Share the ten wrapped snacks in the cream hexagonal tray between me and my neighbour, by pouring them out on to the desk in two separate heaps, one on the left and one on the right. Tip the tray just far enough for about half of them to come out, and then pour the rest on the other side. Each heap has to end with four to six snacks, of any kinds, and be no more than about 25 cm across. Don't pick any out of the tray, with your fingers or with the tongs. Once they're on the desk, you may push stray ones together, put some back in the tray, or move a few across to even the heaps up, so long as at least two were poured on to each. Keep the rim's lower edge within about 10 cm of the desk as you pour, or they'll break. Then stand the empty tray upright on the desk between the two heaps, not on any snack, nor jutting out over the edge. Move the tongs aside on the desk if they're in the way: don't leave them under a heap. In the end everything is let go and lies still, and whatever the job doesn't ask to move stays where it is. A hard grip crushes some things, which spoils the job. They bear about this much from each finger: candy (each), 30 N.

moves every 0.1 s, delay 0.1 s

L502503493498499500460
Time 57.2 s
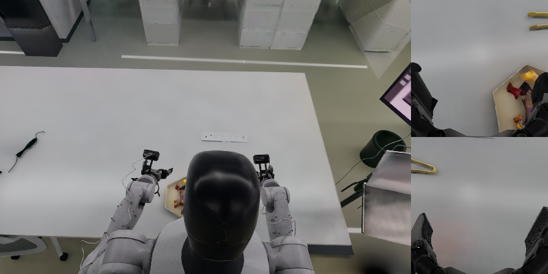C556 R572782392491559580600503509121e586774269 L449778392514562578599498484120e410760275

L504506486495498501460
L508510477492498501460
L510512472491498501460
L511514470490497501460
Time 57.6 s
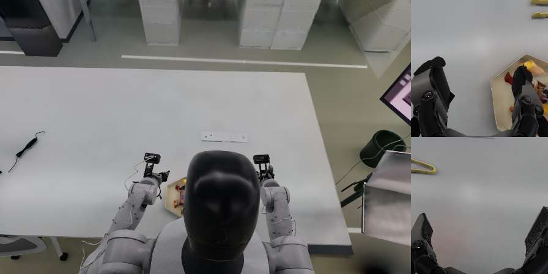C556 R572782392491559580600503509121e586774269 L451782384509569572599498489061e410760273

L511515470490497501465
L511516472490498500481
L510518472490497500493
L506511484494498500500
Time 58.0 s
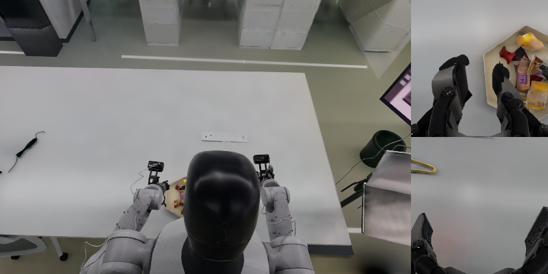C556 R572782392491559580600503509121e586774269 L454788372504579561600499494027e410760272

L507512487495499500500e492496504
L505515486494498501500e491495506
L504516486493499501500
L502508493496500501500
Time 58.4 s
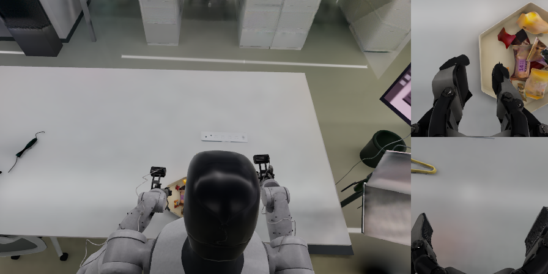C556 R572782392491559580600503509121e586774269 L456793366503584554600499497027e409759273

L501508497498500501500
L501510498498499500500
L501511498e495497504
L501509498e493496504
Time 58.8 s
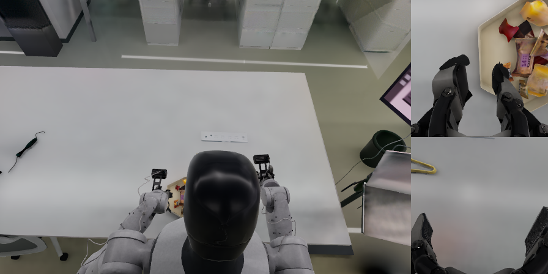C556 R572782392491559580600503509121e586774269 L457797365503585552600498498027e409759273

L499507499499500501500
L500507498
L500508498498500501500
L501507498
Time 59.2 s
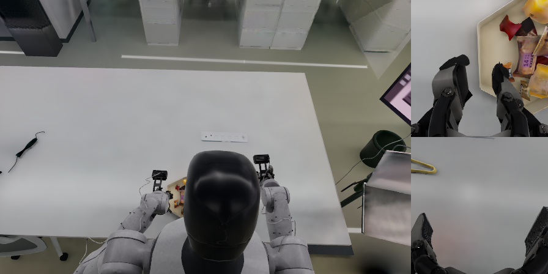C556 R572782392491559580600503509121e586774269 L457800365501586551600500498027e408758274

L501504500
hold
hold
hold
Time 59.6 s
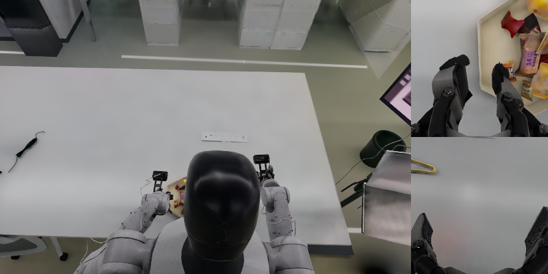C556 R572782392491559580600503509121e586774269 L457800365501587550600500498027e409759274

hold
L501504503500499499500
L502508507
L501515507
L501519506500499500500
L501521502
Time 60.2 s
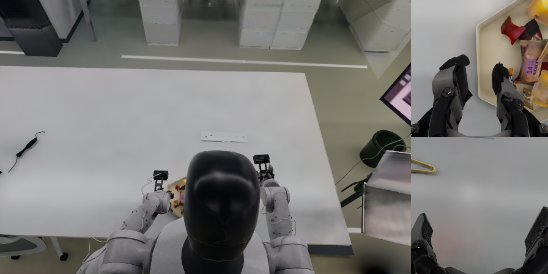C556 R572782392491559580600503509121e586774269 L457806368501586551600499499027e411760274

L501519499
L500516497
L500510497
L500508498
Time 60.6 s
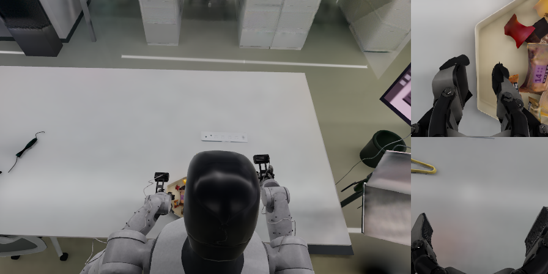C556 R572782392491559580600503509121e586774269 L457811368501586551600499500027e412761273

L500508498
L500510497
L501509498
L501509498
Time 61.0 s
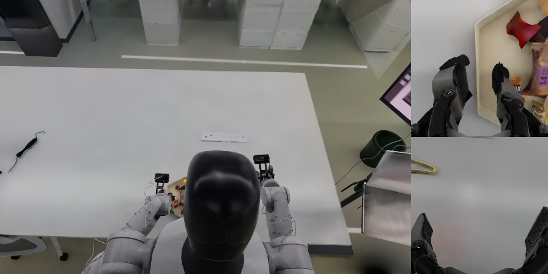C556 R572782392491559580600503509121e586774269 L457814368501586551600499500027e413761273

L500509498
L500506498
L500503497
L501502498
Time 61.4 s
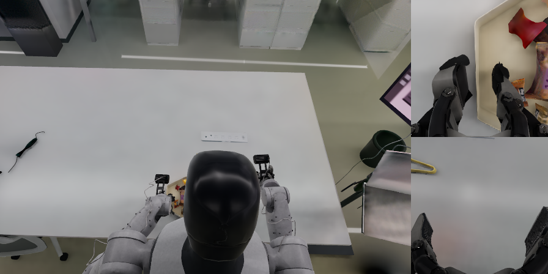C556 R572782392491559580600503509121e586774269 L457816368501586551600499500027e414761272

L501501498
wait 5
L500500500500500500473
L500500500500500500473
L500500500500500500487
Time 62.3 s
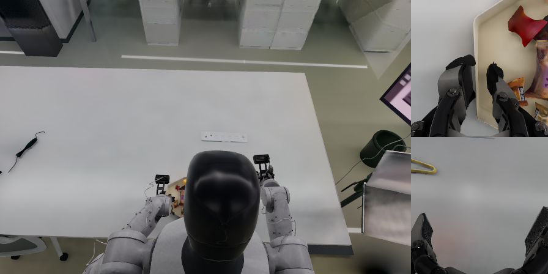C556 R572782392491559580600503509121e586774269 L458816368501586550600499500004e414761272

hold
hold
hold
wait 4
L498489501
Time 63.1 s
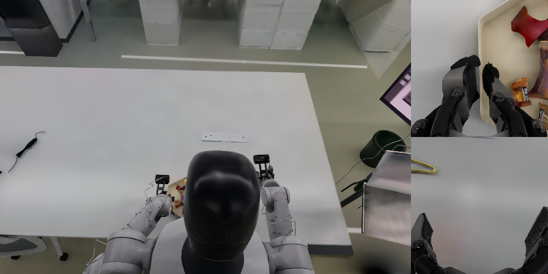C556 R572782392491559580600503509121e586774269 L458816368501586550600499500004e413761273

L497477502499500500497
L486471512500502501497
L476472520502505502498
L470477524503505503498
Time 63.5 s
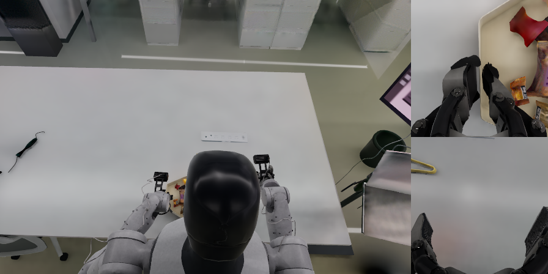C556 R572782392491559580600503509121e586774269 L453808370502588548600500495003e409759276

L471482523502505504498
L470486523502505505498e480485516
L470487524502505505498e480484515
L469487524502506505498
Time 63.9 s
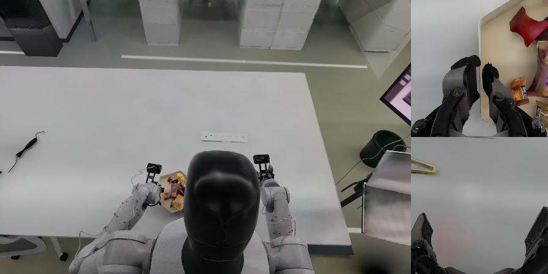C556 R572782392491559580600503509121e586774269 L442804378501587548599506486003e403754281

L470487524502506505498
L469487524503505505498
L470488524503505504498
L470488524502506504498
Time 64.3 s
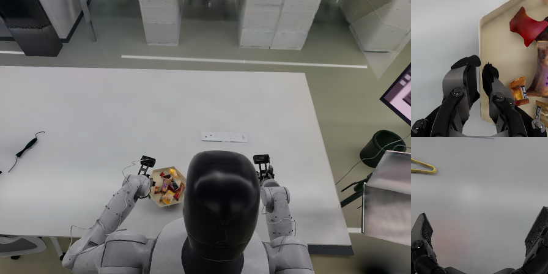C556 R572782392491559580600503509121e586774269 L431800386501587550596512477003e398749285

L470487524503506505498
L470486524503505505498
L471487523503506504498
L471486524503506504498
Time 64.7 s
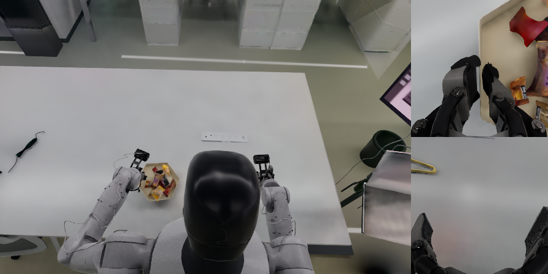C556 R572782392491559580600503509121e586774269 L421797395501586552593519467003e395745289

L470486524503506505498
L471486524504506505498
L471487523503506505498
L471487522503506505498
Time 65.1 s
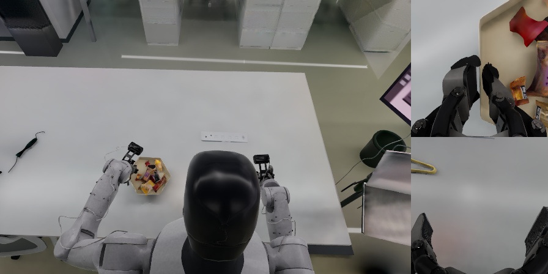C556 R572782392491559580600503509121e586774269 L410794403500584554587526459003e393741293

L471486523504507505498
L471486523504507505498
L471485523504506505498
L472484522504507505498
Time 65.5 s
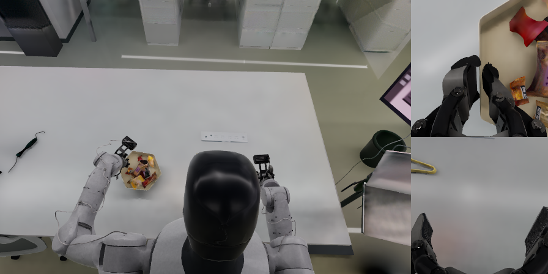C556 R572782392491559580600503509121e586774269 L399790412500582557580534451003e391738297

L472484522505507505498
L471484522506507506498
L471485521506508507498
L471484520507508508498
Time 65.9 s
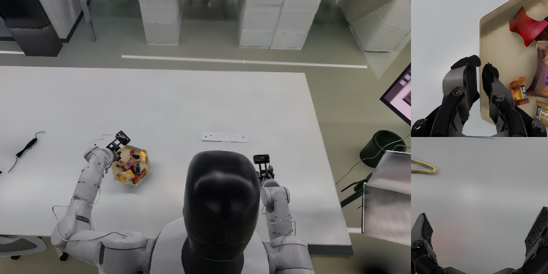C556 R572782392491559580600503509121e586774269 L388785420501578563570545444003e390734301

L471482519508508508498
L477479513509507509498
L483477507511506511498
L497479499510504510498
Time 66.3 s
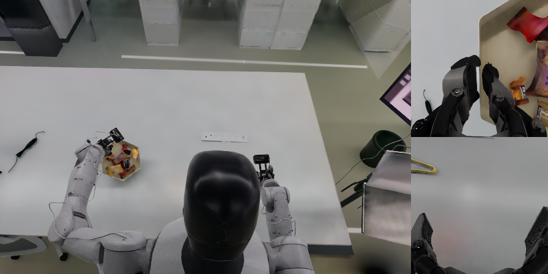C556 R572782392491559580600503509121e586774269 L379778426498568573556561444003e388731301

L507483492508501508498
L512483490509501508498
L512482490509501509498
L512484489508501509498
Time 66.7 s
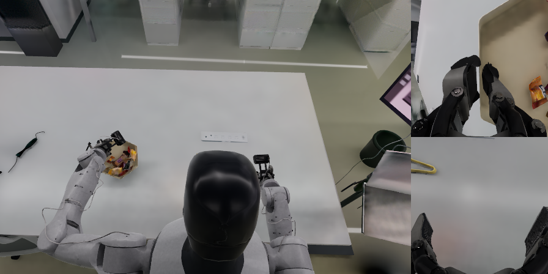C556 R572782392491559580600503509121e586774269 L382772422490558581547574452003e384727293

L513484489508501508498
L513485488508501508498
L513485488509501508498
L514486488509501508498
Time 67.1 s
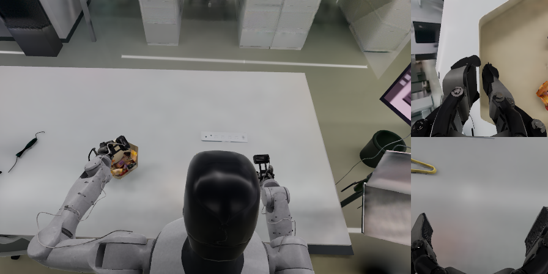C556 R572782392491559580600503509121e586774269 L387766416485546587538584462003e382724287

L514488488508501509498
L509492493504501505498
L509494494504500504498
L508490493506500505498
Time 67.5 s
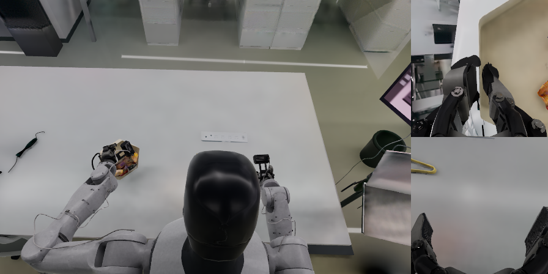C556 R572782392491559580600503509121e586774269 L391763412480537591530591470003e380721284

L511493492505501504498
L506495496503501503498
L506496497503501503498
L505494497504500503498
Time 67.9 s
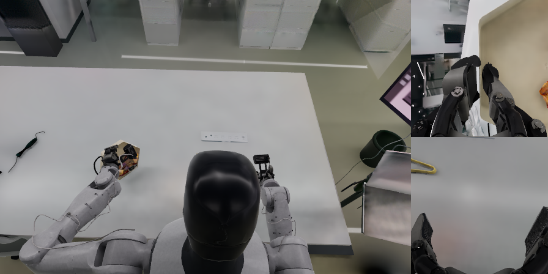C556 R572782392491559580600503509121e586774269 L394762410479531593525593475003e380720282

L506495496503500503498
L506495496503501503498
L507495496504501503498
L505495496503500502498
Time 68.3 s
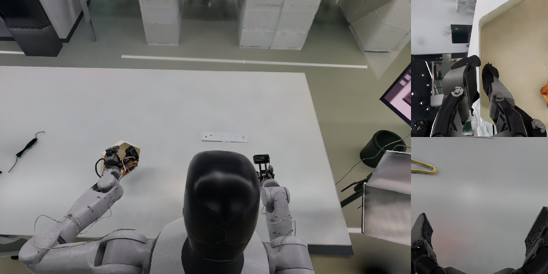C556 R572782392491559580600503509121e586774269 L396761408478526594521595479003e380720282

L504497498
L502497500
L501496501
L501496501
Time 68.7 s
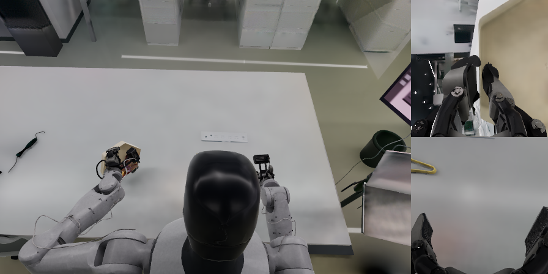C556 R572782392491559580600503509121e586774269 L396761407478525594521596479003e380720281

L501496501
L501496502
L500496501
L500497501
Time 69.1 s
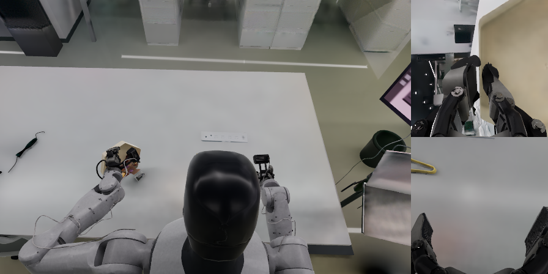C556 R572782392491559580600503509121e586774269 L396761407478525594520596479003e380720281

L500498501
hold
hold
L500497499503500499498
L499495497505499497498
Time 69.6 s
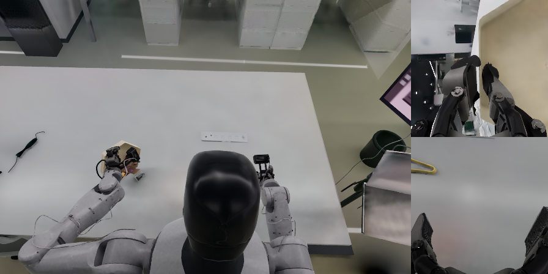C556 R572782392491559580600503509121e586774269 L396759407478523595521596482003e380719281

L497496493507499495498
L496495491509499494498
L494498489509498494498
L495500489509498493498
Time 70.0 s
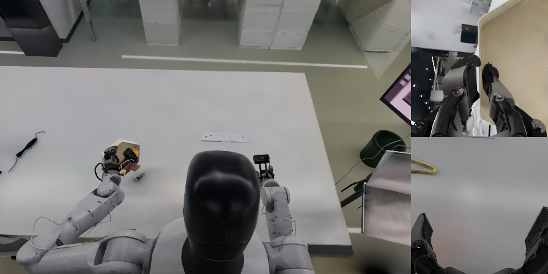C556 R572782392491559580600503509121e586774269 L395757404477512597530595495003e380719279

L497502493505499496498
L497504494504498496498
L496501493506498495498
L497502493506499496498
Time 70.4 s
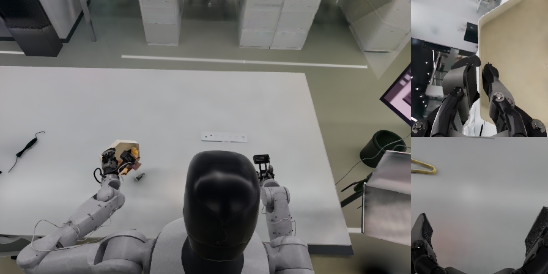C556 R572782392491559580600503509121e586774269 L393756401476505597537593505003e380720277

L496503493505499496498
L496503492506499495498
L496503492506498495498
L497504495503499497498e506515490
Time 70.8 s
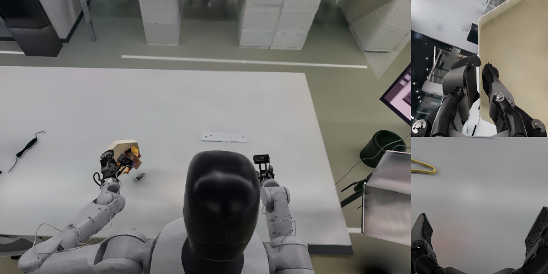C556 R572782392491559580600503509121e586774269 L392757398474498597543589514003e381723275

L499503498e505511492
L498501498
hold
hold
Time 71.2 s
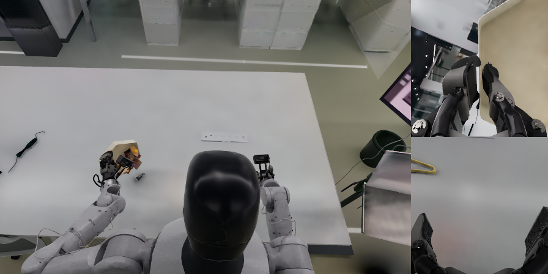C556 R572782392491559580600503509121e586774269 L391757398474497597543589514003e382726272

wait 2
L500501497503499498498
L500502494505499497498
L500505492505499497498
L500504495503499499498e510518489
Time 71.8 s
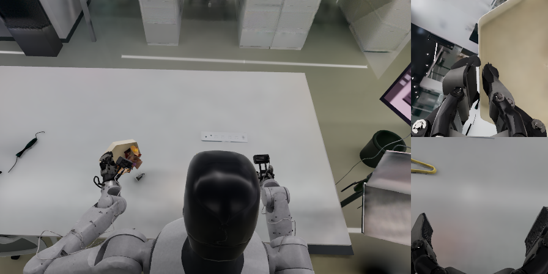C556 R572782392491559580600503509121e586774269 L392757396473492596546586520003e384729271

L499505495503499498498e513521487
L496502493505498497498
L497503493505499497498
L499502496503500498498e510513492
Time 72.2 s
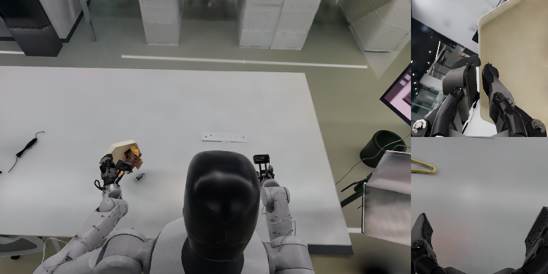C556 R572782392491559580600503509121e586774269 L392758394472487595549584526003e388735267

L499503499e508510494
L498501499
hold
hold
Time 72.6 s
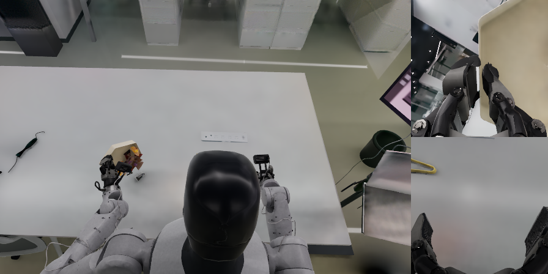C556 R572782392491559580600503509121e586774269 L391759393472486595549583526003e391739265

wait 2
L498503497504499498498
L497505494508499496498
L497510493507499495498e523526490
L498509494506499495498e526527489
L495506494506498496498
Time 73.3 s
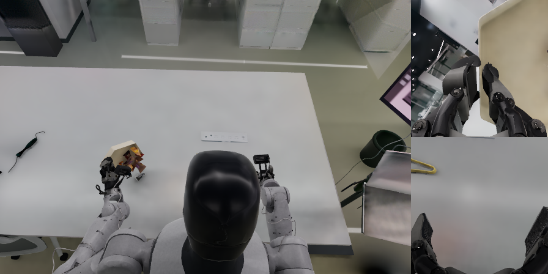C556 R572782392491559580600503509121e586774269 L391761391471478593554577535003e396745263

L496506495505499497498
L498506497504499496498e521518495
L499507497504499496498e525520494
L497504496505499497498
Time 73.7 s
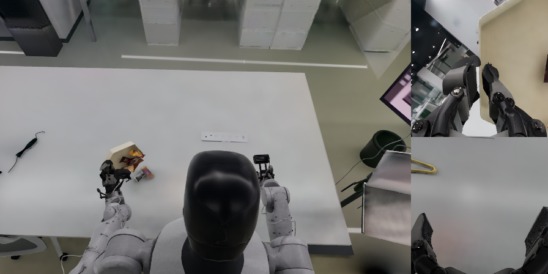C556 R572782392491559580600503509121e586774269 L390764389469473591557572541003e403751260

L497502499
Le506504500
Le504503499
hold
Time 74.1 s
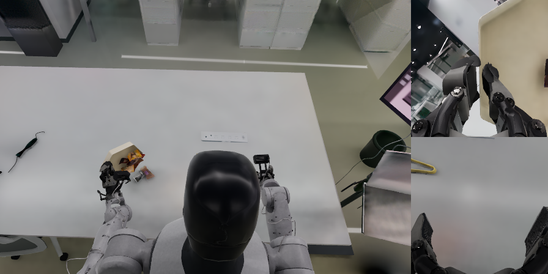C556 R572782392491559580600503509121e586774269 L390765388468472590558570542003e407754260

hold
hold
hold
hold
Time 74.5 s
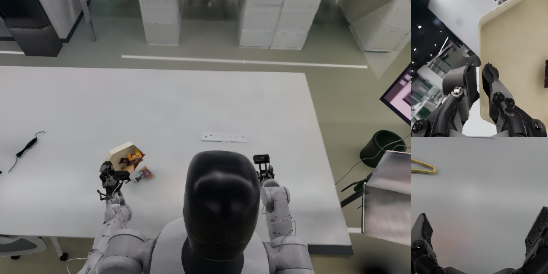C556 R572782392491559580600503509121e586774269 L390765388468471590558570542003e407754260

hold
hold
hold
L501501497502500499498
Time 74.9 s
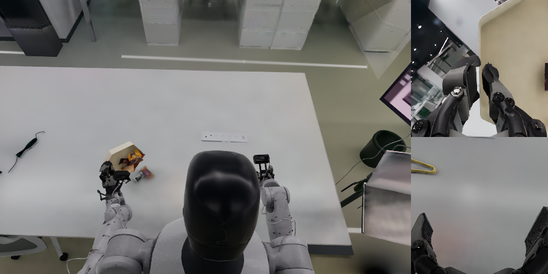C556 R572782392491559580600503509121e586774269 L390764389468471590558570543003e408755260

L502503495505500498498
L502505494505500498498e521514498
L502505494505500499498e525515498
L499503493506498499498
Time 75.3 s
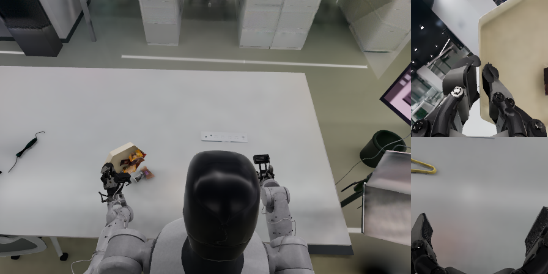C556 R572782392491559580600503509121e586774269 L391766386468465588559565547003e412758259

L499502497503499499498
hold
hold
hold
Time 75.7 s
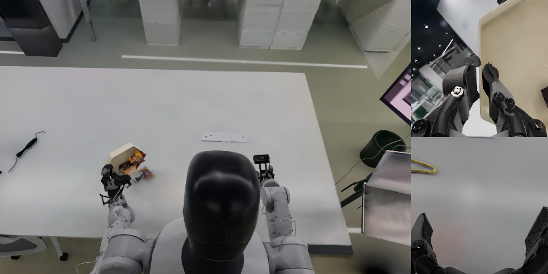C556 R572782392491559580600503509121e586774269 L391766385467463587559564549003e416760259

hold
L502500498501500501498
L504500495503500503498
L505502494503500504498
L503503497e518508499
L502502499e517508499
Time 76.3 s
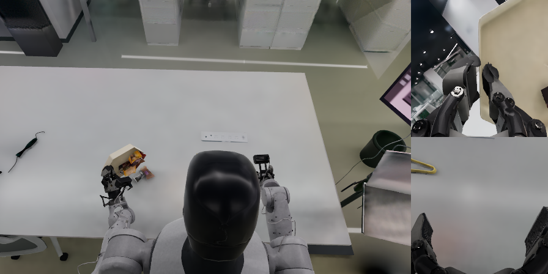C556 R572782392491559580600503509121e586774269 L393767384470459586557565550003e417761259

L497500498
hold
hold
hold
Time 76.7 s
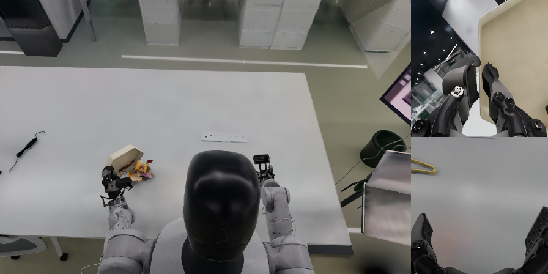C556 R572782392491559580600503509121e586774269 L392767384469459586557564551003e421762259

hold
hold
hold
hold
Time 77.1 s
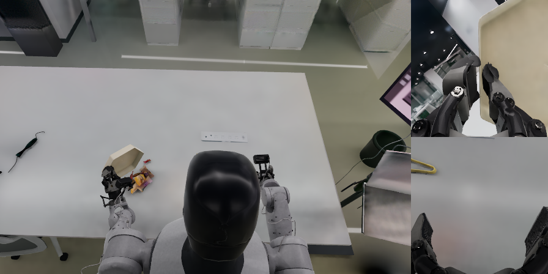C556 R572782392491559580600503509121e586774269 L392767384469459586557564551003e421762259

hold
hold
hold
hold
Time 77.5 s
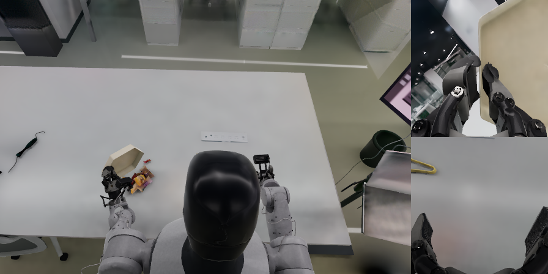C556 R572782392491559580600503509121e586774269 L392767384469459586557564551003e420762259

hold
L499497503496501498498
L497494505493502496498
L502484506489504495498
L507480507485505493498
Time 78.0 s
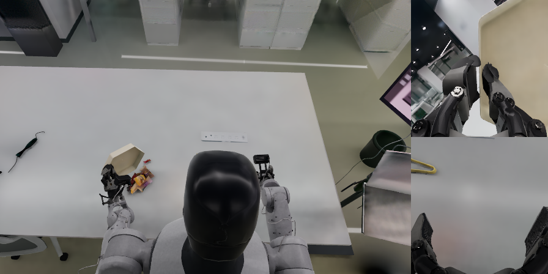C556 R572782392491559580600503509121e586774269 L391765386469471591562566542003e417759256

L516479506485506493498
L521484506485505493498
L527492506485505492498
L530497505485506492498
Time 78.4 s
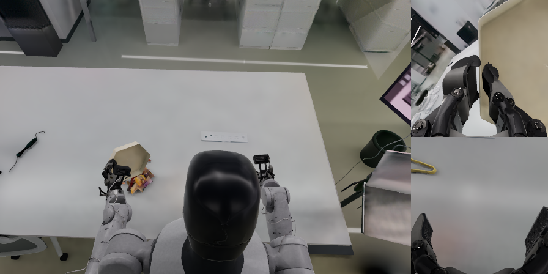C556 R572782392491559580600503509121e586774269 L399759389474497596572565522003e410753252

L533501505485506493498
L534502505485505493498
L536504506486505493498
L536504506488505493498
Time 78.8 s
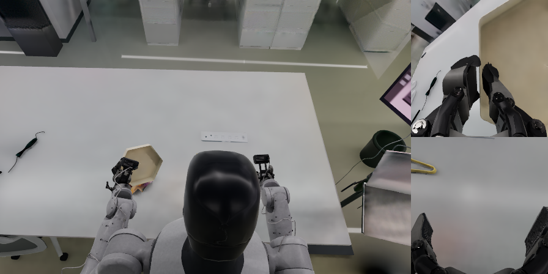C556 R572782392491559580600503509121e586774269 L412761391481523596580560502003e407753256

L536507505488505493498
L536508505488505494498
L535509505488505494498
L535509505489505494498
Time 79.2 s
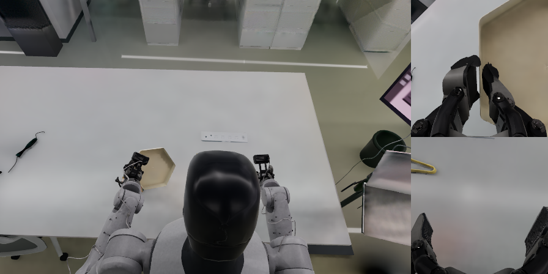C556 R572782392491559580600503509121e586774269 L426766392490542590585551485003e407756264

L533511505489505494498
L534513505488504493498
L532515505487504493498
L532516505487505493498
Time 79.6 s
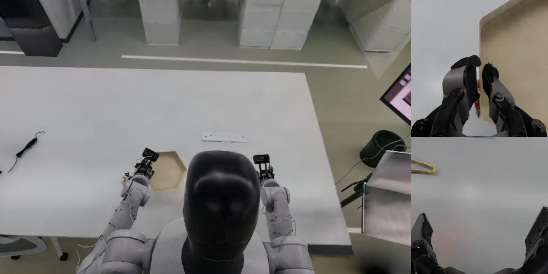C556 R572782392491559580600503509121e586774269 L440772393501559581588538472003e410759275

L528519506488504494498
L528522506488504493498
L524527505488504494498
L519529504489503495498
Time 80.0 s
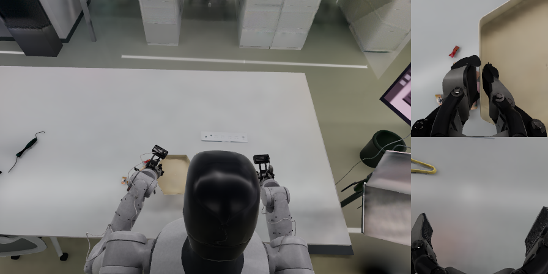C556 R572782392491559580600503509121e586774269 L450781396511572569589524461003e414762284

L515532503489503495498
L514534503490503495498
L510535504490503495498
L510535503490503495498e501498515
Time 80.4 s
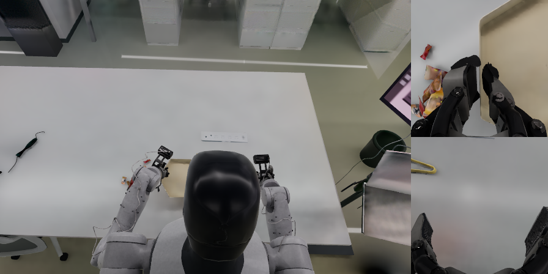C556 R572782392491559580600503509121e586774269 L456794397519580557588511454003e417763290

L504534504490502496498e499496515
L500531504491503497498
L498522504494502498498
L500518502496501498498
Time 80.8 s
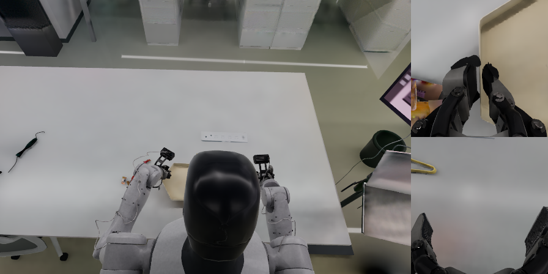C556 R572782392491559580600503509121e586774269 L457806399525585547587502450003e418762295

L502517501496501498498
L501516500496501498498
L501512501
L501508500
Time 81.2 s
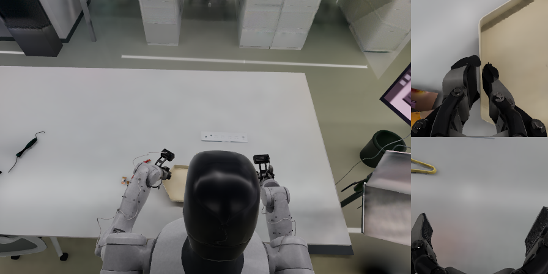C556 R572782392491559580600503509121e586774269 L457812399528586543586498449003e419762297

L501507500
L501508500
L500509499
L501509499
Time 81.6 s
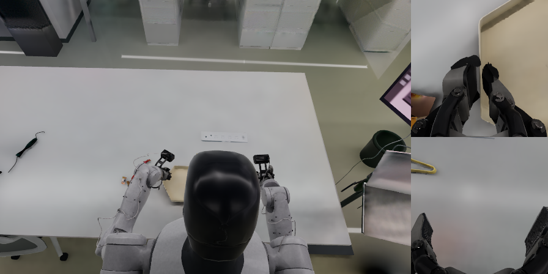C556 R572782392491559580600503509121e586774269 L457814400528586543586497449003e420762297

L500509498
L500507497
L500505497
L500504497
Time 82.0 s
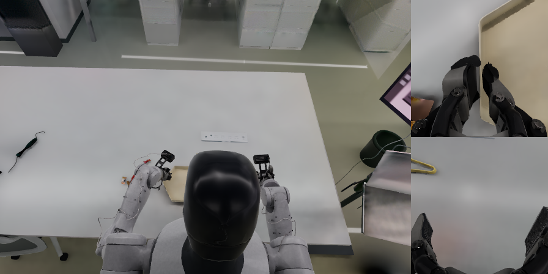C556 R572782392491559580600503509121e586774269 L457815400528586543586497449003e420762297

L500504497
L500504498
L500503498
hold
hold
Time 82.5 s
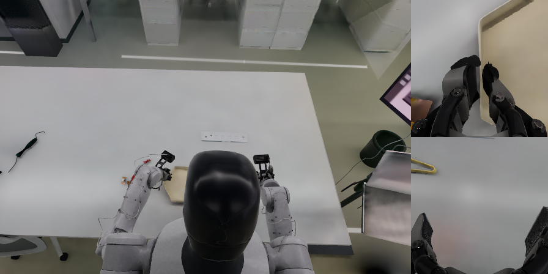C556 R572782392491559580600503509121e586774269 L457816400528586543586497449004e420762297

hold
L500500499499500500540
L500500500499500500540
L500486502500500499540
L501473502500500499540
L492457504502500500532
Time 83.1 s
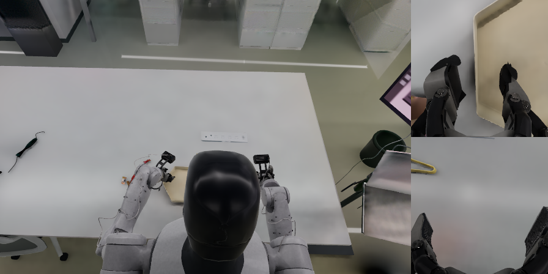C556 R572782392491559580600503509121e586774269 L458813398528587540586496449059e419762297

L484448502502500500518
L474461500502501501505
L468478499502503501500e469483497
L463492494500503501500e466480493
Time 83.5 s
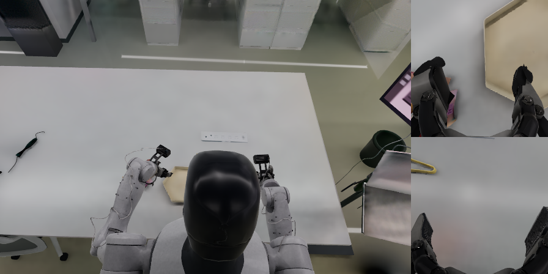C556 R572782392491559580600503509121e586774269 L450798397530586541584496446077e413758297

L461497493500504502500
L463499493500504502500
L463499493500502502500
L477498497
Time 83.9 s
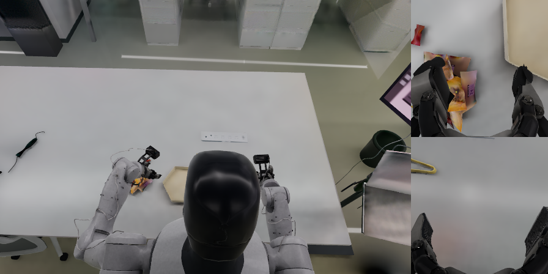C556 R572782392491559580600503509121e586774269 L436798394531587539580498441077e403752294

L480499497500501500500e484486495
L479498496501503500500e482484494
L474500495
L486499498
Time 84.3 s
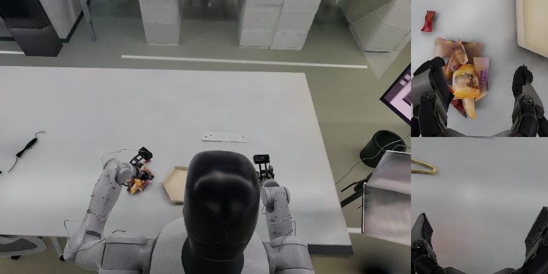C556 R572782392491559580600503509121e586774269 L428798393531587538579499438077e398748291

L488500499
L489501499500501500500
L488501499
L490500500
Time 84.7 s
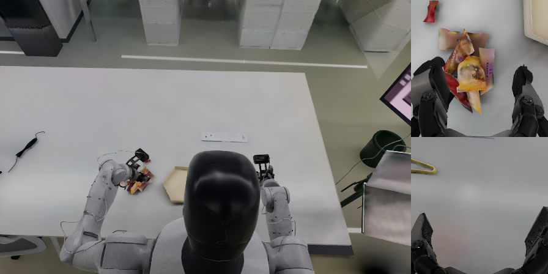C556 R572782392491559580600503509121e586774269 L425799392532587537578499437077e396747290

L491500500
L491501500
L491500500
L492499500
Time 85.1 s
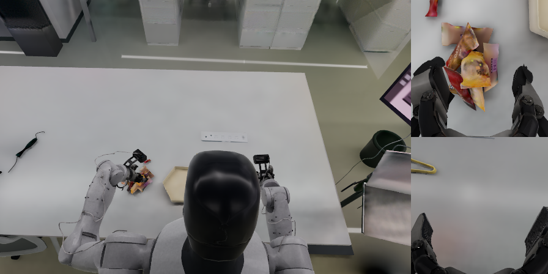C556 R572782392491559580600503509121e586774269 L422800391532587537578498437077e396746289

L494498501
L496498502
L497498502
L498497502
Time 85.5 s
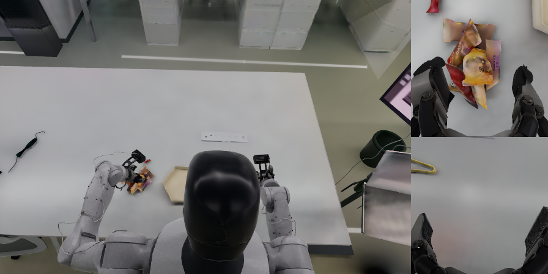C556 R572782392491559580600503509121e586774269 L421801391532587537578498438077e395746289

L498497502
L498497502
L498497502
L499498501
hold
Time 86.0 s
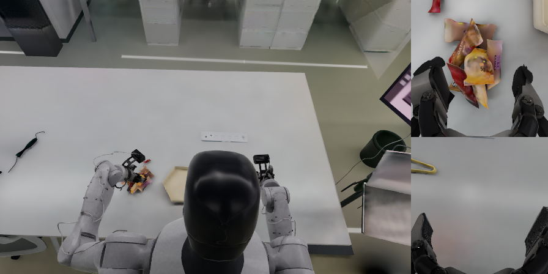C556 R572782392491559580600503509121e586774269 L421800391531587538578499438077e395746289

hold
hold
L499502499501500504483
L498505497502500508483
L499511493502501512489
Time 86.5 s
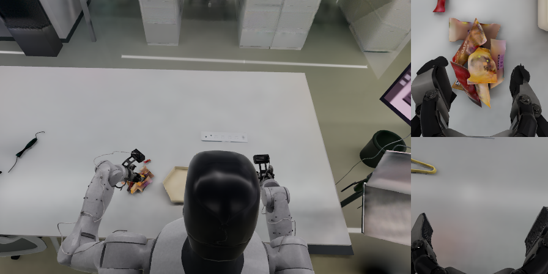C556 R572782392491559580600503509121e586774269 L420800392526588540579505438062e395746288

L499514492502500514500
L501516493502500513500
L503516495501501510500
L505513496500501506500
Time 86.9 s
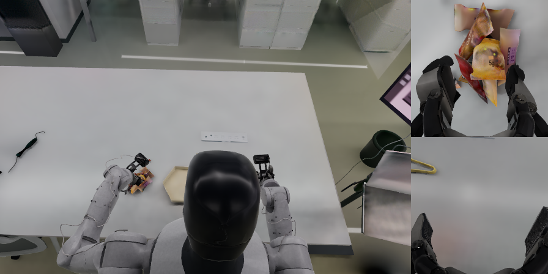C556 R572782392491559580600503509121e586774269 L418805390508590543576522439060e396747286

L504510498
L504509499
L503510499
L502510499
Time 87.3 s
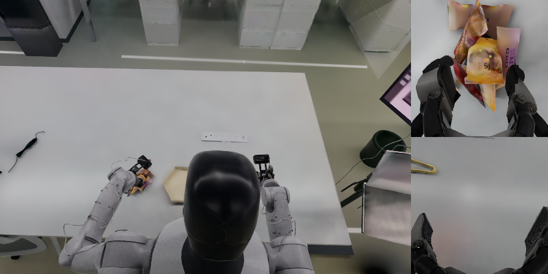C556 R572782392491559580600503509121e586774269 L419808390506590543576524439060e397748286

L502509500
L502508500
L503505500
L502503500
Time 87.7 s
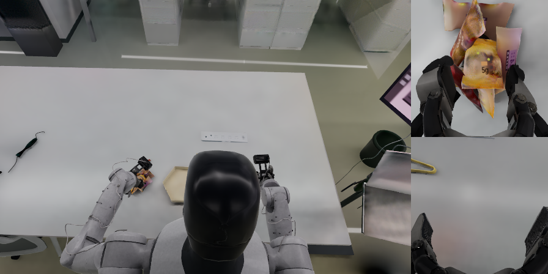C556 R572782392491559580600503509121e586774269 L419811390506590543576524439060e397749286

L502502500
L502502499
L502501499
L502501499
L502501499
L502501499
hold
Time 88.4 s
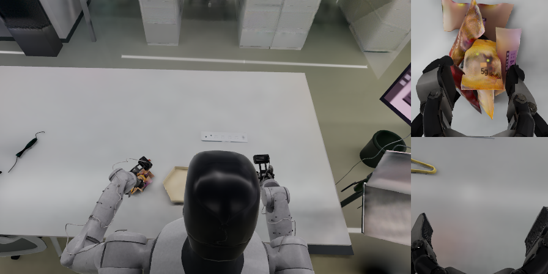C556 R572782392491559580600503509121e586774269 L419811390506590543576524439060e397749286

hold
hold
hold
L500501500500500500495
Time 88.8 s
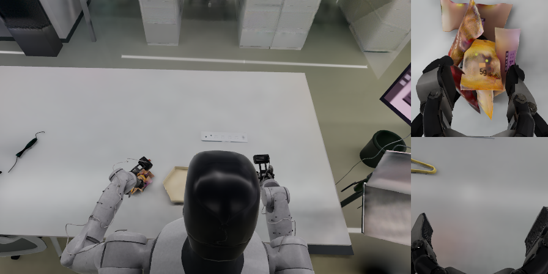C556 R572782392491559580600503509121e586774269 L419811390506590543576524439060e397749286

L500501500500500500495
L500500500500500500490
L499500500500500500490
L499500500500500500490
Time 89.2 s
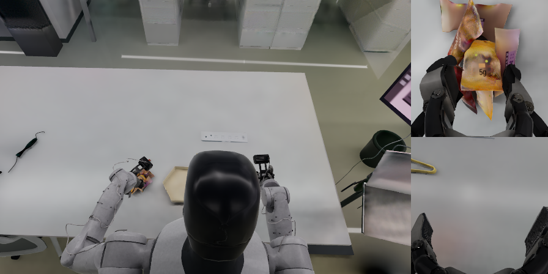C556 R572782392491559580600503509121e586774269 L419811390507590543575524439049e397749286

L499500500500500500490
L499500500500500500490
L499500500500500500490
L499500500500500500490
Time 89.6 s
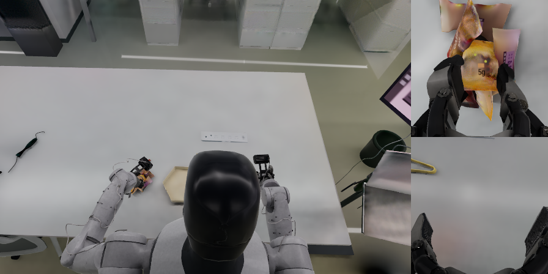C556 R572782392491559580600503509121e586774269 L420811390507590543575524439035e397749286

L500500500500500500490
L500500500500500500490
L500500500500500500490
L500500500500500500490
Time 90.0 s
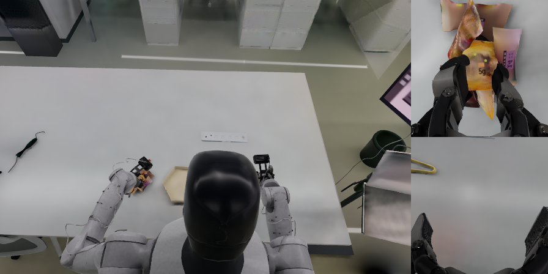C556 R572782392491559580600503509121e586774269 L419811390507590543576524439025e397749286

L501500500500500500490
L501500500500500500495
L501500500500500500495
L500500500500500500495
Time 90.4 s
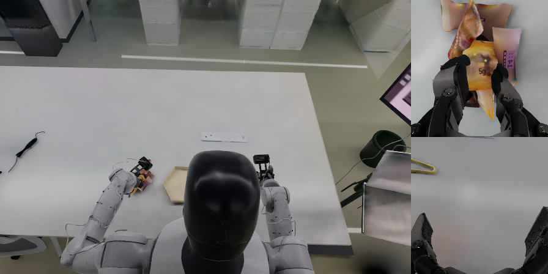C556 R572782392491559580600503509121e586774269 L419811390506590543576524439025e397749286

L500500500500500500505
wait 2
L502488500
L503475500
L513467502
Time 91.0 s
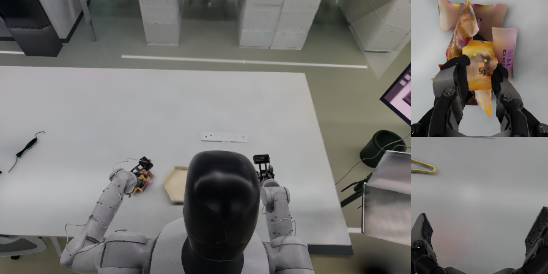C556 R572782392491559580600503509121e586774269 L421807389507590542576523438025e397749287

L523466503
L533477502
L536488502
L536496500
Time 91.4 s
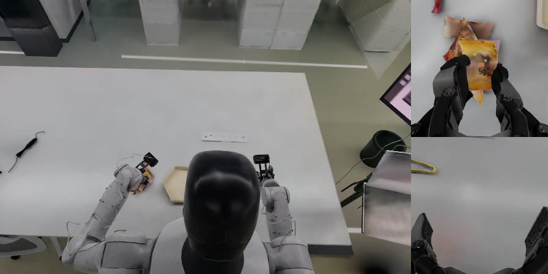C556 R572782392491559580600503509121e586774269 L432799388506590543576524439025e399749289

L536497501e505502512
L536498500e505501514
L534498500
L536498501
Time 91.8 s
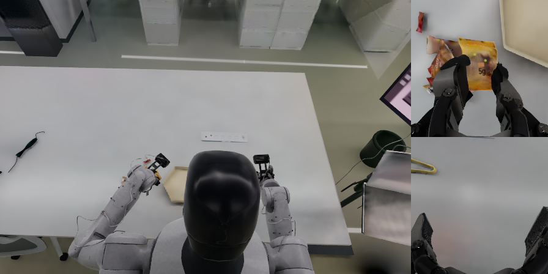C556 R572782392491559580600503509121e586774269 L446799387506590543576524439025e403752294

L537498501
L536498500e510502516
L536498500e508500518
L535498500
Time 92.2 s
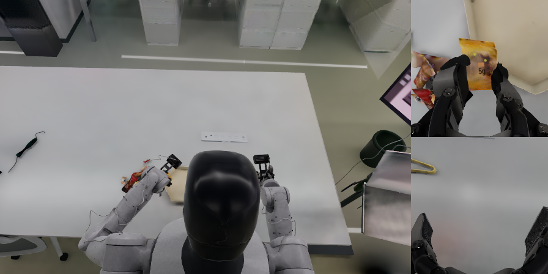C556 R572782392491559580600503509121e586774269 L460799386506590543576524439025e409755299

L536499501
L535503500
L534505500e514502517
L520503501e503496514
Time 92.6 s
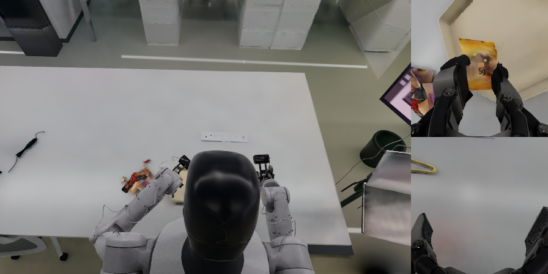C556 R572782392491559580600503509121e586774269 L474801385506590543576523439025e415757304

L514507502
L513512502
L516513500
L509507501e501497507
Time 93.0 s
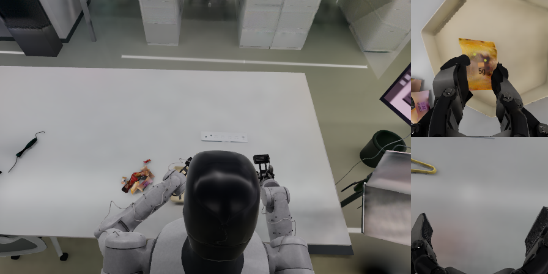C556 R572782392491559580600503509121e586774269 L480805385506590543575524439025e418757307

L504507502e496495507
L499508504
L499509502
L499508501
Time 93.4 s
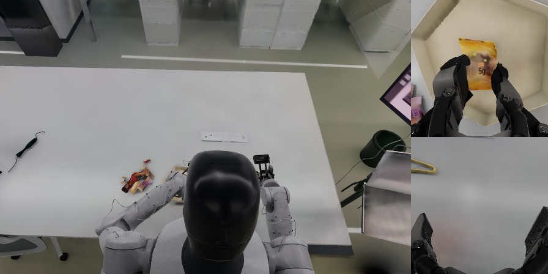C556 R572782392491559580600503509121e586774269 L482808386507590543575524439025e418757309

L500507501
L501507500e497496504
L501507501e496495505
L498506503
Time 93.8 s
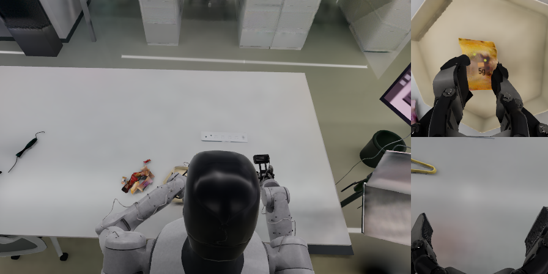C556 R572782392491559580600503509121e586774269 L483811385507590543575523439025e418756309

L498503503
L498501501
L498500501
L498500502
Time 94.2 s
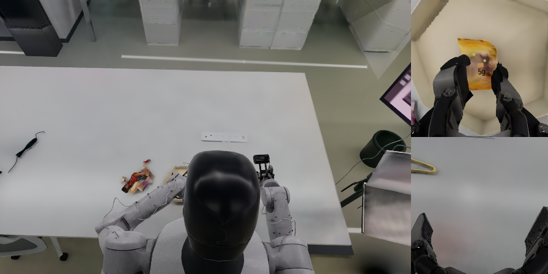C556 R572782392491559580600503509121e586774269 L482812385507590543575524439025e418756310

L498500502
L498500501
L499500501
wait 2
L499499501500500500530
L499499501500500500530
L499486501500500500519
L499475500
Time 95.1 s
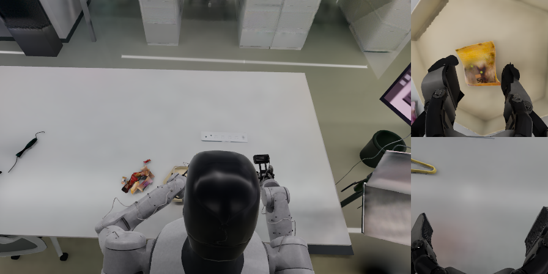C556 R572782392491559580600503509121e586774269 L482811385506590542575524439053e416755310

L488467502
L476467502e472479503
L467479504e468477499
L466490504
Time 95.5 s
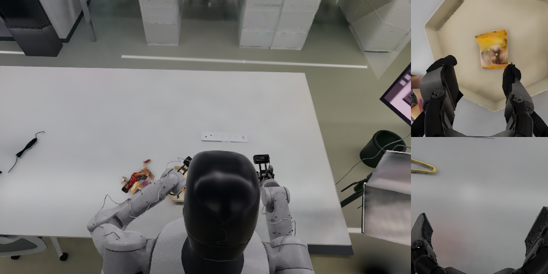C556 R572782392491559580600503509121e586774269 L473800386507590543576524439053e409750310

L466498501501499500500
L466500500502499499500
L465501499e475482484
L465501499500499499500e476481486
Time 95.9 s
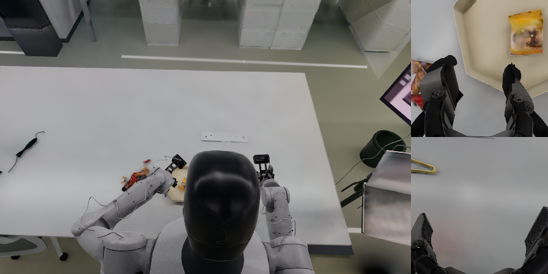C556 R572782392491559580600503509121e586774269 L459799387507589545576524440053e399743305

L465500500
L465500499501499500500
L465501499
L466502499501499499500
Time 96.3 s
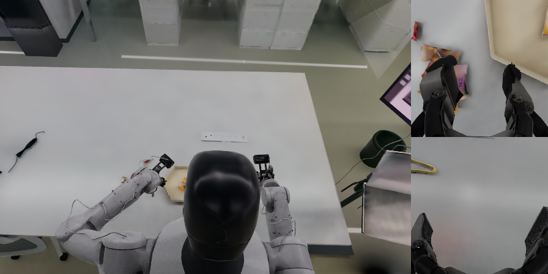C556 R572782392491559580600503509121e586774269 L445799388507588546577524441053e391736300

L479501500
L481502499
L482501499
L477502499
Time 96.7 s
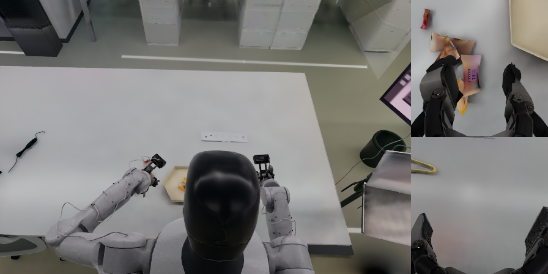C556 R572782392491559580600503509121e586774269 L436800388508588547578524442053e387732296

L487501499
L490503499
L492505500
L491505499500499499500
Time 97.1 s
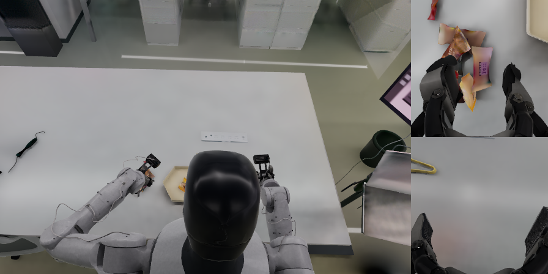C556 R572782392491559580600503509121e586774269 L431801388508588547578524442053e385729294

L493504499
L493504499
L494504499
L494504499
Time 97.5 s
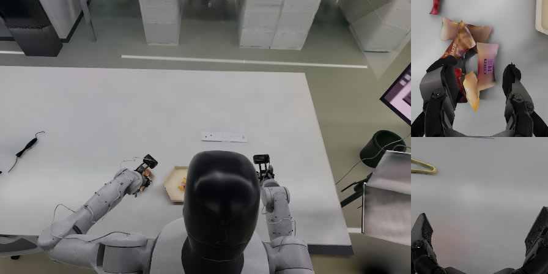C556 R572782392491559580600503509121e586774269 L428802388508588547578524442053e385729294

L495503499
L498502499
hold
hold
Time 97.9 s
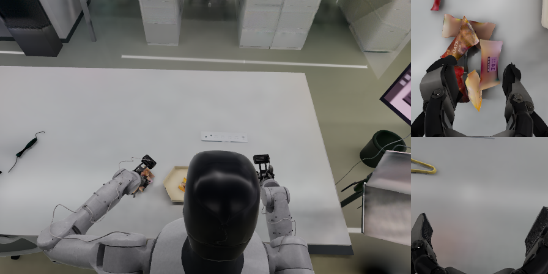C556 R572782392491559580600503509121e586774269 L427803388508588547578524443053e385729293

hold
L501505498499500500495
L501509497497500501495
L502515496494500502500
L503517498493499502500
L503516500495499501500
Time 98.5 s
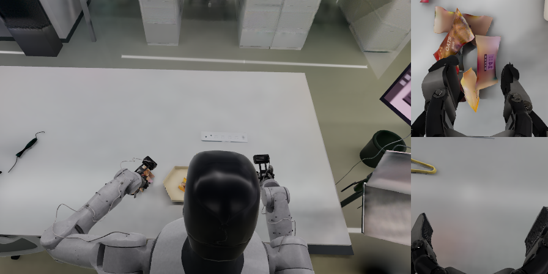C556 R572782392491559580600503509121e586774269 L426808387505591541578522442049e386731295

L503513501
L502511500498500501500
L502507500
L502505501
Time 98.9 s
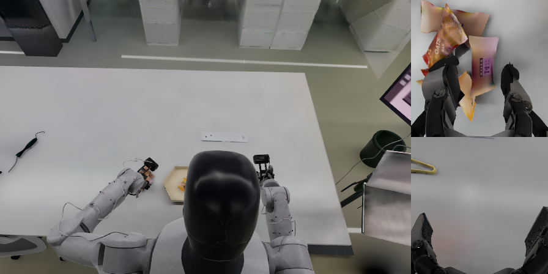C556 R572782392491559580600503509121e586774269 L427813387504592538578521442049e389734297

L501506501
L502507501
L502508501
L503508501
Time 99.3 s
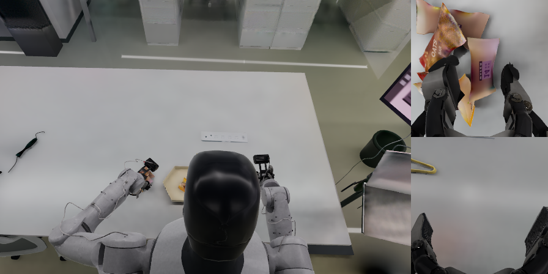C556 R572782392491559580600503509121e586774269 L426815388504592538578521442049e389735297

L503505500
L502504498
L502503498
L502503498
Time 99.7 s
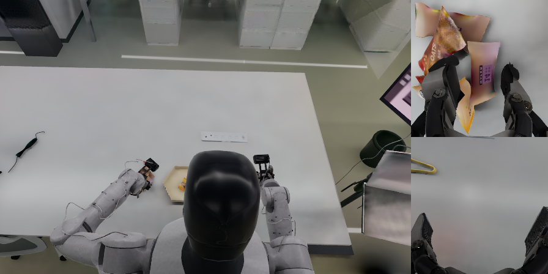C556 R572782392491559580600503509121e586774269 L427816388504592539578521442049e390736298

L502503497
L502503497
L502503497
L502503498
L502502498
L501502498
L501502498
L501502498
L500502498
L500502498
L500502498
L500501498
L500501498
L500502498
L500502498
L500501498
L500501498500500500495
L500502498500500500495
L500502498499500500490
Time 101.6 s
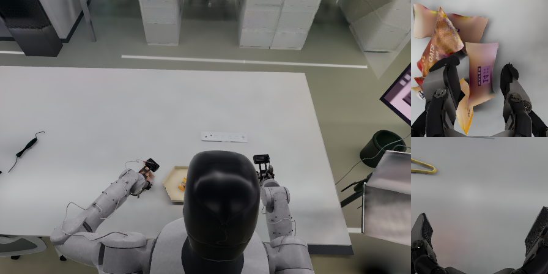C556 R572782392491559580600503509121e586774269 L427817387504593538578521441045e390736298

L499498502500500500490
L500496504501500500490
L500497504501500500490
L500497503501500500490
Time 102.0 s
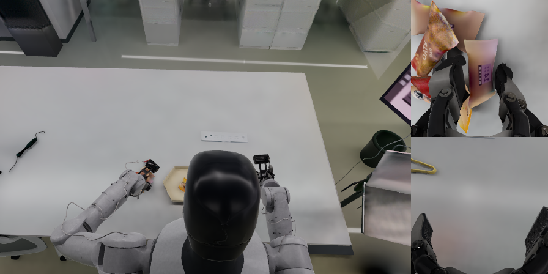C556 R572782392491559580600503509121e586774269 L427817387504593537578520441033e390736298

L500498502501500500490
L501499501501500500490
L500500500500500500490
L500500499500500500495
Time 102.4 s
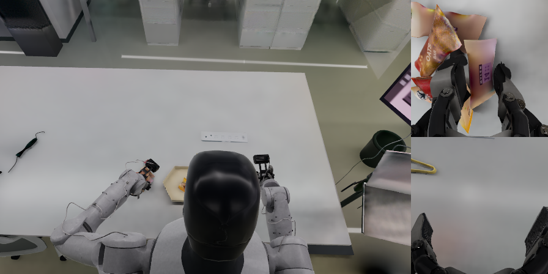C556 R572782392491559580600503509121e586774269 L427816388504592538578521441031e390736298

L499500499500500500495
L499501499500500500495
L500501500500500500505
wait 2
L500488500
L501476500
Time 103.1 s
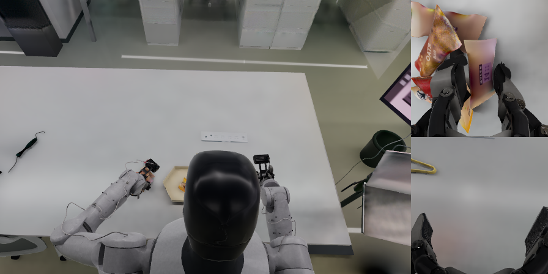C556 R572782392491559580600503509121e586774269 L427815387504593538578520441031e389735298

L509461501
L518454499
L527464499
L530478498
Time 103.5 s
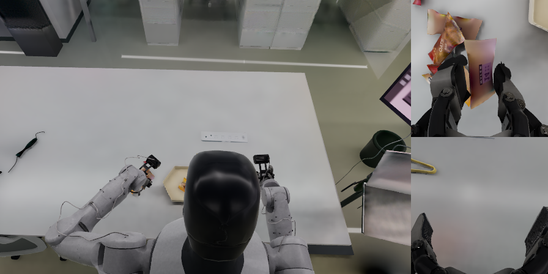C556 R572782392491559580600503509121e586774269 L433801386503592538579521442031e389733298

L534491496
L536496495
L536499494
L537500494
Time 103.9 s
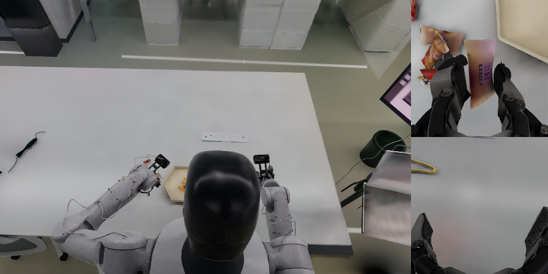C556 R572782392491559580600503509121e586774269 L446798384503592538579521442031e392737302

L536500493
L537500493
L536501494e513506518
L536502494e513503519
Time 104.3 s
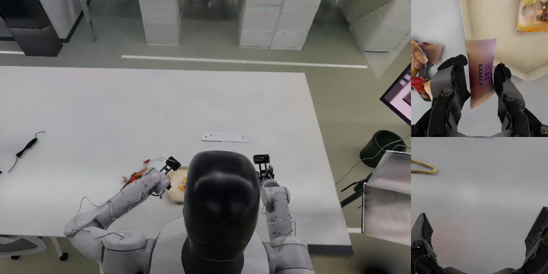C556 R572782392491559580600503509121e586774269 L460799381504592538579521442031e398742306

L534505495
L533510495
L519508496
L513511497e505499509
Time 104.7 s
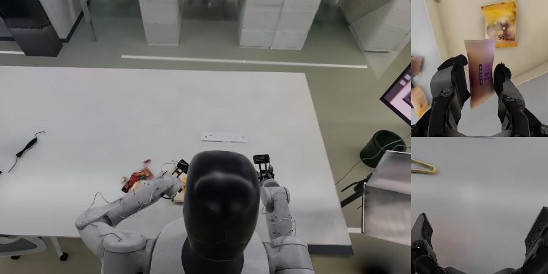C556 R572782392491559580600503509121e586774269 L471802378504592538578521441031e404744312

L511516499e505499509
L512517497
L507509499
L503508499
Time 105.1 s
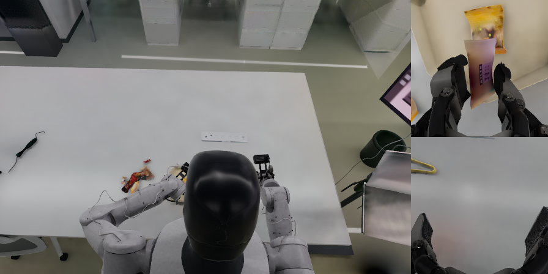C556 R572782392491559580600503509121e586774269 L474807378504592538578521441031e406745313

L502511500
L502512498e500497505
L502510498e499495506
L499507500
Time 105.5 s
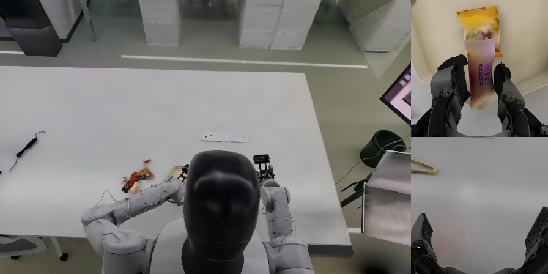C556 R572782392491559580600503509121e586774269 L476810378505592539578521441031e407745314

L498509499
L499509499
L501509498499500500505
L501508497
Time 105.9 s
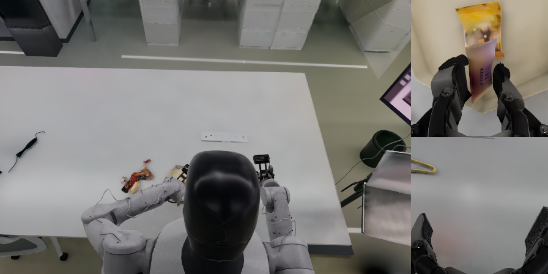C556 R572782392491559580600503509121e586774269 L475812379504592540578521442029e407745315

L500507496
L499506495
L499506495
L499506495
L499506495
L499506495
L499506495
L499506495
L499506495
L499506495
L499506495
L499506495
L499506495498500500522
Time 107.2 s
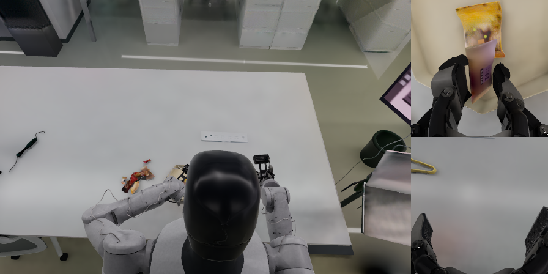C556 R572782392491559580600503509121e586774269 L475812379505592540578521442029e407745315

L499506495498500500522
L499491496499500501514
L499475500
L488466504
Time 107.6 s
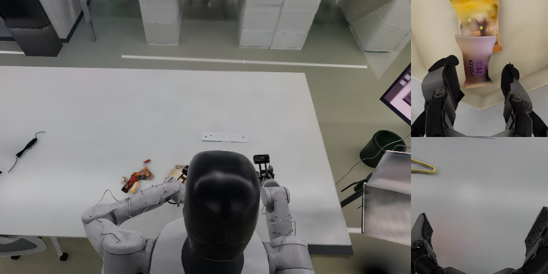C556 R572782392491559580600503509121e586774269 L475810377504593537578520441050e405743314

L476465505
L467477505e473474493
L466488505501499499500e474475489
L463495503500497498500
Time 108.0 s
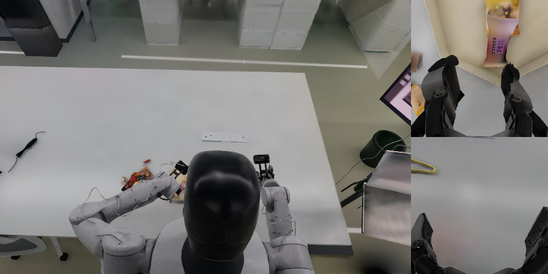C556 R572782392491559580600503509121e586774269 L463802378504593537579520441050e397736312

L465497503500495496500
L464499502499493496500
L464499501499493496500
L463499502499494497500
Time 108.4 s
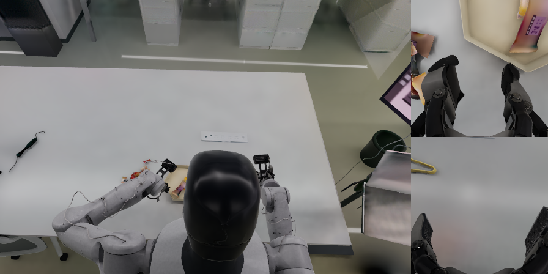C556 R572782392491559580600503509121e586774269 L450801378508593536584513448050e389729305

L462499502499494497500
L462499502499493496500
L462499502499493496500
L462499502499493497500
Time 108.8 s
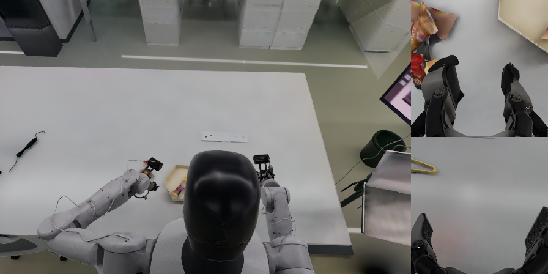C556 R572782392491559580600503509121e586774269 L435802379510593534589507455050e384722298

L463499502499493497500
L477499502500496498500
L480499502500497498500
L480500501499497497500
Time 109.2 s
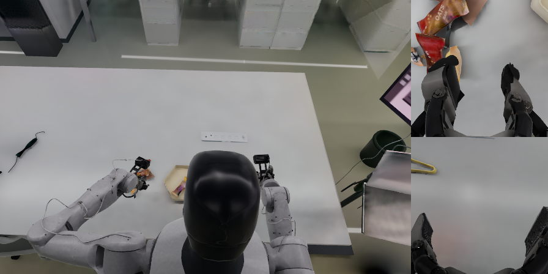C556 R572782392491559580600503509121e586774269 L425802379513593534592502460050e381717294

L476500502500496499500
L485499502500497499500
L489501501
L490502502
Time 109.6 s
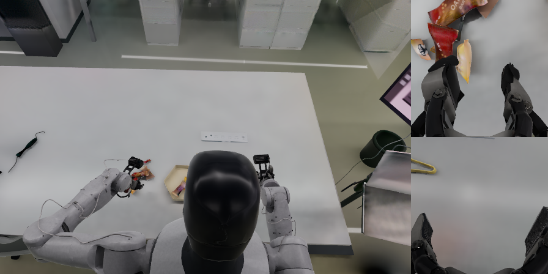C556 R572782392491559580600503509121e586774269 L418803379513593533593500464050e380715293

L490503501
L491502501
L492502500
L493502500500499499500
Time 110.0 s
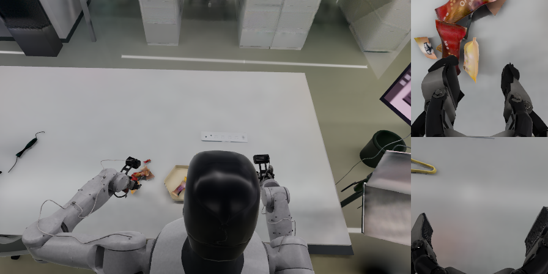C556 R572782392491559580600503509121e586774269 L415804379513593534593500464050e380715292

L493503500
L493502501
L496501500
hold
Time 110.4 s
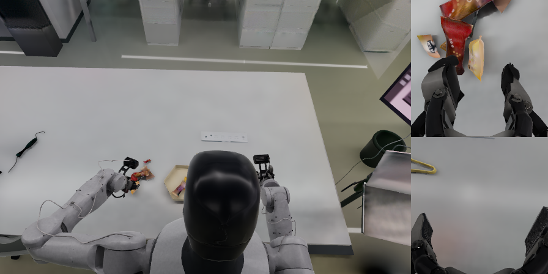C556 R572782392491559580600503509121e586774269 L413805380513593534594499465050e380715292

hold
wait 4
L501507501497500501495
L501514502495499502495
L503515504496500502490
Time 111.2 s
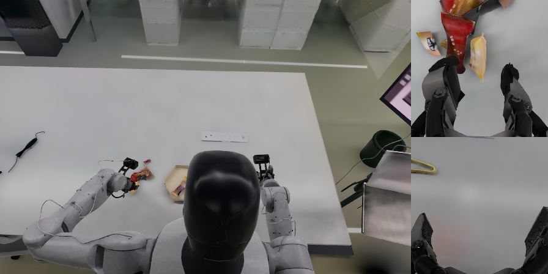C556 R572782392491559580600503509121e586774269 L413808379511595530594500465046e381717293

L502512504497500502490
L502510503497500501492
L502505503
L501504502
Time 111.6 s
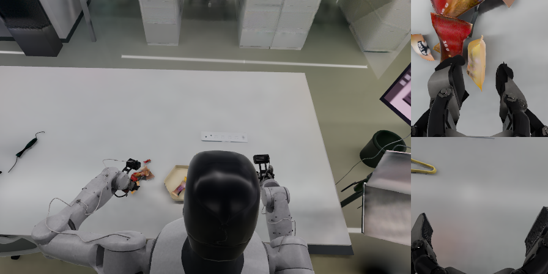C556 R572782392491559580600503509121e586774269 L413812380510596526594500465035e383721296

L501505502
L502507502
L502508501
L501508501
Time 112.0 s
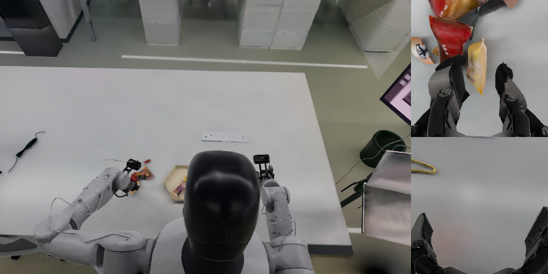C556 R572782392491559580600503509121e586774269 L413814380510596526594500465035e383723297

L501505501
L501502500
hold
hold
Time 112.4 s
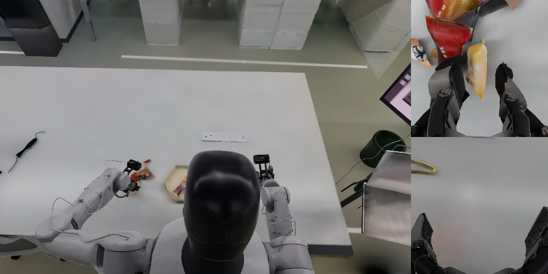C556 R572782392491559580600503509121e586774269 L413815380510596526594500465035e384723297

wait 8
L501500500500500500495
L501500500500500500495
L500500500500500500490
L500500500500500500490
L500500500500500500490
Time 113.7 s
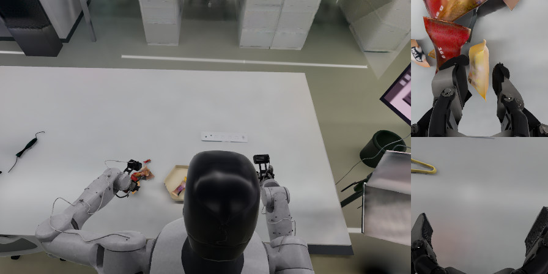C556 R572782392491559580600503509121e586774269 L413815380510596526594500465023e384723297

L500500500500500500490
L500500500500500500490
L500500500500500500490
L500500500500500500495
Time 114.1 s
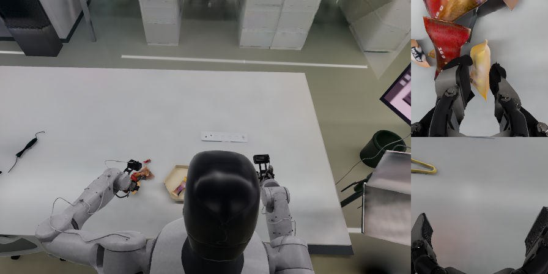C556 R572782392491559580600503509121e586774269 L413815380510596526594500465020e384723297

L500500500500500500495
L500500500500500500495
L500500500500500500505
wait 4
L500488501
L501476501
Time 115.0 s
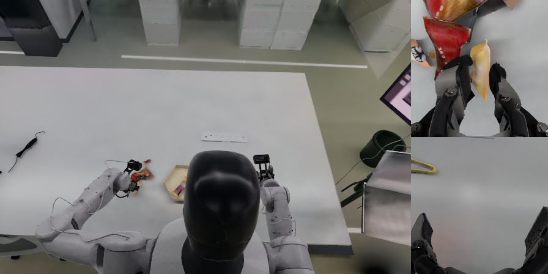C556 R572782392491559580600503509121e586774269 L414815380510596525594499465020e383723297

L509463507
L518458510
L527468512502502499500
L529481513503505499500
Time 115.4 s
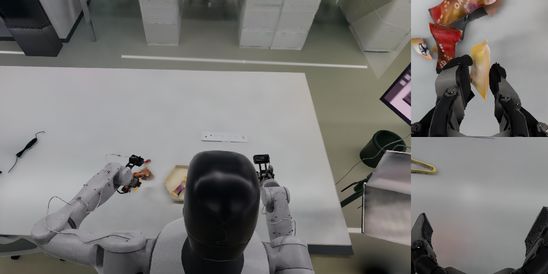C556 R572782392491559580600503509121e586774269 L420801382510596525593500464020e383721298

L533492512502506499500
L533496512502506499500
L533498511502507499500
L533499511502507499500
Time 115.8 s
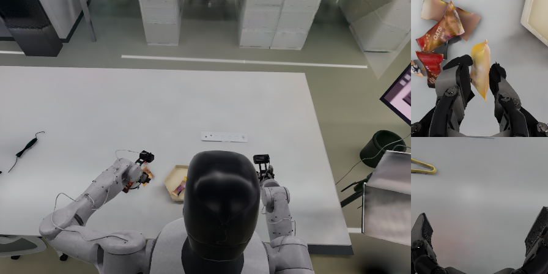C556 R572782392491559580600503509121e586774269 L433800386514595527590500456020e387725304

L533499512502506498500
L532499511502506499500
L532499511502507499500
L533499511502507499500e516516515
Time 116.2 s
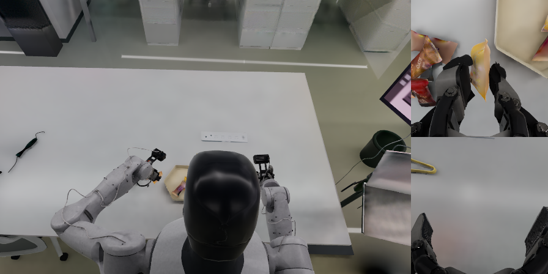C556 R572782392491559580600503509121e586774269 L447800390518594528585499447020e392730310

L531500512502506499500e517515515
L533499511501506498500
L531499511501506499500
L532499512502506499500
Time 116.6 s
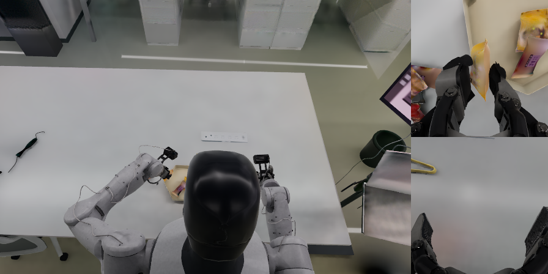C556 R572782392491559580600503509121e586774269 L461800394522593528580499439020e399735316

L531502511502505499500
L531504511501504499500
L518503507
L514506506
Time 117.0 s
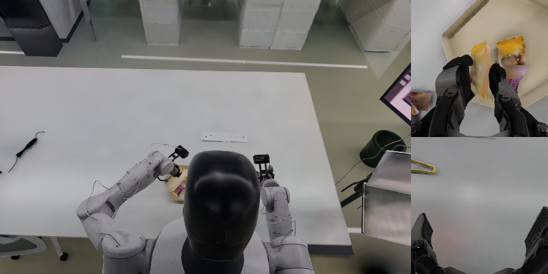C556 R572782392491559580600503509121e586774269 L472802397525593528576499435020e406738321

L513511507
L516511506
L508506504
L503506503
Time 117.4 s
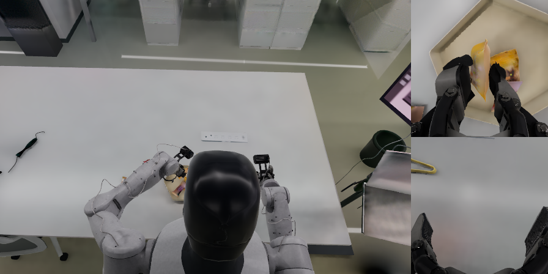C556 R572782392491559580600503509121e586774269 L477806399525593528576499435019e410740323

L501509503
L501510501
L501509500
L500508500
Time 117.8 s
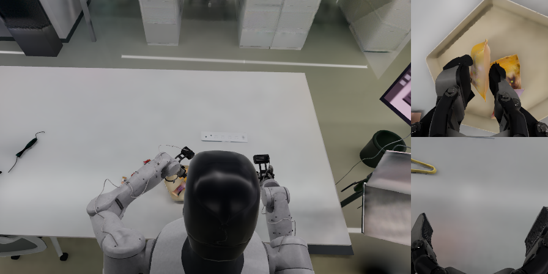C556 R572782392491559580600503509121e586774269 L478809400525593528576499435019e412741323

L500508500
L500508500
L501507500
L500504500
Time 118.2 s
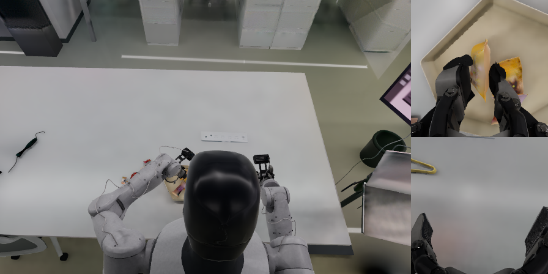C556 R572782392491559580600503509121e586774269 L478812400525593528576499435019e413742323

hold
hold
hold
L500500501500500500525
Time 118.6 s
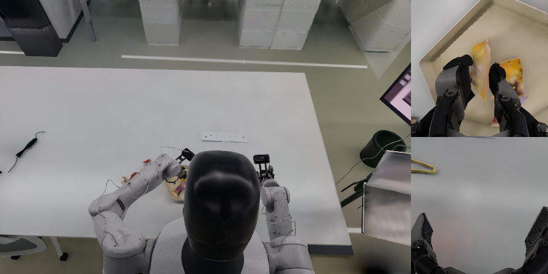C556 R572782392491559580600503509121e586774269 L478812400525593528576499435019e413742323

L500500501500500500525
L499488500500500500516
L498476500
L486469500
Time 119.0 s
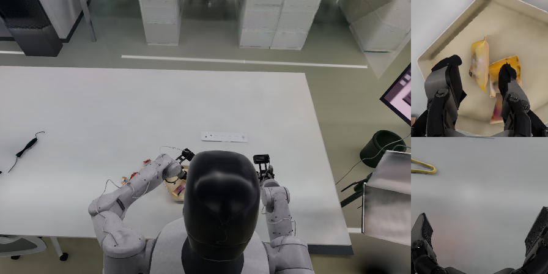C556 R572782392491559580600503509121e586774269 L478809399525593527576499435043e411741323

L474469499
L467481497
L467490496
L466498494500498501500
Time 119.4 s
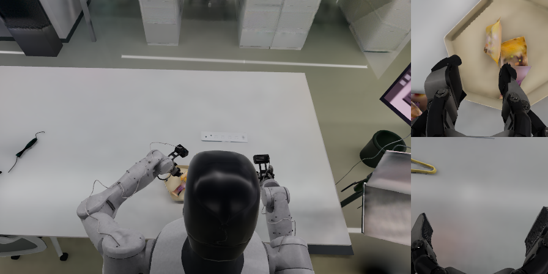C556 R572782392491559580600503509121e586774269 L467801397525593528576499435043e403737319

L466499494500497501500
L467499493500496500500
L466500493500495500500
L466500493499495500500
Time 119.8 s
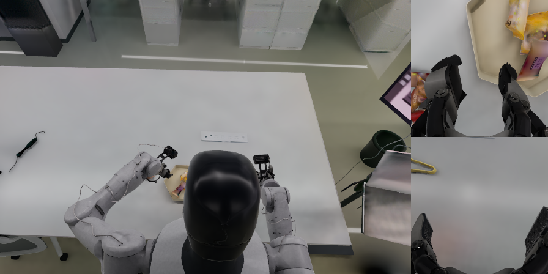C556 R572782392491559580600503509121e586774269 L453801395523593529579500439043e396733313

L466500494499495501500
L466499494500495501500
L467499493500495500500
L466499493499494501500
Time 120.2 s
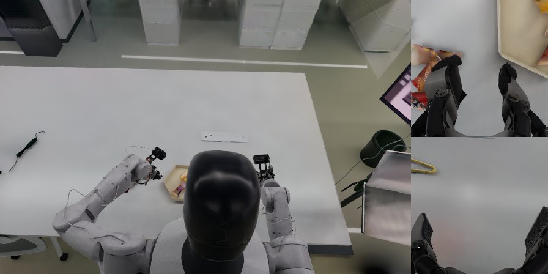C556 R572782392491559580600503509121e586774269 L440801392521593530583500444043e390729307

L466500494499494501500
L466499494500495500500e491493484
L465500493500495501500e491493483
L465500493499494501500
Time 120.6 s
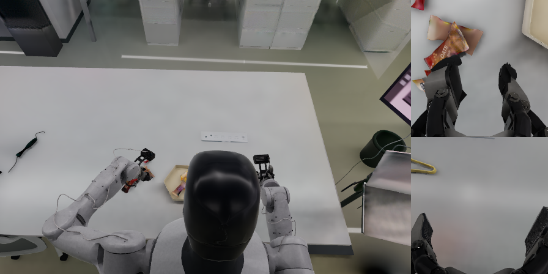C556 R572782392491559580600503509121e586774269 L427801390517594531587500450043e386725301

L466500493499494500500
L478499497500496500500
L480500497500497501500
L481500496500497500500
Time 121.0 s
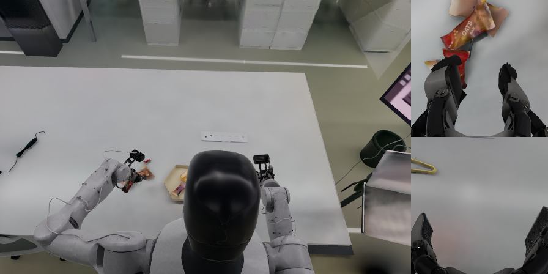C556 R572782392491559580600503509121e586774269 L418801388516594531589500455043e383722297

L477500496499496501500
L486500498
L489501499
L490503498
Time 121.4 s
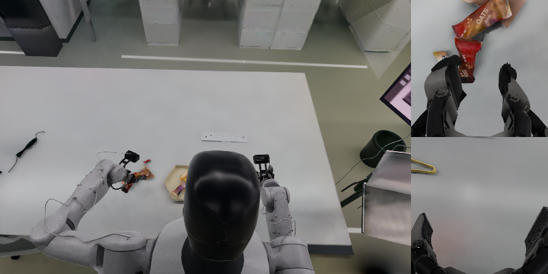C556 R572782392491559580600503509121e586774269 L412802387514594531591500458043e382720296

L489503498
L491503498
L491503499
L492503499
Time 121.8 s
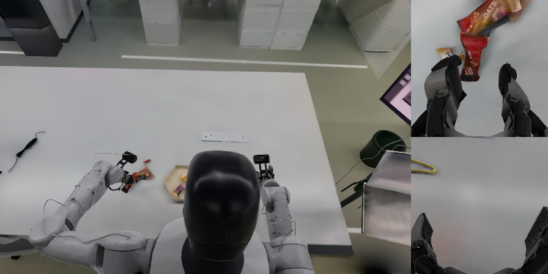C556 R572782392491559580600503509121e586774269 L408803386514594531591500458043e382720295

L492503498
L493502498
L495501498
L498500499
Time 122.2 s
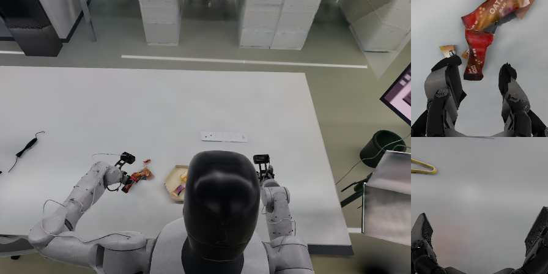C556 R572782392491559580600503509121e586774269 L406804386514594531591500458043e382720295

hold
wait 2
L497504498501502502500
L496507497501504505500
L495513495500506508500
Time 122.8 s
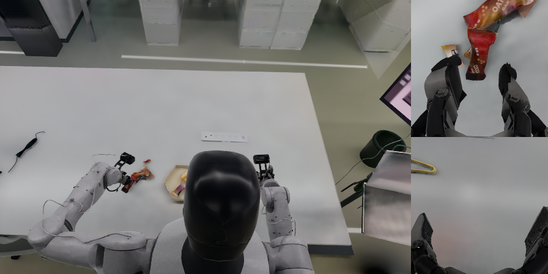C556 R572782392491559580600503509121e586774269 L405805386511594532590504456043e382720294

L496516495501507509500
L501511497500505504500
L502510498500503502500
L499511500501502502500
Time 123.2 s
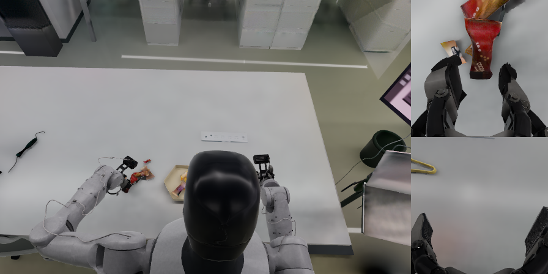C556 R572782392491559580600503509121e586774269 L403810385505595532585512450043e382721295

L501512499500502502500
L501508499
L502506500
L500506501
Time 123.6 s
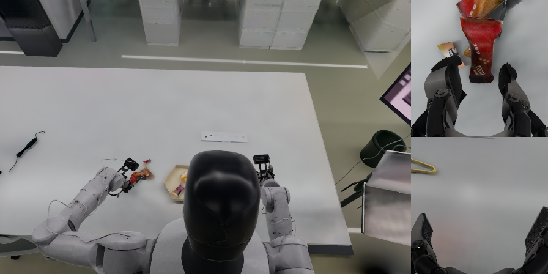C556 R572782392491559580600503509121e586774269 L403813384504595532584514448043e383723295

L501508501
L501508501
L502508501
L501506501
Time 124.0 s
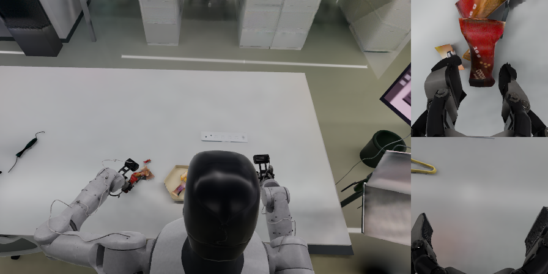C556 R572782392491559580600503509121e586774269 L403816385504595532584514448043e383724296

L501503500
hold
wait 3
L501500500500500500495
L501500500500500500495
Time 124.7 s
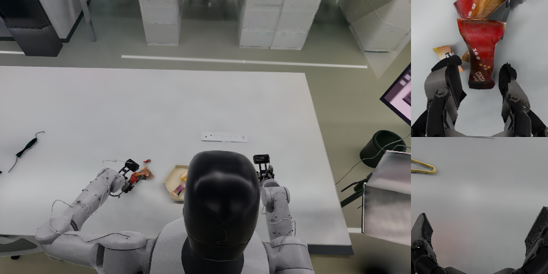C556 R572782392491559580600503509121e586774269 L403817385504595532584514448042e384725296

L501500500500500500490
L501500500500500500490
L501500500500500500490
L500500500500500500490
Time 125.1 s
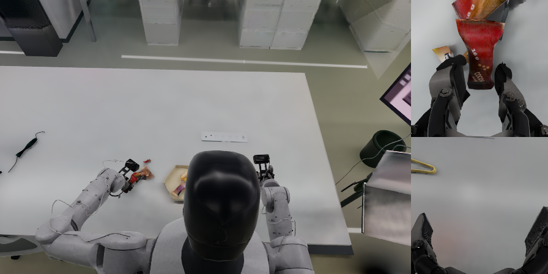C556 R572782392491559580600503509121e586774269 L404817385504595532584514448033e384725296

L500500500500500500495
L500500500500500500490
L500500500500500500495
L500500500500500500495
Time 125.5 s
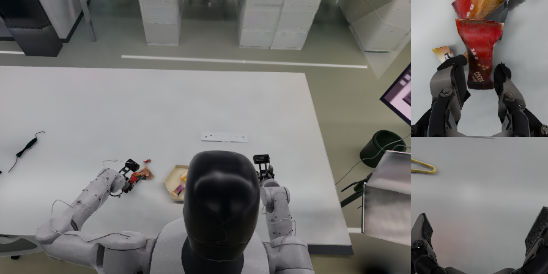C556 R572782392491559580600503509121e586774269 L404817385504595532584514448031e384724296

L500500500500500500495
L500500500500500500505
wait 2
L500488500
L501476500
L509461502501500500505
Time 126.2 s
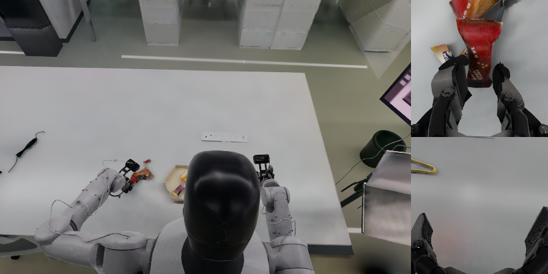C556 R572782392491559580600503509121e586774269 L404813384504595531584513448026e383723295

L518453504501500500505
L528464504
L531479504502500499505
L534491501501500497500
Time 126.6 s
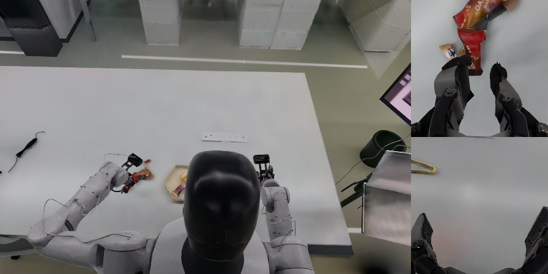C556 R572782392491559580600503509121e586774269 L414800384504595532585513449021e382720295

L536495501501501496505
L536496501501501497500
L535498501501500497505
L536499500501501496500
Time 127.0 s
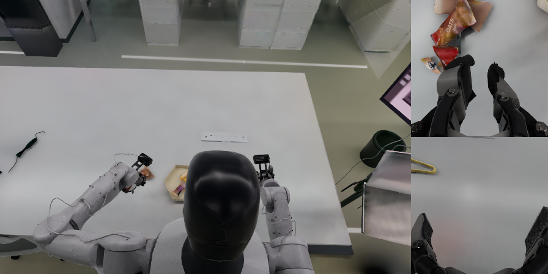C556 R572782392491559580600503509121e586774269 L428800383509594532585510449015e384724298

L535499500501501497505
L535499500501500497500
L536499500501501497505
L535499500501501497500e512519507
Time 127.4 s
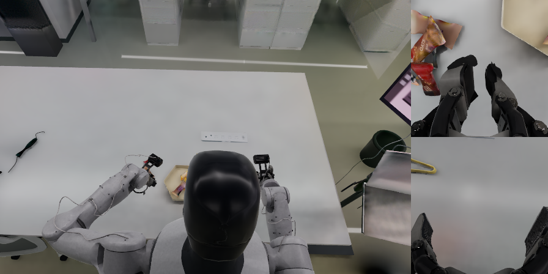C556 R572782392491559580600503509121e586774269 L442800383513593533585507448009e388729301

L536499500501501497505e513519508
L536499499500500496500
L535499499500500497505
L535499500501501497500
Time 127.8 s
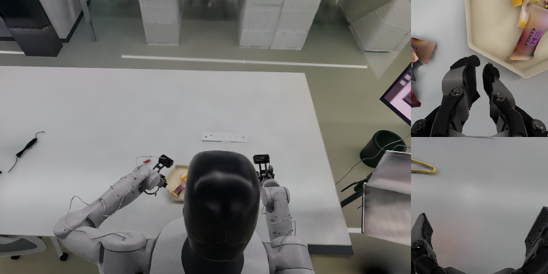C556 R572782392491559580600503509121e586774269 L456800382516593534586504449003e393736305

L536499500501501497505
L535499500501500497500
L536499500501501496505
L535500499
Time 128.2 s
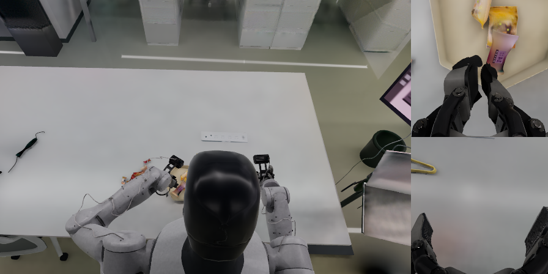C556 R572782392491559580600503509121e586774269 L471800381521591534585500448000e399741309

L533501500
L520501501
L516504501
L517507501
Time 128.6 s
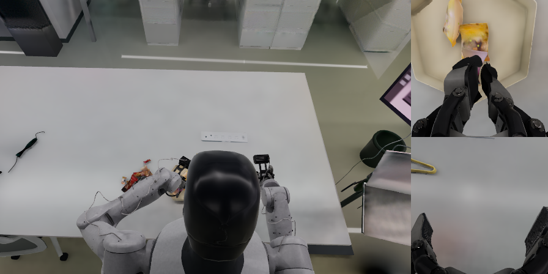C556 R572782392491559580600503509121e586774269 L480802381522591535585500448000e405745312

L520507499
L511504501
L504506501e502497506
L502509502e501497505
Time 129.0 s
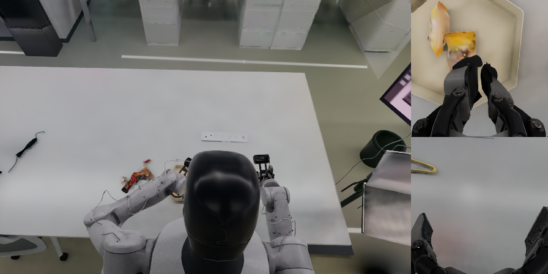C556 R572782392491559580600503509121e586774269 L487804381523591534585499447000e409747314

L500509501
L501507501
L502507501
L502508500
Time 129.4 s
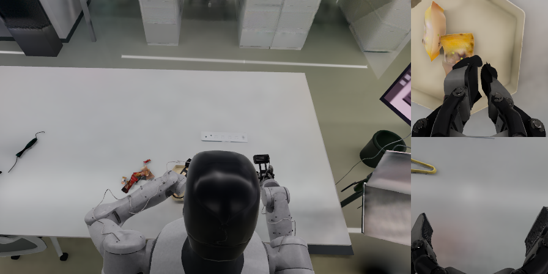C556 R572782392491559580600503509121e586774269 L487807381522591535585499447000e410747315

L502508500
L502506500
L500504500
hold
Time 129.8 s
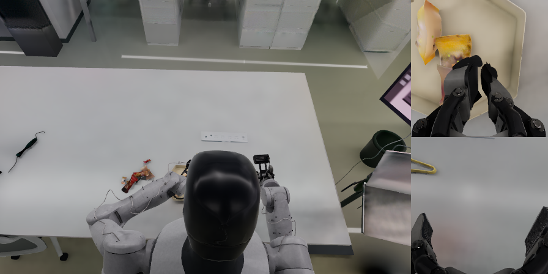C556 R572782392491559580600503509121e586774269 L488810381522591535585499447000e410748315

hold
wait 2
L491491501500500500540
L483482502500500500540
L473479505501499501534
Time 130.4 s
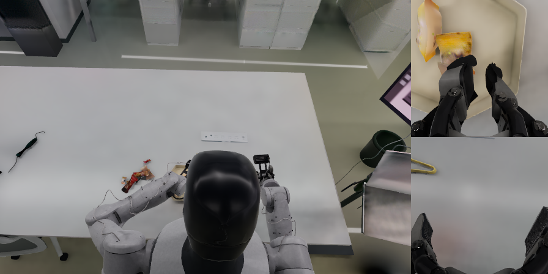C556 R572782392491559580600503509121e586774269 L485807380522592534585499447031e408746314

L469481506501499501515
L466487506501499501505
L464491506501499502500
L463496503
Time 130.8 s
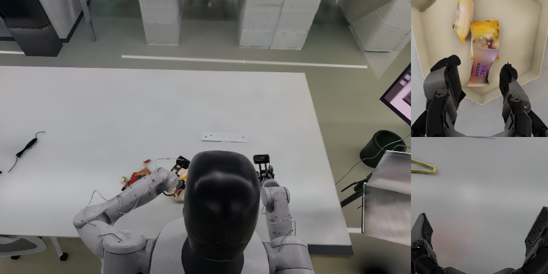C556 R572782392491559580600503509121e586774269 L472802382520592535585501448045e400741311

L463498503500500502500
L462499503
L463499504501499502500
L461500504
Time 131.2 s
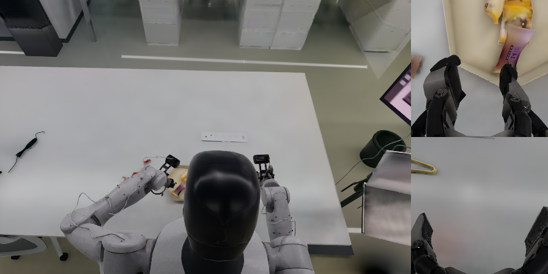C556 R572782392491559580600503509121e586774269 L458801384518592535585503447045e393735306

L463500503500499502500
L461499504
L462499504501499502500
L461499504
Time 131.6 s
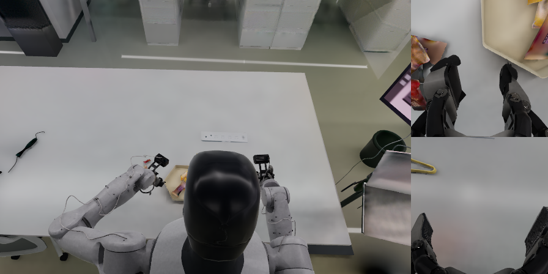C556 R572782392491559580600503509121e586774269 L443802385516592536585506447045e388730302

L462500503500499502500
L461499503
L462499503501499502500
L461499504501499503500
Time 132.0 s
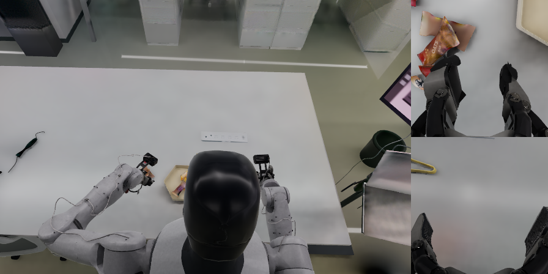C556 R572782392491559580600503509121e586774269 L429802386514592536585508447045e384724298

L463499503
L477498502
L479499502
L479500502500500501500e499499495
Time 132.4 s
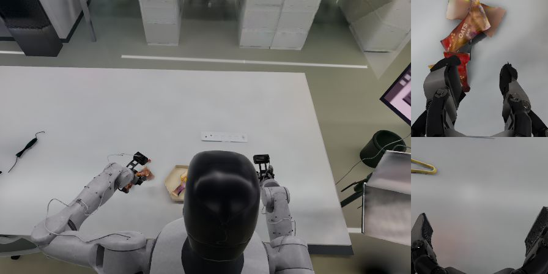C556 R572782392491559580600503509121e586774269 L419802387513592536584509447045e382721295

L475500503e499499495
L485500502
L488502501
L489503501
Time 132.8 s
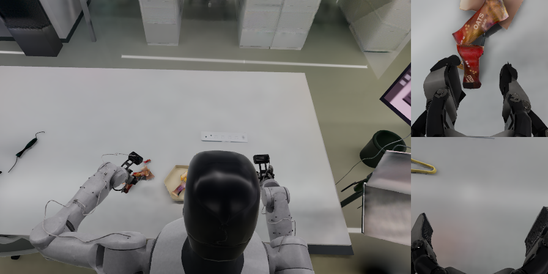C556 R572782392491559580600503509121e586774269 L412803388512592536585510447045e382721294

L489504501
L491503501
L492503501
L493504500
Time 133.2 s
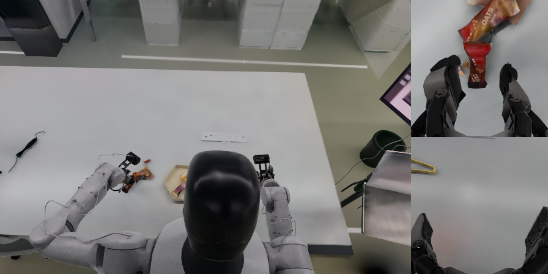C556 R572782392491559580600503509121e586774269 L409804389512592537585510448045e382721294

L493505500
L495504500
L497501500
hold
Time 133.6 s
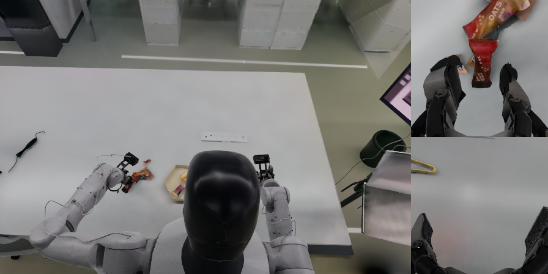C556 R572782392491559580600503509121e586774269 L407805389512592537585510448045e382721294

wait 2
L500508500
L501516499
L502519498
L502516500
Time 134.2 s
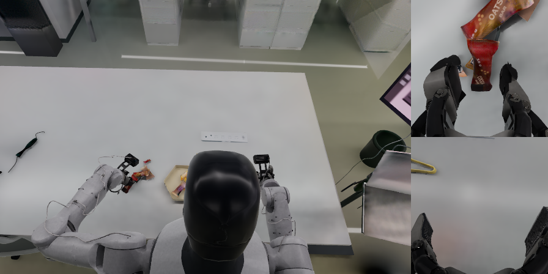C556 R572782392491559580600503509121e586774269 L407810388512592537585510448045e383723295

L501513501
L501507500
L500506500
L501506501
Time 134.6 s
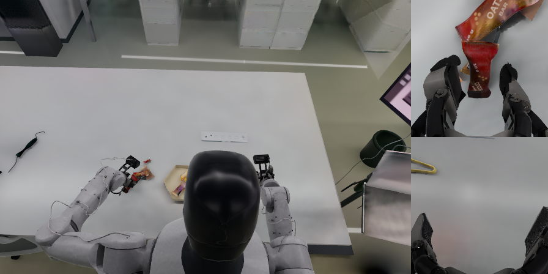C556 R572782392491559580600503509121e586774269 L407814389512592537585510448045e384726296

L501508500
L501508500
L500508500
L501506501
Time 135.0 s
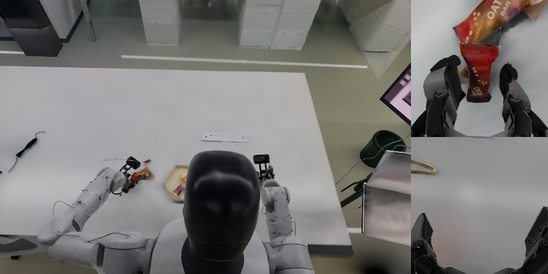C556 R572782392491559580600503509121e586774269 L407817389512592537585510448045e385727296

L501503500
L501500500
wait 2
L500500501501500500494
L500500501501500500494
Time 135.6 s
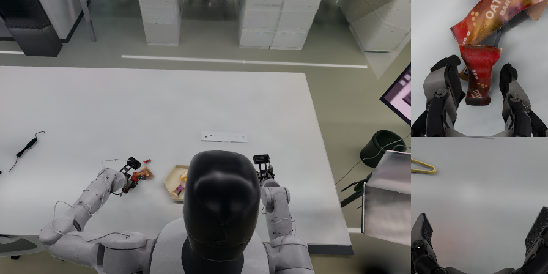C556 R572782392491559580600503509121e586774269 L408818389512592537585510448044e385728296

L500500499500500501489
L500499500500500501489
L499500500500500500489
L499500500500500500494
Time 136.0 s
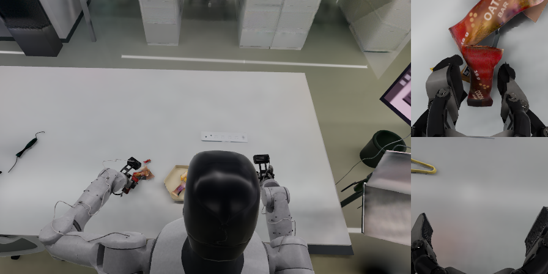C556 R572782392491559580600503509121e586774269 L408818389512592537585510448040e385728296

L499500500500500500494
L499500500500500500494
L499500500500500500504
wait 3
L501485500
L502470500
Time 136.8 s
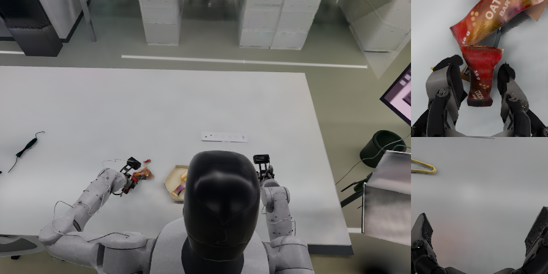C556 R572782392491559580600503509121e586774269 L408816388511593536585510448040e384726296

L505462503
L508462504
L506477503
L502490503
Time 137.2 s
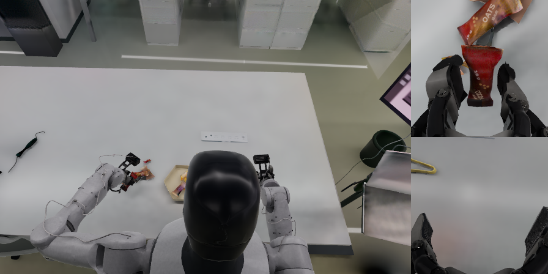C556 R572782392491559580600503509121e586774269 L409804389511592537585510448040e382721294

L501498501
L501498501
L501498501
L501498502
L500499502
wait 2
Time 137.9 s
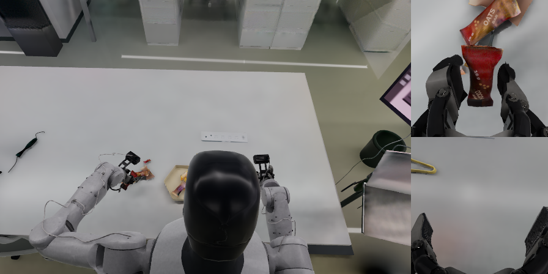C556 R572782392491559580600503509121e586774269 L409803389511592537585510448040e382721295

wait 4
L508498499
L515497499
L527496499
L532496498
L536497497
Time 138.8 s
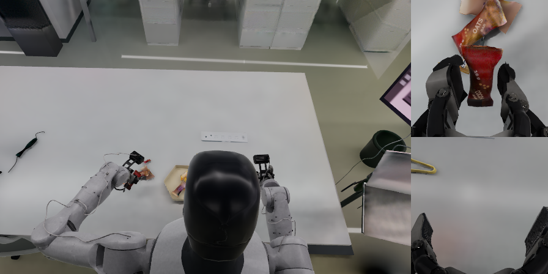C556 R572782392491559580600503509121e586774269 L418801389511592537585511449040e383723296

L536498496
L536499496
L536499496
L536500496500501499500
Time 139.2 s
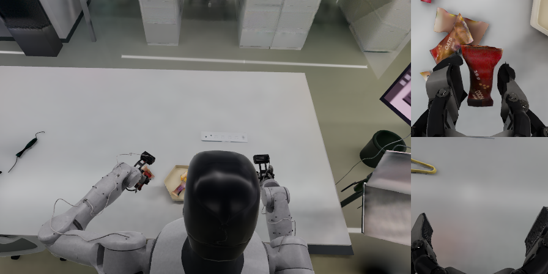C556 R572782392491559580600503509121e586774269 L432801387511592537585511449040e386727299

L536500496
L536501495500501498500
L536501496
L535501496
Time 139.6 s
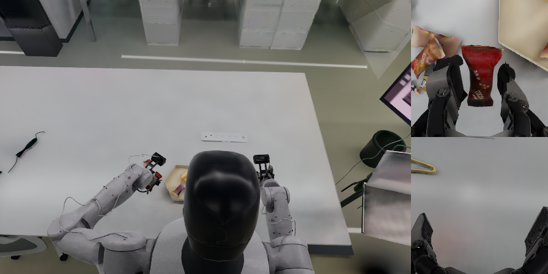C556 R572782392491559580600503509121e586774269 L445801386513592538585510448040e390733302

L536500496500501499500
L536500495e515517508
L535500495500501498500e516517509
L536501495
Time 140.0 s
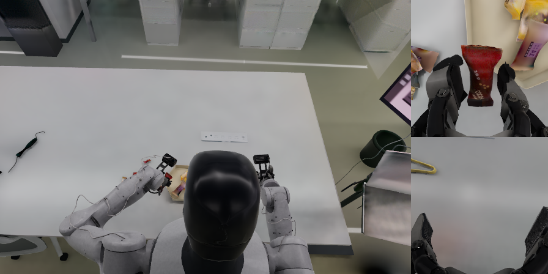C556 R572782392491559580600503509121e586774269 L460800385514591538585508448040e396739307

L534502495
L536501495
L536500496500500499500
L535502496
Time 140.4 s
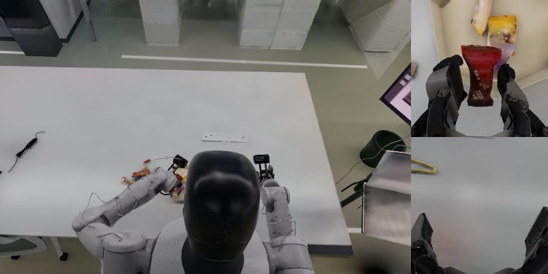C556 R572782392491559580600503509121e586774269 L473800383515591538585508448040e403744311

L534503496
L520503496e508499511
L517506497e506498510
L515510499
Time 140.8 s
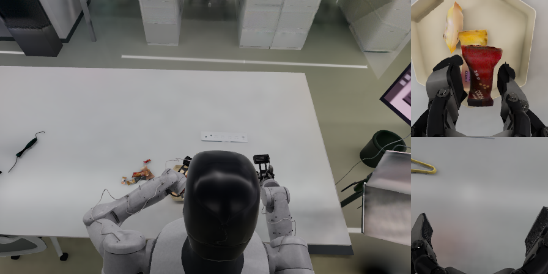C556 R572782392491559580600503509121e586774269 L483802382515591538585507449040e409746316

L519510497
L511506498
L505508499
L502511499
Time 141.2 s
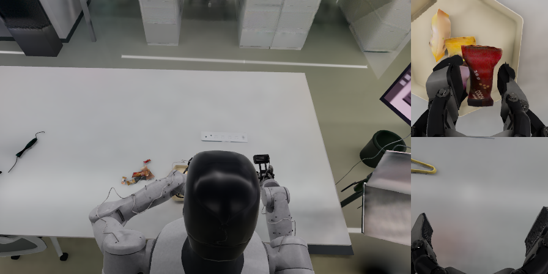C556 R572782392491559580600503509121e586774269 L488804382516591539585507448040e413747318

L502512497e499498502
L502511496e498497502
L500509499
L500509499
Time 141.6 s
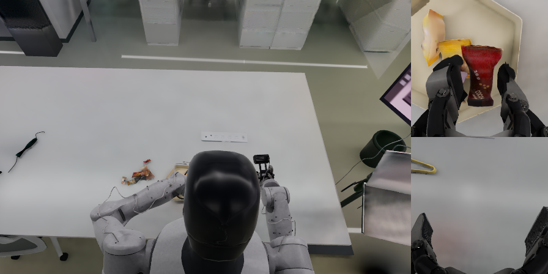C556 R572782392491559580600503509121e586774269 L489808382515591538585507448040e413747318

L501508498
L501508497
L501506497
L501504497
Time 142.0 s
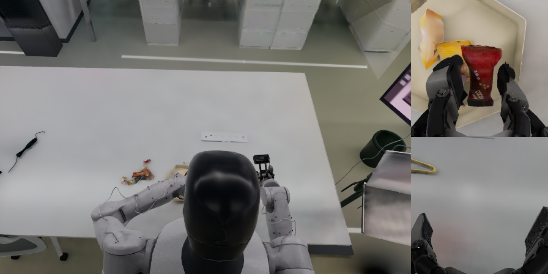C556 R572782392491559580600503509121e586774269 L490810382515591539585507448040e414748318

L500503498
L500502498
L500502497
L500502498
hold
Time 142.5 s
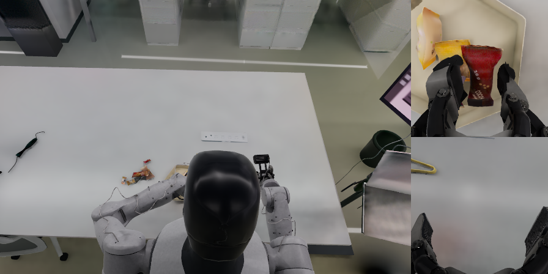C556 R572782392491559580600503509121e586774269 L490811382515591538585507448040e414748318

hold
hold
L500500500500500499515
L500499500500500499515
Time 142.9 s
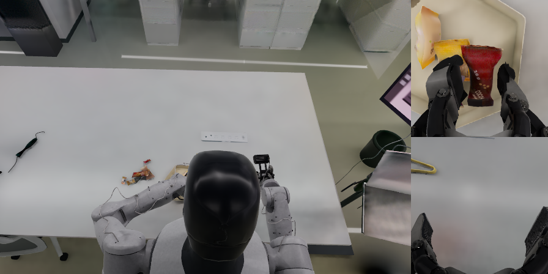C556 R572782392491559580600503509121e586774269 L490811381516591538585507448043e414748318

L498487501500500500510
L497475502
L487469511501500498500
L476472517502500497500
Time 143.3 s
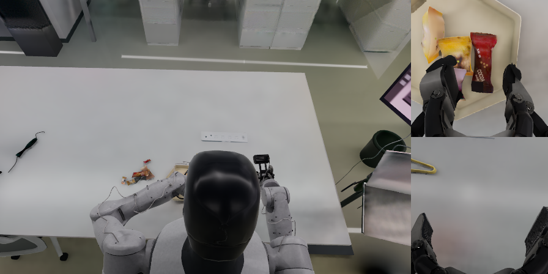C556 R572782392491559580600503509121e586774269 L488804382517591537585505447053e411746318

L468483522503499497500
L469493521502499497500
L467500519501499497500
L467501519502499496500
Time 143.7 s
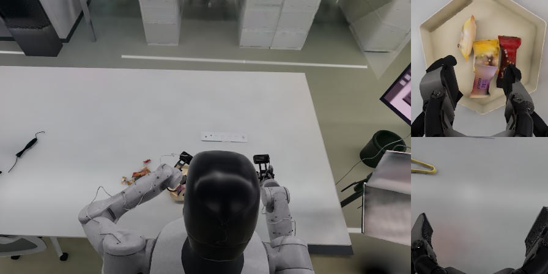C556 R572782392491559580600503509121e586774269 L476800390521589539585503447053e404742316

L479500512501498498500
L481501510501498499500
L482500511501500497500
L477500512
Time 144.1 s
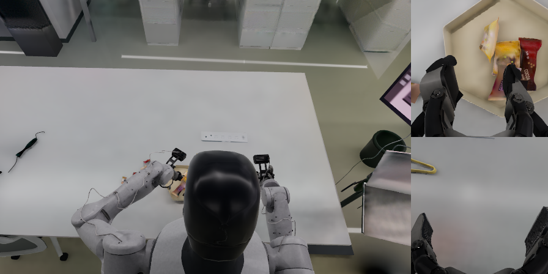C556 R572782392491559580600503509121e586774269 L468800395525588541585501448053e400740313

L486500507
L490500506501499499500
L490499506
L488500506501499499500
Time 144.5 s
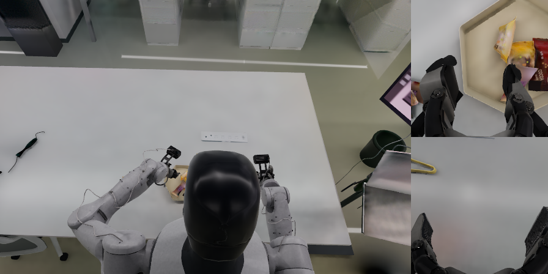C556 R572782392491559580600503509121e586774269 L463800398525587542586500448053e399739312

L491500506
L492500504
L492499505
L492499505500500499500
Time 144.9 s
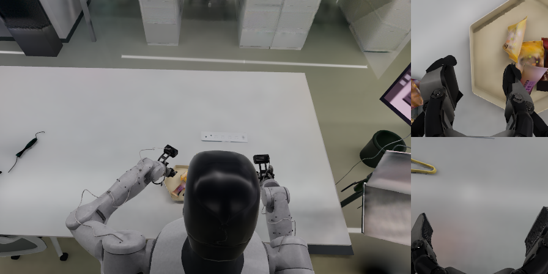C556 R572782392491559580600503509121e586774269 L461800399526587542586500448053e398738311

L492499506
L495498505
L498497503
L499497502
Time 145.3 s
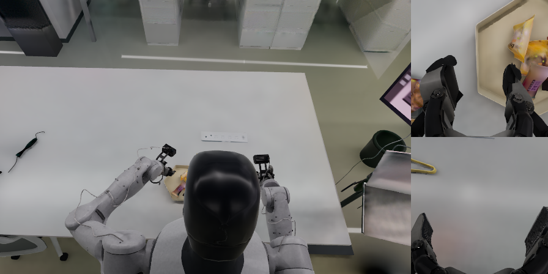C556 R572782392491559580600503509121e586774269 L459801400526587542586499448053e397738311

L499498502
L499498502
L499498502
L499498501
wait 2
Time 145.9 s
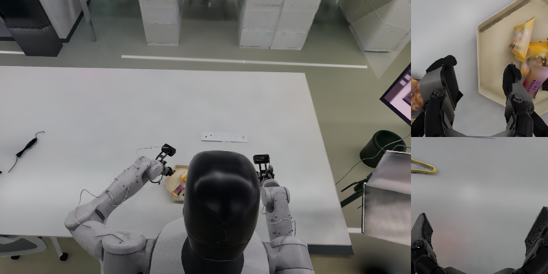C556 R572782392491559580600503509121e586774269 L458800400526587542586499449053e397737311

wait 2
L501505501501500499494
L501510502501500499494
L499519500499499500489
L502523499499499501489
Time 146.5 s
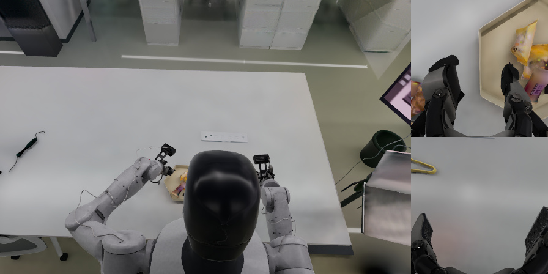C556 R572782392491559580600503509121e586774269 L458803402527586544586499449045e398738311

L502524497499500501489
L502521497499500500489
L501518497499500500489
L501512497499501500493
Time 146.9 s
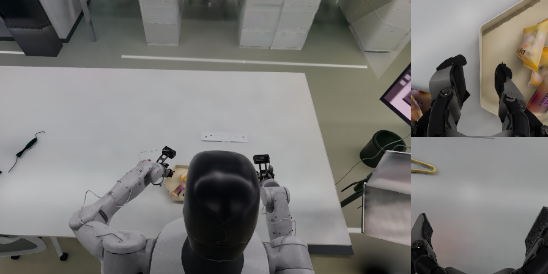C556 R572782392491559580600503509121e586774269 L459810402526586544586500450029e400741311

L501510497
L501510498
L502512497
L502512497
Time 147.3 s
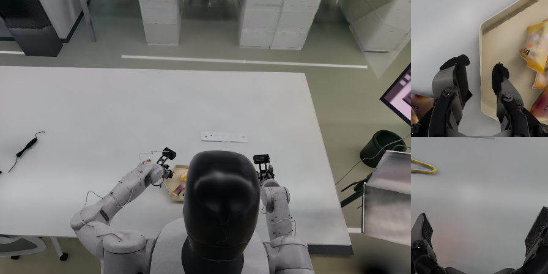C556 R572782392491559580600503509121e586774269 L458812402526586544586499449027e401741311

L502511497
L502510497
L501508497
L501505496
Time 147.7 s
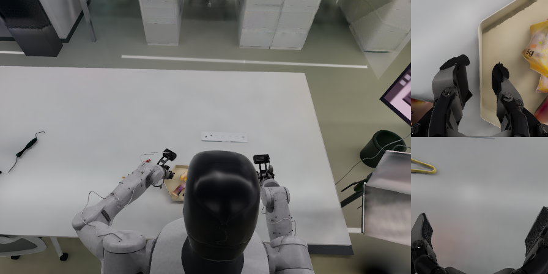C556 R572782392491559580600503509121e586774269 L459815402526586544586499449027e401742311

L501504497
L502503497
L501503497
L501503497
L501502498
hold
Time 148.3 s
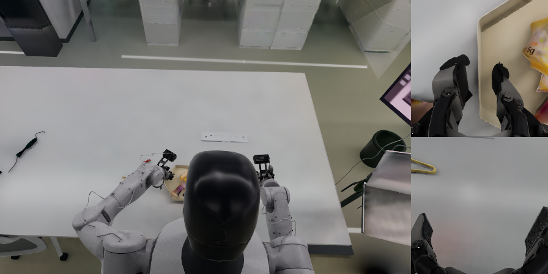C556 R572782392491559580600503509121e586774269 L459816401526586543586499449027e401743311

hold
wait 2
L501500500500500500474
L501500500500500500474
L500500500500500500487
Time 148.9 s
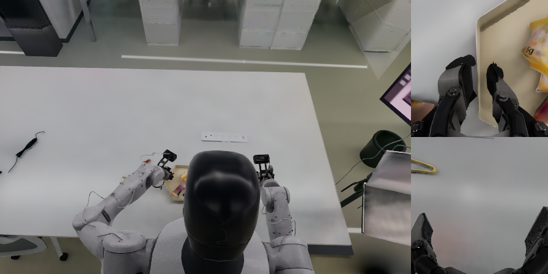C556 R572782392491559580600503509121e586774269 L459816401527586543586499449004e402743311

hold
hold
hold
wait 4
L500488500
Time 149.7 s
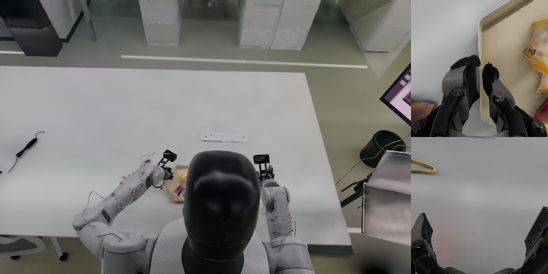C556 R572782392491559580600503509121e586774269 L459816401527586543586499449004e401742311

L500476500499500501497
L507467510501503502497
L514466519504506503498
L520467521504507502498
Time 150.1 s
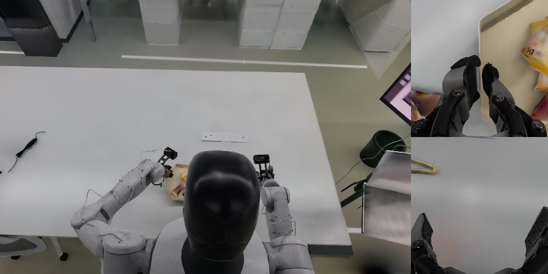C556 R572782392491559580600503509121e586774269 L461806403525587542584503445003e402740314

L524474520504509503498
L525479523505510505498
R508500500 L528483522505510505498
R516500500 L529484522505510504498
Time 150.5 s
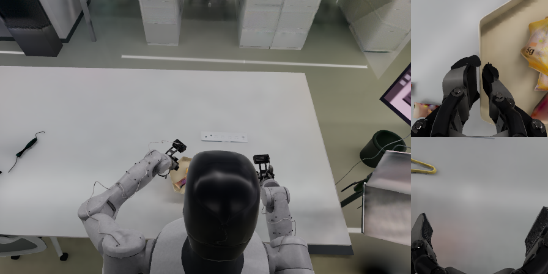C556 R573782392490559580599504510121e587773269 L471799411525587543575511435003e408739322

R528501500 L529485521505510503498
R534501500 L529486521505510503498
R538501500 L530486520505510503498
R538501500 L531485519505510503498
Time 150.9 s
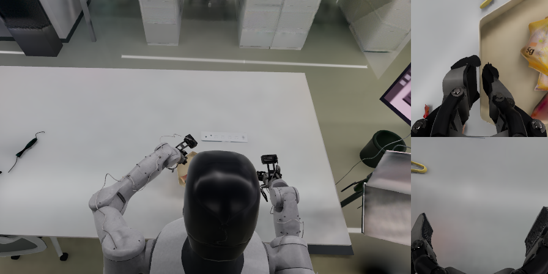C556 R585782392490559580599504510121e591772268 L482795418527585544563519425003e416737330

R539501500 L532485518506510503498
R538500499 L532486518506510503498
R538500499 L532486516505511503498
R538500500 L532485516506511502498
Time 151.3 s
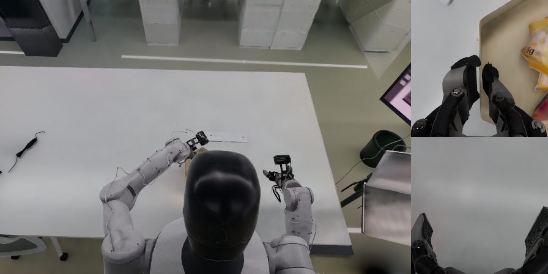C556 R599782391490559580599504510121e596771268 L495790424529584546550528418003e425735336

R524501500 L533485515506510502498e524496511
R509500500 L533487514506510502498e525496510
L535485512506510501498
L533485512506510502498
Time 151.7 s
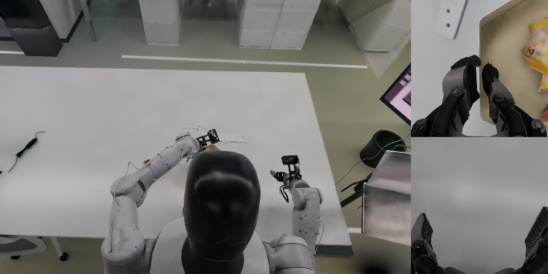C556 R605782391491560580600503509121e598770268 L508786429534581548536536414003e435732340

L534485510507511502498
L534485509507511501498
L534486508507511501498
L535487507508511502498
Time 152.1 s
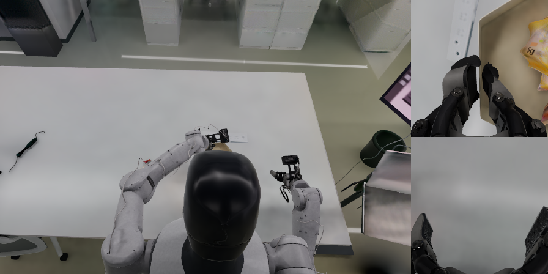C556 R605782391491559580600503509121e598770268 L521781432540577550521545413003e443729344

L536489504509511501498
L536491502510512501498
L534491498512512501498
L534489495513511500498
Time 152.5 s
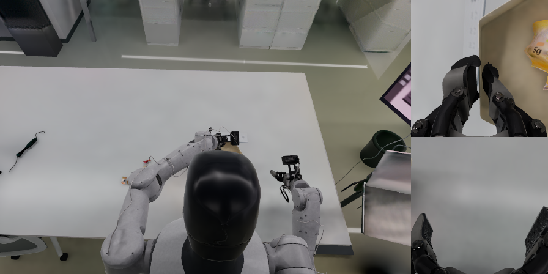C556 R605782391491559580600503509121e598770268 L535778433546570554505558419003e448727345

L524485489514508500498
L515482485515505500498
L505485482514502500498
L502487480513501500498
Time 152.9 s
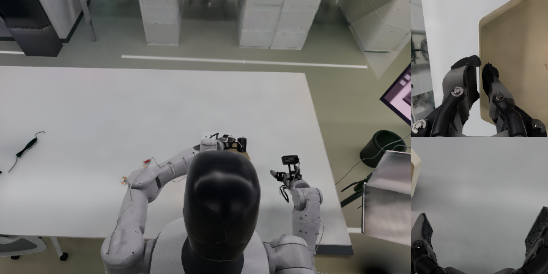C556 R605782391491559580600503509121e598770268 L541772428550558564500575433003e446729344

L503488478513501499498
L502489478513501499498e485514491
L502490477513501499498e487513491
L502490477512500499498
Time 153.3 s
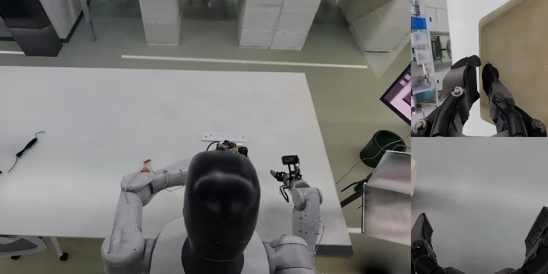C556 R605782391491559580600503509121e598770268 L541767419551543575500587450003e439733341

L502490476513501500498
L502490476513501499498
L501492476513501499498
L501493476513501500498
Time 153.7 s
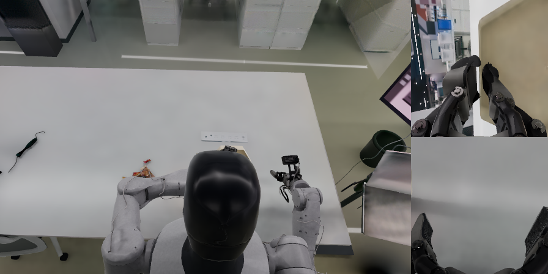C556 R605782391491559580600503509121e598770268 L542763410551527582500595469003e435736339

L501495475512500500498
L501496475512500500498
L501497474513501500498
L501498475513501500498
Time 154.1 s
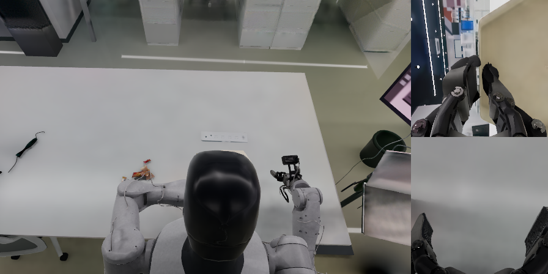C556 R605782391491559580600503509121e598770268 L541761400551510585500599488003e434739337

L501500475512501500498
L501501474512501499498
L503500474513501499498e504514490
L503501475513500500498
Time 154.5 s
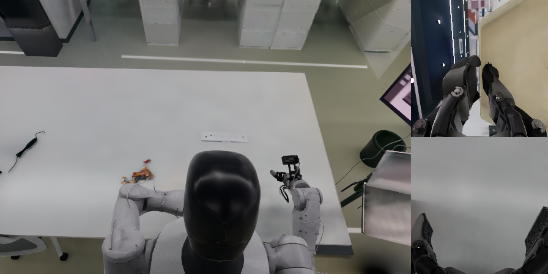C556 R605782391491559580600503509121e598770268 L541760389552492585501600509003e435742334

L501501476512500500498
L502500475512501500498
L501500485507500500498
L502502488506500500498
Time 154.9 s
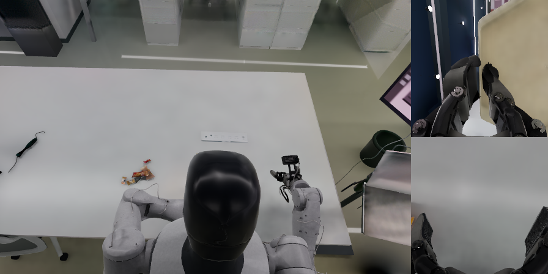C556 R605782391491559580600503509121e598770268 L541761381551479583501597524003e436747331

L501499486509500499498
L502502485507501500498e502511490
L501501492504501500498e499509491
L499501496503500499498
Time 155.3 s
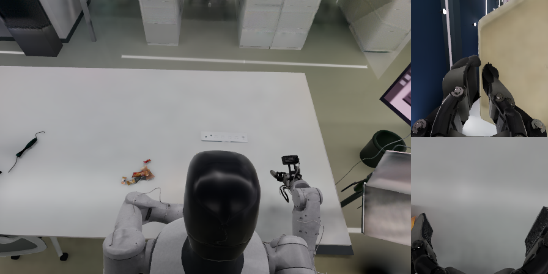C556 R605782391491559580600503509121e598770268 L541761375552470580501594534003e438749329

L498501496504499500498
L500502494504499500498
L502501492504500499498
L502501492504501499498
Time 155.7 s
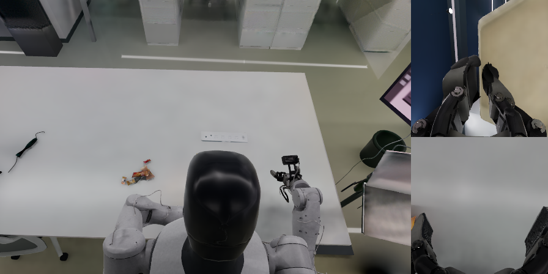C556 R605782391491559580600503509121e598770268 L541762373551465579501592540003e438751327

L501501493504501500498
L501501496
L501500498
L501498499
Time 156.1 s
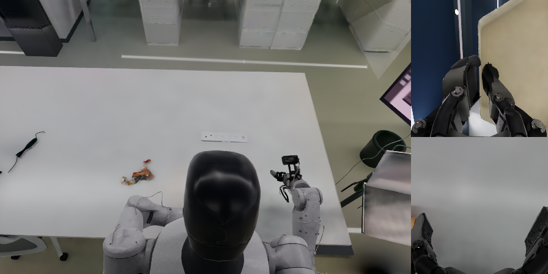C556 R605782391491559580600503509121e598770268 L541763371552463577501590543003e439752327

L501498499
L501498499
L501498500
hold
L500495507496500499498
L500492514491500499498
L495486524487498500498
L491482528484498500498
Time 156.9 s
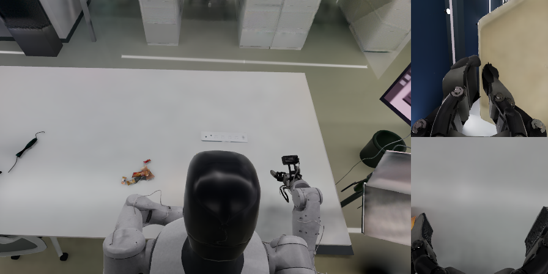C556 R605782391491559580600503509121e598770268 L541761376551474582500595530003e437749328

L488480528483497498498
L485481528483496498498
L482486527483496498498
L478490526483495498498e483493499
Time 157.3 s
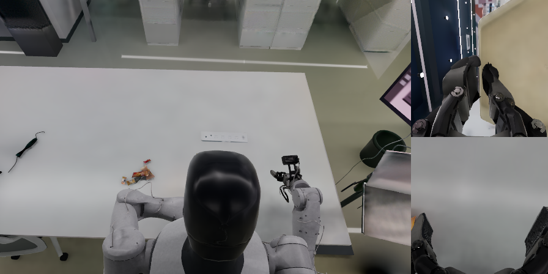C556 R605782391491559580600503509121e598770268 L536756387547497588501600503003e430745331

L475493525483494498498e483495497
L472494524483494497498
L470496522484494497498
L468496521485493497498
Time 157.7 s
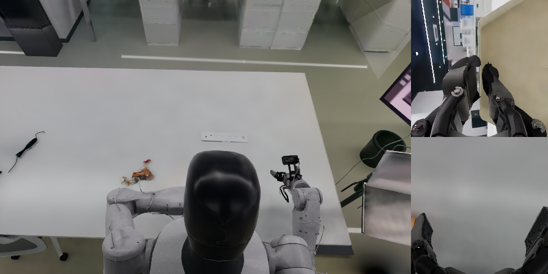C556 R605782391491559580600503509121e598770268 L525755397540520590504597476003e424742330

L468498519485493497498
L466499518486493497498
L465501517487494497498
L465503516487494496498
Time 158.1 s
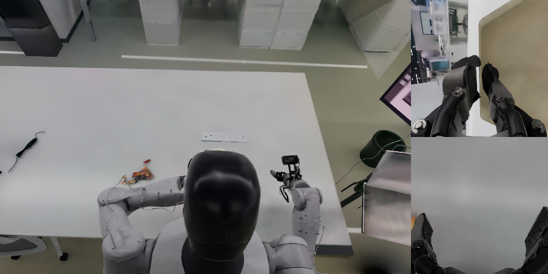C556 R605782391491559580600503509121e598770268 L513757404533540586510589455003e417739329

L465504514487493496498
L465505512487493496498
L464509511487494496498
L463511511487494496498
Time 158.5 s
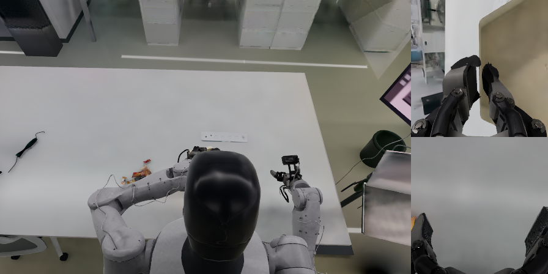C556 R605782391491559580600503509121e598770268 L500761408529555578519577439003e411736327

L464512510487493495498
L465512509488493495498e488500489
L465515507488494495498e489500489
L465517505487494494498
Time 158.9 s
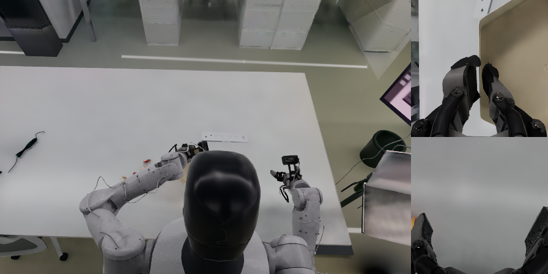C556 R605782391491559580600503509121e598770268 L487767411528567568529562427003e406735324

L466519505487494494498
L468520505488495494498
L470523504488495495498
L472526503488495495498
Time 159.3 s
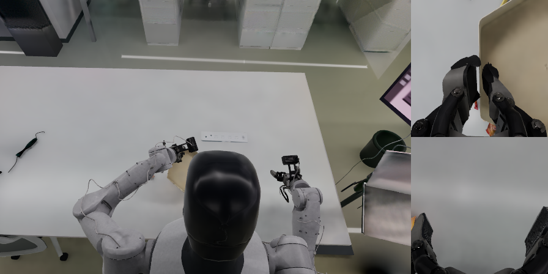C556 R605782391491559580600503509121e598770268 L474775413529577556538545419003e402734321

L476528502489496494498
L477530502489496494498
L479532501488496494498
L482532501489497494498
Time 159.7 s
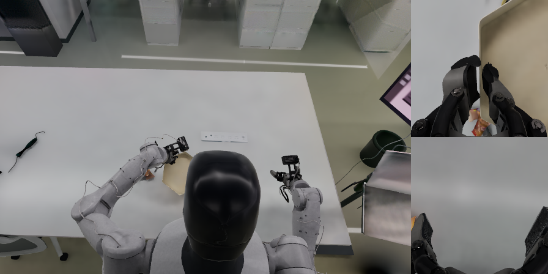C556 R605782391491559580600503509121e598770268 L466788413534583544545527415003e402735320

L487533501489497493498
L489534501488497493498
L493533501489498494498
L497528502490499494498
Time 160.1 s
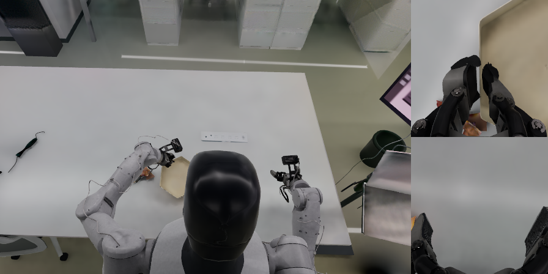C556 R605782391491559580600503509121e598770268 L462802413540586531549509413003e406737322

L500520502492500495498
L499516503495499497498
L500513503497499498498
L500511501
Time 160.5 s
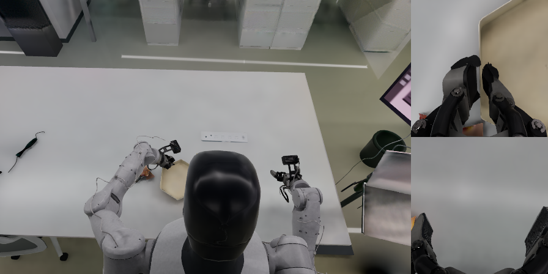C556 R605782391491559580600503509121e598770268 L461810414544587523549498413003e411739325

L500509502499500499498
L500505501
L500503501
L500504502
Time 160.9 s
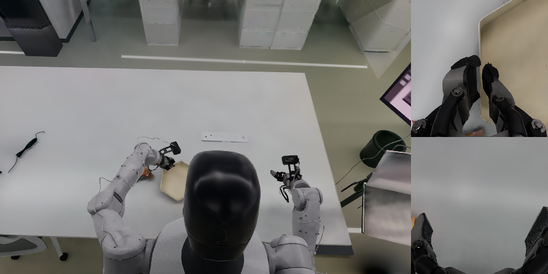C556 R605782391491559580600503509121e598770268 L461813414545587522549497413003e413739326

L500506501
L500507500
L499507500
L499505499
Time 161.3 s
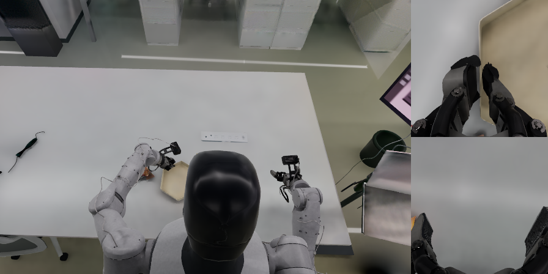C556 R605782391491559580600503509121e598770268 L462815414545586523549497413003e414740326

L499503499e498496502
L499502499e498496502
L497501500
L496501500
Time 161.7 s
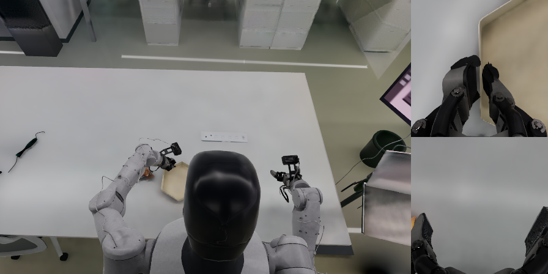C556 R605782391491559580600503509121e598770268 L463816414546586522548497413003e414739327

L496501500
L496501500
L497501500
L498501500
hold
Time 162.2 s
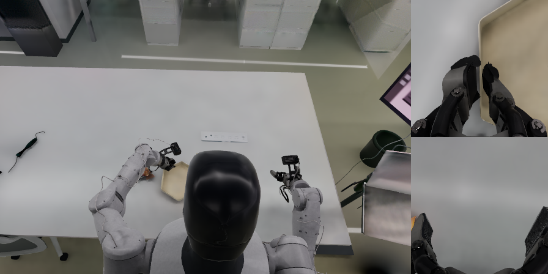C556 R605782391491559580600503509121e598770268 L462816414545586523549497413003e413739327

hold
L499501500500500500524
L499501500500500500524
L501499500500500499516
L504498500
L503498500
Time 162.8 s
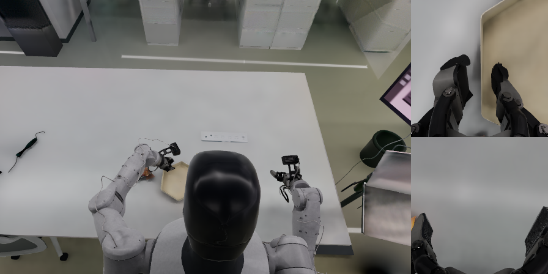C556 R605782391491559580600503509121e598770268 L461816414545587522549497413025e413739327

L502499500
hold
L500484500
L499468499
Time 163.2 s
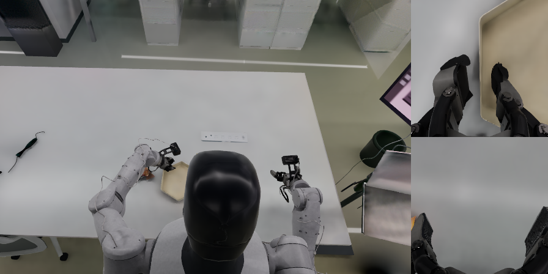C556 R605782391491559580600503509121e598770268 L461814413546586522549496413025e411738326

L493460499503500497500
L489460498505500494500
L481467492504500493500
L479470489504500492500
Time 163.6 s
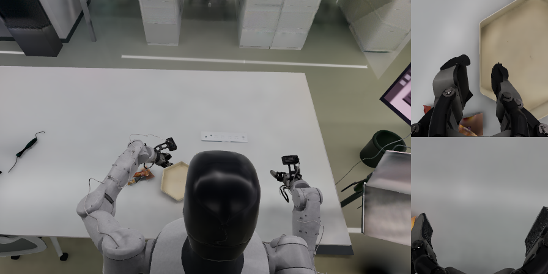C556 R605782391491559580600503509121e598770268 L457799412552581525548496413025e404735322

L485484493503500495500
L495496498
L502501499
hold
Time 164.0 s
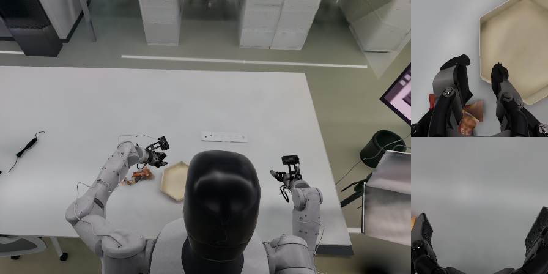C556 R605782391491559580600503509121e598770268 L453795410556578528549496413025e398733317

hold
hold
hold
hold
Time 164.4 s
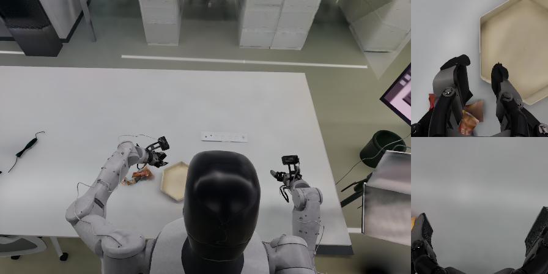C556 R605782391491559580600503509121e598770268 L453795410556578528548496413025e398733317

hold
hold
hold
hold
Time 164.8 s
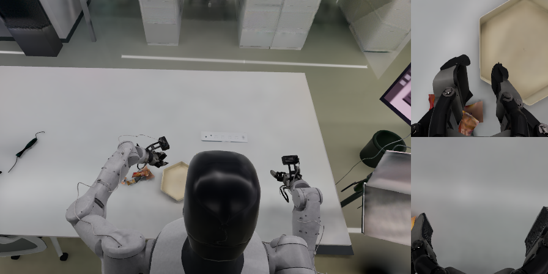C556 R605782391491559580600503509121e598770268 L454795410556578528548496413025e399733317

hold
hold
hold
hold
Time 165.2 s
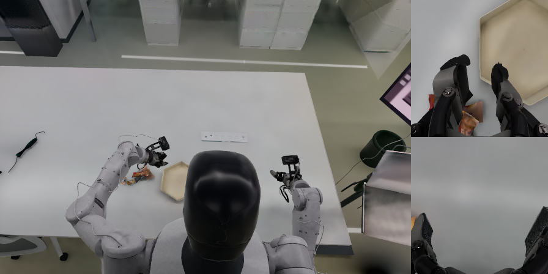C556 R605782391491559580600503509121e598770268 L454795410556578528548496413025e399733317

done
